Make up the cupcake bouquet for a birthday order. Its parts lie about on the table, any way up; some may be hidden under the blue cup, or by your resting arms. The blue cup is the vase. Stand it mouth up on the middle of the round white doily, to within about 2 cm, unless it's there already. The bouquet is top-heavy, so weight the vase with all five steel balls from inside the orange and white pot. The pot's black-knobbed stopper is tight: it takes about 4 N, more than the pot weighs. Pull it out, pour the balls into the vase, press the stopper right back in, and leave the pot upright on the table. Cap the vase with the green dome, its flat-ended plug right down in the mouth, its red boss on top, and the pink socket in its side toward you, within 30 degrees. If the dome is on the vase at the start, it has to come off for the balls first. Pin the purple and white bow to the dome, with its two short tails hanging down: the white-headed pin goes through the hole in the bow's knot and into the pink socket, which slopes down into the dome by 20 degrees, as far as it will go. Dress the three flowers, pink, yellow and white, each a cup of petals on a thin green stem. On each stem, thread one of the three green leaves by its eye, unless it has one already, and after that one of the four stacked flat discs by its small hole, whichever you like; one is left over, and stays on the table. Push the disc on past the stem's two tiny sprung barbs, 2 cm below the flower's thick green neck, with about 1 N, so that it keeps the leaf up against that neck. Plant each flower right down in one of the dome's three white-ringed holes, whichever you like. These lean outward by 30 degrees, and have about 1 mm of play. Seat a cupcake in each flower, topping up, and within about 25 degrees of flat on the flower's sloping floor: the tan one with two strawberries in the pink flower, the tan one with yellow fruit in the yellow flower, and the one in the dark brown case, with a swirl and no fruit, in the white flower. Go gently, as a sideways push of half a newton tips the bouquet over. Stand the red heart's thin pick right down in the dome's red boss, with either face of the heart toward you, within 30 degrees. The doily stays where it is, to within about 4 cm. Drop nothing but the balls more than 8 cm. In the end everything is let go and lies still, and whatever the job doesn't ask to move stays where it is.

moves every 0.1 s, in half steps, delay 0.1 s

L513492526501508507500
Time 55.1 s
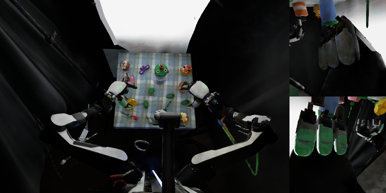C572 R564778343420557480541528413095 L485765339593535485517495598095

L527486549502516514500
L525482550504514513500
L528482550502512514477
L535484552499514520477
L537480548501514516485
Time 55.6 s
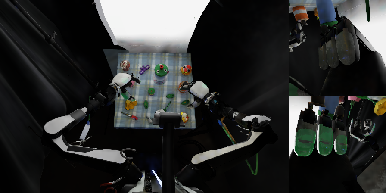C572 R564778343420557480541527413095 L489762349586546477528496596084

L541478547502512517474
L542480548503510524478
L552472550502508523486
L559472549503508524485
L561474547506506527488
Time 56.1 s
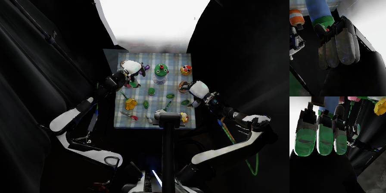C572 R564778343420557480541527413095 L497756360576559472535498594054

L565474546508506526493
L569474542509506527500
L572474539509504527500
L567478533509502524500
L564484527509502522500
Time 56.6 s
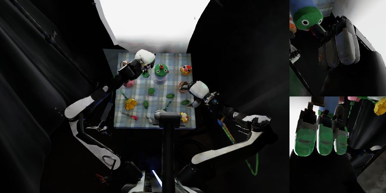C572 R564778343420557480541527413095 L510749373557578477537501593043

L554490523508500523500
L546492520508500520500
L542492515507500516500
L528496507503500509500
L521502505503500509500
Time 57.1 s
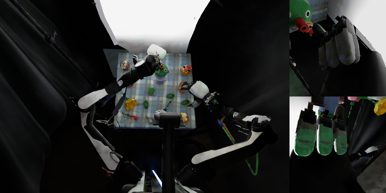C572 R564778343420557480541527413095 L520747379544588482537500593043

L518506505505498511500
L517508506504498513500
L520510501502500511500
L518512502502500511500
L517512503504500513500
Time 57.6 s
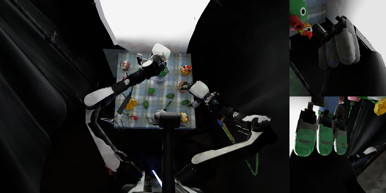C572 R564778343420557480541527413095 L524748381537592486535500594043

L516510502504498510500
L513506499
L506504497
hold
hold
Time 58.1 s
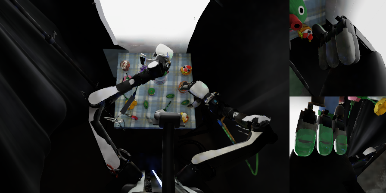C572 R564778343420557480541527413095 L526749381532594488535500594043

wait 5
L503514500
L506528500
L506538497
L507538499
L506522500500502500460
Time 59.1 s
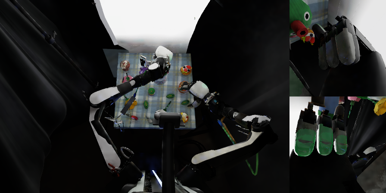C572 R564778343420557480541527413095 L526754381532594488533500594043

L503506500500502500460
L503498500501502499476
L501496501501502499486
L501498501500502500486
L501498501500500500486
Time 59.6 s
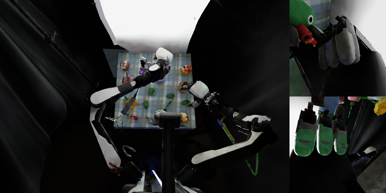C572 R564778343420557480541527413095 L526757381531594488534501594019

L501476501
L499454501
L500438503
L504436504
L503460503
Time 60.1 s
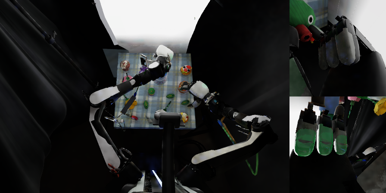C572 R564778343420557480541527413095 L526749381531594487534501594019

L501484501
hold
hold
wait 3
L476498484501504499490
L450496467503506497490
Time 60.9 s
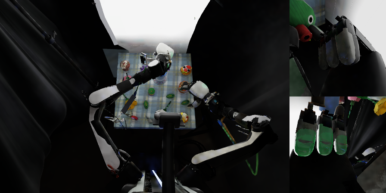C572 R564778343420557480541527413095 L526746381532594488535501594019

L432498460502506496490
L420506465503504497490
L423516465503504497490
L426522462501504499490
L435536463500506500490
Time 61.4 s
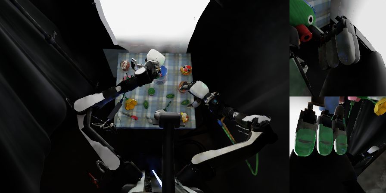C572 R564778343420557480541527413095 L513748371533594487541498591019

L440544466500506500490
L442548467499504501490
L443550468497504503490
L446552471500506503490
L449552471500508503490
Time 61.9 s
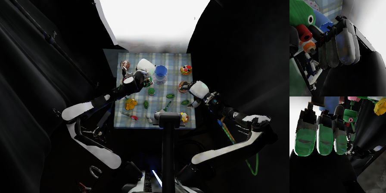C572 R564778343420557480541527413095 L501759363531594485546499589019

L453554476498508504490
L461550482497506503490
L469542488497506503490
L476534489499506501490
L483524494
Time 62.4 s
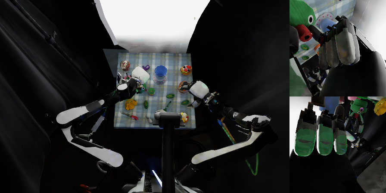C572 R564778343420557480541527413095 L494770358529594481552501586019

L486522497
L490520501
L493518501
L496518501
L500518500499502501490
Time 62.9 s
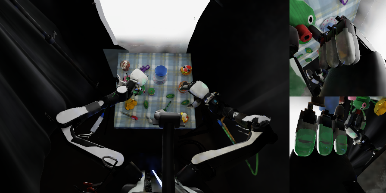C572 R564778343420557480541527413095 L491775358529594481552501586019

L501512499
L500510500
L497512500
L497510500
L497506500
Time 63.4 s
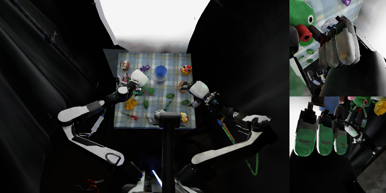C572 R564778343420557480541527413095 L492777358529594480553502585019

hold
hold
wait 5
L499500501501500501522
L500500500500500500522
L500500500500500500517
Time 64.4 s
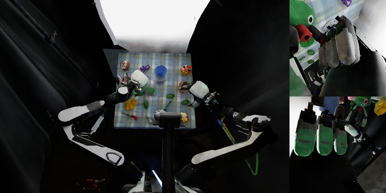C572 R564778343420557480541527413095 L492778358528594480553502585022

L500500500500500500510
L500500500500500500507
L500500500500500500506
L500500500500500500505
hold
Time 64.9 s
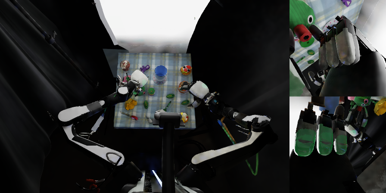C572 R564778343420557480541527413095 L492778358528594480553502585029

R501458510495502515500 L496470501
R504416521491504531500 L494442503
R512392533493504534500 L520426506500502494500
R520390536495506532500 L538428508502508493500
R517408530496506528500 L562450508500512492508
R515426522496504523500 L578472504499514493508
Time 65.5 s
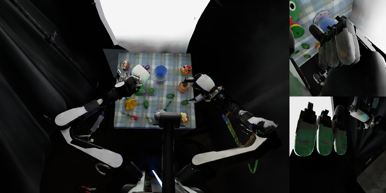C572 R563758347407530478531528409095 L495765360526595482557500582030

R511436517495502521500 L586486504497516497507
R509458513498502513500 L559492502499512499506
R509460513500502514500 L561494503499512499508
R509448513497502520500 L569496504499514499508
R509440516495502521500 L580494507499514499507
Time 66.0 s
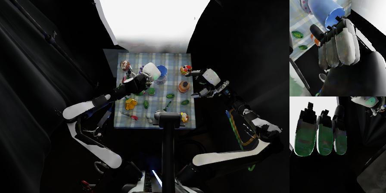C572 R564744350403512477525528407095 L510761361526594478566500575034

R509458513497502514500 L564496501499512499506
R512460513498504516500 L565498499499512499507
R511450512497502520500 L571500502499512499507
R511442512495502521500 L578498507500514500506
R510460510497502514500 L564498501499512499505
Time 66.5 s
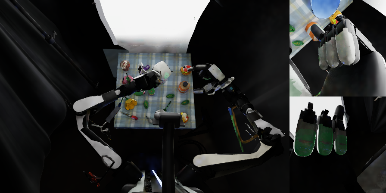C572 R566732353403493478519528406095 L524761363523594475573500569038

R512460510498502516500 L567500498499510499505
R511452512495502521500 L572504501500512500505
R512444513495502524500 L579504505500514500500
R510462510498502516500 L562502499499510499500
R507484507 L565506496499510499500
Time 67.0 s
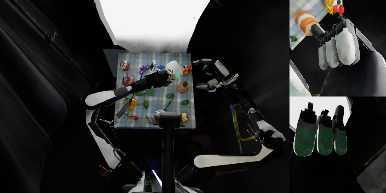C572 R568720355405476479514527405095 L540761364521594473579500561039

R504496504 L571512499500512500500
L575514501499512499500
L562510493499510499500
L550518492499510499500
L540522496500510500500
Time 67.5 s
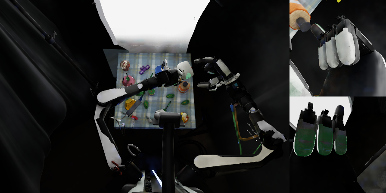C572 R568719355405475480513527405095 L554763365519594472584499554039

L531524495499506501500
L528522495
L526516495500504500500
L520514495500506500500
L517512495
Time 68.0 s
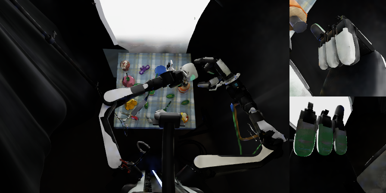C572 R569719356405475480513527405095 L560767365517594472587499550039

L516512496
L516512496499504501500
L516512496
L511508495
L506506497
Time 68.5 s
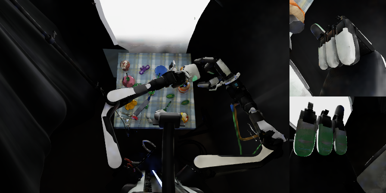C572 R569719356405475480513527405095 L563768364516594471588500548039

L503504497
L501504499
L501504499
L500504497
hold
hold
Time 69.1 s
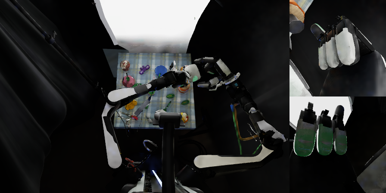C572 R569719356405475480513527405095 L564769364516594470588500548039

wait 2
L501516499
L502530496
L502542493
L502542493501502501500
L502524496501500499460
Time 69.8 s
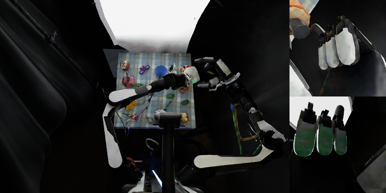C572 R569719356405475480513527405095 L564774363516594470588500548039

L503508497501500499460
L500500500501502501475
L499500501500500500485
L500500500500500500485
L500498500500500500485
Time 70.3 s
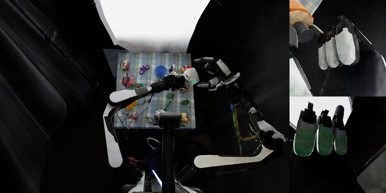C572 R569719356405475480513527405095 L564777363517594471588499548021

L499480501
L499462501
L500450503
L504438507
L507450510506500495490
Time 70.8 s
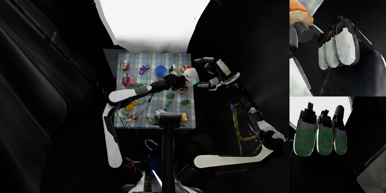C572 R569719356405475480513527405095 L563774361514594468588503547021

L505470509504500496490
L503486506
L504490504
L505488506
L505486506
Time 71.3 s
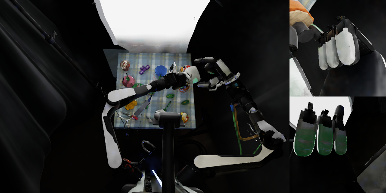C572 R569719356405475480513527405095 L564770362514594470588502547021

L504488504
L503490506
L501494504
hold
hold
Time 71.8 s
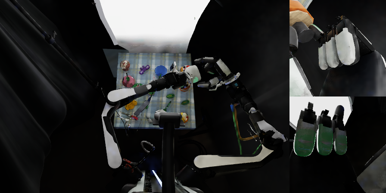C572 R569719356405475480513527405095 L564769362515594470588500547021

hold
L481476504497504500490
L463452504494508500490
L464454509492504497490
L459456511493504496490
L450456508492508497490
L450456506489508497490
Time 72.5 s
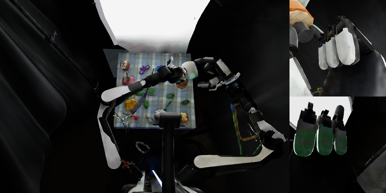C572 R569719356405475480513527405095 L559760364514594468591500541021

L449450510490508495490
L446448510490510495490
L440448509489510494490
L459468509493506496490
L457470507492506494490
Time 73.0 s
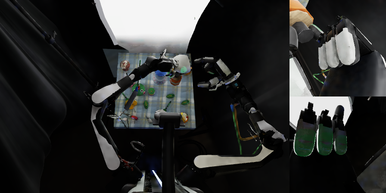C572 R569719356405475480513527405095 L546747366514591460595499531021

L449464504492512494490
L443450501489516491490
L460466504493508493490
R486526508490498504500 L480490505
R473550518483496508500 L494504497
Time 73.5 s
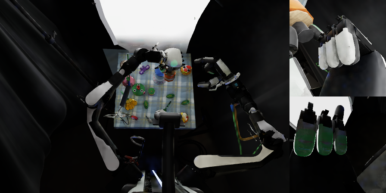C572 R569719356406474480513527404095 L536738368515589456597495524021

R464562520480494508500 L503506489
R458568520480492511493 L505504490
R458570520478492512493 L505504490
R464564517480494511495 L503504494
R463564516480496511495 L502502496
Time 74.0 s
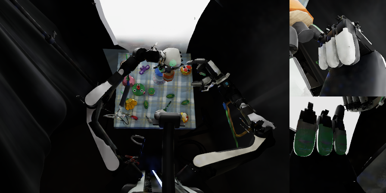C572 R562732361409464482515512402091 L535739368515588455597495523021

R461568517478496512500
R466562516481496512500
R461564512481496512500
R463558510483496511500
R466554507484496509500
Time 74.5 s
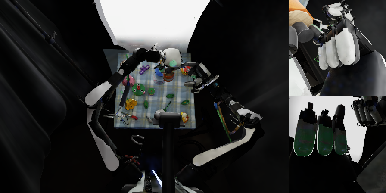C572 R555746365413452486517498401088 L535739368515588455597495523021

R473542506488498508500
R474532505488498508500
R476522503488498508500
R477518502493498507500
R482514501494498505500
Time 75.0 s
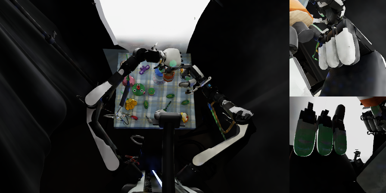C572 R549753366417445490519490402088 L535739368515588455597495523021

R484512501494498505500
R486512500494498505500
R486514500494498505500
R484514501494498503500
R490510501
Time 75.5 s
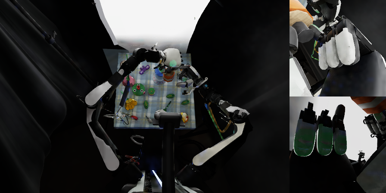C572 R546755366420441491521486403088 L535739368515588455597495523021

R496504501
R500502500
hold
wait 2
R487496498501500504500
R475490499503500506500
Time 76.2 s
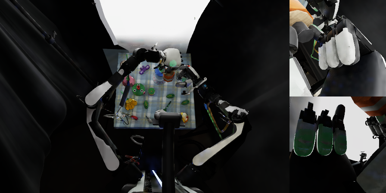C572 R545757367420441492521485403088 L535739368515588455597495523021

R468490498503500506500
R466488496504500507500
R468490498504500507500
R468490498503498509500
R477492496501498504460
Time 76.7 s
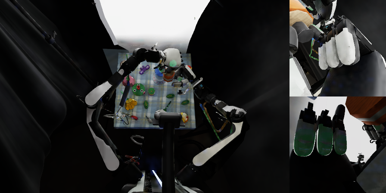C572 R539755367422438491520489403088 L535739368515588455597495523021

R489496497500500503460
R497498497499500501465
R500500500500500500484
R500500500500500500484
R499500499500500500484
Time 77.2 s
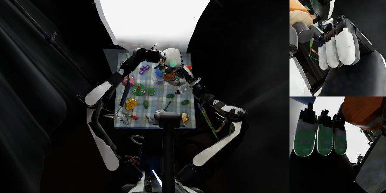C572 R537754367423436490521490403059 L535739368515588455597495523021

L503494500
L503486500
L503480500
L504478502
L504478502
R501506501 L503478500
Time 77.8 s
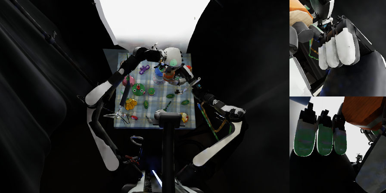C572 R536752367425435489521491403059 L535737367514588455597496523021

R501506501 L501476501
R501490501 L499488501
R503480503504500507490 L494496503
R503486503 L494498503
R501494501 L496504504
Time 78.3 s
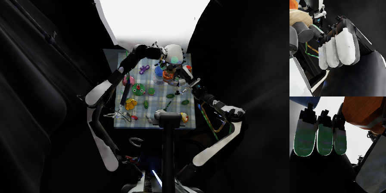C572 R536755366423437490522488403059 L537731367517587455597493523021

L494508503
L496510501
L496510501
L494510503
L496508501
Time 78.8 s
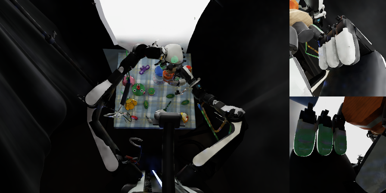C572 R536754366423437490522489403059 L537730368517588455597493523021

L497504500
hold
hold
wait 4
R507500507498500489490 L471500492497496497490
R512502513495500477490 L442500485494492497490
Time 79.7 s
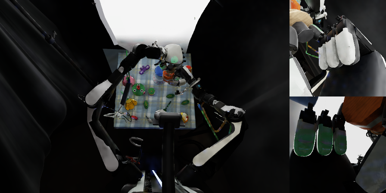C572 R536755366423438490522488403059 L536730367516588455597494523021

R521500519495502472490 L424500483493488496490
R523498519495504472490 L420496485495486494490
R524498516494502470490 L418494483495486491490
R521498513494502473490 L424496481493488493490
R519498515495504474490 L424496478493486493490
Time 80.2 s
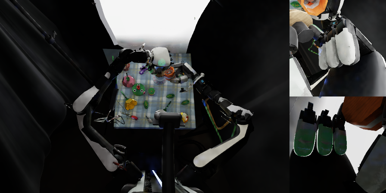C572 R539755370411454492519480404059 L522731363521585452595493530021

R519500515494504473490 L423496476495486494490
R517500512494504473490 L427498478496486493490
R517500512494506473490 L426500476496486493490
R515500510495506472490 L423500474496486493490
R514502509495506474490 L426500474496486493490
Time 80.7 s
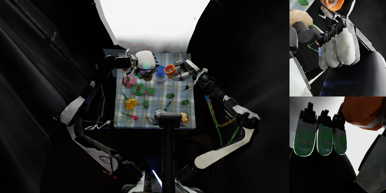C572 R543756373403478497510471405059 L504731357531581450591490541021

R510502507496506479490 L434500477496486493490
R507502504498506480490 L444500478497488494490
R504502502498506483490 L455500482497490494490
R503502500496506487490 L464500485497492497490
R503502500497504491490 L472500488497494497490
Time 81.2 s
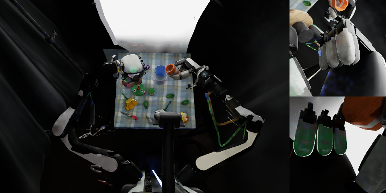C572 R544756374400495502500468405059 L491731352539578451586487549021

R501502501497502491490 L478500491
R501502501499502493490 L483500491500496497490
R500506500498506480490 L490498495
R500510500495512469490 L496498498
R497512497495514466490
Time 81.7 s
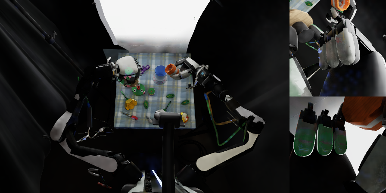C572 R545757375400506506492467406059 L487732349541577451585487552021

R493512496498510466490
R495512494498508474490
R493506496499504487490
R494504497
R499504499
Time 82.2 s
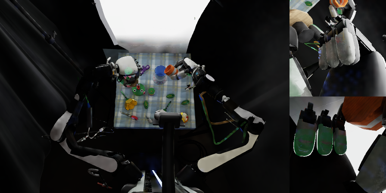C572 R544759374404525513479468407059 L487731349542577451585487552021

hold
R503504500
hold
hold
hold
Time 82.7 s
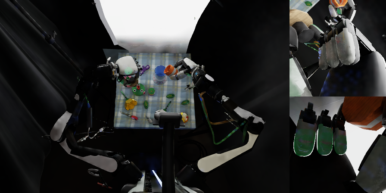C572 R544759374404526513479468407059 L487731349542577451585487552021

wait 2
R497498500495500489490
R496496501489500477490
R486488505485504478490
R479486506485502478490
R479490506485500475490
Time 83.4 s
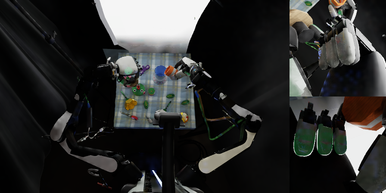C572 R544759374410542510474465410059 L487731349542577451585487552021

R480490508488500476490
R479488506488500476490
R479488506487500474490
R480490508489500480490
R481492506493500484490
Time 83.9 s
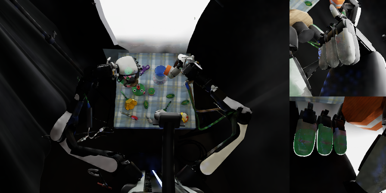C572 R542757375422562504465462414059 L487731349542577451585487552021

R484494504493500484490
R489494505493500484490
R489492505495500486490
R489492505495500486490
R489494505493500484490
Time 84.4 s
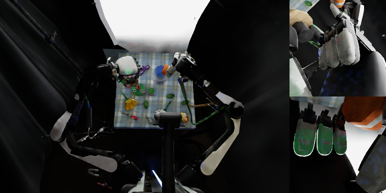C572 R539756375430572500460461417059 L487731349542577451585487552021

R490492507493500484490
R487492507493500484490
R487492507493500484490
R486492505493500484490
R487494504493500484490
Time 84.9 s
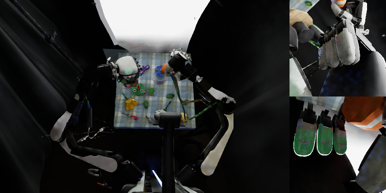C572 R538755376440580496455462419059 L487731349542577451585487552021

R487496504491500481490
R487498504491500478490
R484498504489500477490
R482500501489500477490
R482500501489500477490
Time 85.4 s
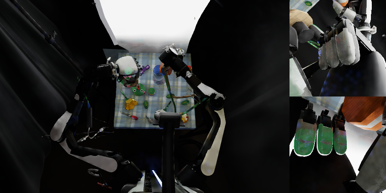C572 R536753378453588490450464421059 L487731349542577451585487552021

R482500501489500477490
R486502500492500486490
R489504497496500496490
R497504497
R506504497
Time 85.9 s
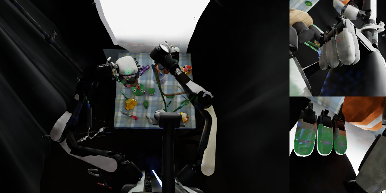C572 R532752378463592485447466422058 L487731349542577451585487552021

R507504499
R506504497
R504502499
hold
hold
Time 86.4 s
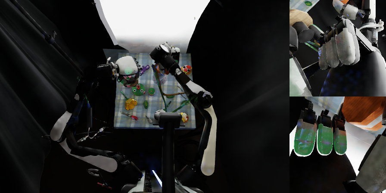C572 R533753378463592485446466423058 L487731349542577451585487552021

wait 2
R509494497508500514490
R516486493515500530490
R530480491516500537490
R540480496513500537490
R530484494509496538490
R514486495507492540490
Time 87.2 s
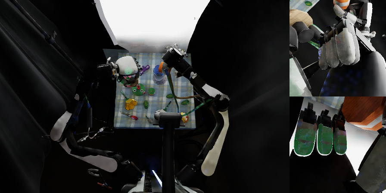C572 R535750377444583492454462420058 L487731349542577451585487552021

R499490496506492541490
R489494497506492541490
R482496495506490541490
R476496495506490541490
R472496493506492541490
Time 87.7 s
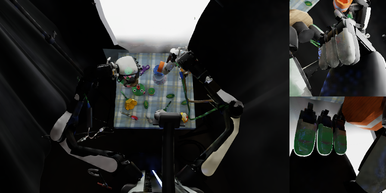C572 R532748376418556490479453414058 L487731349542577451585487552021

R469496493507494540490
R465496492507492540490
R461498490507492540490
R458496490509494541490
R458496487509494541490
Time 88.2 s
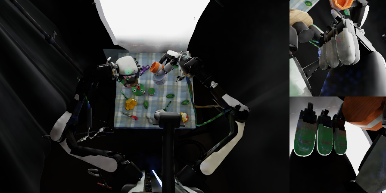C572 R522747374405527486501455411058 L487731349542577451585487552021

R455496484509494541490
R454494486509496541490
R455496484509498536490 L501484475
R459496483507500531490 L502468449
R461498482508498529490 L502460435
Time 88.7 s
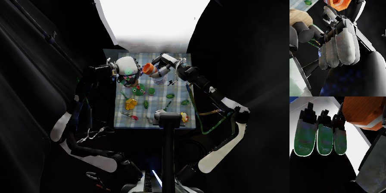C572 R512747371402496483517464408058 L487729347543576451584487553021

R451496477509500533490 L500478459
R444496473512502539490 L498494486
R432494465510504543490 L494490497503496503490
R428496461507506543490 L493474498503490503490
R436498461507506537490 L493480528507490502490
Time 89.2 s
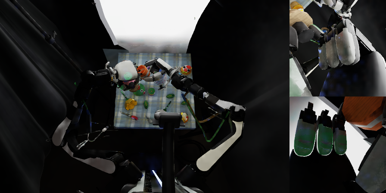C572 R501746366406469484523479405058 L487724340543577452583487554021

R445500464505506531490 L494496558508490503490
R453498470505506526490 L491506569505488506490
R465496478504502519490 L494504552504492504490
R481496485501500510490 L499506540503494503490
R492496494 L500510535501494501490
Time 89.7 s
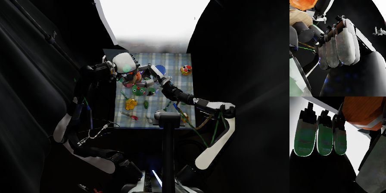C572 R491746360414451487522488403058 L485723350545580460579486560021

R499496499 L500512533500494503490
L501510527500496503490
L501508521503498503490
L502506517
L501506516500496500490
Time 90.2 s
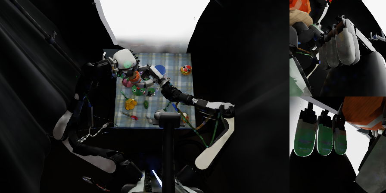C572 R490746359414450486522488403058 L485725357545581463577486562021

L501506516
L501508516501498501490
L502506514500498503490
L503504509
L501502504
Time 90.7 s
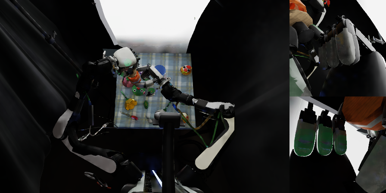C572 R490746359414450486522489403058 L485726360545582464576486564021

hold
hold
L501510499501500501490
L504518496503500503490
L504520493
L504520493
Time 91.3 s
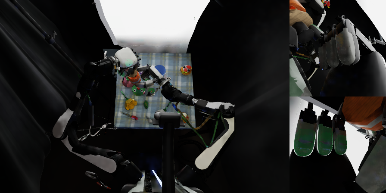C572 R490746359415450486522489403058 L485727360545583465576486564021

L501518499
L501518499
L501514499
R499496501 L500516497
R497494500 L502518496
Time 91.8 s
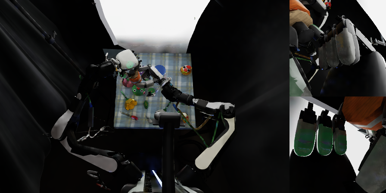C572 R491747359414450487521487403058 L486731360545582466575485564021

R497494500 L502516496
R496492498 L500514494
R497492500 L499510496
R497494500 L499506496
R497494500 L500506497
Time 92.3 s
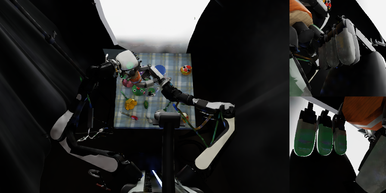C572 R490747359414451487522488403058 L486732360546582466575485565021

R497496500 L500506497
R497496500 L500506497
R499496501 L500504497
R497496500 L500504497
R499496499
R499496499
R499496499
R499496499
R500496500
hold
R500496500500500500522
R500496500500500500522
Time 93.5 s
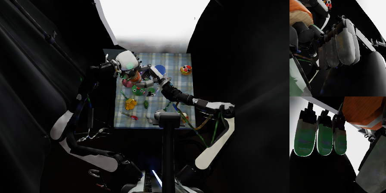C572 R490747359414451487522487403059 L486733360545582466575485565021

R500498500500500500514
R506528500499500490509 L501490507
R510540502496500490507 L503488509504498496490
R508522503497500494505 L501492504
R507510504 L500494503
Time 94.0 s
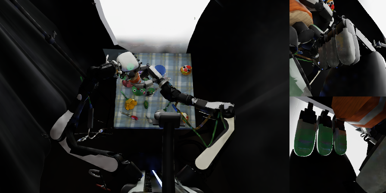C572 R489744358416448486523489403068 L486734359543583465576487564021

R504504502 L499496501
hold
R528492509
R553484516
R576484522506502495500
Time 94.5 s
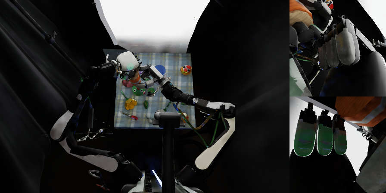C572 R492745359415449485524488404069 L486734359544583465576486564021

R586486524510504490500
R570490519510504490500
R569494515512502489500
R573496511513500488500
R580500510515500483500
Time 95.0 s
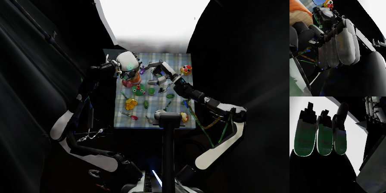C572 R506742362413454483523493403069 L486734359544583465576486564021

R587500514515502483500
R589500513515502483500
R586500513513502485500
R583498510513502485500 L528508504498498504490
R585498508513502485500 L558514509497496508490
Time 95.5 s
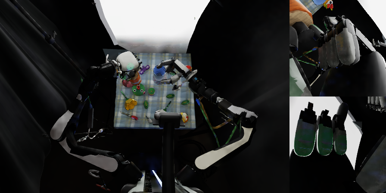C572 R526741364408467477524502403069 L487734360544583466575487565021

R583498507513502485500 L579518508497498511490
R555498506507502490500 L562510502500502508490
R556498505507502490500 L559512502501504507490
R565498502509500486500 L568518505500498506490
R575498501510500485500 L575524507501498510490
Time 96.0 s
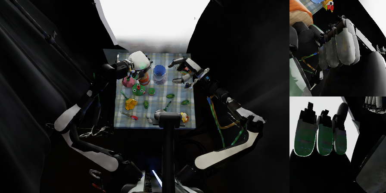C572 R540741365406477476524506403069 L499736361542584464574492567021

R586494507510502485500 L582524505501500510490
R586494504512500483500 L585524503501502510490
R583496504512500483500 L582526505503502509490
R582494503510502485500 L581528504503500509490
R582492503509502483500 L579530503503500509490
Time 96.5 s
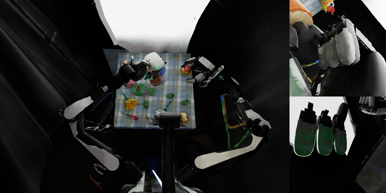C572 R559740366404493473526512404069 L517743363538586465570498571021

R581492501509500483500 L579530503504500507490
R582492503510500482500 L581530501503500506490
R581490501510500482500 L579532500504500507490
R579490500509502483500 L578532498504498507490
R579488500510502485500 L578536495504500507490
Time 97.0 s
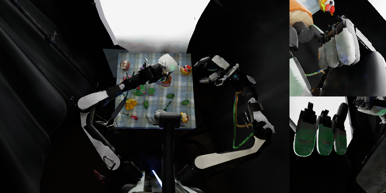C572 R576740365404507472529515405069 L532749364536587467567501575021

R581488498509500483500 L577538494505498506490
R579490497509500483500 L577538494505498506490
R548494499506502489500 L574540494505498506490
R517496501 L572542492504496504490
L571544491505496506490
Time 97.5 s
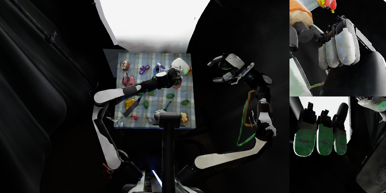C572 R594737365406521475529518406069 L551758364535590472562500578021

R496502498 L563550491507494507490
L551550490507494504490
L540544493505496506490
L530538494504496504490
L521526496
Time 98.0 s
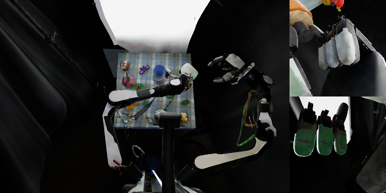C572 R594737365406521475529518406069 L562768363534592478557498582021

L511524498
L504522499
L500522500
L500520500
L501518499
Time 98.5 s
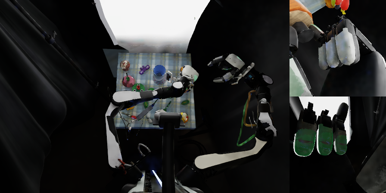C572 R594737365406521475529518406069 L564773363533592479556498583021

L501512499
L501512499
L501514499
L500510500
L500506500
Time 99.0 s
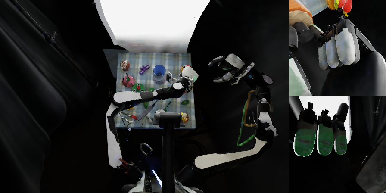C572 R594737365406521475529518406069 L564776363533592480556498583021

hold
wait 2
L501502499501500501522
L500502500501500501522
L500502500500500500517
L499502499500500500510
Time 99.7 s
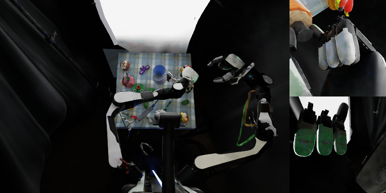C572 R594737365406521475529518406069 L565776362533592480557498582027

L497502500500498500507
L497500500500498500505
L499500501500500500505
L500500500500500500505
L483480511
L467460520
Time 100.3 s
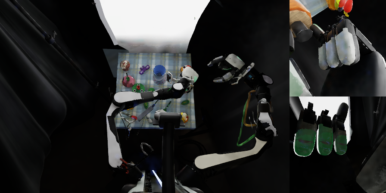C572 R594737365406521475529518406069 L564776363533592480557498582031

L445446527
L428442529
L417460514501496499506
L415476500501498499506
L420486493500498500505
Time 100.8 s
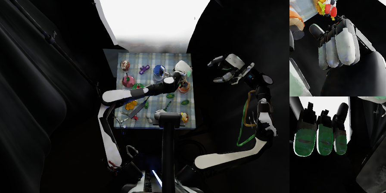C572 R594737365406521475529518406069 L552765366533592481557496582032

L418490489500498500506
L418494486501498501506
L418494486501498501506
L418496486500498500506
L416498486500498500506
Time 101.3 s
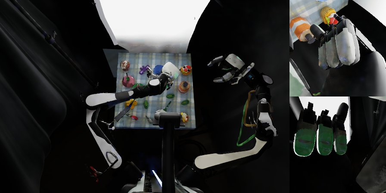C572 R594737365406521475529518406069 L534763362533593481557496582034

L415500489500498503506
L415502492500496503505
L417504493500496500505
L418504495501496501500
L415506494500494503500
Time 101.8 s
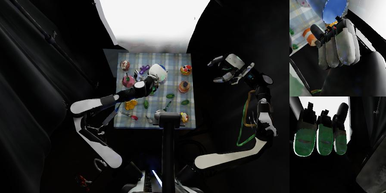C572 R594737365406521475529518406069 L517763360532593482556496582035

L417508496
L425508496500496503500
L446506498
L459510497
L465514497499498501500
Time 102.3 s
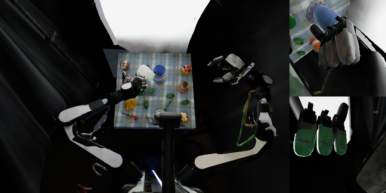C572 R594737365406521475529518406069 L501765359531594483554497584036

L469516496
L472512499
L475510499
L480508499500500503500
L482508498
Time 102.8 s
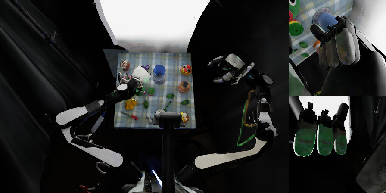C572 R594737365406521475529518406069 L495768359530594483554498584036

L484508498
L483508499
L484506501499498501500
L489504500
L494502500
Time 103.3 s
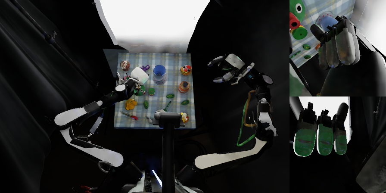C572 R594737365406521475529518406069 L492770358529594482554499584036

L496502501
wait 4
L501516499
L504530496
L503540494
L504540496
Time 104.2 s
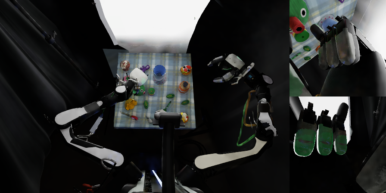C572 R594737365406521475529518406069 L492773358531594482552499585036

L504526499500504503462
L503510500500504503462
L503500500500502500478
L504500499500500500487
L503500500500500500487
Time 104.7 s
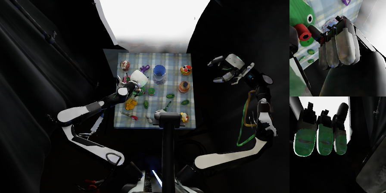C572 R594737365406521475529518406069 L492778357529594482554500584019

L506500500501500499487
L504480499
L501462499
L503450500
L501448501
L499468501
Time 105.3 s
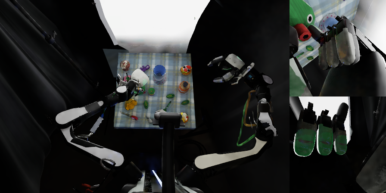C572 R594737365406521475529518406069 L492772357528594481555501584019

L499486501
L499496501
L499496501
L499496501
L499496501
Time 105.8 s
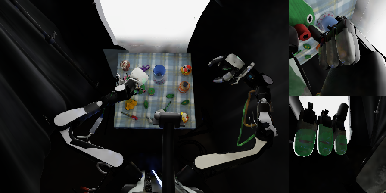C572 R594737365406521475529518406069 L492769357529594481554500584019

L500496503
hold
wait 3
L506490521509512495490
L514480541517524486490
L517468553519532482490
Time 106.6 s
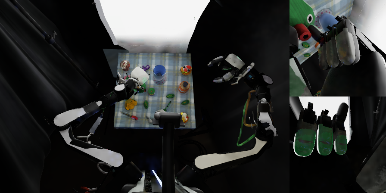C572 R594737365406521475529518406069 L494767359532593483558495581019

L508464558517534486490
L512452560513534488490
L516442561510538493490
L529438560510544502490
L542434557506542503490
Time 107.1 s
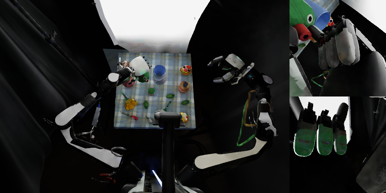C572 R594737365406521475529518406069 L498756372537591483578479559019

L559448546501538507490
L574462532498536510490
L567478519497528508490
L569484512497524508490
L563490509495522510490
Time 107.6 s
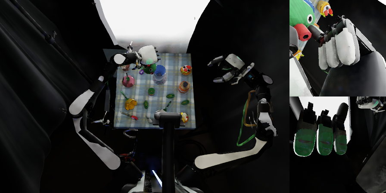C572 R594737365406521475529518406069 L509747381524593474592486535019

L558492509497520511490
L552492506497516508490
L537494501497510503490
L531498501498508504490
L525502501497510506490
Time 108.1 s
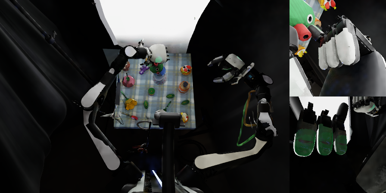C572 R594737365406521475529518406069 L518746382513594468597494523019

L523504504498510507490
L525502501498510504490
L527502499498510504490
L525502501498508504490
L525502501498508504490
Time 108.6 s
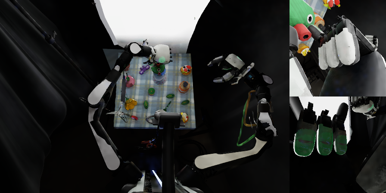C572 R594737365406521475529518406069 L522747382505594466599501516019

L520498501499506501490
L514496500
L508496500
L507496499
L507496499
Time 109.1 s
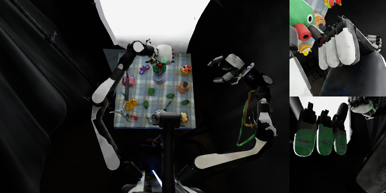C572 R594737365406521475529518406069 L524748382502594465599503513019

L506496500
L504496502
L504498499
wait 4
L503512500
L506522500499500501490
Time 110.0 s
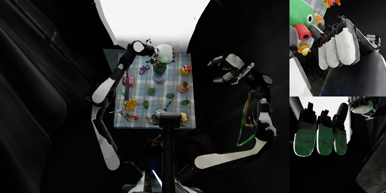C572 R594737365406521475529518406069 L524747382503594465599502513019

L503530497
L502530496
L499520499
L497516500
L497516500
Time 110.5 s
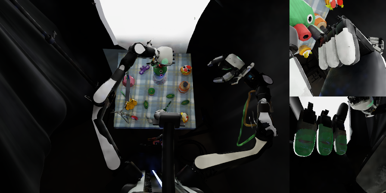C572 R594737365406521475529518406069 L525752382502594465599503513019

L497520500
L497516500
L497514500
L499514499
L500512497
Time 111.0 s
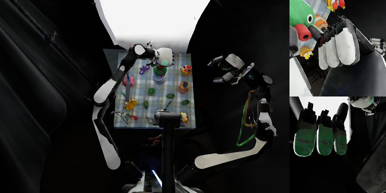C572 R594737365406521475529518406069 L525755382502594465599502513019

L500508497
L500504500
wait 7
L500500500500500500522
L500500500500500500522
L500500500500500500517
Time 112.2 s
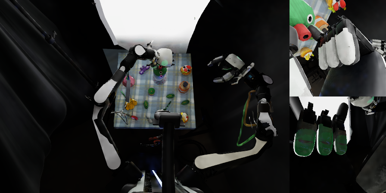C572 R594737365406521475529518406069 L525756382502594465599502513021

L497502500500500500510
L496502501500500500507
L496502501500498500506
L496502501501498501505
hold
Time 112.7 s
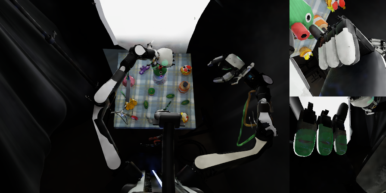C572 R594737365406521475529518406069 L526756382503594465599502513029

L500470500
L499442501
L498438507503492494500
L497452508503486489500
R475506485507488496500 L486484511505478487500
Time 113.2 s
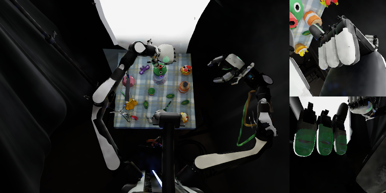C572 R594737365406521475529518406069 L526747382506594465599499516029

R449514471514476492500 L478504512505470485500
R451512472510478493500 L480510508503476489500
R450512470509478495500 L477514508503476489505
R446514466514476492500 L480514511505472487505
R456510470511480495500 L481514509505478490505
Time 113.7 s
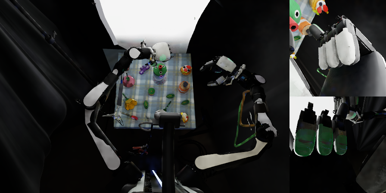C572 R584740360413531462546524414069 L523747385523593472593488536030

R453510467511478495494 L478518509503478492506
R446516466514476492494 L477520511503472489506
R456512470510482493500 L480516508503476492506
R451512469510478496493 L479518506502476493507
R446516466514476492493 L478518509502472490506
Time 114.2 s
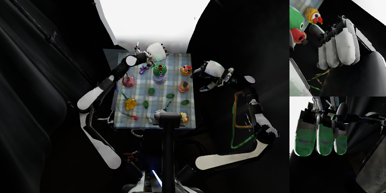C572 R572744352423541451562529427068 L519751387535591480582480553032

R453512470511480495495 L483518505502476493505
R447512464511478495492 L480520502500474494506
R443518463514474492493 L480520505502468493506
R456514470511480495495 L484516504500476494506
R451512469511478495492 L484516501499476496507
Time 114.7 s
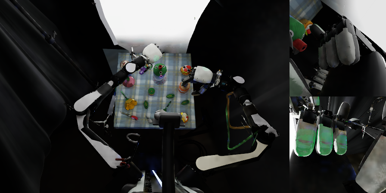C572 R560748344436552443576532444058 L515755389545589491567474570034

R446516463514476492493 L483518502499470496506
R454514469513480493495 L487516501499476499506
R452514466511478495492 L492516497496474498507
R446518463514476492493 L494516497494470497506
R454514469511480495495 L499514496496476498506
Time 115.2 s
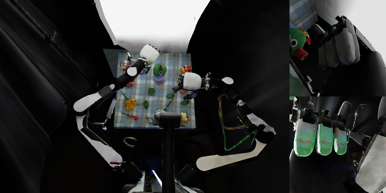C572 R550752337451563440587533463047 L511758391548588500548473583037

R449514466511478495495 L499514493496476498506
R446518463517474492500 L499516493494472497506
R457514469513480493500 L499514493496478498505
R452514466511478495500 L497512494494478500505
R446520463517476492500 L497512494493470498505
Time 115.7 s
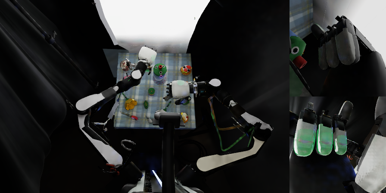C572 R538756329466572440594530484042 L509761391548587508528476593039

R458516470513480493500 L500510494496478498505
R453516465511478495500 L500510494494478500505
R447522462516474493500 L496514493493470498500
R461516470511480495500 L500510494494476497500
R456518465513478496500 L497510494493476498500
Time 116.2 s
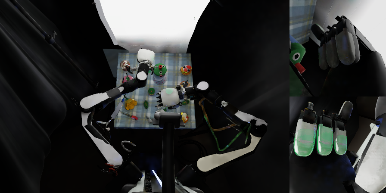C572 R529761322480581445597525502042 L507764389546588514508481598040

R449524463519474494500 L492514494493470498500
R463518472513480493500 L496510496496478498500
R460520466511478495500 L495516494494478500500
R457530466519474494500 L489524494492468497500
R454542466523468492500 L482530495490462495500
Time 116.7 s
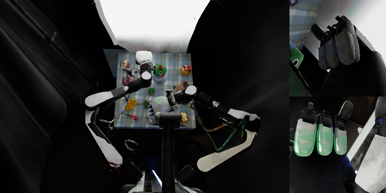C572 R519766315495589454595518525042 L504767389544587519484486598040

R453546459522466491500 L480534497489462497500
R461550468522466491500 L479538498490462495500
R470550476520468492500 L480536499493466496500
R481534485511480495500 L487526498494478500500
R489530491510484496500 L492522500494482500500
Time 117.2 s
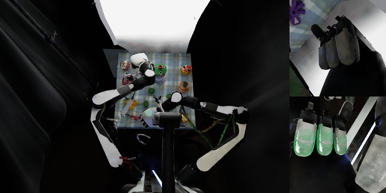C572 R511777308512595473586504551042 L499775388541587526455495589040

R494532500511484498500 L493520501496480496500
R499532501511486495500 L492522500496480496500
R499526499509488495500 L492520500496484498500
R497514500504492499500 L496512498497492500500
R500506500 L500510500499492499500
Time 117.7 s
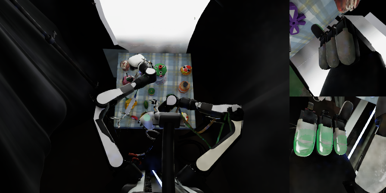C572 R510783307517597483580496560042 L496779389540587529442499582040

L499514499497488497500
L496516498497484497500
L497516500497484497500
L497516500496486498500
L500512500497490500500
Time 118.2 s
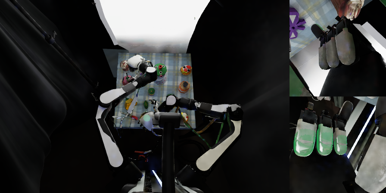C572 R510784307518597483579496561042 L495782389539587532434502575040

L501506499
L503504497
hold
hold
hold
hold
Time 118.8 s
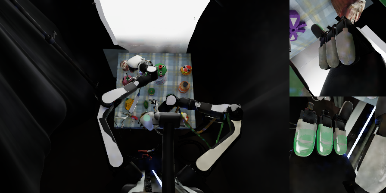C572 R510784307518597483579496561042 L495783389538587532431503572040

hold
R500518503500504497492 L500516503500500500494
R501536504500508497492 L501534507500500500494
R500540503500506497492 L503540506500502500494
R500536500499502499495 L507536504
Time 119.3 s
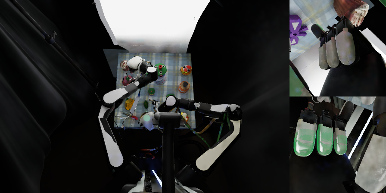C572 R511788308518597483581495559035 L495788390537587532430503572039

R497524500500500500492 L508524503500502500492
R499518499500500500493 L506516503500500500493
R499508499500500500471 L503508503500500500473
R500504500500500500474 L503504500500500500476
R499502501500500500487 L501502499500500500487
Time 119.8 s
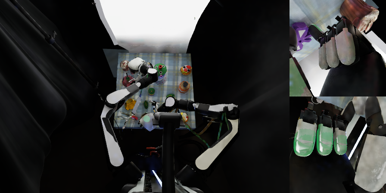C572 R511792308518597482581496559018 L495792390537587533431503572021

R499502501500500500487 L501502499500502500491
R500502500500500500487 L501502499500502500491
L500502500500500500491
R493484496 L504482493
R489464491 L510464488
R483454485 L516452485
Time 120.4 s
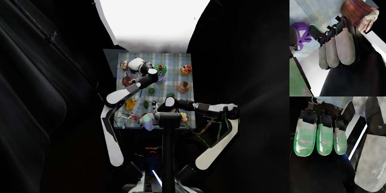C572 R510792308519596482581495558017 L496791389537587532431503572020

R479448484 L516446488
R488466490 L503464494
R494484497 L496484498
R500496500 L496494501
L496496501
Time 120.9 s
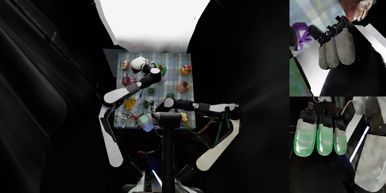C572 R507784306518597482581495559017 L500784387538587532431503573020

L496496501
L496496501
L496498501
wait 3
L490474512500502497490
L478450523502504496490
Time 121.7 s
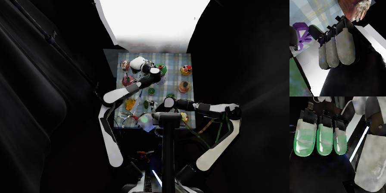C572 R508784306518597483581495559017 L499783387538587531431504573020

L469432534504504493490
L465428536504506493490
L462432533503506492490
L467438529503504492490
R509480519517500503490 L480444508498510483490
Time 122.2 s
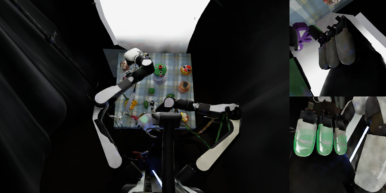C572 R508784306518597483581495559017 L492768394543585530436505577020

R517462539532498505490 L491452487489516474490
R524450549539498507490 L501456466487520468490
R527450552541498508490 L503460459487518468490
R528450550539498510490 L509462448485518470490
R531450551538500508490 L513464441485520470490
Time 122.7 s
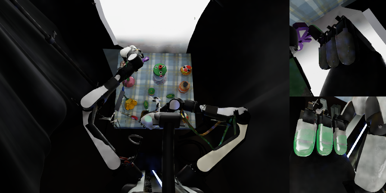C572 R511775314513599510579484559017 L492758387564576513452526584020

R530452549537502507490 L515466437488520470490
R528452548537500507490 L516468435488518470490
R520468530524500505490 L507480458492510480490
R522470529523502504490 L508480459492510480490
R523462536531500504490 L514476445491516476490
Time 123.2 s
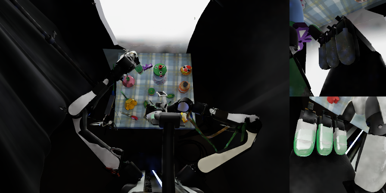C572 R517765324507593537580473553017 L496751373579561495472544585020

R516468529524500505490 L514478457492512480490
R520466530524502505490 L513480455494510481490
R523460536530500505490 L519478444492514477490
R519468529524500505490 L513482452492512480490
R519470529523502504490 L513484458492512480490
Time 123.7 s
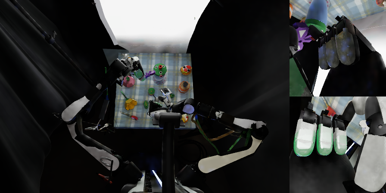C572 R520757332502582558580464547017 L501747360587545480492554584020

R518468527524502502490 L514486457492512480490
R516468526523502504490 L513488458492510483490
R512478519514500503490 L509492472495506489490
R508490509 L511496479496506490490
R504498504 L511500479496506490490
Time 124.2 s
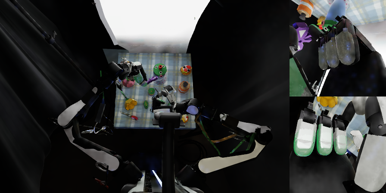C572 R523750337500571570581459541017 L504744351590532470506559581020

L511502479496506490490
L509500483496504493490
L506500486497504494490
L507500488499504493490
L507500488496504493490
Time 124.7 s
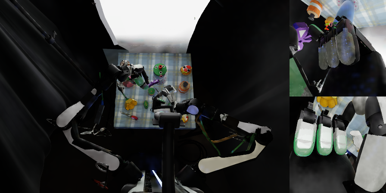C572 R523750337500571571581459541017 L506744347590525465514560579020

L506500486496504493490
L506500492
hold
hold
hold
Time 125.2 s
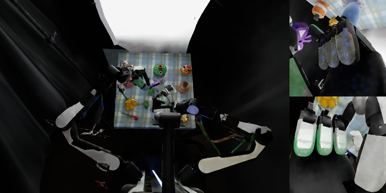C572 R523750337500571571581459541017 L507744345590521462518561577020

hold
L504504496501498499490
L507508493503496500490
L509510489
L509510489
L504506493
L504506496
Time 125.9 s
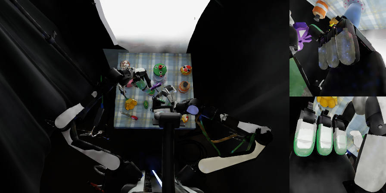C572 R523750337500571571581459541017 L509745343591521464517560578020

L506508495
L504506496
L506506495
L507506493
L506506495
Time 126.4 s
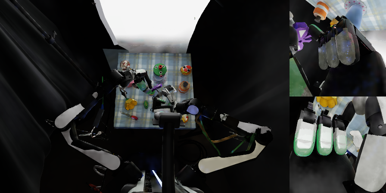C572 R524750337500571571581459541017 L510747342591521464517560578020

L503504497
hold
hold
hold
L506504497
L510508493499502499490
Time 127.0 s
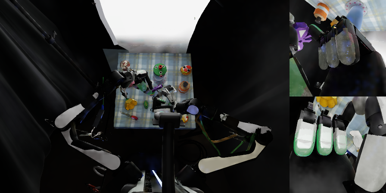C572 R524750337501571571581459541017 L511747341591521464517560578020

L510510490
L506506495
L507508493497502500490
L509510492
L510512490496502498490
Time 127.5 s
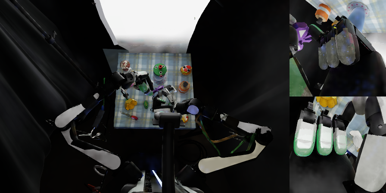C572 R524750337501571571581459541017 L512749340591519464518561577020

L506508495
L504504499
hold
hold
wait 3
L500500500500500500522
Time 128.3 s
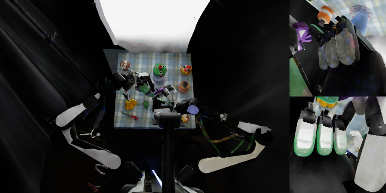C572 R524750337501571571581459541017 L514750339591518462519562576020

L499500501500500500522
L499500501501500501517
L500500500500500500510
L500500500500500500507
L500498500500500500505
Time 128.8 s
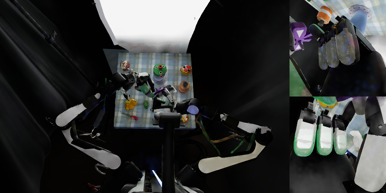C572 R524750337501571571581459541017 L513750339591519462519562576029

L499500499500500500505
hold
L480496508
L466494513
L460492519
L468494516500494500500
L476494512
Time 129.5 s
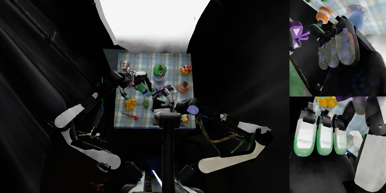C572 R524750337501571571581459541017 L509750341590519461519562576030

L478496509
L480496508
L480496508
L481496506
L483496508
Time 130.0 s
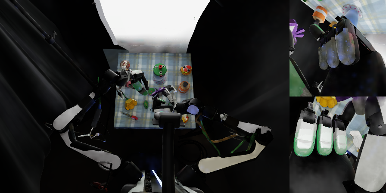C572 R524750337501571571581459541017 L505749342590519462519562576030

L481496509
L487496507
L493496504
L496498501
hold
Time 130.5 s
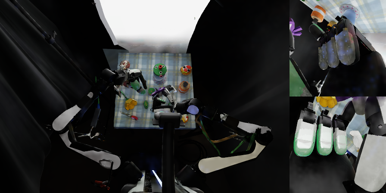C572 R524750337501571571581459541017 L502749343591519463518562576030

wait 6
R502504511487506504490
R502508523473510509490
R505508531468512513490
R506510533468514513490
R506510533467514512490
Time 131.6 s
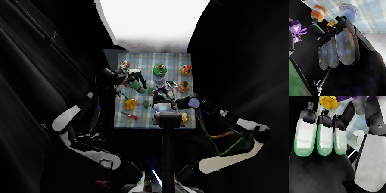C572 R524751341500582557587472541017 L502749343591519463518562576030

R505510531466512513490
R505510531467512515490
R506512530466512513490
R508514529467512512490
R506514527467512512490
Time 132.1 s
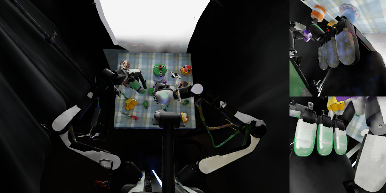C572 R526753348494595532593494536017 L502749343591519463518562576030

R506514524466512510490
R505514523466510510490
R504512521466510510490
R502512520464510509490
R501512516464510506490
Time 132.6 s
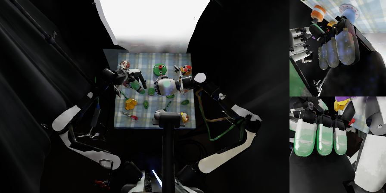C572 R528756353487599503596512525017 L502749343591519463518562576030

R500512514466510505490
R497510511466508505490
R497510511465508503490
R497508508472506502490 L496496501
R496506507483504502490 L493492504503500500500
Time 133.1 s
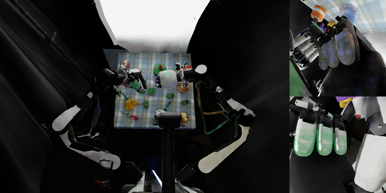C572 R529758356482595474597521511017 L502749343591519463518562576030

R496504504486502502490 L491488505
R497504503484502501490 L491488505504500499500
R497504503486502500490 L489488505
R497504503492502500490 L493494504
L497498503
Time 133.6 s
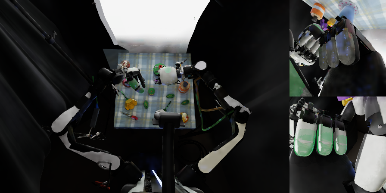C572 R528759357480591463597523505017 L500746344591520463519560578030

hold
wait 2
R499504501
R498506504
R497506508
R497506511
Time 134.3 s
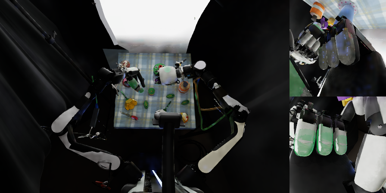C572 R528760358480590462597523505017 L499746345591519463519560578030

R497504511
R497504511
R498504513
R497506514
R497504508
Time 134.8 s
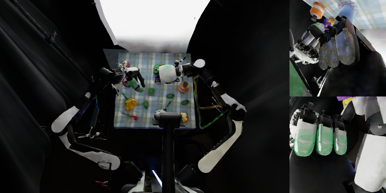C572 R528761361480590462597523504017 L499746345591519463519560578030

R497502503
hold
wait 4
R500502506
R500504511
R497504508
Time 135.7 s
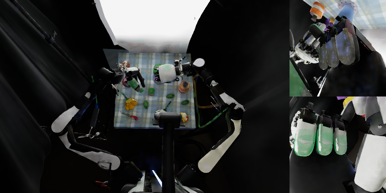C572 R527761362480590462597523505017 L499746345591519463519560578030

R497504508
R497504511
R498504510
R498502504
hold
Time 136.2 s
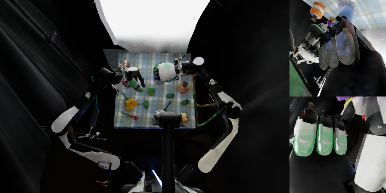C572 R527762364480590461597523505017 L499746345591519463519560578030

hold
hold
R499500501500500500522
R499500501500500500522
R500500500500500500516
R500500500500500500509
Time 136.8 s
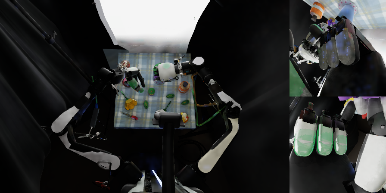C572 R527762364480590461597523505022 L499746345591519463519560578030

R500500500500500500507
R500500500500500500505
R500500500500500500505
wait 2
R506492480 L486520483513506502500
R511486462 L471540467524514505500
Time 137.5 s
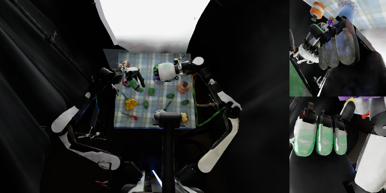C572 R527762364480590462597523505028 L499746345591520463520558579030

R514486465 L471536467518510505500
R520482462 L469534466520510503500
R520476454 L467540462528514507500
R518480464 L477528470518508505500
R515466467499502501500 L478526471517506506500
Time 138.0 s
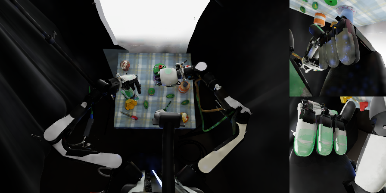C572 R529759355480590461597524505028 L493755338584533457527543586030

R514450465497506500500 L478530468524510505500
R510448466 L480528467520508506500
R510446466503504503500 L483526467518504508500
R511442465501508501500 L483528467525508512500
R511450468501506501500 L487524468518506510500
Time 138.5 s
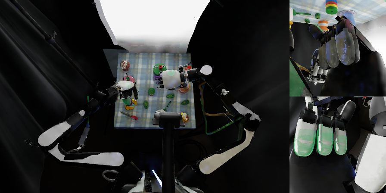C572 R531748345479589459597524502028 L488763330577548458532528591031

R506472486 L488526464521506513500
R506492497 L490532463529508519500
L494534456529508525500
L507528452521502519500
L511526454522504521500
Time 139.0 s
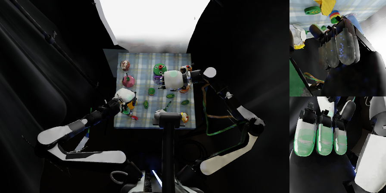C572 R532742343477589461597525500028 L484771323564568464537513592031

L510528458523508525500
L514516471511504512500
L518516472508504512500
L509520478515504519500
L513520476509502513500
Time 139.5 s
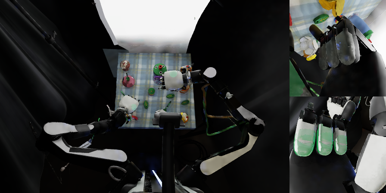C572 R532742343477589461597525500028 L484776317546586478539503592031

L519520477505504509500
L516518485505504509500
L513518488504502507500
L513516488504502507500
L512516489504504507500
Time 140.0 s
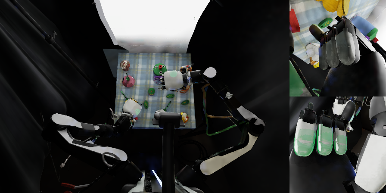C572 R532742343477589461597525500028 L485780314535592484541500591031

L513518488504504507500
L510512490
L509506492
L504502496
hold
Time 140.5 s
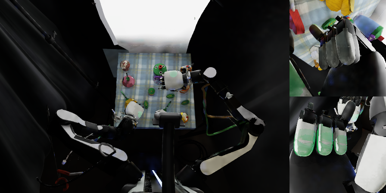C572 R532742343477589461597525500028 L486783313531594485543500590031

hold
hold
L503518500501498501494
L504534502503496503494
L509540497
L510538496
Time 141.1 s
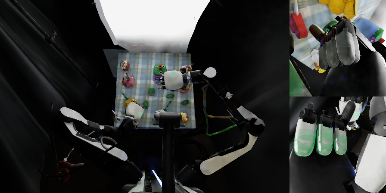C572 R532742343477589461597525500028 L487786313530595487541500591030

L506522497
L503510500
L501502501501500499473
L501502501501500499473
L500502500500500500485
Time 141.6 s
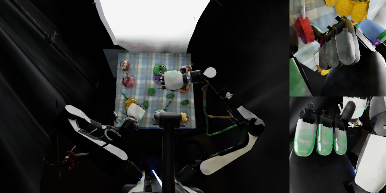C572 R532742343477589461597525500028 L488790312530594487541500591016

L500500500500500500493
L499500501500500500493
L499500501500500500493
L483482488
L467464473
L456452465
L452450466
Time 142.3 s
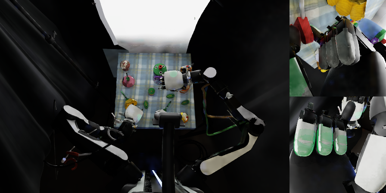C572 R532742343477589461597525500028 L485787309532594486541500591012

L467466482
L480484497503500506493
L494494503
hold
hold
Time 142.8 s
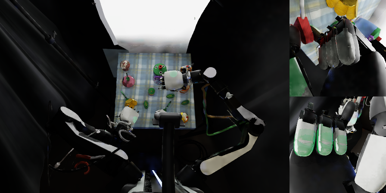C572 R532742343477589461597525500028 L480782305531594486541500591012

L511480520502496490493
L523462542503492480493
L524450557508492479493
L510466540507494488493
L509466538505494487493
L518460543502494479493
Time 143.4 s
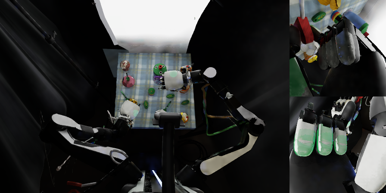C572 R532742343477589461597525500028 L485774313544589490536492593012

L522450553505494476493
L518452557505492476493
L521454557502492473493
L520460550504494477493
L522462553502496476493
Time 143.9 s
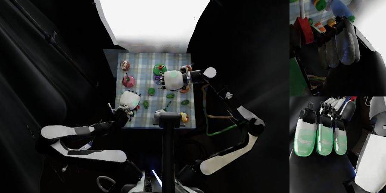C572 R532742343477589461597525500028 L492764325563578494529483594012

L531460553499496473493
L525464550499496476493
L531464548498498474493
L534464551497500473493
L532464549497500473493
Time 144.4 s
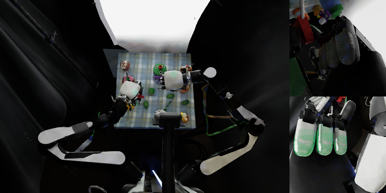C572 R532742343477589461597525500028 L498754337578562496522479595012

L531466551497498476493
L534464553495498474493
L535462549495500474493
L534462551495500474493
L537460554494500473493
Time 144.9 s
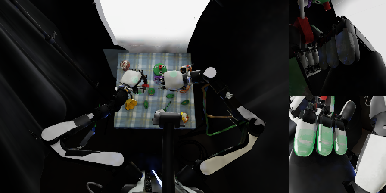C572 R532742343477589461597525500028 L505745349590543496515478596012

L535462552495500474493
L537460551494500476493
L538460552494500476493
L538460552492500474493
L537462551492502474493
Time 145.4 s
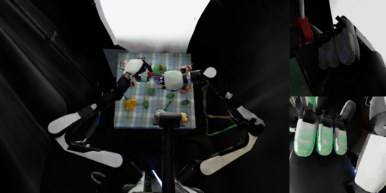C572 R532742343477589461597525500028 L512735362597522496508481598012

L538460552491502473493
L535466549494500479493
R524500499496510504500 L535470546491500478493
R544500500491518505500 L535474541489500477493
R554502502491520505500 L533478538489500480493
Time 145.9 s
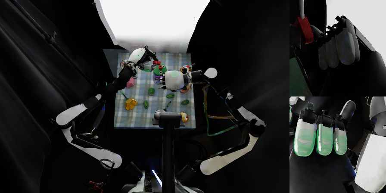C572 R534742342475588460596526497028 L519727374600500496504487599012

R539502504494514503500 L523486525493500487493
R531500501494512503500 L518494516493500490493
R527500499496512504500 L515500513493500490493
R526500498496510504500 L514502512492500491493
R525502501497510503500 L511506509495502494493
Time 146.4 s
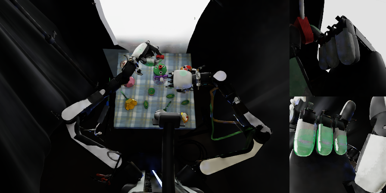C572 R542742342467585458594529484028 L523724379599488497502494600012

R520500501497508503500 L510504507495502494493
R518500499497508503500 L508506509496500496493
R518500499499508501500 L510504507495500494493
R518500499497506500500 L508504506495500494493
R513500499 L507502504
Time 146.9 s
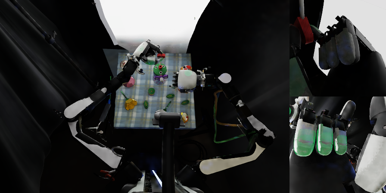C572 R546742342463583459593530478028 L525724381598482498502498600012

R506500500 L504504502
L504502499
hold
hold
L504502499
hold
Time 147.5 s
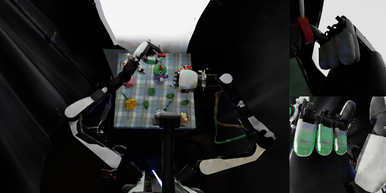C572 R547742342463583459592530477028 L525724382598481498502499600012

hold
hold
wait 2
L501504499500500503493
L503508494501500504493
L504510496
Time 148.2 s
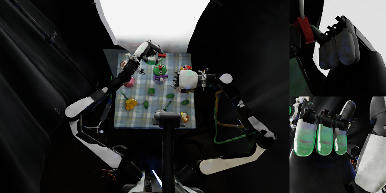C572 R547742342463583459592530477028 L525725382598483498502499600012

L501514499
L501516499
L501518499
L500512500
L500512500
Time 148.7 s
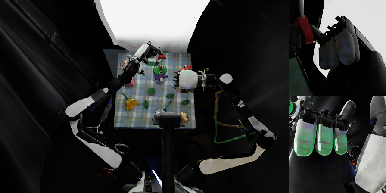C572 R547742342463583459592530477028 L526728381598482498502499600012

L501512499
L501512499
L501506499
hold
hold
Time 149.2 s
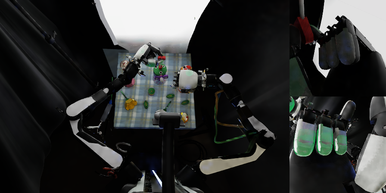C572 R547742342463583459592530477028 L525730381598483498502499600012

hold
L501506499
L501510499
L501516499500500503493
L503516500
L503516500
L501516499
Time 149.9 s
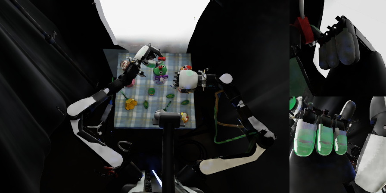C572 R547742342463583459592530477028 L526733381599483498502499600012

L501512499
L500506500
hold
hold
hold
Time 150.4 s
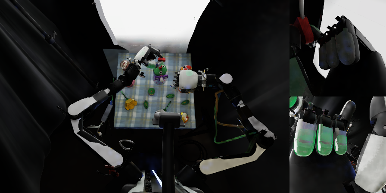C572 R547742342463583459592530477028 L526734381599483498502499600012

L501500499499500501528
L500500500499500501528
L501500499500500500518
L500498500500500500512
L500500500500500500508
L500498500500500500506
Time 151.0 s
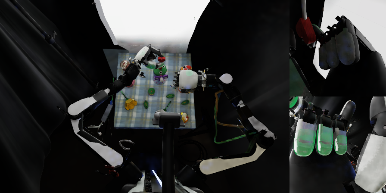C572 R547742342463583459592530477028 L526735381599484498502499600027

L499500501500500500505
L500500500500500500505
L500500500500500500505
R485502492487510507500 L470496500500500500505
R471506486476518512500 L440494504
R478508488480512508500 L443500507
R475508485479512506500 L436504502508498512500
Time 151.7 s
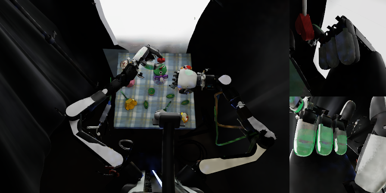C572 R545743341456577454589532467028 L522734380598483496504500600029

R468506483473518512500 L435504489511504517500
R461508479468520513500 L433516472515510527500
R463510478467520512500 L432524462517510533500
R462508480469518510500 L436536456519512535500
R461508479469518510500 L441542454517512533500
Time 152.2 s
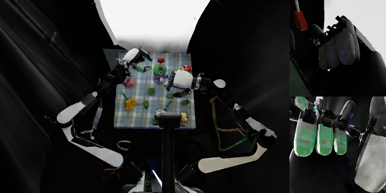C572 R537744338442561446580530449028 L510736376599499490510491599029

R472506485479512506500 L457532472512508524500
R474506484479510506500 L461532473509508522496
R469504485473514509500 L459538468512512524500
R475506485479512506500 L464534473509510522500
R474506484479512506500 L460536475509512522500
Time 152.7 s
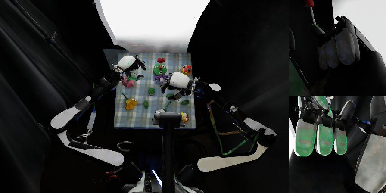C572 R530745334430542442569522431028 L499746366595523479525484596029

R469504482473514509500 L456540470512516524500
R475504485479510506500 L460534478509512522500
R474504484477510505500 L458534479508512523500
R468502483471514508500 L454540472509518524500
R475504485477510505500 L462532480506514519500
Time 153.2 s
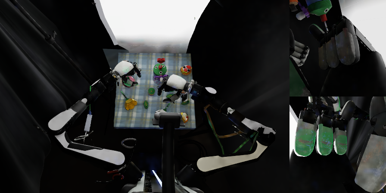C572 R524745331421525444560511421028 L492754359586541470540482590029

R474502484477510505500 L458534482506514521500
R471500484470514506500 L454542477508520526500
R476500484477510505500 L465532483505514517500
R476500484476508503500 L464532485504514519500
R471496484467512506500 L458540479506522524500
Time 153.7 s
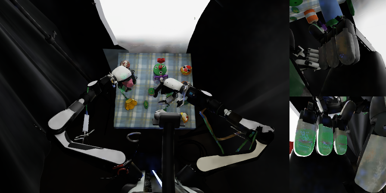C572 R519745328414510449551496414028 L483763354572557461555487582029

R468496483464514506500 L450552479506526530500
R465492481462514506500 L451554483506526530500
R469488482460512504500 L456556489506526530500
R472488482460510504500 L465556489502528528500
R475488485462508503500 L475560496502528528500
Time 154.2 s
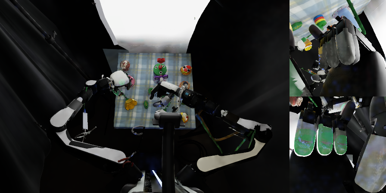C572 R512743325409491460540470413028 L472775350546574451574499568029

R478486488460508502500 L481562506503528527500
R485488492474504502500 L494540505501518516500
R488490493476502503500 L503516503500506503500
R486488491466504505500 L504502499
R486484491459506506500
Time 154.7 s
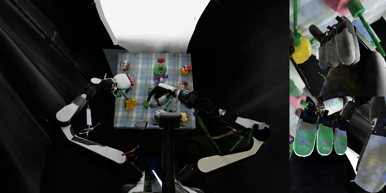C572 R509740323407479470537448423028 L469784350527580447583509556029

R488482493460504504500
R490482495459502503500
R492482497459502503500
R493482496460502504500
R495482494460502504500
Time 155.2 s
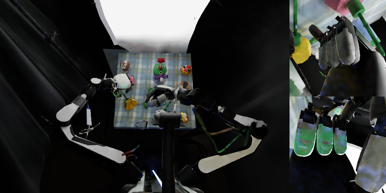C572 R506736321407467483537426444028 L469785350527580447583509556029

R496488498476500503500
R497490500479500504500
R497488500473500503500
R497488497474500502500
R497488497474500502500
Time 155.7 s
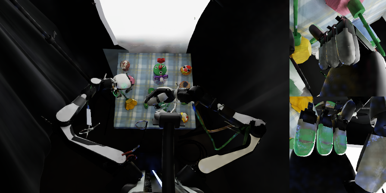C572 R506733321408461492539416462028 L469785350527580447583509556029

R497486497472498505500
R499488499473498503500
R497494500486500502500
hold
hold
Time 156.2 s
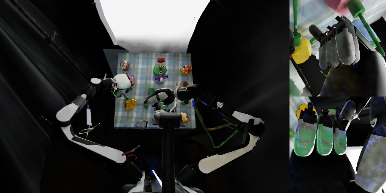C572 R506730321409458501541411479028 L469785350527580447583509556029

hold
L497518503500500503491
L496534504500498503491
L497538503499498501491
L504536496497500500494
L506526497497502500493
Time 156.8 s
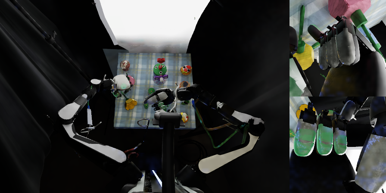C572 R506730321409458500541411479028 L467790351527581448582510557020

L506518497499500499495
L504510502500500500487
L501506499500500500488
hold
hold
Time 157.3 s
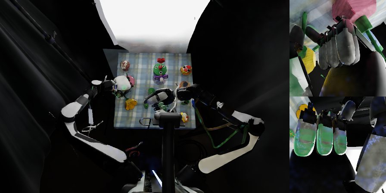C572 R506730321409458500542411479028 L468792351527580447582509557004

hold
hold
L485484484
L470464471
L457452463
L450446467
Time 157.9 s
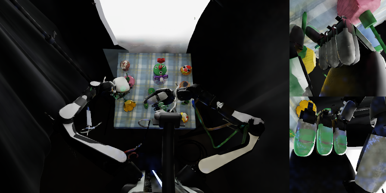C572 R506730321409458500542411479028 L467791348526580447582510556004

L465464481
L485482492
L494492500
L501496499
hold
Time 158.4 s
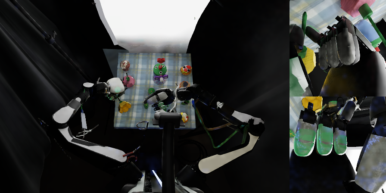C572 R506730321409458500542411479028 L460784344526581448582510557004

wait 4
R518516510494500497505 L527484499504504493500
R536532518489502497505 L551468499509508486500
R547542527486504497505 L565458499513510482500
R535532522489506497505 L545468499510506488500
R535530522489506497509 L544468497509506489500
R540534520487504498508 L551462499512508486500
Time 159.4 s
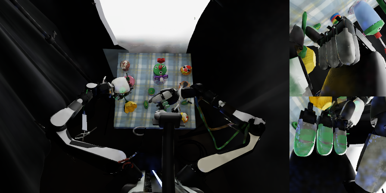C572 R512736324409459505540410486030 L471778343531582451586498552004

R546540526486504497507 L561456501513508482500
R533530521490504495505 L541470497507506488500
R532528519489504497506 L543472496509506489500
R536532518489502500505 L552466497512508486500
R542540521484504498505 L565458496512508483500
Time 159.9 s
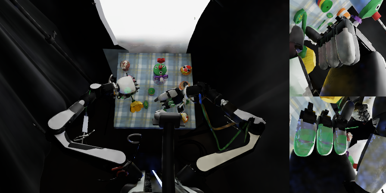C572 R521743328409460510539408494034 L483770343537582457588484545004

R532532519489504497500 L548470496507506488500
R525528515487504501500 L545470496507506488500
R522528515483502502500 L555464498512508486500
R525534518480504502500 L565456496513510485500
R518526513489502500500 L550470494507508488500
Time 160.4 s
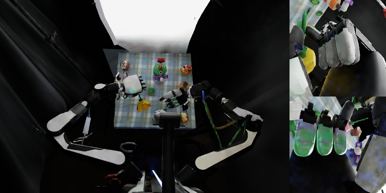C572 R528750332409461517540408504035 L495761343544582463588470538004

R507512507 L550472497509508489500
L558468500513508488500
L564462501513508485500
L550472494507508488500
L542484501509506492500
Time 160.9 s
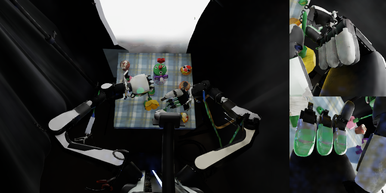C572 R529753333409463519539408508035 L508753343550580468586457528004

L539490510510506493500
L539492510507506493500
L534494510507504493500
L525494509506502495500
L520496506503502497500
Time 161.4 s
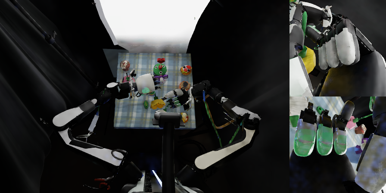C572 R529753333409463519539408507035 L516751344553580472585451521004

L517496506504502499500
L517496506506502497500
L517496506
L515498508503502497500
L511498506
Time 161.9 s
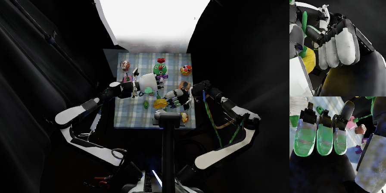C572 R529753333409463519539408507035 L519750345554580474584449518004

L506498503
hold
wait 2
R487496498
R479492498500500503500
R477488496
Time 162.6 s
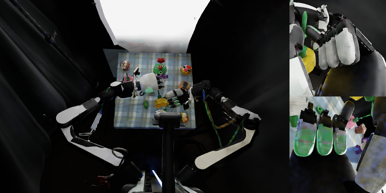C572 R529753334409463519539408507035 L521750346555580475584448517004

R482494495
R486494497
R486496497
R484494498
R483494497500498503500
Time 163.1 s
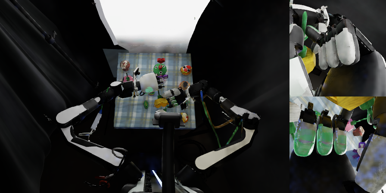C572 R525751333410462520540409508035 L521750346555580475584448517004

R483494497
R487496498
R493498498500500500461
R497500497500500500461
R499500499500498500478
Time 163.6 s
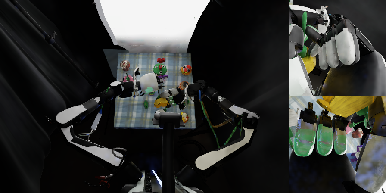C572 R523750333410461519541409508023 L521750346555580475584448517004

R499500499500500500484
R499500499500500500484
R499500499500500500484
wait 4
L500500500500500500522
L500502500500500500522
L500500500500500500515
L499500499500500500510
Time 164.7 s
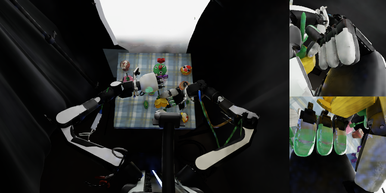C572 R522750333410461519541409508021 L521750346555580475584448517011

L499502499500500500507
L500502500500500500505
L500500500500500500505
L500500500500500500505
L482476498
L463452496
L450446500504498504500
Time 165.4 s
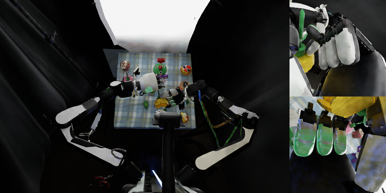C572 R522750333410461519541409508021 L520748345555579472584448517016

L445454502504496510500
R511500495516500493490 L465474503504496507500
R523500489531502490490 L483488508506496503500
R529496487540502487490 L494498503
R533496488539504486490
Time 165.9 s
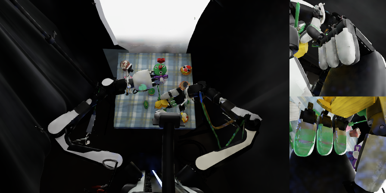C572 R524751331408463513537407496021 L512740345552582474585451517016

R532494487539504486490
R532496487539504486490
R530496485540504487490
R529496487540504487490
R527496488536502488490 L492530494498502510519
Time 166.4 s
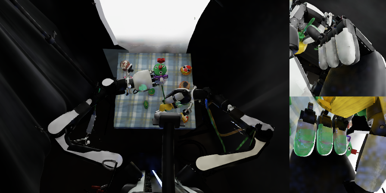C572 R530751328404472504525410464021 L512740345552582474586451517016

R526496489531502490490 L486558488496502523519
R520496492524504491490 L485566484495502527515
R519496491524502491490 L489566486496504525521
R519498491527502491490 L491570484496504525518
R519498491526502492490 L492576483495504527514
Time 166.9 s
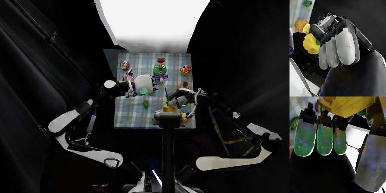C572 R535750326402479499518420443021 L508753343536589472593468517034

R513498493516502493490 L496550487497502517510
R513500493516502493490 L498550489497504514507
R514500492523502492490 L493562487495504518506
R517498492524502491490 L491576484495504524505
R513500493516502493490 L496552490497502517505
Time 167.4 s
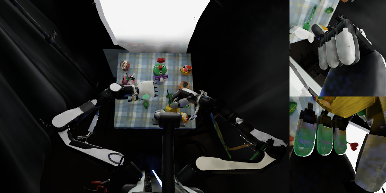C572 R538750324401485497513430429021 L506767339520593468598485516042

R511498495516502496490 L499548490498502516500
R510500493517502495490 L496552490497502517500
R511498495516504496490 L495554489497502517500
R510498496514502495490 L499546490498504513500
R507500496511502495490 L499536493498502510500
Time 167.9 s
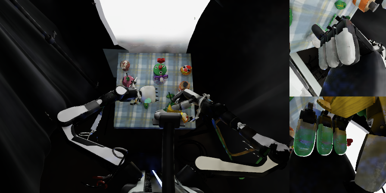C572 R540750323401490496509439421021 L505778337507594466599498515042

R506500497509500497490 L500524494498502507500
R510498493516500493490 L501512499
R514496492526502492490 L501506499
R514496489526502492490 L500504500
R514498489522500491490
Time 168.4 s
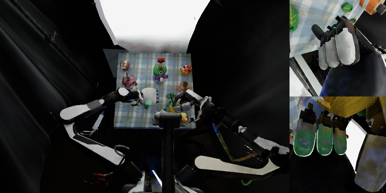C572 R542750322400494496506450414021 L505783336502594466599503514042

R514496492522500491490
R516494493522502491490
R513494493519502494490
R507494496510500496490
R504498499
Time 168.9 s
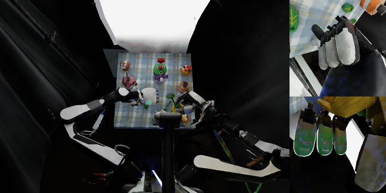C572 R545749320400502496503466406021 L505783336502594465599503514042

hold
hold
hold
L500518497500500500494
L499536496501500501494
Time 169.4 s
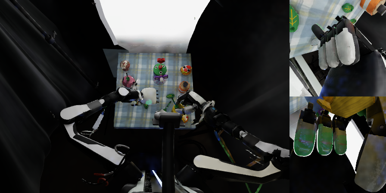C572 R545749320400503496503467406021 L504784336502594466599503513042

L499542493499498501494
L502538493
L502526496497498500492
L500516497497498500493
L501508499500500500472
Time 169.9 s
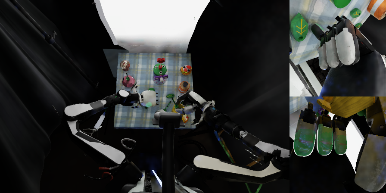C572 R545749320400503496503467406021 L504791336502594466599503514036

L499506499499500501475
L497504500499500501485
L497502500501500501490
L497502500501500501490
L497502500501500501490
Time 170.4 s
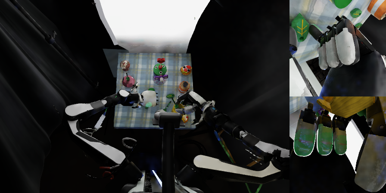C572 R545749320400503496503467406021 L505792335502594465599503514023

L496484501
L496464501
L500452503
L501446507
L501464504
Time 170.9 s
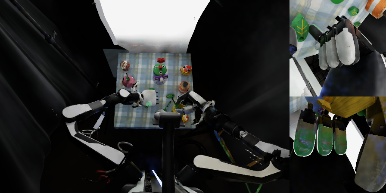C572 R545749320400503496503467406021 L504787335501594465599505515023

L500482503
L500494500
L500496500
L501494499
L501494499
hold
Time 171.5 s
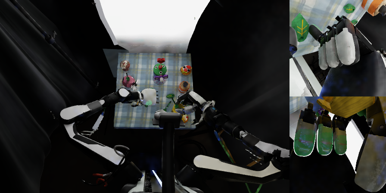C572 R545749320400503496503467406021 L504784336501594466599504514023

hold
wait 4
L513482499497486491490
L528462498496474484490
L534452495495468483490
L534450495495468483490
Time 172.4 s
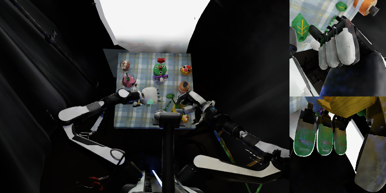C572 R545749320400503496503467406021 L508779335511593465597498525023

L533446494495466483490
L533444494493466484490
L534440493491466487490
L537438493492466488490
L536428494490468490490
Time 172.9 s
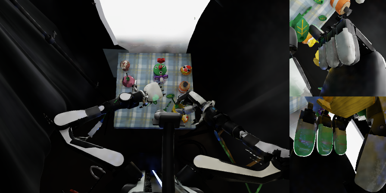C572 R545749320400503496503467406021 L516767335532588466586488549023

L537422493486470491490
L536414488478468488490
L533408491479472489490
L526404492478474491490
L523404495475476494490
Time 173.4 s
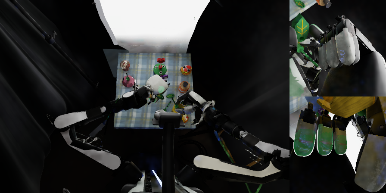C572 R545749320400503496503467406021 L523744334551579467565490575023

L523412492473478495490
L526420489472478496490
L523454487477486499490
L520482489487494501490
L514500489489494502490
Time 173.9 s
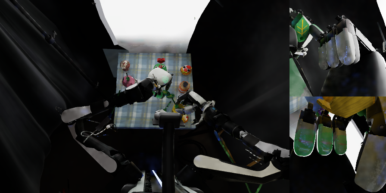C572 R545749320400503496503467406021 L528727332561569461551503586023

L513500491489494502490
L514498489490494501490
L516498491490496501490
L509500495
L504500499
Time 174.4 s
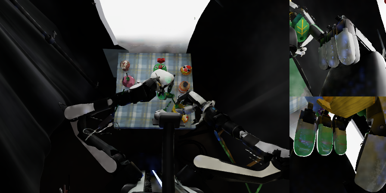C572 R545749320400503496503467406021 L531727329562566458547512588023

hold
hold
L503506497506496497490
L503514492509494495490
L505520487507498499490
L503522489
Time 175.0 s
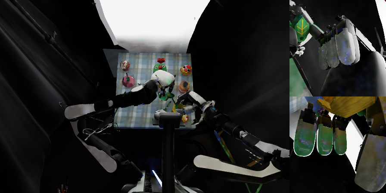C572 R545749320400503496503467406021 L532728329565565461545508589022

L502514496
L503512494
L506512495
L504512496
L504514493
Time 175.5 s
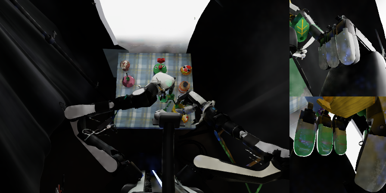C572 R545749320400503496503467406021 L533731328565566462544508590022

L506514495
L506512495
L503508497
L502504496
hold
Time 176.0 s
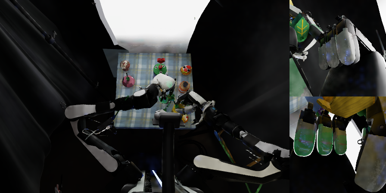C572 R545749320400503496503467406021 L534733327565566462544508590022

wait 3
L507518493
L514532489
L512526489
L510524490
L512524492
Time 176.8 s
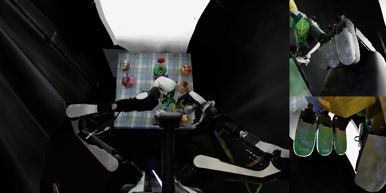C572 R545749320400503496503467406021 L536737325565565462544508590022

L512526492
L507516493
L506512495
L507512496
L506514495
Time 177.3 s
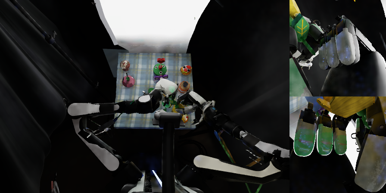C572 R545749320400503496503467406021 L538741324565566462544508590022

L506514495
L506514495
L506514495
R497496500 L504512496
L503506497
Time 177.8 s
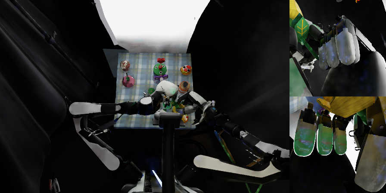C572 R546749320400504496503467406021 L539744323565566462544508590022

hold
hold
hold
hold
L500500500501500501522
L500500500501500501522
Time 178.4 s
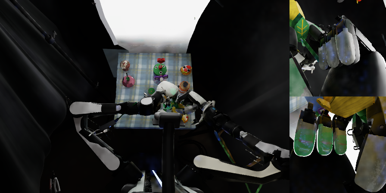C572 R545749320400503496503468405021 L539745323565566462544508589023

L500500500500500500516
L500500500500500500509
L499500501500500500507
L499500501500498500506
L500500500500498500505
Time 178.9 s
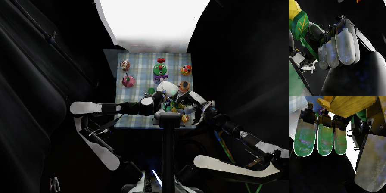C572 R545749320400503496503467405021 L539745323565566462544508589032

hold
L475490515
L451480527
L458480528499494496500
L454496538500486494508
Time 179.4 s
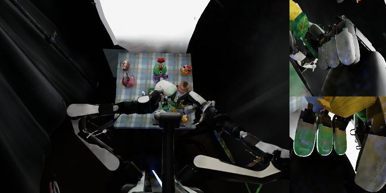C572 R545749320400503496503467405021 L535743324563567461546508588032

L445512544503484497508
L443516542501484499507
L446532542500482500520
L453544544501482499519
L452554545501482501515
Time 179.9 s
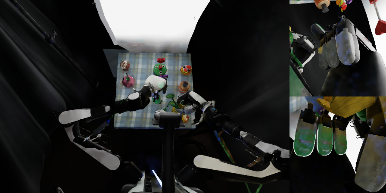C572 R545749320400503496503467405021 L525746333569565470536505593042

L462538533501486501510
L466538531501488501515
L465546536501486501514
L458558540501484504511
L465540533501488504508
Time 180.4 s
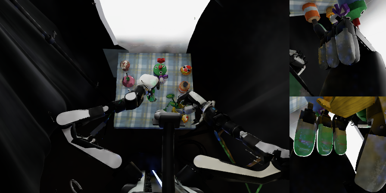C572 R545749320400503496503467405021 L518756340573565477526504596055

L469542532503490503506
L473550536504488499505
L468560536503488503505
L474546527501492504500
L487538521501494501500
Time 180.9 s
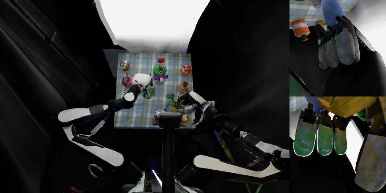C572 R545749320400503496503467405021 L510768350575565488514503599059

L495536518503492500500
L497536514501494501500
L498530513501496501500
L500524511501496499500
L498520510
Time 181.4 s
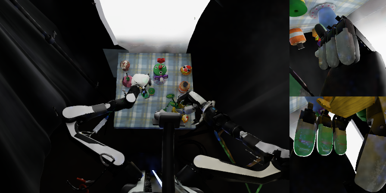C572 R545749320400503496503467405020 L509776353576565492509502600059

L497518508501496501500
L497516508
L498516507501496499500
L498516507
L498512504
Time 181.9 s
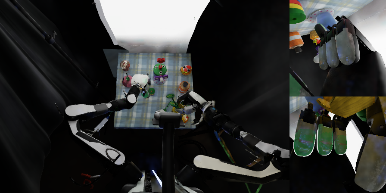C572 R545749320400503496503467405020 L508779355577564495506501600059

L500506503
hold
hold
hold
L510514502500498500494
L518528502500498500494
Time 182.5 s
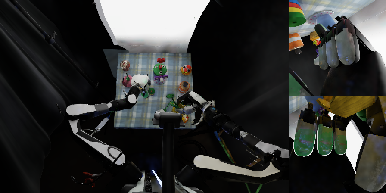C572 R545749320400503496503467405020 L508781356576564496505500600059

L524532499
L526530495
L519518496
L509510497
L501502501500500500464
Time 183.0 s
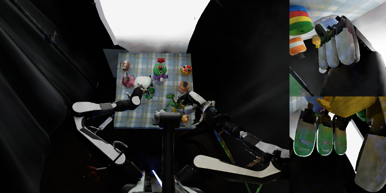C572 R545749320400503496503467405020 L512786355576564496505501600059

L499500501500500500464
L499500501500500500477
L499500501500500500485
L499500501500500500485
L500500500500500500485
L483482485
L468462472
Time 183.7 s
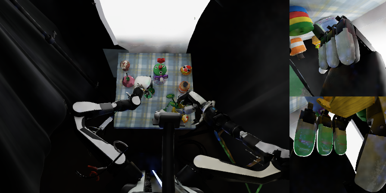C572 R545749320400503496503467405020 L512786355576564496505501600040

L457452466
L453448467
L468466481
L483484494
L496496498
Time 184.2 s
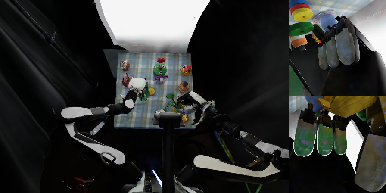C572 R545749320400503496503467405020 L504778349576565496505500600040

hold
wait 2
L519474494500514494490
L534448490500528489490
L539432488502534484490
L533432491502534484490
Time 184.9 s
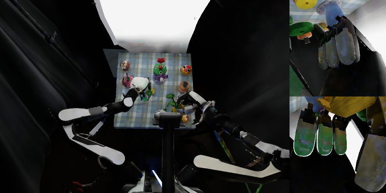C572 R545749320400503496503467405020 L509772347578560486517501598040

L529436490503534486490
L529436490502534484490
L524438488500534486490
L523438489502534484490
L524438488501532483490
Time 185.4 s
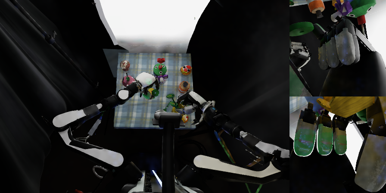C572 R545749320400503496503467405020 L518757342577551462547495588040

L522442488502534484490
L522442485501534483490
L522440485501534483490
L525442482501536483490
L525444482502536484490
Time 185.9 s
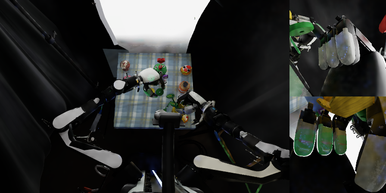C572 R545749320400503496503467405020 L523742338569541441569487571040

L526446481501536483490
L526446481501536483490
L528450480502536484490
L526454478502536484490
L529462475500538486490
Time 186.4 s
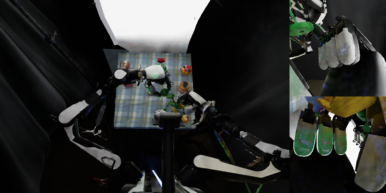C572 R545749320400503496503467405020 L528730333553533422585476548040

L530470477500538486490
L526484481502530490490
L520496486502522493490
L514502489500516494490
L514504489499516496490
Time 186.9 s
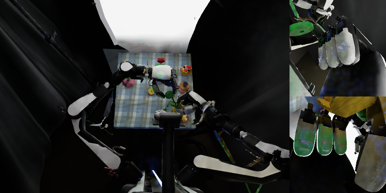C572 R545749320400503496503467405020 L533725329536531412591467525040

L513506491499514496490
L510504493500508497490
L506502497
hold
hold
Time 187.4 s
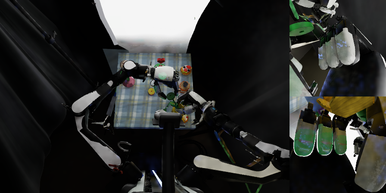C572 R545749320400503496503467405020 L535725327530530409592465519040

hold
L507508496
L512514492501500504490
L510516490
L510516490
L509516492
L509514495
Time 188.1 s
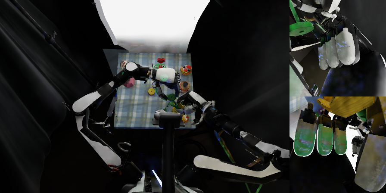C572 R545749320400503496503467405020 L536728326530531410592466518040

L506510495
L506510495
L507512493
L506510495
L504506496
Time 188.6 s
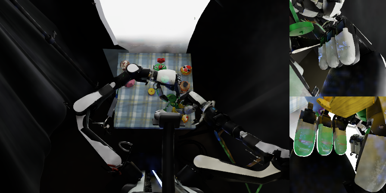C572 R545749320400504496503467405020 L537731326530531410592466518040

hold
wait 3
L506514495
L513528491
L516536485497502503490
L516534485
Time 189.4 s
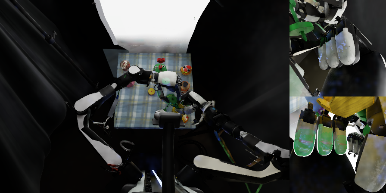C572 R545749320400503496503467405020 L539734325530532410592466518040

L510520490
L509516492
L510518493
L507518493499502501490
L507514493
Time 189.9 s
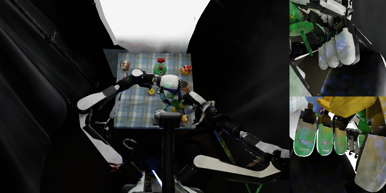C572 R545749319400504496503467406020 L542740323529531409593467518040

L507512496
L506512495
L507514493
L507514493
L506512495
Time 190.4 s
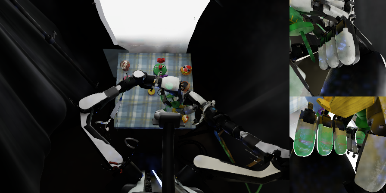C572 R545749319400504496503467406020 L543743322528531409593467518040

L503506497
L503504497
L501504499
L501504499
L501504499
L503504497
L501502499
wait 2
L501502499500500500535
L501502499500500500535
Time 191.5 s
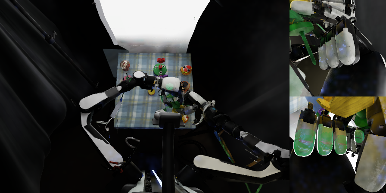C572 R546749319400504496503467406020 L544744321528530409593467518041

L501502499499500501524
R500504497 L497496500500500500515
R500504497 L497496503500498500510
R501504499 L497496503500498500507
L497498503500500500505
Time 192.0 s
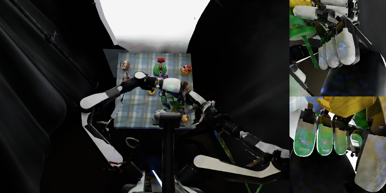C572 R545749320400503496503467405020 L544745320527530409593468517062

L497498503500500500505
L500498503500500500505
L483474514
L464452526
L454440535
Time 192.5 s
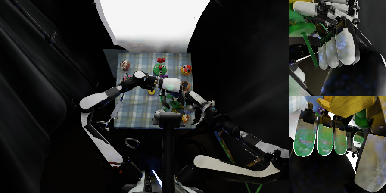C572 R545749320400503496503467406020 L542742321526530408594469516063

L454442538
L471468525
L488490511
hold
hold
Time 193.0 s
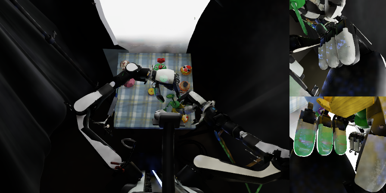C572 R545749320400503496503467406020 L535732327528530409593467518063

hold
L477486511500496500500
L454472521499494501500
L441462531500492500500
L437464535501490501500
L433468530500490503500
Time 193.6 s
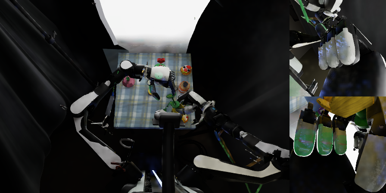C572 R545749320400503496503467406020 L528727329530529409593469520063

L433470528501492501500
R491494511494504511490 L430470527501492501500
R484488524491510522490 L428470526501490501500
R479488528491510522490 L431472523501490501500
R479488528491508522490 L430472522500490500500
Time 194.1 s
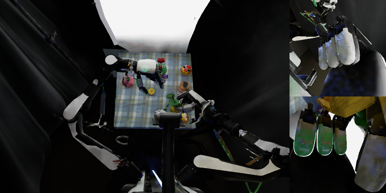C572 R543747322400494500502464407020 L512720335534530411592471526063

R478486529489508524490 L427474522499490501500
R479486528491508522490 L429474520499490501500
R478486529491508525490 L427476519500488500500
R478486529491508525490 L427476516500488500500
R479488528491508522490 L427476516500488500500
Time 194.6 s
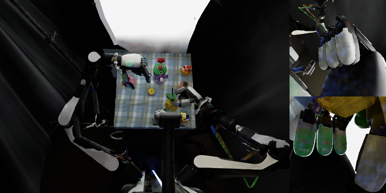C572 R539744329404474509503456410020 L496714339540529413590473533063

R479488528491508522490 L427476516501488499500
R479486530491510525490 L426476515501488499500
R479486528489508524490 L427478513500488500500
R475484532488510528490 L456488509500492500500
R472480540486512532490 L483496505
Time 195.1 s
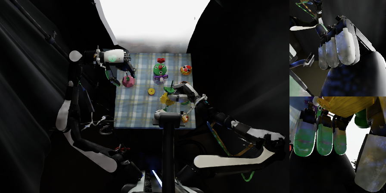C572 R535740335411458519505450414020 L481709342547529416588474540063

R469480543485512536490
R466480543486510538490
R466482540486510535490
R466482540486512535490
R468478541485512536490
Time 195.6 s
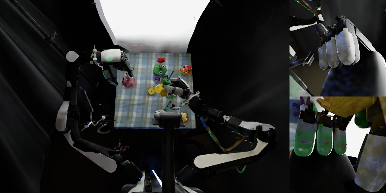C572 R528735347433436537512441420020 L478709342549529418587473542064

R466480540485510536490
R466480540485510536490
R465482541485512533490
R465480541483512535490
R466480540485512536490
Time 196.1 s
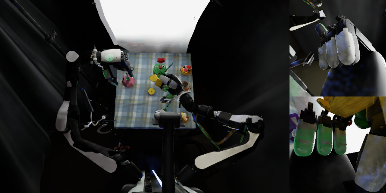C572 R522730358460426554522435427020 L478709342549529418587473542064

R466482540486510535490
R466484540486510535490
R466484540483512535490
R465484539485512533490
R465486539485512533490
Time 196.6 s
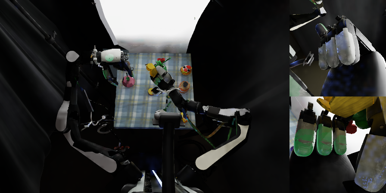C572 R517726369491427568534434433020 L478709342549529418587473542064

R466488540485512533490
R468490539483512535490
R469492537483512532490
R469498534483512532490
R472500532483512532490
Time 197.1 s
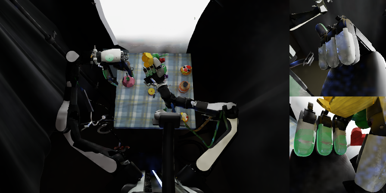C572 R513724379521441578545435438020 L478709342549529418587473542064

R474506527483512532490
R474510525483512532490
R475516520482514531490
R477520516482514531490
R477520513484512529490
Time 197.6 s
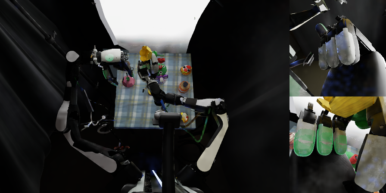C572 R510727385544461581554440442020 L478709342549529418587473542064

R477522511484512529490
R483522508482514531490
R484522507481514529490
R484510504490508515490
R489508502494508514490
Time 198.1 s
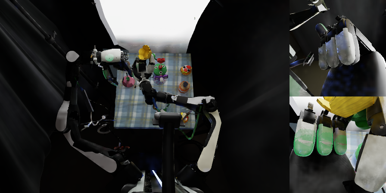C572 R508734388562491578562446444020 L478709342549529418587473542064

R494512503490510518490
R494514503490508518490
R493504501495504510490
R494504503495504510490
R499508501493506512490
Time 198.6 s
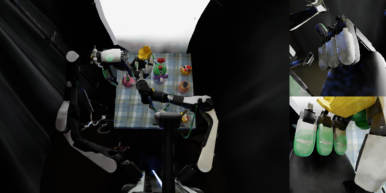C572 R507738388568505573565449443020 L478709342549529418587473542064

R499508501492508515490
R499506501492508515490
R496502501496504507490
R497496503
R499494501
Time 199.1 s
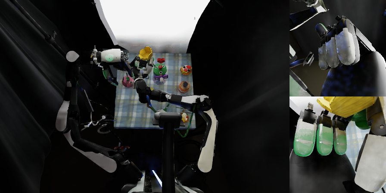C572 R507741388571518568567452443020 L478709342549529418587473542064

R500494503
R500494503
R500494503
R499496501
hold
hold
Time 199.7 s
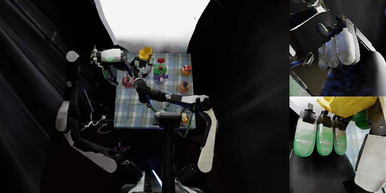C572 R507740388571517568567452443020 L478709342549529418587473542064

hold
R503504500
R506508500
R507512499501498499490
R507516496
R511520495
R509518495
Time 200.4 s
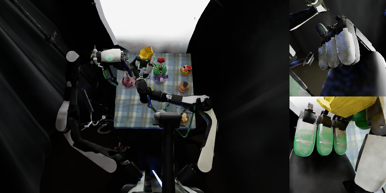C572 R508741389571515569566453442020 L478709342549529418587473542064

R504512496
R506510497
R506512497
R506512497
R504508499
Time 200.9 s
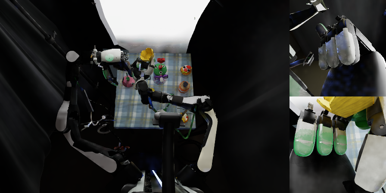C572 R509743388571515569567453442020 L478709342549529418587473542064

R504508499
R504508499
R504508499
R504508499
R504506499
R503504500
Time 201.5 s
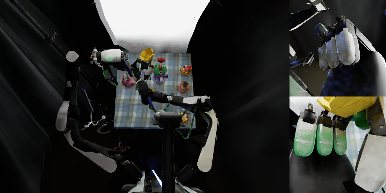C572 R509744388571515569567453442020 L478709342549529418587473542064

hold
hold
R497496500
R497496500
R497496500
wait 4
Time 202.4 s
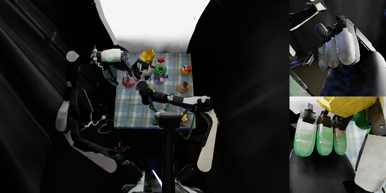C572 R510745388571516569566452442020 L478709342549529418587473542064

R503506497
R506512497
R504512496
R506512497
R509516497
R509514497
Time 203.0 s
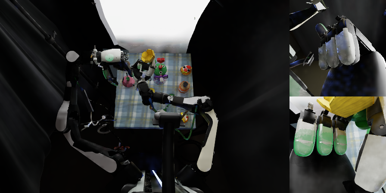C572 R511746387571515569567453442020 L478709342549529418587473542064

R509514497
R509516497
R507514496
R506510497
R504506499
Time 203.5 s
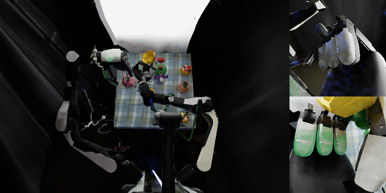C572 R512748387571515569567453442020 L478709342549529418587473542064

R501506499
hold
hold
R500502500500500500535
R500502500500500500535
R500502500500500500525
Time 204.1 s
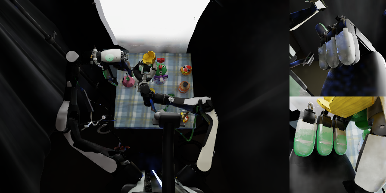C572 R512749387571515569566453442027 L478709342549529418587473542064

R501502499497502500515
R500502500499500501509
R500500500500500500506
R500500500500500500505
R500500500500500500505
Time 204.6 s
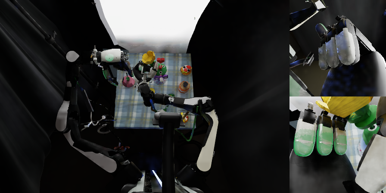C572 R512749387571516569567453442043 L478709342549529418587473542064

hold
R488514476
R478528450
R477524458
R477520464503492492500
R484510466509490483500
R494500470518490475500
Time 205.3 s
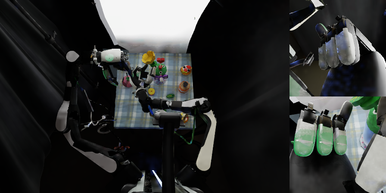C572 R509752379570511571566452442044 L478709342549529418587473542064

R499498473519488471500
R505494476521486470500
R506488478521486470500
R508484476521488470500
R509482475522488471500
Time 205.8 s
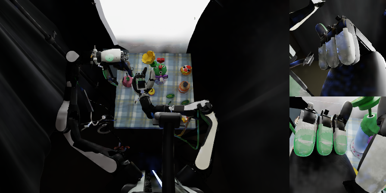C572 R507750373560481578560446441044 L478709342549529418587473542064

R509480475522486471500
R511480473524488470500
R514478474524488470500
R514480474522488471500
R514478474522488471500
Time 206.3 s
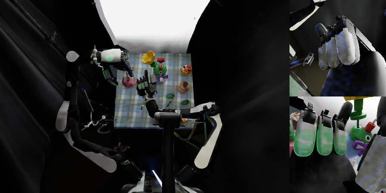C572 R508745366541451577553444436044 L478709342549529418587473542064

R512478475524488470500
R512478472524490470500
R512480472524490470500
R515482472524488472496
R516482474525488471500
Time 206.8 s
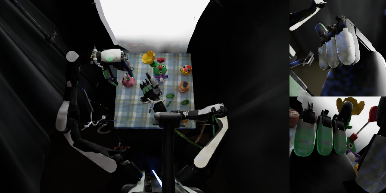C572 R509739358517428567545446429044 L478709342549529418587473542064

R515488475525490468500
R515490475525490471500
R515494475525490471500
R515496475526490470500
R516500479525490471500
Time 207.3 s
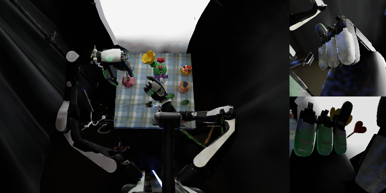C572 R511736351491413549540452422044 L478709342549529418587473542064

R518502481526492470500
R519506485526492473500
R517506489521492478500
R513508493516494479500
R513508493516496482500
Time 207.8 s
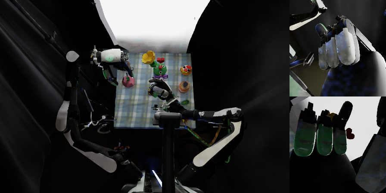C572 R513737346468410529537460416044 L478709342549529418587473542064

R513508493516494482500
R513510493518494481500
R511508498513496485500
R507506502504500493500
R504504502
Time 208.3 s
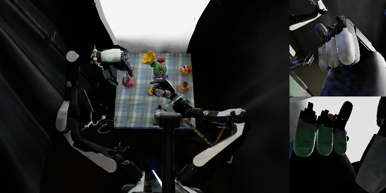C572 R515738344456412516536466413044 L478709342549529418587473542064

R500502500
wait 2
R506508495510496488500
R510514488522490477500
R517518489528490471500
R521520494529492470500
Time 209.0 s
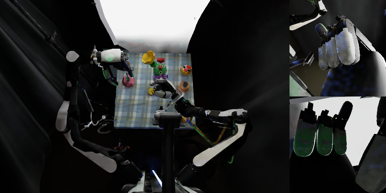C572 R515740342446416505538471412044 L478709342549529418587473542064

R520522495528492471500
R520522495528490471500
R520524495526490470500
R520524498526490470500
R521524499528490471500
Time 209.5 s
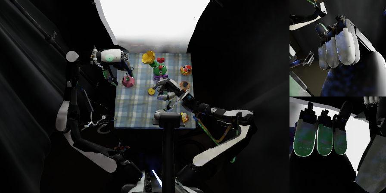C572 R518746339429431483540481410044 L478709342549529418587473542064

R520526501528492471500
R520526501526492473500 L496530504500488506500
R518524499526490473500 L491558508500474514500
R513516502519494482500 L487552504497476514500
R514518500517494484500 L481554504500474514500
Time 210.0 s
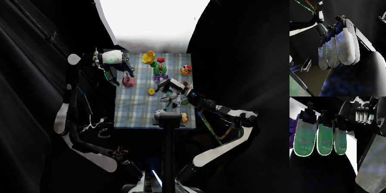C572 R522753337418458462545492411044 L479714343554532422584478549064

R516526496522490477500 L483564508499468517500
R511516500516494482500 L486548502498478513500
R514516503517496484500 L483548502498476513500
R516524499522492477500 L484558507499468517500
R519532494526488473500 L481572504499464523500
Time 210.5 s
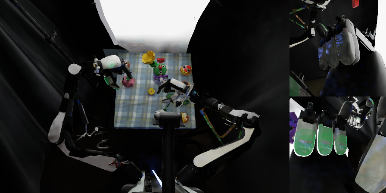C572 R525758336415479451550499414044 L476726345566538435574487567064

R519530494526488473500 L477572502499462523500
R520530495526488473500 L479566501501462521500
R519530496526488473500 L480566499502464523500
R517532495526488473500 L482564498502464523500
R516532491526488473500 L483564497501464524500
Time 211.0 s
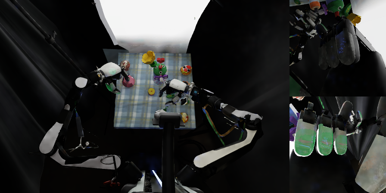C572 R530767335420513441560505420044 L473743347574551457551499586064

R514530489525488474500 L488564493502464523500
R514528489525488474500 L489564491505464523500
R513528491526488473500 L495566486504462519500
R513526491526486473500 L499568484505464520500
R509524489525486474500 L499570479508466517500
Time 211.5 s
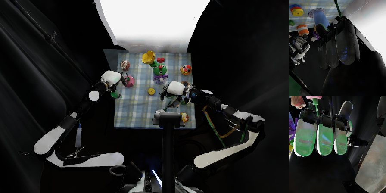C572 R534776333435546440570506429044 L470759346573566482521503598064

R509524489525486474500 L497572476509468516500
R505522487522488477500 L494570473511474517500
R503516489519488479500 L498560472510476510500
R502512490515490483500 L499550476507482507500
R500506494509496492500 L502528484503490503500
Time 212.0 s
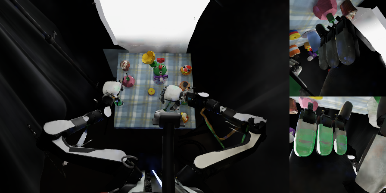C572 R536782331453569445579504438044 L467774342566575507495495600064

R499504496507496493500 L502522487503492503500
R499504496507496493500 L496522487506492503500
R499504496509496492500 L496524484503492503500
R499502496506496495500 L498522486503494503500
R499502496506496495500 L500518489503494500500
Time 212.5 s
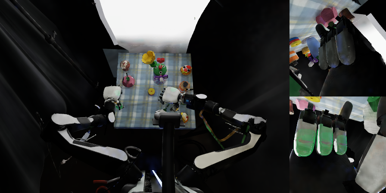C572 R536783330460576448581503441044 L466779339564576514488492599064

R500502497506496495500 L499516490501494501500
R499502496504496496500 L499516490501494501500
R497502497504498496500 L499516490501494501500
L497512491
L500506494
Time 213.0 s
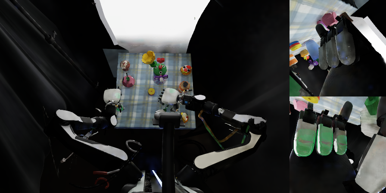C572 R536784329465579450583501444044 L466782338562576520483489598064

hold
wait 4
R492512488500498500490
R484526477499498499490
R480528467494500500493
R477524467
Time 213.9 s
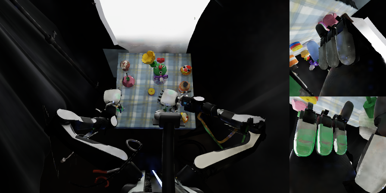C572 R535786328466581452583502444038 L466783337562576519482489598064

R484512477
R492506486
R499502496499500499465
R501502499499500499465
R500502500500500500480
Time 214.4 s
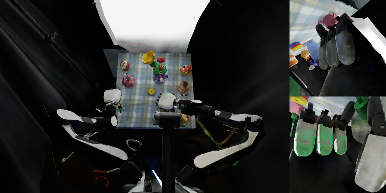C572 R532789324466580450583501444022 L466783337562576519482489598064

R500502500500500500485
R499500499500500500485
R500500500500500500485
R510482499
R520464501
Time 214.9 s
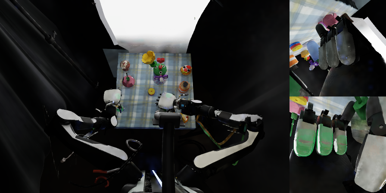C572 R532788324466580450583500444019 L466783337562576519482489598064

R527452505
R529450511507500499490
R521468508
R511486506
R504496502
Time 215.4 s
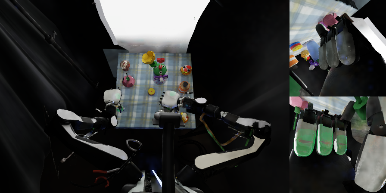C572 R537780324467580451583500444019 L466783337562576519482489598064

hold
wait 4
R498496504490514504490
R497494506481526506490
R497492508479532506490
R498490510479534506490
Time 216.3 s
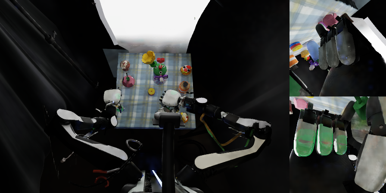C572 R536779324459575448577498436019 L466783337562576519482489598064

R498490510477532508490
R498490507477532508490
R500490511479532506490
R500490508476532506490
R500490508476532506490
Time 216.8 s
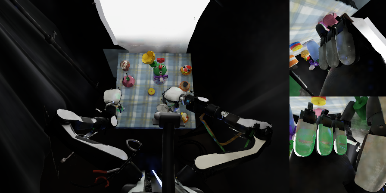C572 R535777326440561449556487418019 L466783337562576519482489598064

R500490511477532505490
R501490513477532505490
R502490511476530506490
R502490511476530506490
R501488510474532508490
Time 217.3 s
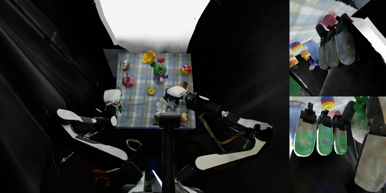C572 R535774327424546455535471411019 L466783337562576519482489598064

R504490513476532506490
R505490511476530506490
R508492512476530506490
R507492510473530506490
R508492512473528506490
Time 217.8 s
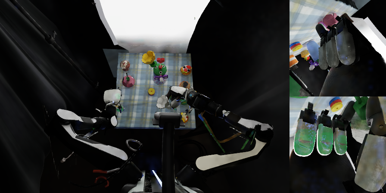C572 R535772329412533467516455412019 L466783337562576519482489598064

R507490513474530508490
R508492512474530508490
R511494509473528506490
R511494509473528506490
R512492510473530506490
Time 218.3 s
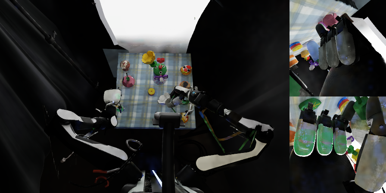C572 R536770331403520485498433425019 L466783337562576519482489598064

R512492507473530506490
R514494509473528506490
R515494508473528506490
R515494508471530508490
R515494508471528508490
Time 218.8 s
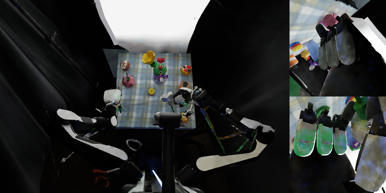C572 R538768332401513505486417446019 L466783337562576519482489598064

R517496509473528506490
R518496508473528506490
R518496505473528506490
R517496506471528508490
R517498506471528508490
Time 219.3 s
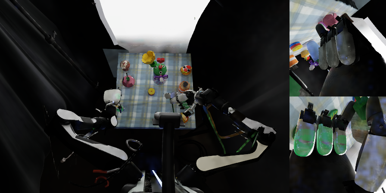C572 R541766333403510524482407469019 L466783337562576519482489598064

R518498508471528508490
R520498503473528506490
R520496506473528506490
R520496503471528508490
R520496506471528508490
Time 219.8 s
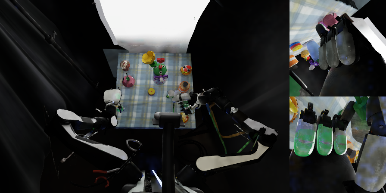C572 R545765334412512546486401499019 L466783337562576519482489598064

R520498503470526506490
R520498506471526508490
R518496505471528508490
R520496506471528508490
R520496503471526508490
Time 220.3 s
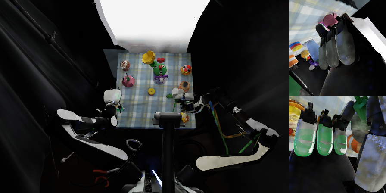C572 R548764335424520561496404526019 L466783337562576519482489598064

R520498503474524505490 L530500502
R517498503477520505490 L559500502500500494500
R514496503481518506490 L582500500499502487500
R514498503481518506490 L586500498498504489493
R514498503480520505490 L585500500496502490493
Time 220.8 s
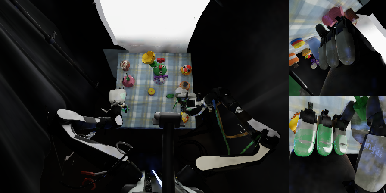C572 R551763336434529570509411545019 L475783337563575519482490598064

R514498503481518504490 L581498501499502490495
R514496503480518505490 L583498501498502489490
R514498503479518506490 L583498501496502490490
R514498503480518505490 L582496503497504491494
R514498503481518504490 L579496503497504491493
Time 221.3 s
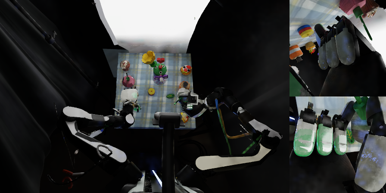C572 R554762337444539574521421557019 L493783337567572517483493598055

R514496503481518506490 L581496504495502491494
R514496503481516506490 L579496505496502493500
R515498505480518505490 L582500508497502491500
R514498503480518505490 L582504508496502493500
R513498502483518505490 L579506508496502493500
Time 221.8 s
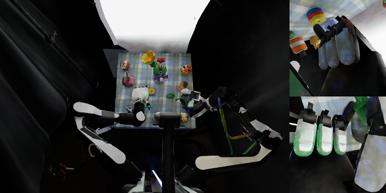C572 R556761337454548574534432565019 L510782339571569514484497599049

R514498503481518504490 L577510515496502493500
R514496503480518505490 L574518521495502494500
R511494503481516506490 L567520522495502494500
R510498502490510504490 L546512514
R508500500491508503490 L536510515
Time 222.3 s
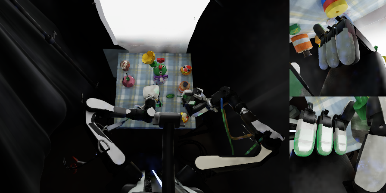C572 R559761338462558572546444569019 L525785342574566511484501599049

R508500500491508503490 L532510519499500499500
R507498502491508503490 L530508521
R508498503491508503490 L528506515497502497500
R506498503493506501490 L522504512
R504500502496504501490 L518502510
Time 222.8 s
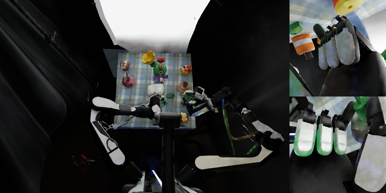C572 R560760338465562570552450570019 L532788346575565509485504599049

R504500502496504501490 L515502510
R504498502496504501490 L515502510
R506498500496504501490 L515502510500500497500
R504500502 L514502509
R504500502 L508500506
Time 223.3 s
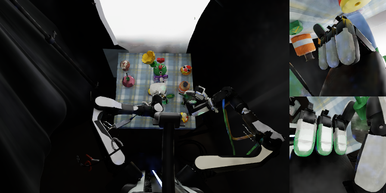C572 R560760338466564569554453570019 L535789348575565508485504599049

L504498504
L503498503
L503498503
hold
hold
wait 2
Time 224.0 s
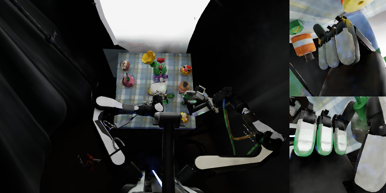C572 R561760339467564569555454570019 L536789348576565508485504599049

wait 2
L516506502500500500493
L528514504499500501493
L535514503499500501492
L535512500499500499495
L523512498499500499492
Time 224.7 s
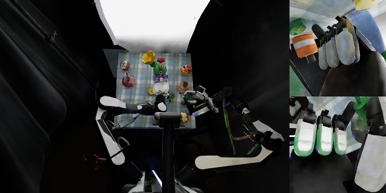C572 R561760339467564569555454570019 L540791349576565509485504599041

L510514499500500500494
L501510499500500500473
L497508497499500501475
L497506497499500501485
L499504499499500501489
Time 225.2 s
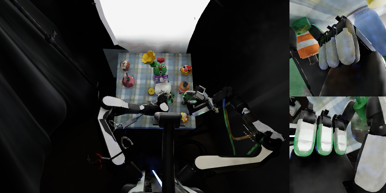C572 R561760339467564569555454570019 L543792350576564509485504599023

L497504497499500501489
L497504497500500500489
L496486479
L493466457
L496454446
L497448448
L497464473
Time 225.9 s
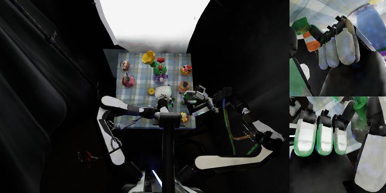C572 R561760339467564569555454570019 L543787341576564507486506599023

L497482491
L496494501
L496496504
L497496506
L498496504
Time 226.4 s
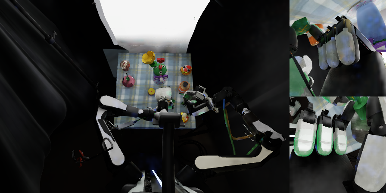C572 R561760339467564569555454570019 L543784338576564508486505599023

L498496504
hold
hold
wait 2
L490458498500504486490
L482418498502506470490
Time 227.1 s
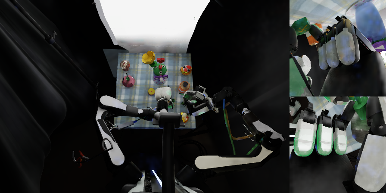C572 R561760339467564569555454570019 L543783338577563507486506599023

L470394503507506463490
L460392504508504465490
L462394500508504468490
L468394498510504466490
L479398498510504466490
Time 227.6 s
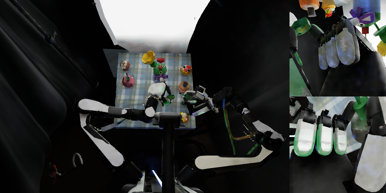C572 R561760339467564569555454570019 L538758337593536505493504600023

L483406497511502468490
L499440499509502475490
L507474499505502485490
L514492498502504490490
L514498498502504493490
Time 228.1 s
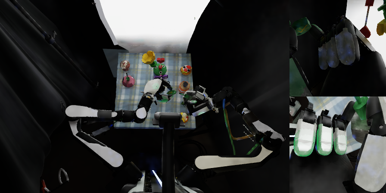C572 R561760339467564569555454570019 L537742337599514505495498600023

L514498498502502493490
L516498496502502493490
L517498498502504493490
L513500499
L506504500
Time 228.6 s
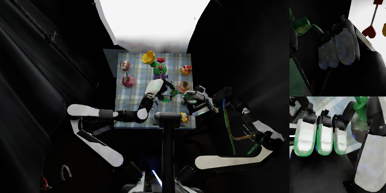C572 R561760339467564569555454570019 L541740337600507503497497600023

L503504497
L501504499
hold
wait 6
L504504499503498497490
L510510499506496497490
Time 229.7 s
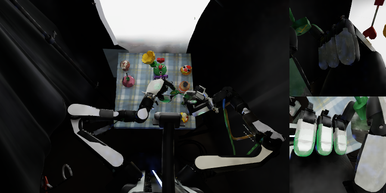C572 R561760339467564569555454570019 L541740336600506503498497600023

L511516498
L514516498
L508508500
L507508502
L507508502
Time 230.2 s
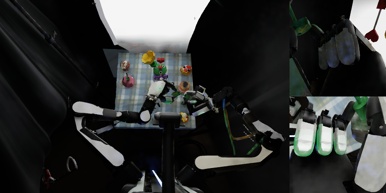C572 R561760339467564569555454570019 L544743336600505504497495600023

L507508502
L508508500
L508510500
L508508500
L506504500
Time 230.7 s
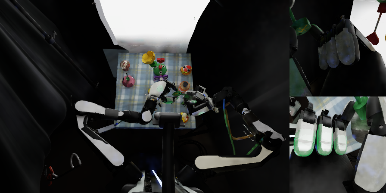C572 R561760339467564569555454570019 L545745337600505504496495600023

hold
hold
hold
L508510500
L517520501
L523528501
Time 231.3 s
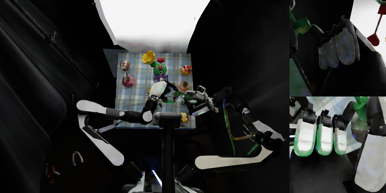C572 R561760339467565569555454570019 L546747337600505504496495600023

L523530501500498500490
L516520499
L514518500
L514516500
L514518500
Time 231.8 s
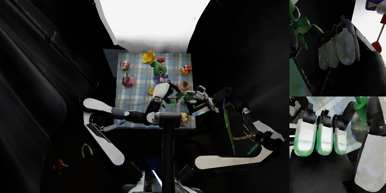C572 R561760339467565569555454570019 L550752337600505505495494600023

L508512500
L508510500
L508510500
L510514502
L510516502
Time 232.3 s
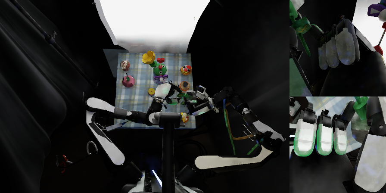C572 R562760339468565569555453569019 L552755338600505506495494600023

L508514500
L504508499
L501504499
hold
hold
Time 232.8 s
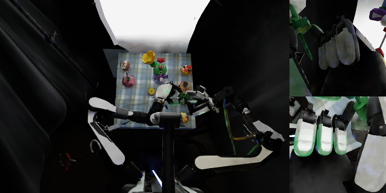C572 R562760339468565569555453569019 L554756338600505506495494600023

hold
L500502500501500501522
L500502500501500501522
L500502500500500500516
L499500501500500500509
L499500501501500501507
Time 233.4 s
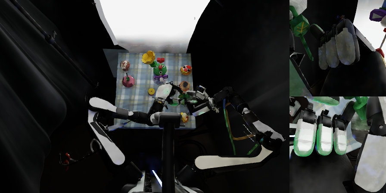C572 R562760339467565569555454570019 L554756338600505505495494600031

L499500501501500501506
L499498501500500500505
L499498501500500500505
L470494500
L442490500
L447492505
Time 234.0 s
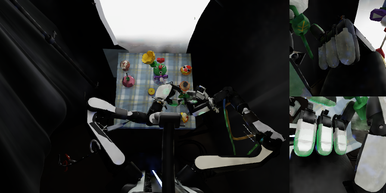C572 R562760339467565569555453570019 L554756337600505504496494600033

L440502512500496511506
L433504513501498518506
L442504511498500516506
L438514522499498517519
L436526525499500523518
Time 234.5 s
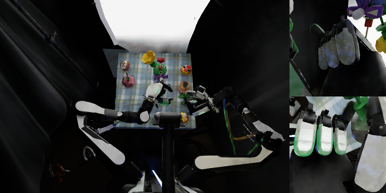C572 R562760339467565569555453570019 L539757339599515504497494600036

L433534525498500527515
L451522518498498518510
L453524523498496516517
L445532524498500521515
L435540528498500524512
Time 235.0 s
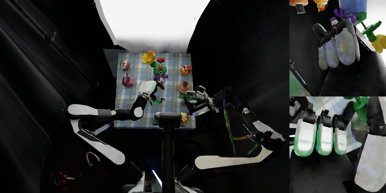C572 R562760339467565569555453570019 L527764343594533503499495600052

L451524524498498516508
L455526525498498516506
L452534528498502521505
L451538530496502523505
L458528526498498516505
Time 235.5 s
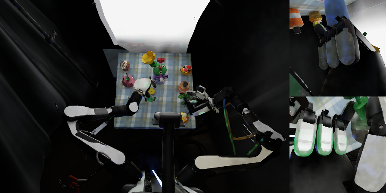C572 R562760339467565569555453570019 L517771348588547501501496600058

L472526520498500513500
L484528518497504514500
L491526517497504511500
L497520511497502508500
L498516507497502506500
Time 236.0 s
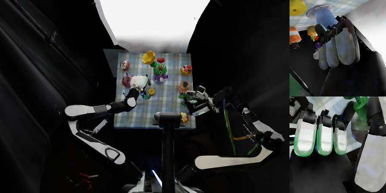C572 R562760339467565569555453570019 L509779354580560499503498600059

L501514507498502504500
L498514507500502506500
L498514507498502504500
L500514506497502506500
L500510503
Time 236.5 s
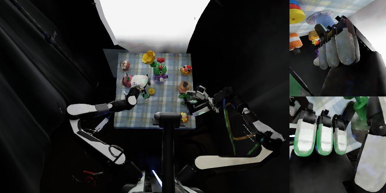C572 R562760339467565569555453570019 L508781355578563498504499600059

L503504500
hold
hold
hold
L511512500500500500494
L523526501500500500494
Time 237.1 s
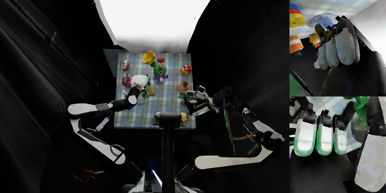C572 R562760339467565569555453570019 L508783356576565497504500600059

L526532498
L526530495
L514518498
L507510499
L501502501500500500464
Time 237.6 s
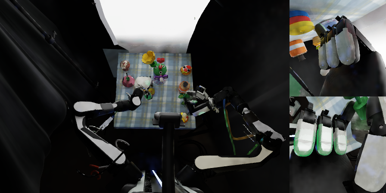C572 R562760339467565569555453570019 L512788355576565496505500600059

L499502501500500500464
L499500501500500500477
L500500500500500500486
L500500500500500500486
L500500500500500500486
L483482485
L468462472
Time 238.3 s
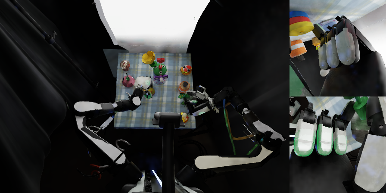C572 R562760339467565569555453570019 L512789356576565496505500600040

L456452465
L450450467
L467466482
L485484495
L497494500
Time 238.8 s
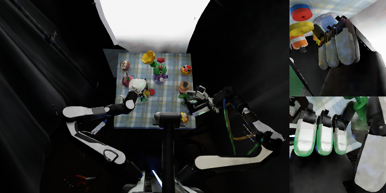C572 R562760339467565569555453570019 L505780349576565496505500600040

hold
hold
L527466491505504487490
L554436485508506476490
L566422479509508472490
L564420478511508471490
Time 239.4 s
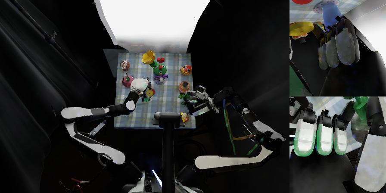C572 R562760339467565569555453570019 L511773347583556496507497600040

L564420478511510471490
L564420478509510472490
L563420477509510472490
L563420477508510471490
L564422475509510469490
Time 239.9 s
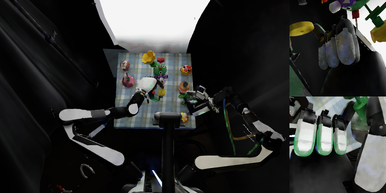C572 R562760339467565569555453570019 L527753342594534493512487598040

L569424474509510469490
L557452479506510478490
L541478486505508485490
L529492492503504492490
L520498498502502493490
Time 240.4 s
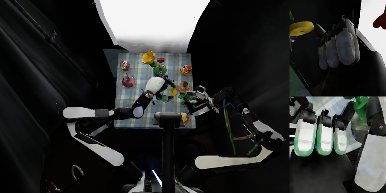C572 R562760339467565569555453570019 L540740337598514487516479596040

L518496499502502493490
L516498499502502496490
L514498498500502494490
L516498496500502494490
L513500499
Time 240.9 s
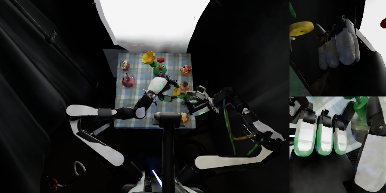C572 R562760339467565569555453570019 L544739337599509486516477596040

L507500499
hold
hold
hold
L506508503
L511514506
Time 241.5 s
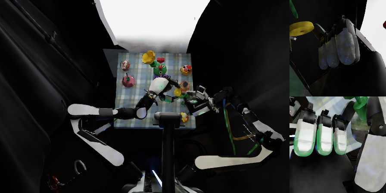C572 R562760339467565569555453570019 L545739336599508485516477596040

L514518503
L513518502
L511516500
L511514500
L508510500
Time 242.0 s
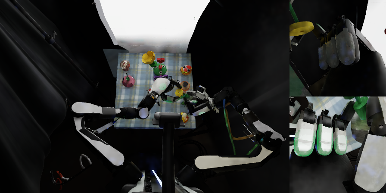C572 R562760339467565569555453570019 L548742337599508485516477596040

L508510500
L510512502
L507510502
L504506499
hold
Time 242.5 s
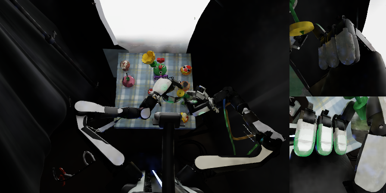C572 R562760339468565569555453570019 L550744337599508485516477596040

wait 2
L510514502
L518526502
L525534501
L527532499
L518520499
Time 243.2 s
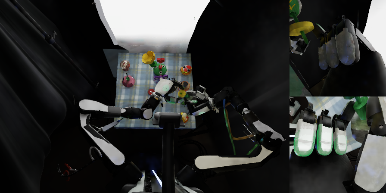C572 R562760339468565569555453569019 L553749338599508486516477596040

L517518501500500503490
L516516502
L514516500
L511514500
L510514499
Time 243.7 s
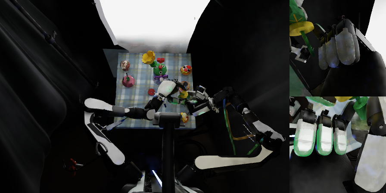C572 R562760339468565569555453569019 L556752338599509486516477596040

L510512499
L510512499
L508514500
L508512500
L506508500
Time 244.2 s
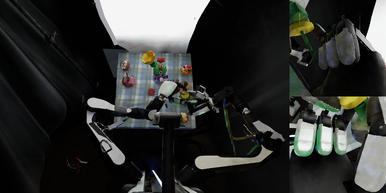C572 R562761339468565569555453569019 L558755338599509486516476596040

L504504499
R496498498 L501504499
R496498498 L501504499
R496498498 L501504499
R496498498 L501504499
R496498498
R496498498
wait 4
L500502497500500500522
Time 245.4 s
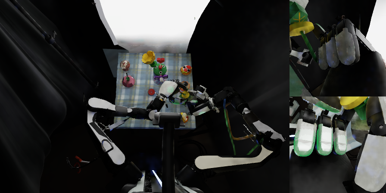C572 R563761339469565569555453569019 L559755339599509486516476596040

L501502499500500500522
L501500499500500500516
R507506504 L499498501500500500509
R507504504 L499498501500500500507
R507504504 L500496500500500500506
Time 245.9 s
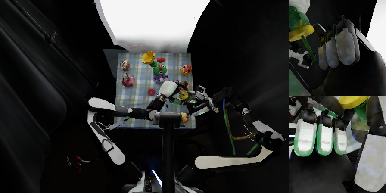C572 R561760338466565568554454570019 L559756338599509486516476596048

R507502504 L499496501500500500505
R508502503 L499498501500500500505
R507502502 L477488505500500500505
R506502503 L459478509501500499505
R504502502 L451474513501498499505
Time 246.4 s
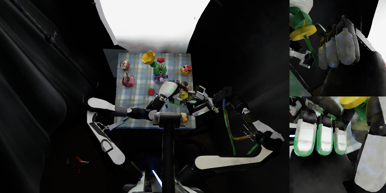C572 R561760338466565568555454570019 L558756337598509484518478596050

R503502500 L464482514
L471486510
L474486508
L477486505
L477486508
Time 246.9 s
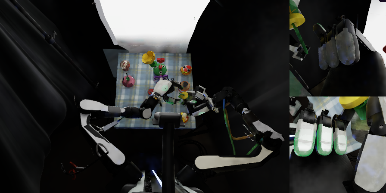C572 R561760338467565568554454570019 L550753339598509485517478596050

L480488508
L481488506
L481488506
L483488505
L489490505
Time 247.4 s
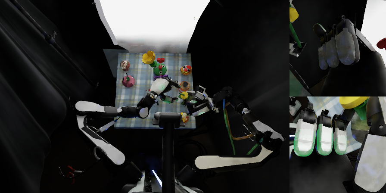C572 R561760338467565569554454570019 L546751340598509485517478596050

L493494504
L497494503
L499496501
L499496501
L499496501
L499496501
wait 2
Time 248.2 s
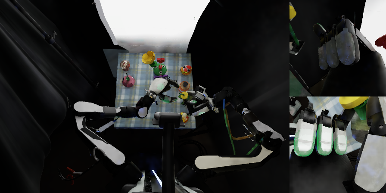C572 R561760338467565569554454570019 L545750340599509485516477596050

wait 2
R498498510510498499490 L474502516499492501500
R495494521520496498490 L448506529494482503500
R492492527524496497490 L429508539494476503500
R492490527524496497490 L424510541494476503500
R492490527527496497490 L425510537493476504500
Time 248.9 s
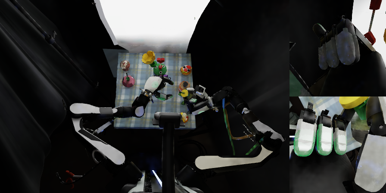C572 R561759342467556576552444564019 L537750345599509495507480598050

R492490527527496497490 L427508539493476504500
R495490527524496497490 L428508537494476503500
R495490527524496497490 L427508536494476503500
R493490528524496497490 L427510536494476503500
R495494518514498498490 L451506524496486501500
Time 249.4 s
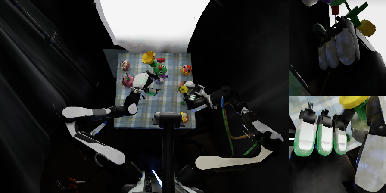C572 R560757348466541584548430553019 L522752353599511512490485598050

R495494518516498496490 L451506524496484501500
R495492521523496495490 L441510528494480503500
R494490525526496495490 L430512533494476503500
R494490525524496497490 L424512536494474503500
R492490527524494497490 L424514536496474504500
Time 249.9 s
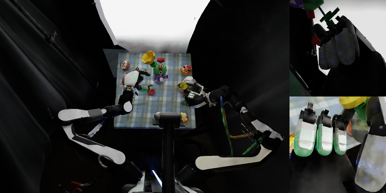C572 R560755354464525590543419539019 L507753360595512528473489596050

R493492528526496495490 L425514534494476505500
R495492530526496495490 L427520536493476504500
R495492527526496495490 L428524537493474501500
R495492527524498494490 L434526535494474503500
R495494527524498494490 L440536529491474503500
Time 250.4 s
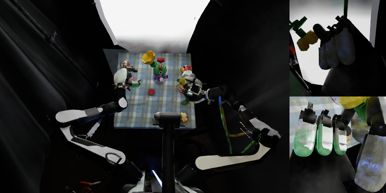C572 R558752360461505592539410522019 L491757368587516546454494589050

R492492527524496494490 L445546527491476503500
R493492528523498495490 L451552524491476503500
R492492527524498494490 L459562514490478501500
R492492527524498494490 L465568503490478498500
R492492527524496494490 L465572497490478501500
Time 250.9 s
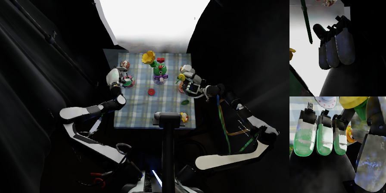C572 R557750367459488590533406503019 L477768374575520563436498577050

R491490531529496492490 L483546497493486501500
R489488538536498491490 L497522497496496501500
R486486538537498490490 L504506499
R485486539534500490490
R483486538536500488490
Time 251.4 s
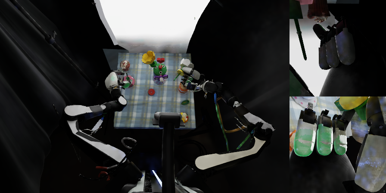C572 R555747374454467582525406476019 L473775373570523568430501571050

R480484538537498487490
R479484536536500488490
R476484536536502488490
R475484535534502487490
R472486532534504487490
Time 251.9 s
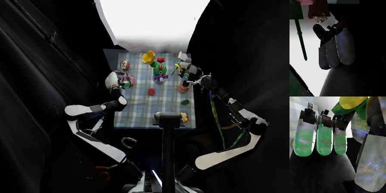C572 R552743382448449568514416448019 L474775373570523568430501572050

R471486530534504484490
R468486527533504483490
R468486527533506483490
R471484527529508487490
R477490516519504491490
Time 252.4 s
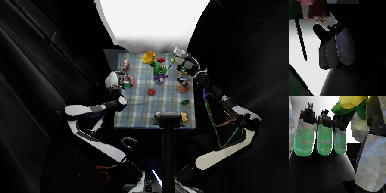C572 R547740388441440555500432426019 L474775373570523568430501572050

R478494512516504491490
R480498511517504486490
R483494511517506489490
R484494507511504495490
R484498504510504493490
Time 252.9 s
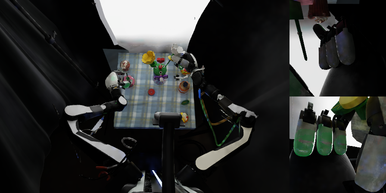C572 R542739392436439547489447416019 L474775373570523568430501572050

R483502502514504489490
R481504504516504488490
R482506501512502489490
R486504500506500495490
R493502498
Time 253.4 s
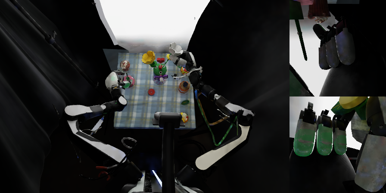C572 R540739393433440543482457411019 L474775373570523568430501572050

R496500498
hold
hold
hold
R500506500
R500514500
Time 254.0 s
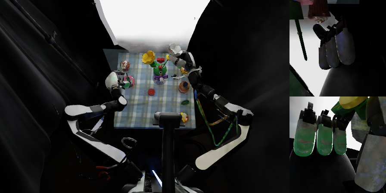C572 R539740393432440543482458411019 L474775373570523568430501572050

R499516499499500499490
R497518497
R494514497
R493512496
R494508497
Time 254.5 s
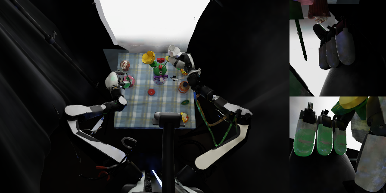C572 R539743392432441543482457412019 L474775373570524568430501572050

R494510497
R493514496
R494510497
R494506497
hold
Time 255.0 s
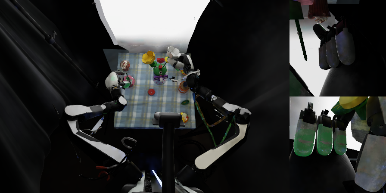C572 R538745391432440543481457411019 L474775373570524568430501572050

hold
hold
R497508497
R493514496
R493510496
R493510496
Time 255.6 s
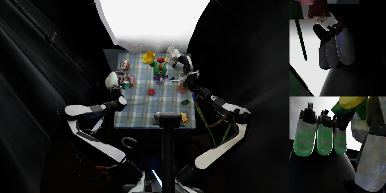C572 R537746391432440543481457411019 L474775373570524568430501572050

R493512496
R493510496
R492512494
R492512494
R493510496501500501490
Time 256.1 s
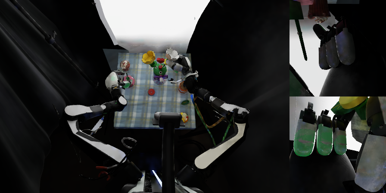C572 R536748390432440543481457411019 L474775373570524568430501572050

R494506497
R496504498
R496502498
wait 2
R499502499501500499522
R499502499500500500522
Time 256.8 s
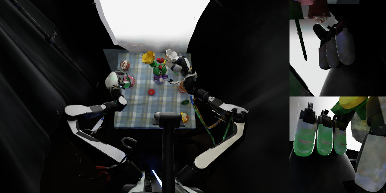C572 R535750390433440543481458411019 L474775373570524568430501572050

R499500499500500500517
R501498501500500500509
R501500501500500500507
R504500502500502500505
hold
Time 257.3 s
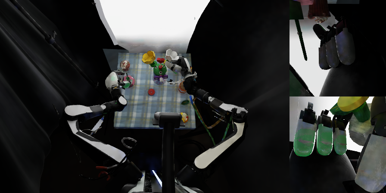C572 R535750389432440542481458411029 L474775373570524568430501572050

hold
R519500488 L506488503496496504473
R538502476 L510476505493492510473
R551506469 L517462509494490508483
R555508471 L520464506493490507494
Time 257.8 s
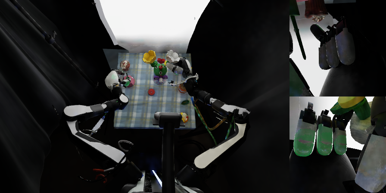C572 R538750386433439543482457411029 L473773374565531569428499569032

R535504481 L514478503496494501500
R516500493 L510490502500498497474
R506498500 L504500499500500500474
L501500499500500500486
hold
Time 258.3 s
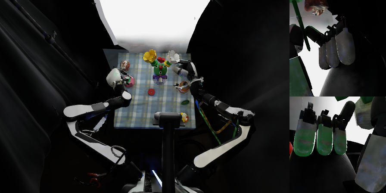C572 R544751383433440543481458411029 L475769375562534571425499566004

hold
hold
L499486493
L496474487
L496470487
L490476495
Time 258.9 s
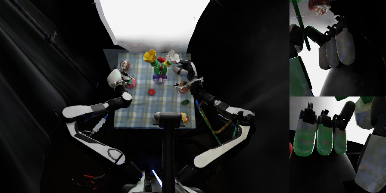C572 R544751383433440543481458411029 L477767373563534569426500567004

L492482497
L495482494
L496482493
L495482494
L495482494
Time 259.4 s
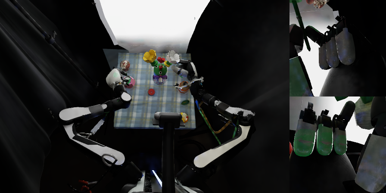C572 R544751383433440543481458411029 L476763371563534570426500567004

L496482496
L494486497
L494492500
L496496501
L496496501
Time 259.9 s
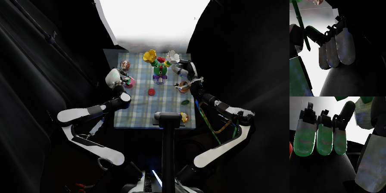C572 R544751383433440543481458411029 L476761370563534570426500567004

L496496501
L497498503
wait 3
R506502483490492490500
R514506465481484482500
R520496462479484484505 L526496487493506493500
R519490465482484484505 L553492472488512487500
R515486469486486488505 L562490469488516484500
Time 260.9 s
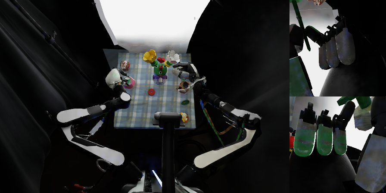C572 R544752377422452541485450415030 L478760369564534568426503568004

R512486469486486488506 L566490468488518484500
R510488466485482490506 L565488467486516483500
R508486468486484494505 L559488469488514484500
R509492469488482493506 L562488467488516484500
R510492466487482495506 L566488465486518483500
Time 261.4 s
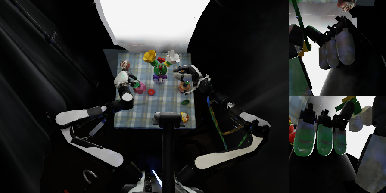C572 R545750369413465533493442419032 L493758361577532555437520575004

R511494468489482494505 L566488465486518483500
R511498465490478495506 L566486465486516483500
R510500461492476497505 L569486463486518483500
R509494469490482504505 L565486464488518484500
R510500466490480504500 L565486464486518485500
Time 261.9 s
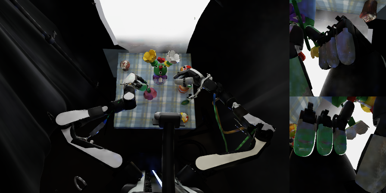C572 R546750359406471517506435424034 L507755353587526541451537579004

R508508459492476500500 L566484462485518484500
R507506463490480501500 L563484468488516484500
R507510461493478501500 L563484465488516484500
R508514459494476503500 L565484461485516484500
R507512463493478504500 L562484464486516485500
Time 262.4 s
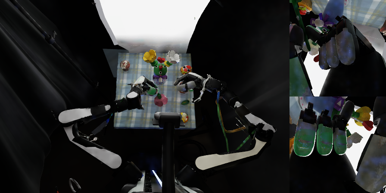C572 R547751349404471499521432430035 L521752345595519526468552579004

R504514463493476504500 L563484465488518484500
R501516463494476505500 L563484465488516484500
R501516466494480505500 L558484465486516485500
R499512479496486504500 L540488476492512491500
R498514477497484503500 L519494491497504494500
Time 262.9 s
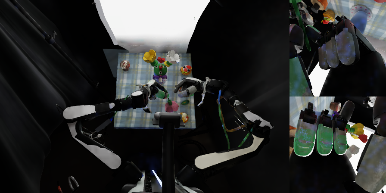C572 R548754340407468483536430438035 L535748336599510512484564575004

R497516476497480506500 L507498499
R495518474497480506500
R495514483496486504500
R495512486496488504500
R495510489498488504500
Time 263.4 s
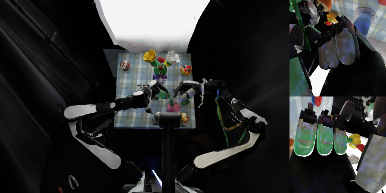C572 R547757335412464470547431445035 L536748336599508511486565575004

R492510488498488504500
R490510490497488506500
R490510490497486506500
R492510491498488504500
R495506494500494503500
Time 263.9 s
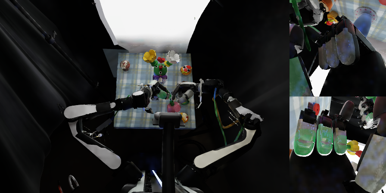C572 R546759333417460462555432451035 L536748336599508511486565575004

R497504497
hold
hold
hold
R493496493
R486492488
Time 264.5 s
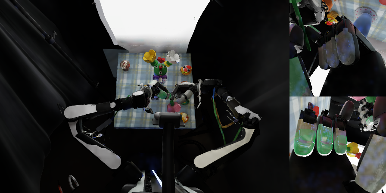C572 R545759332418460460556433452035 L536748336599508511486565575004

R485490487
R490494493
R492496494499502499500
R492494494
R489492491
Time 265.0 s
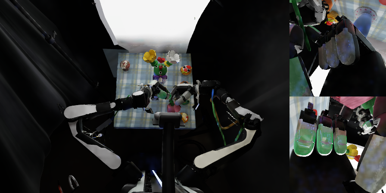C572 R542758330417459461556432452035 L536748336599508511486565575004

R489492491
R489494491
R495496494500500500462
R499498499500500500462
R501500501500500500478
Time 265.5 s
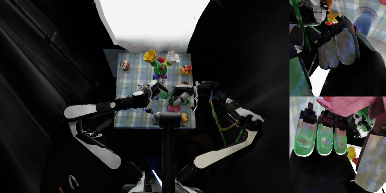C572 R540757328417459461556432453023 L536748336599508511486565575004

R501500501500500500484
R500500500500500500484
R500500500500500500484
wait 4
L500500500500500500522
L500500500500500500522
L500500500500500500515
L500502500500500500510
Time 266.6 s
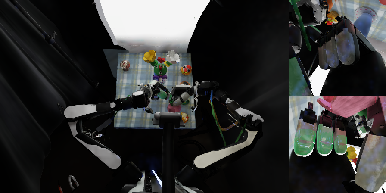C572 R540757328417460461556432453020 L536748336599508511486565575010

L500500500500500500507
L499502499499500501505
L500500500499500501505
L500500500500500500505
R528490498504500499490
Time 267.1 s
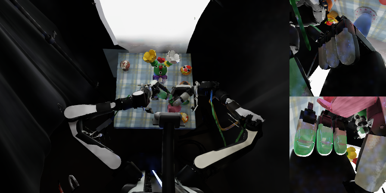C572 R540757328417460461556432453020 L536748336599508511486565575016

R557482493509500497490
R577476494510502496490
R555482500507504496490
R555482498507502496490 L480498497
R564478492510500496490 L462496495
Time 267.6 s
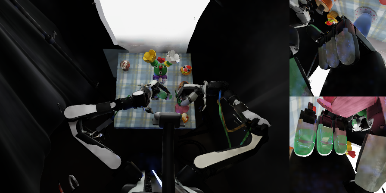C572 R551754327417464458554434448020 L536748335599508511487565575016

R574474491511500498490 L449494496
R554482499507504496490 L463494502
R552482497507504496490 L467494500501498501500
R563478491510502496490 L465496495503500503500
R574472488510502496490 L461496493503498503500
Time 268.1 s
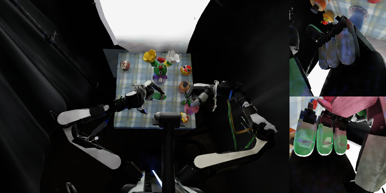C572 R564749325416469455554437443020 L528747334599510510486564576016

R554480496507504496490 L472498499
R553480495507504496490 L493510504507500510509
R560476491510502496490 L510522505511504517509
R571470485511500495490 L520528501512506522508
R553478495507502496490 L517520495507504513506
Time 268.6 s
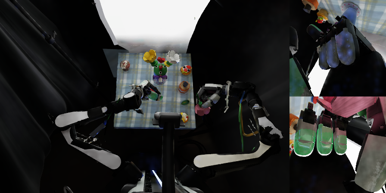C572 R578744322415475453552441438020 L524749335598518511480558579020

R524490499 L533530497509506516515
R506498500 L547544503515506525515
L548542499512508522512
L558542492511510520517
L560548496512508522515
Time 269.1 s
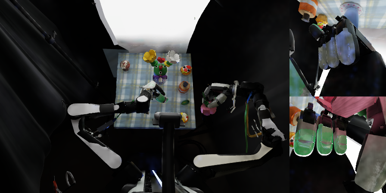C572 R583742322414477454550441436020 L531756336595531511475547585029

L558548498512506522512
L562550493514508520508
L564552495515508522506
L562552493514506520505
L564552492514506520505
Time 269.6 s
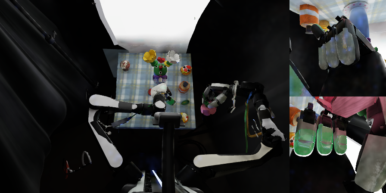C572 R583742322414477454550441436020 L543769337587547513470530591039

L561552492514506520505
L555546492514506517505
L541532491508504512505
L534526493507502510500
L527524497508502509500
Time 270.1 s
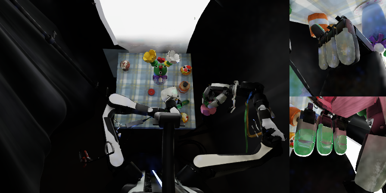C572 R583742322414477454550441436020 L554779337580558516470516594040

L523522498508502509500
L520520495505502509500
L517516498504502507500
L516514496504502504500
L514514498504500504500
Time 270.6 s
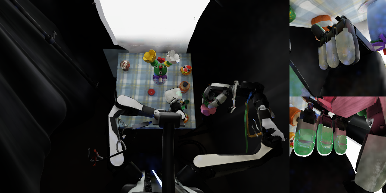C572 R583742322414477454550441436020 L558783337576562518470508595040

L511514498504500504500
L513514499504500504500
L509510497
L504504496
hold
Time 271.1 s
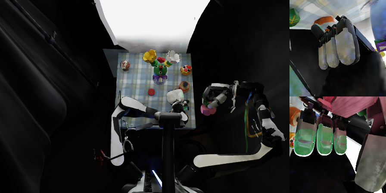C572 R583742322414477454550441436020 L561785337574564520470505595040

hold
hold
hold
L510516502499502501494
L518530505499502501494
L521534505499502501493
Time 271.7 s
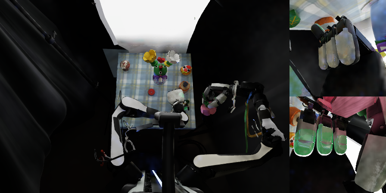C572 R583742322414477454550441436020 L561787338574565520470504595040

L521530502
L514522500500500500493
L507516499500500500494
L503508500500500500474
L501504499500500500476
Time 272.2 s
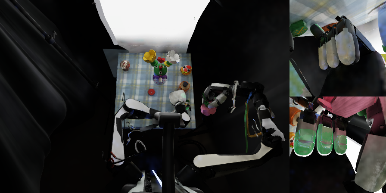C572 R583742322414477454550441436020 L564792339573565520470504595033

L501504499500500500486
L501502499499500499490
L500502497499500499490
L499502499500500500490
L490484501
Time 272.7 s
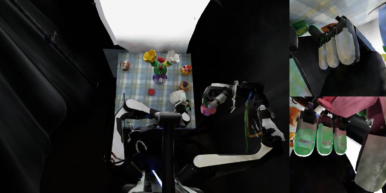C572 R583742322414477454550441436020 L564792339573565520470504595021

L479466504
L476452503
L471444513
L483464511
L491486505
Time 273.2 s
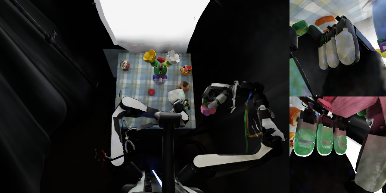C572 R583742322414477454550441436020 L561785338574565520471504596021

L496496504
hold
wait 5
L473486498500504497490
L445474497500506494490
L425468502502506496490
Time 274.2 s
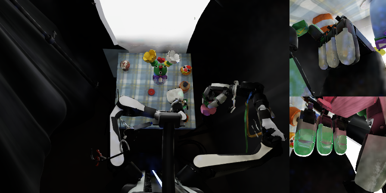C572 R583742322414477454550441436020 L558783337575564517473505596021

L445478508
L447476508502502496490
L442470500502506493490
L429464498503508494490
L445476505
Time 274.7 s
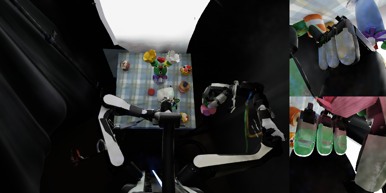C572 R583742322414477454550441436020 L546778336578561513478506597021

L443476504503500497490
L441470495503504494490
L428466493503506494490
L445478502
L453474503497496491490
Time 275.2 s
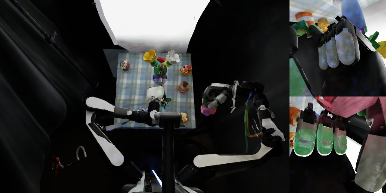C572 R583742322414477454550441436020 L531770336580558512482505598021

L461466496491498481490
L477458496485496473490
L493456507483490470490
L512454507481492468490
L522454506481494468490
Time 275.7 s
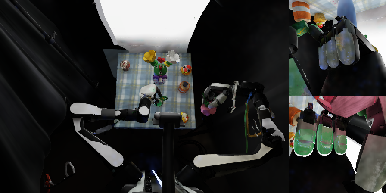C572 R583742322414477454550441436020 L527762335590543509481519596021

R487518504497494491490 L527454505481494468490
R474536508494488481490 L528452507480494467490
R463544513494482479490 L531452504480494467490
R457540516495482480490 L532454505481494468490
R469524510499486487490 L520472503488496481490
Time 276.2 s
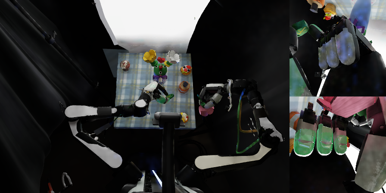C572 R579749323416485448546431444020 L535751334598517508486542590021

R473518509498488489490 L518478502489496483490
R477518508495490486490 L521478499488496481490
R476518506498488486490 L523478498489498483490
R479512506499492490490 L517484501492500488490
R483508505499494493490 L516492499493500490490
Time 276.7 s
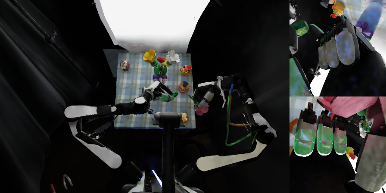C572 R574754325419494442542424450020 L539746334599503510490553585021

R486508505497494491490 L517496498492498488490
R486508505497494491490 L519500494490500490490
R484508504499492493490 L517502492492500491490
R484508504499494493490 L516502493492500491490
R484508504497494491490 L516502493492500491490
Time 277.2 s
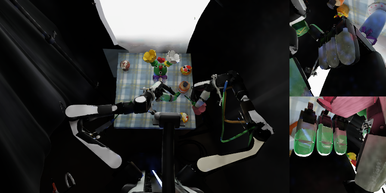C572 R571756326422498438538420454020 L542745333599495511494559581021

R490504504499496496490 L511500498495500494490
R494502503 L506502497
hold
hold
hold
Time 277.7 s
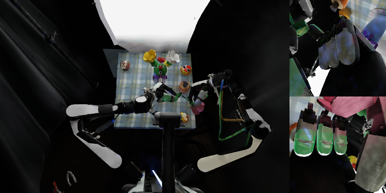C572 R569757326423500436537419455020 L544745333599492512496562579021

hold
L507504499
L510508496500498497490
L513510493
L513512493
L514510495
L514508492
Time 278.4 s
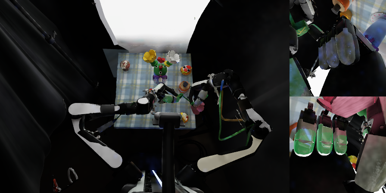C572 R569757326423500436537419455020 L546747332599490512496562578021

L509506495
L510506493
L511508495
L510506496
L506504497
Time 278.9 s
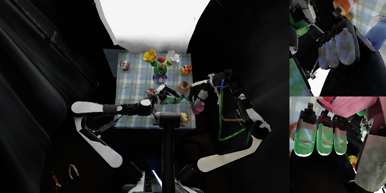C572 R569757326423500436537419455020 L549749331599491513496562578021

hold
hold
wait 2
L511506495
L522514491501498501490
L529518484
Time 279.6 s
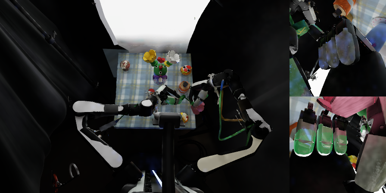C572 R569757326423500436537419455020 L550749330599491513495562579021

L532520481
L522512488
L519512488
L517510492
L519512491
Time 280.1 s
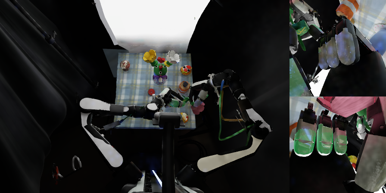C572 R569757326423500436537419455020 L555753328599491514495561579021

L513508493
L510506493
L511506495
L513508493
L514508492501500499490
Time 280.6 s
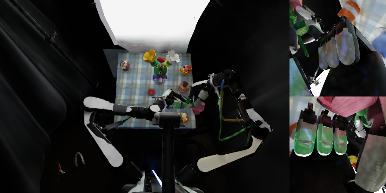C572 R569757326423500436537419455020 L558755327599491514495561579021

L514508492
R496498498 L509506492
R494496500 L506502492
R493496498 L504502493
R496498498 L503502494
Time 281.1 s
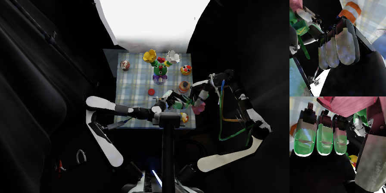C572 R570757326422500437536419455020 L559756326598490515494561579021

hold
hold
R504502499
R504502499
R503502500
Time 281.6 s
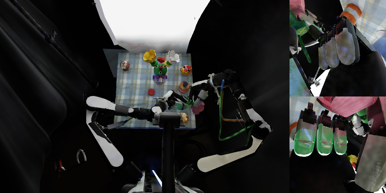C572 R569756326423500437537419455020 L560756326599491514495561579021

hold
L500500500500500500522
L500500500500500500522
L500498500500500500516
L500500500500500500509
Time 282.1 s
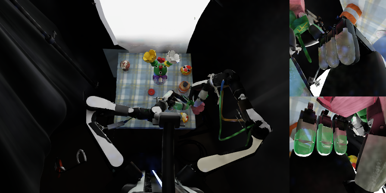C572 R569757326423500436537419455020 L560756325599491514495561579027

L500500500500500500507
L500500500500500500506
L500500500500500500505
L500500500500500500505
L472500499
L445502500
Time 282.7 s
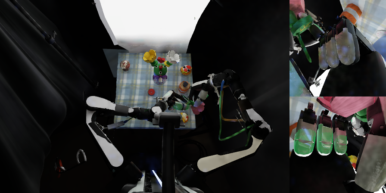C572 R569757326423500436537419455020 L560756325599490513495561579031

L425508508503498509500
L416514519508496517500
L420518529513496523511
L425526534516496529511
L451518527512496519509
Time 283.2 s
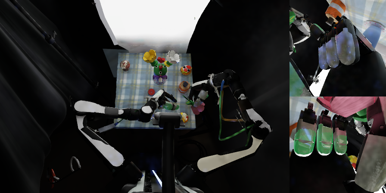C572 R569757326423500436537419455020 L544759327599502511490555583034

L455520528511496517516
L448528532513500526515
L454524530511498520512
L452524537511496520517
L444530539513498526515
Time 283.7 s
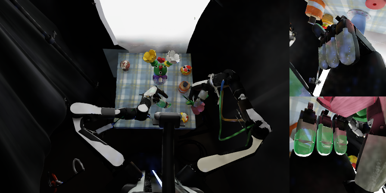C572 R569757326423500436537419455020 L534765333598518512481543588047

L455524534511496520512
L451524535512496522510
L445530538515500527508
L457524533511498520507
L454528535511496523506
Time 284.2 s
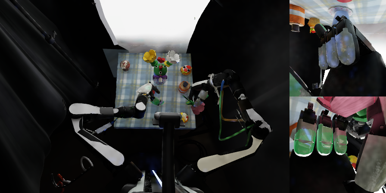C572 R569757326423500436537419455020 L523771341592536514474529592057

L449532537515500527505
L464526529511500520500
L468524524508500517500
L472524523509502519500
L472524523509500519500
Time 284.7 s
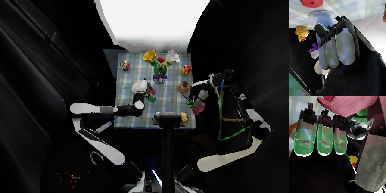C572 R569757326423500436537419455020 L513777348584551519470515594059

L481518518505500514500
L488518514505500511500
L493518512505500511500
L494518508505502511500
L498516507505502509500
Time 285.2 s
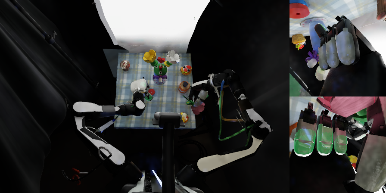C572 R569757326423500436537419455020 L509781352578559521470506595059

L497516508504500510500
L496516507504500510500
L497514508504502507500
L498510504
L497504503
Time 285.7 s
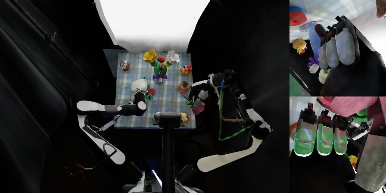C572 R569757326423500436537419455020 L509784354574564522471501596059

hold
hold
hold
L507514504501500501494
L517528506501500501494
L523532504
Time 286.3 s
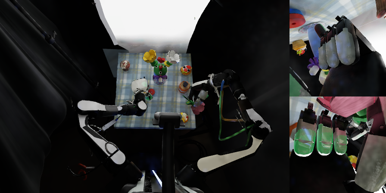C572 R569757326423500436537419455020 L509786355573564523471499596059

L524530502
L516518502
L508508500
L503502500500500500465
L501500501500500500465
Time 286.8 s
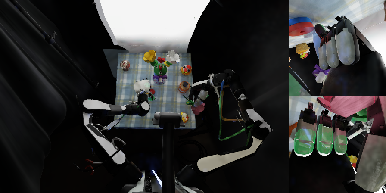C572 R569757326423500436537419455020 L512791355573565522471500596053

L500500500500500500477
L500500500500498500486
L500500500500500500486
L501500499499500499486
L485482487
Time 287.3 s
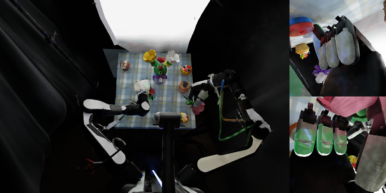C572 R569757326423500436537419455020 L512791355573565522471499596040

L467462473
L457452466
L449448469
L464468482
L482486495
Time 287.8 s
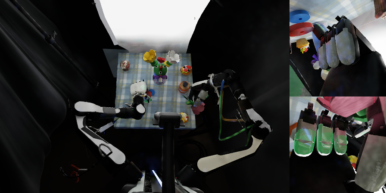C572 R569757326423500436537419455020 L506783348574564521472500596040

L493496501
hold
hold
L519480496500506486490
L538464491499514473490
L544454489501518469490
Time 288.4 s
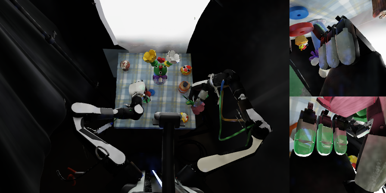C572 R569757326423500436537419455020 L507780347578560520474502596040

L543452490501518469490
L540452490501518469490
L540452490501518469490
L539452488500516470490
L537450490500516470490
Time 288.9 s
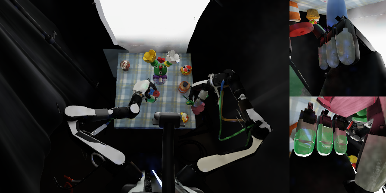C572 R569757326423500436537419455020 L520769345594534507490508599040

L540450490500518470490
L540452490501520472490
L543452487500520470490
L543452487498520472490
L543452487498520472490
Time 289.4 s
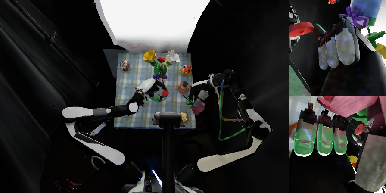C572 R569757326423500436537419455020 L531756341599505490509510599040

L544452489498520472490
L547458486498520474490
L551460485497522473490
L541478486498518480490
L529496490499512490490
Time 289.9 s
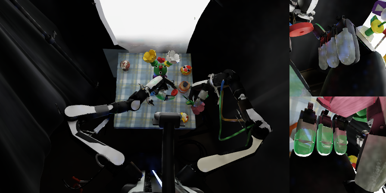C572 R569757326423500436537419455020 L542743338594479475527509596040

L520500492497508494490
L516502493497506494490
L516502493497506494490
L516502493499506496490
L516500493499506493490
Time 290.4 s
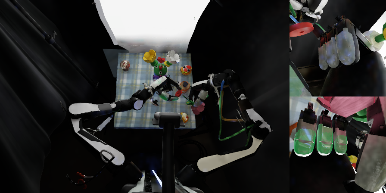C572 R569757326423500436537419455020 L547742336591472470534508594040

L510502496499504496490
L504506499
hold
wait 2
L506506500500502503490
L514508500500504506490
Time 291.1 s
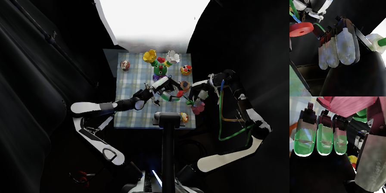C572 R569757326423500436537419455020 L548742335590470468537508593040

L516506499
L516502496
L514506495
L513508493
L509506495
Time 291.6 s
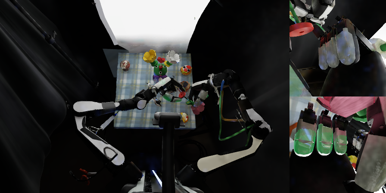C572 R569757326423500436537419455020 L551744335590472466538509592040

L507506496
L510506496
L511508495
L513508493
L509506495
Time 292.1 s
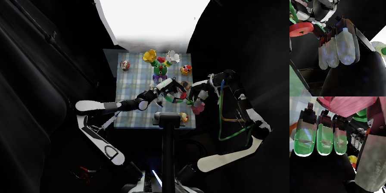C572 R569757326423500436537419455020 L554746334590472466538509592040

L503502497
hold
hold
L511508495
L523516489500500503490
L532522481
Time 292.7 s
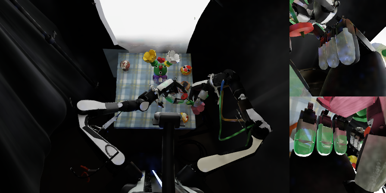C572 R569757326423500436537419455020 L555747333590472466537509592040

L533520480
L523514487
L519512491
L517512492
L514510492
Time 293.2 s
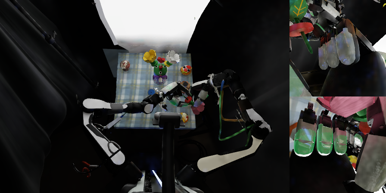C572 R569757326423500436537419455020 L561751330590473466538509592040

L513508491
L513508493
L513508493
L513508491
L513508491
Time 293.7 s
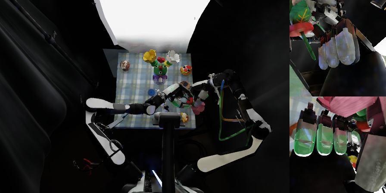C572 R569757326423500436537419455020 L564753329590473466538509592040

L510508493
L507504496
L504502496
L502502496
L502502496
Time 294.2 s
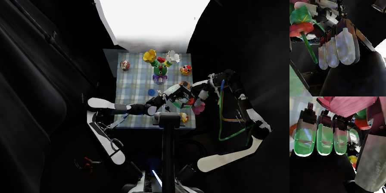C572 R570757326423501436536418455020 L565754329590472466537509592040

L503502497
L502502496
L502502496
hold
L501502499500502500522
L501500499500502500522
L501502499500500500516
R504506499 L499498501500498500509
R508506500 L497496506501498499507
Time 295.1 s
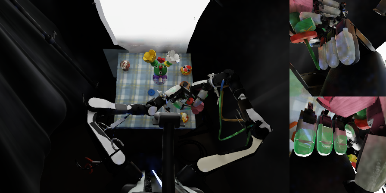C572 R568756326422498437538419455020 L566754327590472465539510592047

R507504499 L497496506501498499506
R504502499 L498498504501500501505
L500498503500500500505
L478492512500500500505
L463486519501500499505
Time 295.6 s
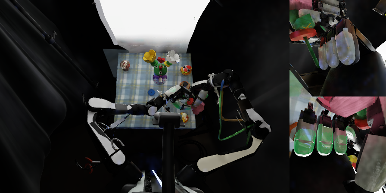C572 R569756326423500437537419455020 L566755328590473465538510592050

L454486527
L468490522
L474494516
L478492512
L478494509
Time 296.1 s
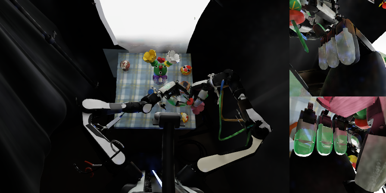C572 R569757326423500437537419455020 L558752332590472466538509592050

L480492511
L483494511
L486494508
L486494508
L484494509
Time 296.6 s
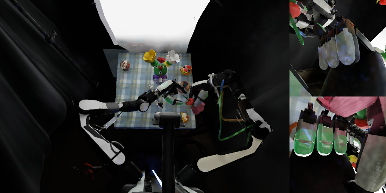C572 R569757326423500437537419455020 L554751334590472466538509592050

L488496508
L494498503
hold
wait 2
L471506508500496514506
L443514512499490528506
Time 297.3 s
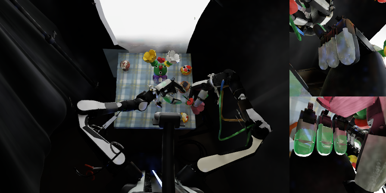C572 R569757326423500437537419455020 L552751334590474465538510592050

R487494504489508505490 L424510519499486531513
R476488506476516509490 L421508522499488528513
R479492506481512506490 L446502515498492518510
R479492506484510507490 L446506515498492516516
R474488508478514509490 L437512515501492521515
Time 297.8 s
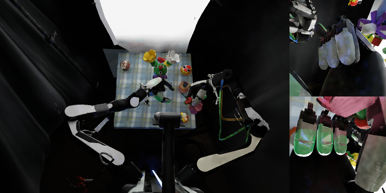C572 R566755327418489444537416462020 L537754338596497473527516595060

R477490508478514509490 L442512511499492520511
R477492508480512508490 L437508521499490517513
R476490509478514509490 L434514523499492520511
R476490509478514509490 L433514525499490520509
R477490511478512509490 L435516530501490518506
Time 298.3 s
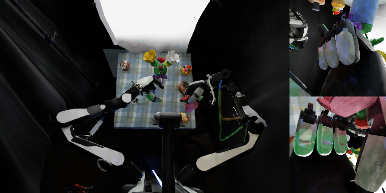C572 R560751329413473458540413473020 L523759341596517477520520596072

R476490512478514509490 L437518535504492519505
R476490512478514509490 L441520536502492517505
R477490511478512509490 L450522547502492517505
R476490512477512508490 L460526557504492516500
R477492511478512509490 L471524557504492513500
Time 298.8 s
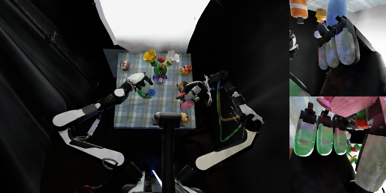C572 R554748332412460475544412485020 L508764350593534483511520597074

R477492511480512511490 L480528557504496513500
R477492513478514509490 L485528563504496513500
R477492513478512509490 L488526563504496513500
R474490516474514511490 L499514537501498507500
R470488520468516513490 L507506513
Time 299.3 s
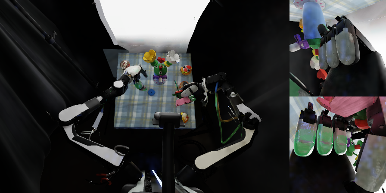C572 R549746335414450494550414496020 L502771364588546489504516599074

R467486520467518515490 L507502502
R467488520467516515490 L506500500
R467488520468516516490 L504500499
R468490522468516516490
R470490523467516515490
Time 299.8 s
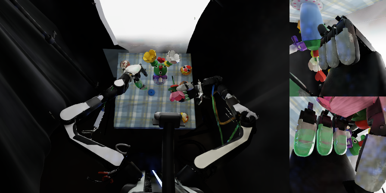C572 R542742341422442523561422512020 L502771365588546488504517599074

R470492523467516515490
R470492523467516517490
R470492523467516517490
R470492523466514516490
R472494523467514517490
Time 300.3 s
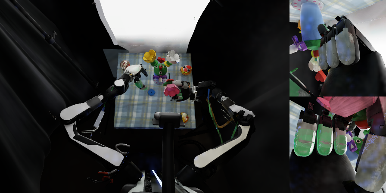C572 R536739348435444552573436523020 L503771365588546488504517598074

R474494525467514517490
R474496525466514516490
R474496522467514517490
R475498523467516517490
R475502523466514516490
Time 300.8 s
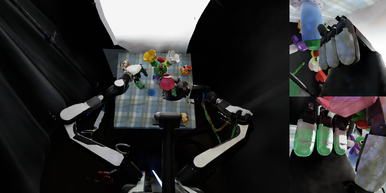C572 R531738355452454575585455528020 L503771365588546488504517598074

R478502521468512516490
R486502511481508509490
R487504509481508509490
R490506512478508509490
R490504512480508511490
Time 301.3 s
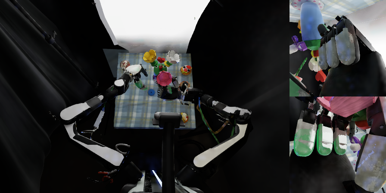C572 R527738360464468588592471528020 L503771365588546488504517598074

R491504505487504507490
R491506505487504507490
R493508510484506507490
R493510510481508509490
R493508507483506508490
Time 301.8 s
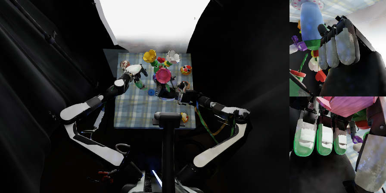C572 R526740363471479593595481525020 L503771365588546488504517598074

R493504501490502504490
R494502500
hold
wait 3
R499504501
R497506503
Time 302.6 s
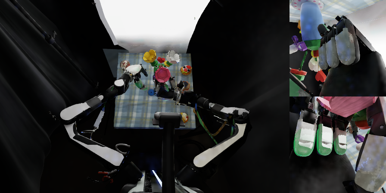C572 R525741363473484595596485525020 L503771365588546488504517598074

R496510504
R498512507
R498512507
R498514507
R498508504
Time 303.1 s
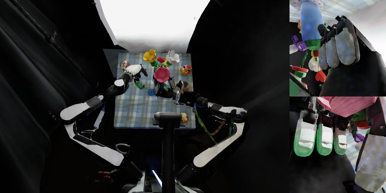C572 R525743364473484595596485525020 L503771365588546488504517598074

R500508506
R500512506
R500510506
R499506501
hold
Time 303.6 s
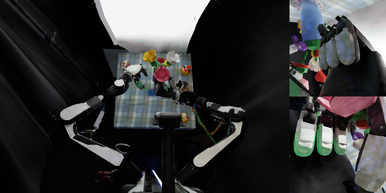C572 R525745366473484595596485525020 L503771365588546488504517598074

hold
hold
R500506503
R498514507
R500510506
R498510504
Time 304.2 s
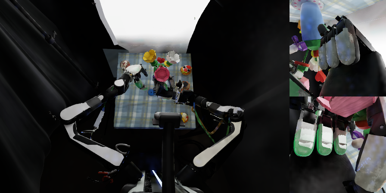C572 R525746366473484595596485525020 L503771365588546488504517598074

R500512506
R498512507
R498512507500502497490
R500512508
R501512507
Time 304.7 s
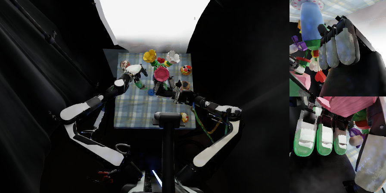C572 R525748368473484595596485524020 L503771365588546488504517598074

R500508503
hold
hold
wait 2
R501502501500500500537
R501502501500500500537
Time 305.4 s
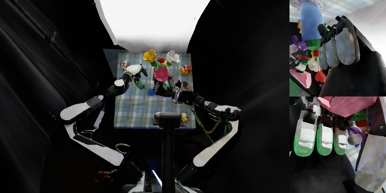C572 R525749368474484595596485524021 L503771365588546488504517598074

R500500500500500500526
R500500500500500500515
R500500500500500500509
R500500500500500500507
R500500500500500500505
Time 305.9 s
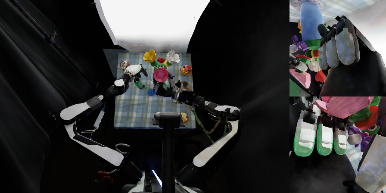C572 R525750368473484595596485524044 L503771365588546488504517598074

hold
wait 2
R510512482
R522524465
R527530458502500496500
R527524458506498492500
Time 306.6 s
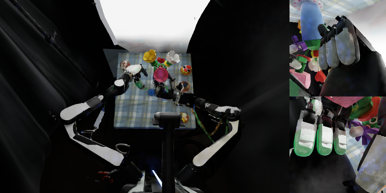C572 R526752366474483595596485523045 L503771365588546488504517598074

R524508470516498482500
R522498477526496475500
R523492484528498471505
R526488489528498471505
R530484494529498473507
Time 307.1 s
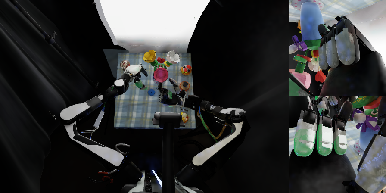C572 R531754357467472590590463522045 L503771365588546488504517598074

R531482495531498471507
R533482500531500471510
R532480502531500471509
R535478505529500473511
R535476505529500473510
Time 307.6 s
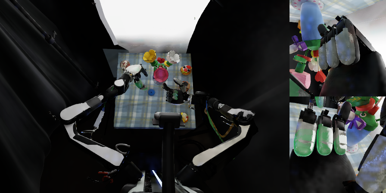C572 R537751355456459580578438511052 L503771365588546488504517598074

R536476510531500471512
R538478511532500473510
R539478513532500473512
R539482513531502471510
R541484517532502473511
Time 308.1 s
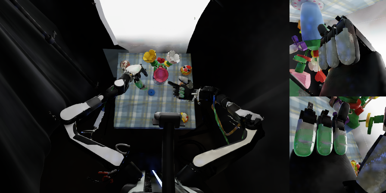C572 R544747356444451567561421495062 L503771365588546488504517598074

R541486517532502473509
R539492518531502471512 L491498508508510509500
R540496520531502471510 L481498518516520517500
R540502520531500471512 L478494523519522520500
R540504522528500471510 L475494526521522522500
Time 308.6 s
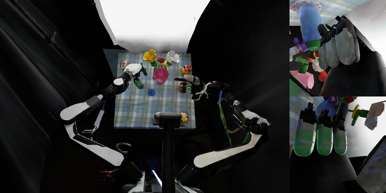C572 R552746359431450553541413472072 L500771367582555484512510599075

R539508524528500471511 L477494525519524520506
R536510524529500470509 L478496523519524520506
R535514525528502471509 L478496523519524518507
R532516525528500471508 L477498522519526518506
R532518528528500471506 L472500523521526519507
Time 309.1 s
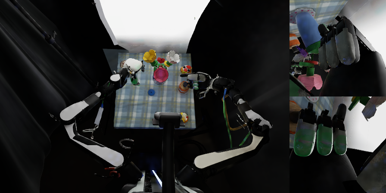C572 R560750364418458540520415451081 L494770373566572479533497594077

R530518529528500471505 L470504523521526519506
R530520529525500471500 L470506523521526519507
R527522529524498470500 L474506522522524518507
R526522531525498468500 L477506519521522516508
R526522531526498470500 L480506514518522513507
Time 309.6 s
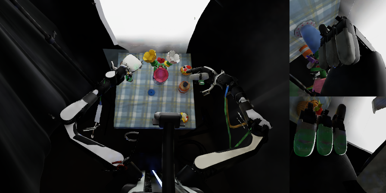C572 R568755370408474530499426433083 L487771379545588483556488582081

R523522530524498470500 L477508516522524518506
R522524532522498471500 L475508518522522518505
R519524532522498468500 L477510516522520518505
R516524532521500470500 L477510516522522518505
R512526530522496468500 L480510514522522518500
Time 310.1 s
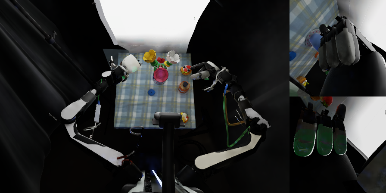C572 R574762377403496524482445419084 L481772384527596495573483566084

R509526530519496468500 L480510516523522519500
R503526530518498469500 L483512514522520518500
R501530527518496467500 L483512514523520519500
R496530525517496465500 L481514512523520519500
R492532524515496467500 L481514512525520518500
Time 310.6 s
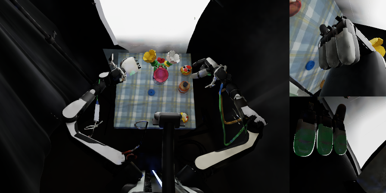C572 R577769383404519522472464411084 L476773388511599512586485548084

R487532521514496465500 L484516512525520518500
R484530518511496468500 L486516511522518518500
R480514511506498486500 L491512505512512510500
R481512509506498486500 L494510505511510509500
R490516510506496478500 L493510507514512512500
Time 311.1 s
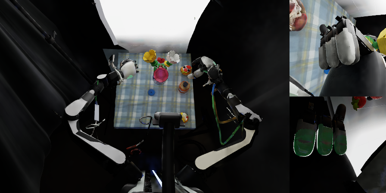C572 R576776388413544522468484406084 L472775391499595533595491530084

R490514510506498480500 L494512505512510510500
R486508508506500489500 L496510504508506506500
R486510505505498487500 L497510503508508506500
R489512505505496482500 L496510504512510510500
R489512505505498482500 L494512505512510510500
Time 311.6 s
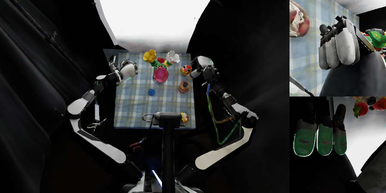C572 R575779390420555523468493406084 L471777393495591542597495523084

R484510504505498485500 L496514504511508509500
R486506502503498492500 L497510503505506506500
R490502501 L500506500
R496500501
hold
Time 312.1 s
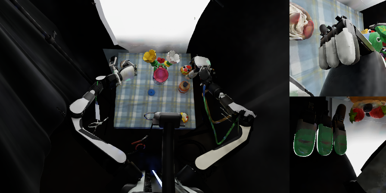C572 R573782390426563524469499405084 L470778394492587549599500517084

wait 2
R494512503 L498512510
R487524507 L498522521
R479534506 L498528527
R476536506 L501530527
R483524505499500499460 L502520517501500501460
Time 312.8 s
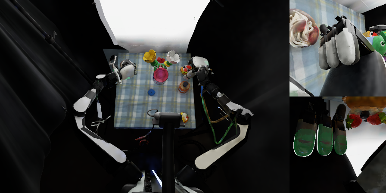C572 R571784392426563524469500405084 L469781398492586550599500517084

R491512503499500499460 L503510506501500501460
R497504500499500501461 L501504499500500500461
R503502500500500500477 L501502499500500500476
R504500502500500500482 L499502499499500501479
R503500500500502500482 L499502499499500501479
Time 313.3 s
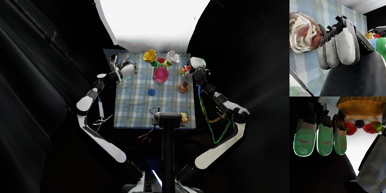C572 R569787392426563524469500405056 L470783400491586550599500517061

R503500500500500500482 L500500500500500500479
R501482521 L500480500
R501464542 L499462501
R501452557 L499450501
R495448559503502506490 L491444505
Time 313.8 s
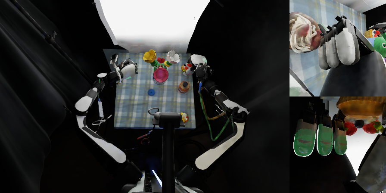C572 R571784396428565523470500405056 L471781399492587548599500515061

R493468537501502507490 L489462505
R488486514 L491482503
R491498503 L494494500
R494502500
R494502500 L497496500
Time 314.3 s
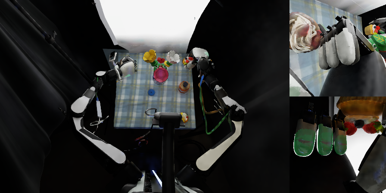C572 R571778403426563525468500405056 L470775400492587549599500516061

L496496501
L497496503
hold
hold
hold
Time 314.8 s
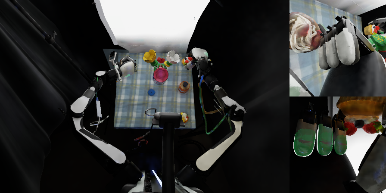C572 R570778403426563524469500405056 L470775400492586550599500516061

hold
R492462471506492497490
R482426443511486498490
R478402427516482499490
R487400425517484498490
R488404423517486498490
R483406423518488499490
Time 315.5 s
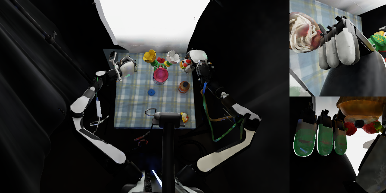C572 R563762389424562520482510402056 L470775400492586550599500516061

R474408423520486501490
R467410424523484501490
R460412428523484501490
R451414431524486499490
R437418436525484501490
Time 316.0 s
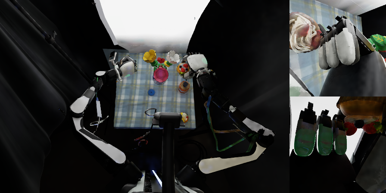C572 R554740371422560520496527404056 L470775400492586550599500516061

R427424437525480501490
R428450450521482499490
R429470460517484498490
R437484468513486496490
R450490476509488497490
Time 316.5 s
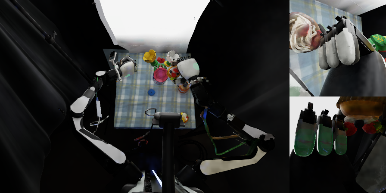C572 R538727360420556520509544411056 L470775400492586550599500516061

R459506486507488496490
R466516496507490493490
R475520499506492492490
R477516499504494493490
R483514502504496496490
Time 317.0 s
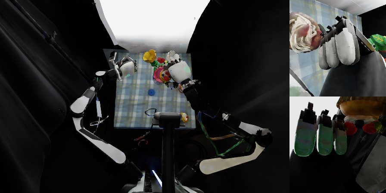C572 R529729356420558516518549415056 L470775400492586550599500516061

R486510502503496497490
R489510502503496494490
R487510501504496496490
R487510501
R490508501
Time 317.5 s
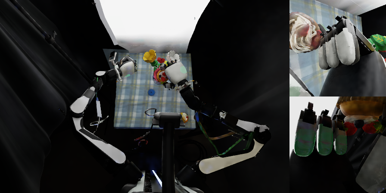C572 R525731357421560515523550417056 L470775400492586550599500516061

R494504503
R500500503
hold
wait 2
R497508506497502494490
R494514508495504491490
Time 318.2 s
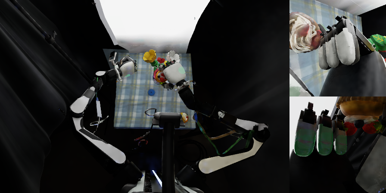C572 R524732357422560515523550417056 L470775400492586550599500516061

R490508504494504497490
R489506502
R493510504499500499490
R497512506
R498514507
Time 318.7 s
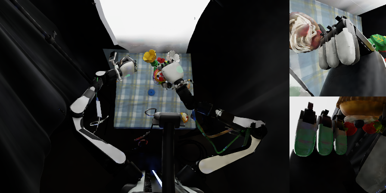C572 R524735358425564515523547415056 L470775400492586550599500516061

R500512508
R500510506
R500504503
hold
hold
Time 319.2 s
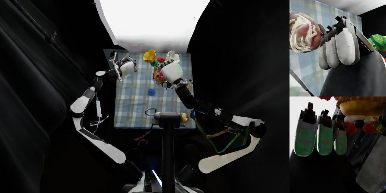C572 R524737359425565515523547415056 L470775400492586550599500516061

hold
R500500500500502500532
R500500500500502500532
R499500499500500500522
R499500499500500500513
R500500500500500500508
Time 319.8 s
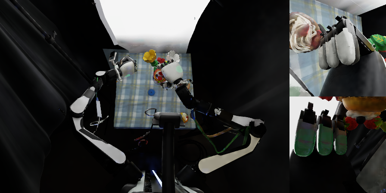C572 R524737360425564516522547415074 L470775400492586550599500516061

R499500499500500500506
R500500500500500500505
R500500500
hold
R509486492 L505472509504492496490
R516472485 L508444520509486492490
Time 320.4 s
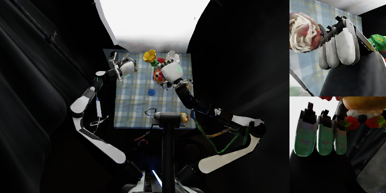C572 R524737360425565516523547415077 L470774400491586550599500517061

R520460481 L509426524510484490490
R517470486 L504448516509490495490
R523472484501498504500 L504450516509488495490
R533470480505494506500 L508442517509486495490
R543466479508494506500 L515428522512484492490
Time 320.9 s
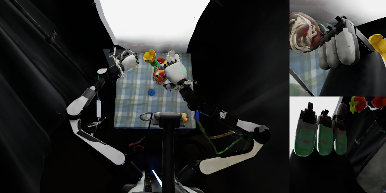C572 R527730355424563515524548415077 L472761405490583555596493528061

R541476489507498502500 L511448514509490495490
R546480487504498502508 L518456510506490495490
R552478482506494503508 L525446512507486496490
R561476481507494502506 L538434514509486495490
R555486492506500497505 L532454508506492495490
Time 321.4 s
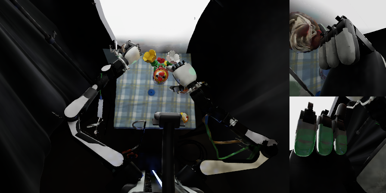C572 R534724351420559512527552419080 L475748409487579560592487537061

R557484490503502497508 L542466504504492499490
R557478482500496500507 L555464503503490503490
R564474478500496500506 L571458502501492501490
R551482487500500500505 L562468499
R550484489500504500506 L562476496499498501490
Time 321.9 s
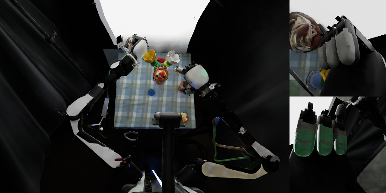C572 R547718346420560510531554422084 L486735411481576562588485545061

R549480482497502497505 L565476496496496507490
R554476479496502496505 L575468498495496510490
R550484492500506492500 L565480496496500504490
R546484493503508494500 L571484491491504503490
R537486481497506497500 L571478494493504512490
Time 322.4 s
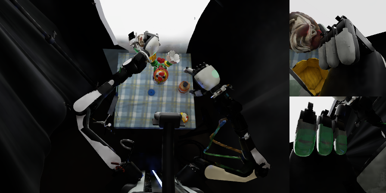C572 R556714342422562509532552421087 L500729410476576560588491547061

R539480477497508497500 L578478493487502509490
R526486487500506497500 L560484493493502507490
R520486484499506499500 L567486489491506508490
R525488480496506498500 L570484487487508512490
R529480478499508499500 L577480485485508514490
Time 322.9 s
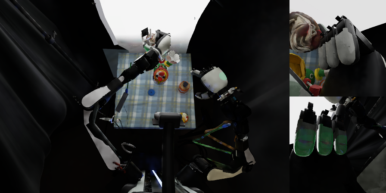C572 R563710338424564511529549418087 L513725409469578555589503546061

R519486485 L564484486491506508490
R520486481499506499500 L568488482490508510490
R525484474497508497500 L571490480484510515490
R529476473499510499500 L577488480481510518490
R516482482 L561488484490508510490
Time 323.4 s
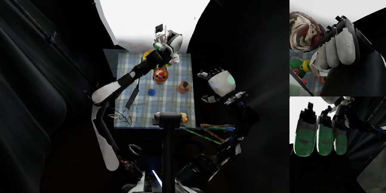C572 R570707333425565515524547415087 L526722406462579547590519540061

R504492493 L563496477488510511490
L566502474482514519490
L556504478483510516490
L557506474483510514490
L550510475484512515490
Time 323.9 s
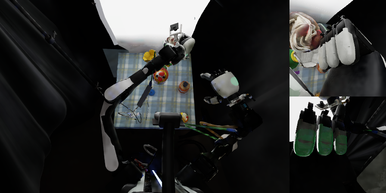C572 R571705331425565516522548415087 L539721401456580541589534529061

L542514477485510517490
L532512484490506512490
L523512487490506510490
L516512488490506510490
L510514488491506508490
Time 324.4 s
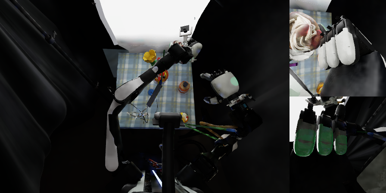C572 R571705331425565516522547415087 L547724397450579536587547518061

L510512490493506507490
L510514490493504507490
L509516492491504508490
L509512492493504507490
L507508493496502504490
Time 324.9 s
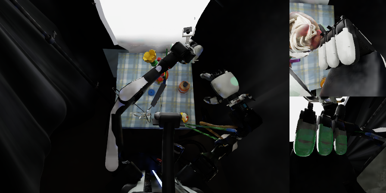C572 R571705331425565516522547415087 L548726395447578534584553511061

L504506496
L503504497
L501504499
L501504499
L501504499
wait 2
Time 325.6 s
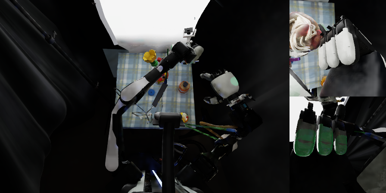C572 R571705331425565516522547415087 L549727395446577533584554510061

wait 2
L499510499500500497490
L497518497500498494490
L496526496500498494490
L493526498500498494490
L489522500
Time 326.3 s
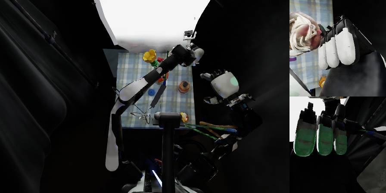C572 R571705331425565516522547415087 L550731393448579533585552509061

L487516501
L489508502
L489506502
L490508501
L490508501
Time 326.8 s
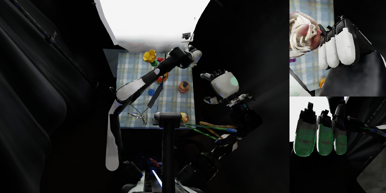C572 R571705331425565516522547415087 L549734393449580533586551510061

L487510501
L487512501
L490508501
L491506503
L494504503
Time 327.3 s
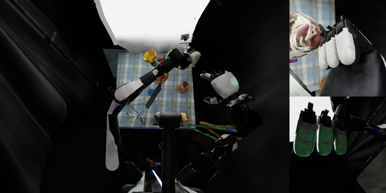C572 R571705331425565516522547415087 L548736392449580533586551510061

L496504501
L496504501
L494502503
L496502501
L496502501
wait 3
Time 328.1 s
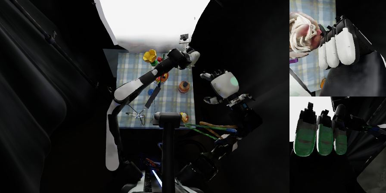C572 R571705331425565516522547415087 L547736392449580532586551510061

hold
L500500500501500499526
L500500500501500499526
L500500500500500500518
L500498500500500500511
L503498500500500500508
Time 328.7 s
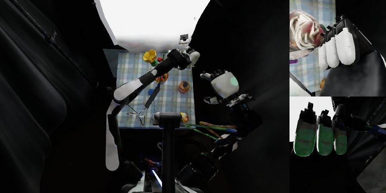C572 R571705331425565516522547415087 L547737392449580533586550510072

L503498500500500500506
L501498499500500500505
hold
hold
L515484481
L530466461
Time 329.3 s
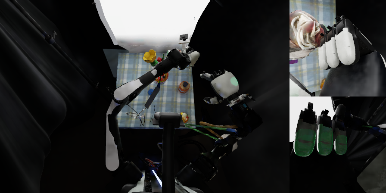C572 R571705331425565516522547415087 L546737392449580532586550511075

L534458452503508494500
L531460449505516487500
L520490440505522479505
L506512437505524476505
L502528435505520479507
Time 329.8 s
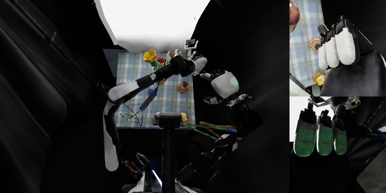C572 R571705331425565516522547415087 L555729381459583538590542505075

L506536434506516483507
L513532435508516485506
L516530435506518486507
L513532435505516487506
L511536435506514489506
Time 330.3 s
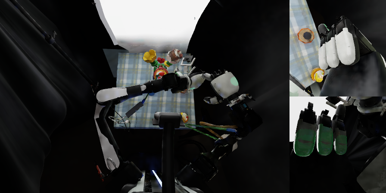C572 R571705331425565516522547415087 L558737364480586548596528491079

L506538434506514489507
L504538431505516487507
L502536432505516487506
L498538433506516489506
L496538435506516489506
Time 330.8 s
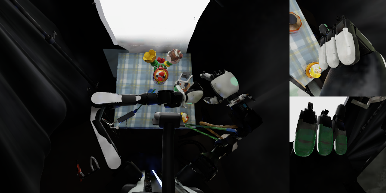C572 R571705331425565516522547415087 L560746348495585553596518480082

L495540433503516489505
L494538435503518489505
L492538433503520489500
L489538436502518490500
L486540436502520490500
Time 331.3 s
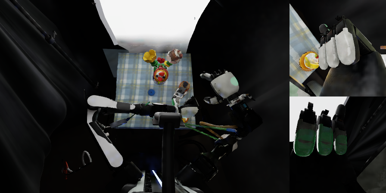C572 R571705331425565516522547415087 L560756332511582556594510467084

L486540436503524489500
L486542439500522489500
L485544443500524492500
L483546444500526492500
L487536457503524494500
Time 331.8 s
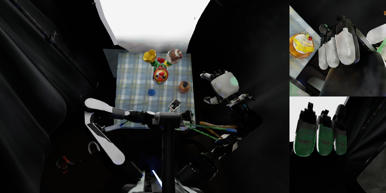C572 R571705331425565516522547415087 L557766317530580552586502449084

L490536466503524494500
L492538474504524496500
L492540477501520499500
L495526486501514499500
L500522494500512497500
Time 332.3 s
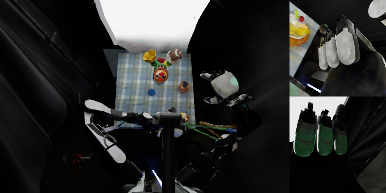C572 R571705331425565516522547415087 L555774309542578547575501434084

L504522499500514497500
L504524502500512500500
L503520503501510501500
L504516502501508499500
L506516500501508499500
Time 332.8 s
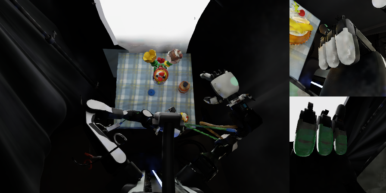C572 R571705331425565516522547415087 L555779309546577544568500427084

L503518500500508500500
L503514500500508500500
L501508499
L501504499
L502502496
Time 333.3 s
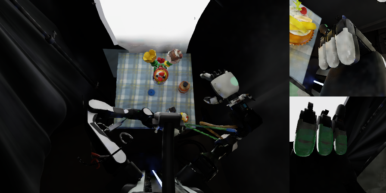C572 R571705331425565516522547415087 L556782310549577542564501423084

L502502496
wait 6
L508508509
L518516516
L523520522
L523522522
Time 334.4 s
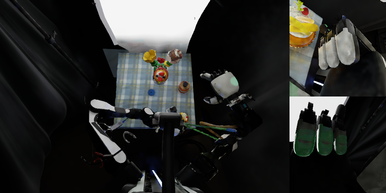C572 R571705331425565516522547415087 L558784311549577541564500423084

L518512513500502497460
L510502505500502497460
L503498500500500500461
L503498500500500500476
L501496501500500500483
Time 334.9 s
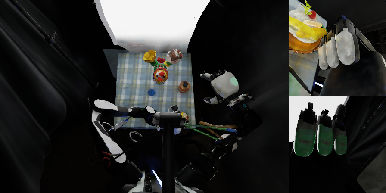C572 R571705331425565516522547415087 L560787313549577541564500423056

L501496501500500500483
L501496501501500499483
L500480503
L497464503
L499450501
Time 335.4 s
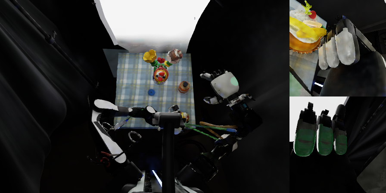C572 R571705331425565516522547415087 L561785313549577540564500423056

L497452503
L497470503
L497488503
L497498503
hold
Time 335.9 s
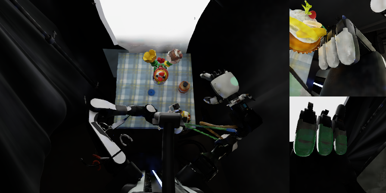C572 R571705331425565516522547415087 L561778313550576540563500422056

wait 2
L489458521497496497490
L483418541493492493490
L476390556493490490490
L470392558493488490490
L468394557495488489490
L468394557495488489490
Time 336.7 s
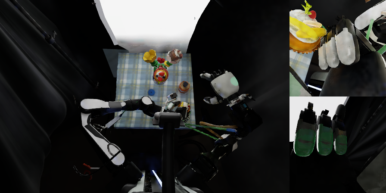C572 R571705331425565516522547415087 L557758323552576539568491427056

L466394560495488489490
L463396562493486487490
L458400564493486487490
L457402565492486488490
L451408573493484490490
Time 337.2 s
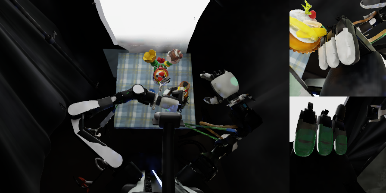C572 R571705331425565516522547415087 L550736334555574538573480434056

L447412580495484489490
L448436576495486489490
L451458571495486491490
L454472565493488493490
L469480543496492496490
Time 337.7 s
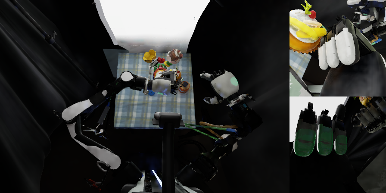C572 R571705331425565516522547415087 L538718352557573539578469445056

L467488544496492496490
L460492554494492497490
L453494564493490496490
L450498569493488496490
L450504564492490494490
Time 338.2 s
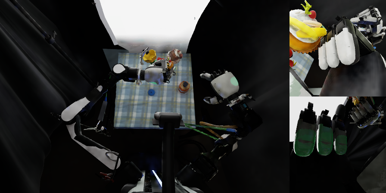C572 R571705331425565516522547415087 L528715364556573540580464453056

L450508561492490494490
L469508540494494497490
L469510540494494497490
L465512547492494497490
L457518557492492497490
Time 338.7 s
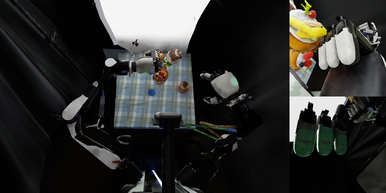C572 R571705331425565516522547415087 L518716376556573539582458460056

L466512543496492498490
L469518540494492497490
L466522543492492494490
L463526548490492495490
L469520540493492498490
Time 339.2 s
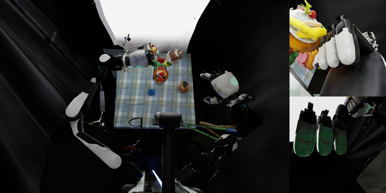C572 R571705331425565516522547415087 L509720387556573539583454469056

L484524526494496497490
L494530517493498496490
L501534513493498498490
L500528511494498497490
L498520510494498497490
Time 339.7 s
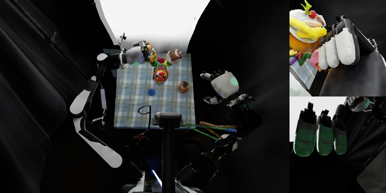C572 R571705331425565516522547415087 L504727393555574538583451475056

L500516508
L500516508497498497490
L500516506
L500516506496500498490
L500514506
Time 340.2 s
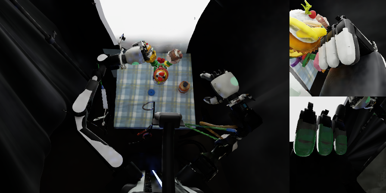C572 R571705331425565516522547415087 L503730395556574537583449478056

L501506504
L503504500
L504502499
hold
hold
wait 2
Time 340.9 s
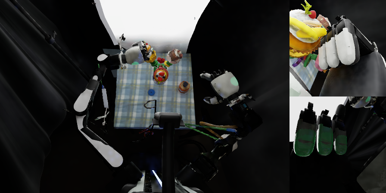C572 R571705331425565516522547415087 L503731395556574536583448478056

hold
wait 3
L501508499501498499490
L506514497503496500490
L509520495503498503490
L512518492
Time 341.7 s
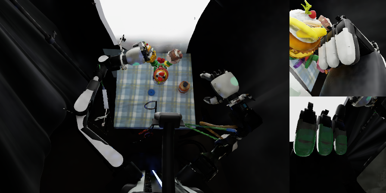C572 R571705331425565516522547415087 L504733395556574538583448479056

L509512495503500500490
L507512496
L507512496
L507510496
L507510496
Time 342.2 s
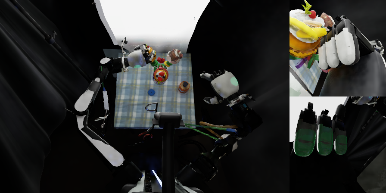C572 R571705331425565516522547415087 L505736394556573539583449478056

L507510496
L504508496
L504504496
hold
hold
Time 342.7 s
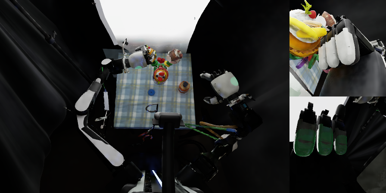C572 R571705331425565516522547415087 L506738394556573539583449478056

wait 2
L496498501
L493494504
L493494504500498500539
L497496503500498500539
L499496501500500500527
L499496501501500499516
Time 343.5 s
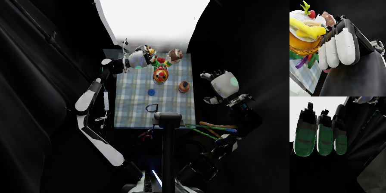C572 R571705331425565516522547415087 L506738394556573539583449478074

L499498501501500499510
L499498501500500500507
L499498501500500500505
L499500501501500501505
hold
L489484488
L480468475
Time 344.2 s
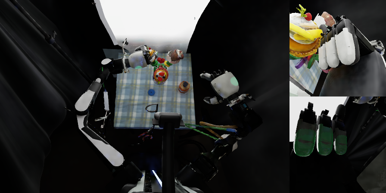C572 R571705331425565516522547415087 L506737394556573539583449478083

L467454468
L459450468
L466436488500498500508
L479422506500496500508
L490444512504496499507
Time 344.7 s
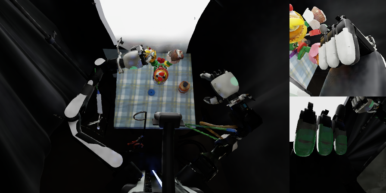C572 R571705331425565516522547415087 L501725388556574537583449478085

L496476507504498499505
L499504501
hold
hold
hold
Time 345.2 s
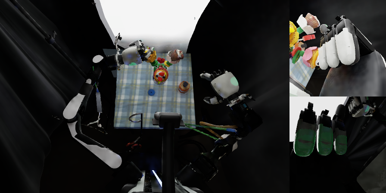C572 R571705331425565516522547415087 L500720389556573539582448478087

hold
hold
hold
hold
hold
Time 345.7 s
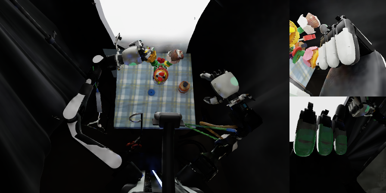C572 R571705331425565516522547415087 L500720389556573539583448478087

hold
hold
hold
hold
hold
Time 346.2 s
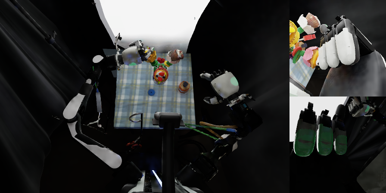C572 R571705331425565516522547415087 L500720389556573539583448478087

done
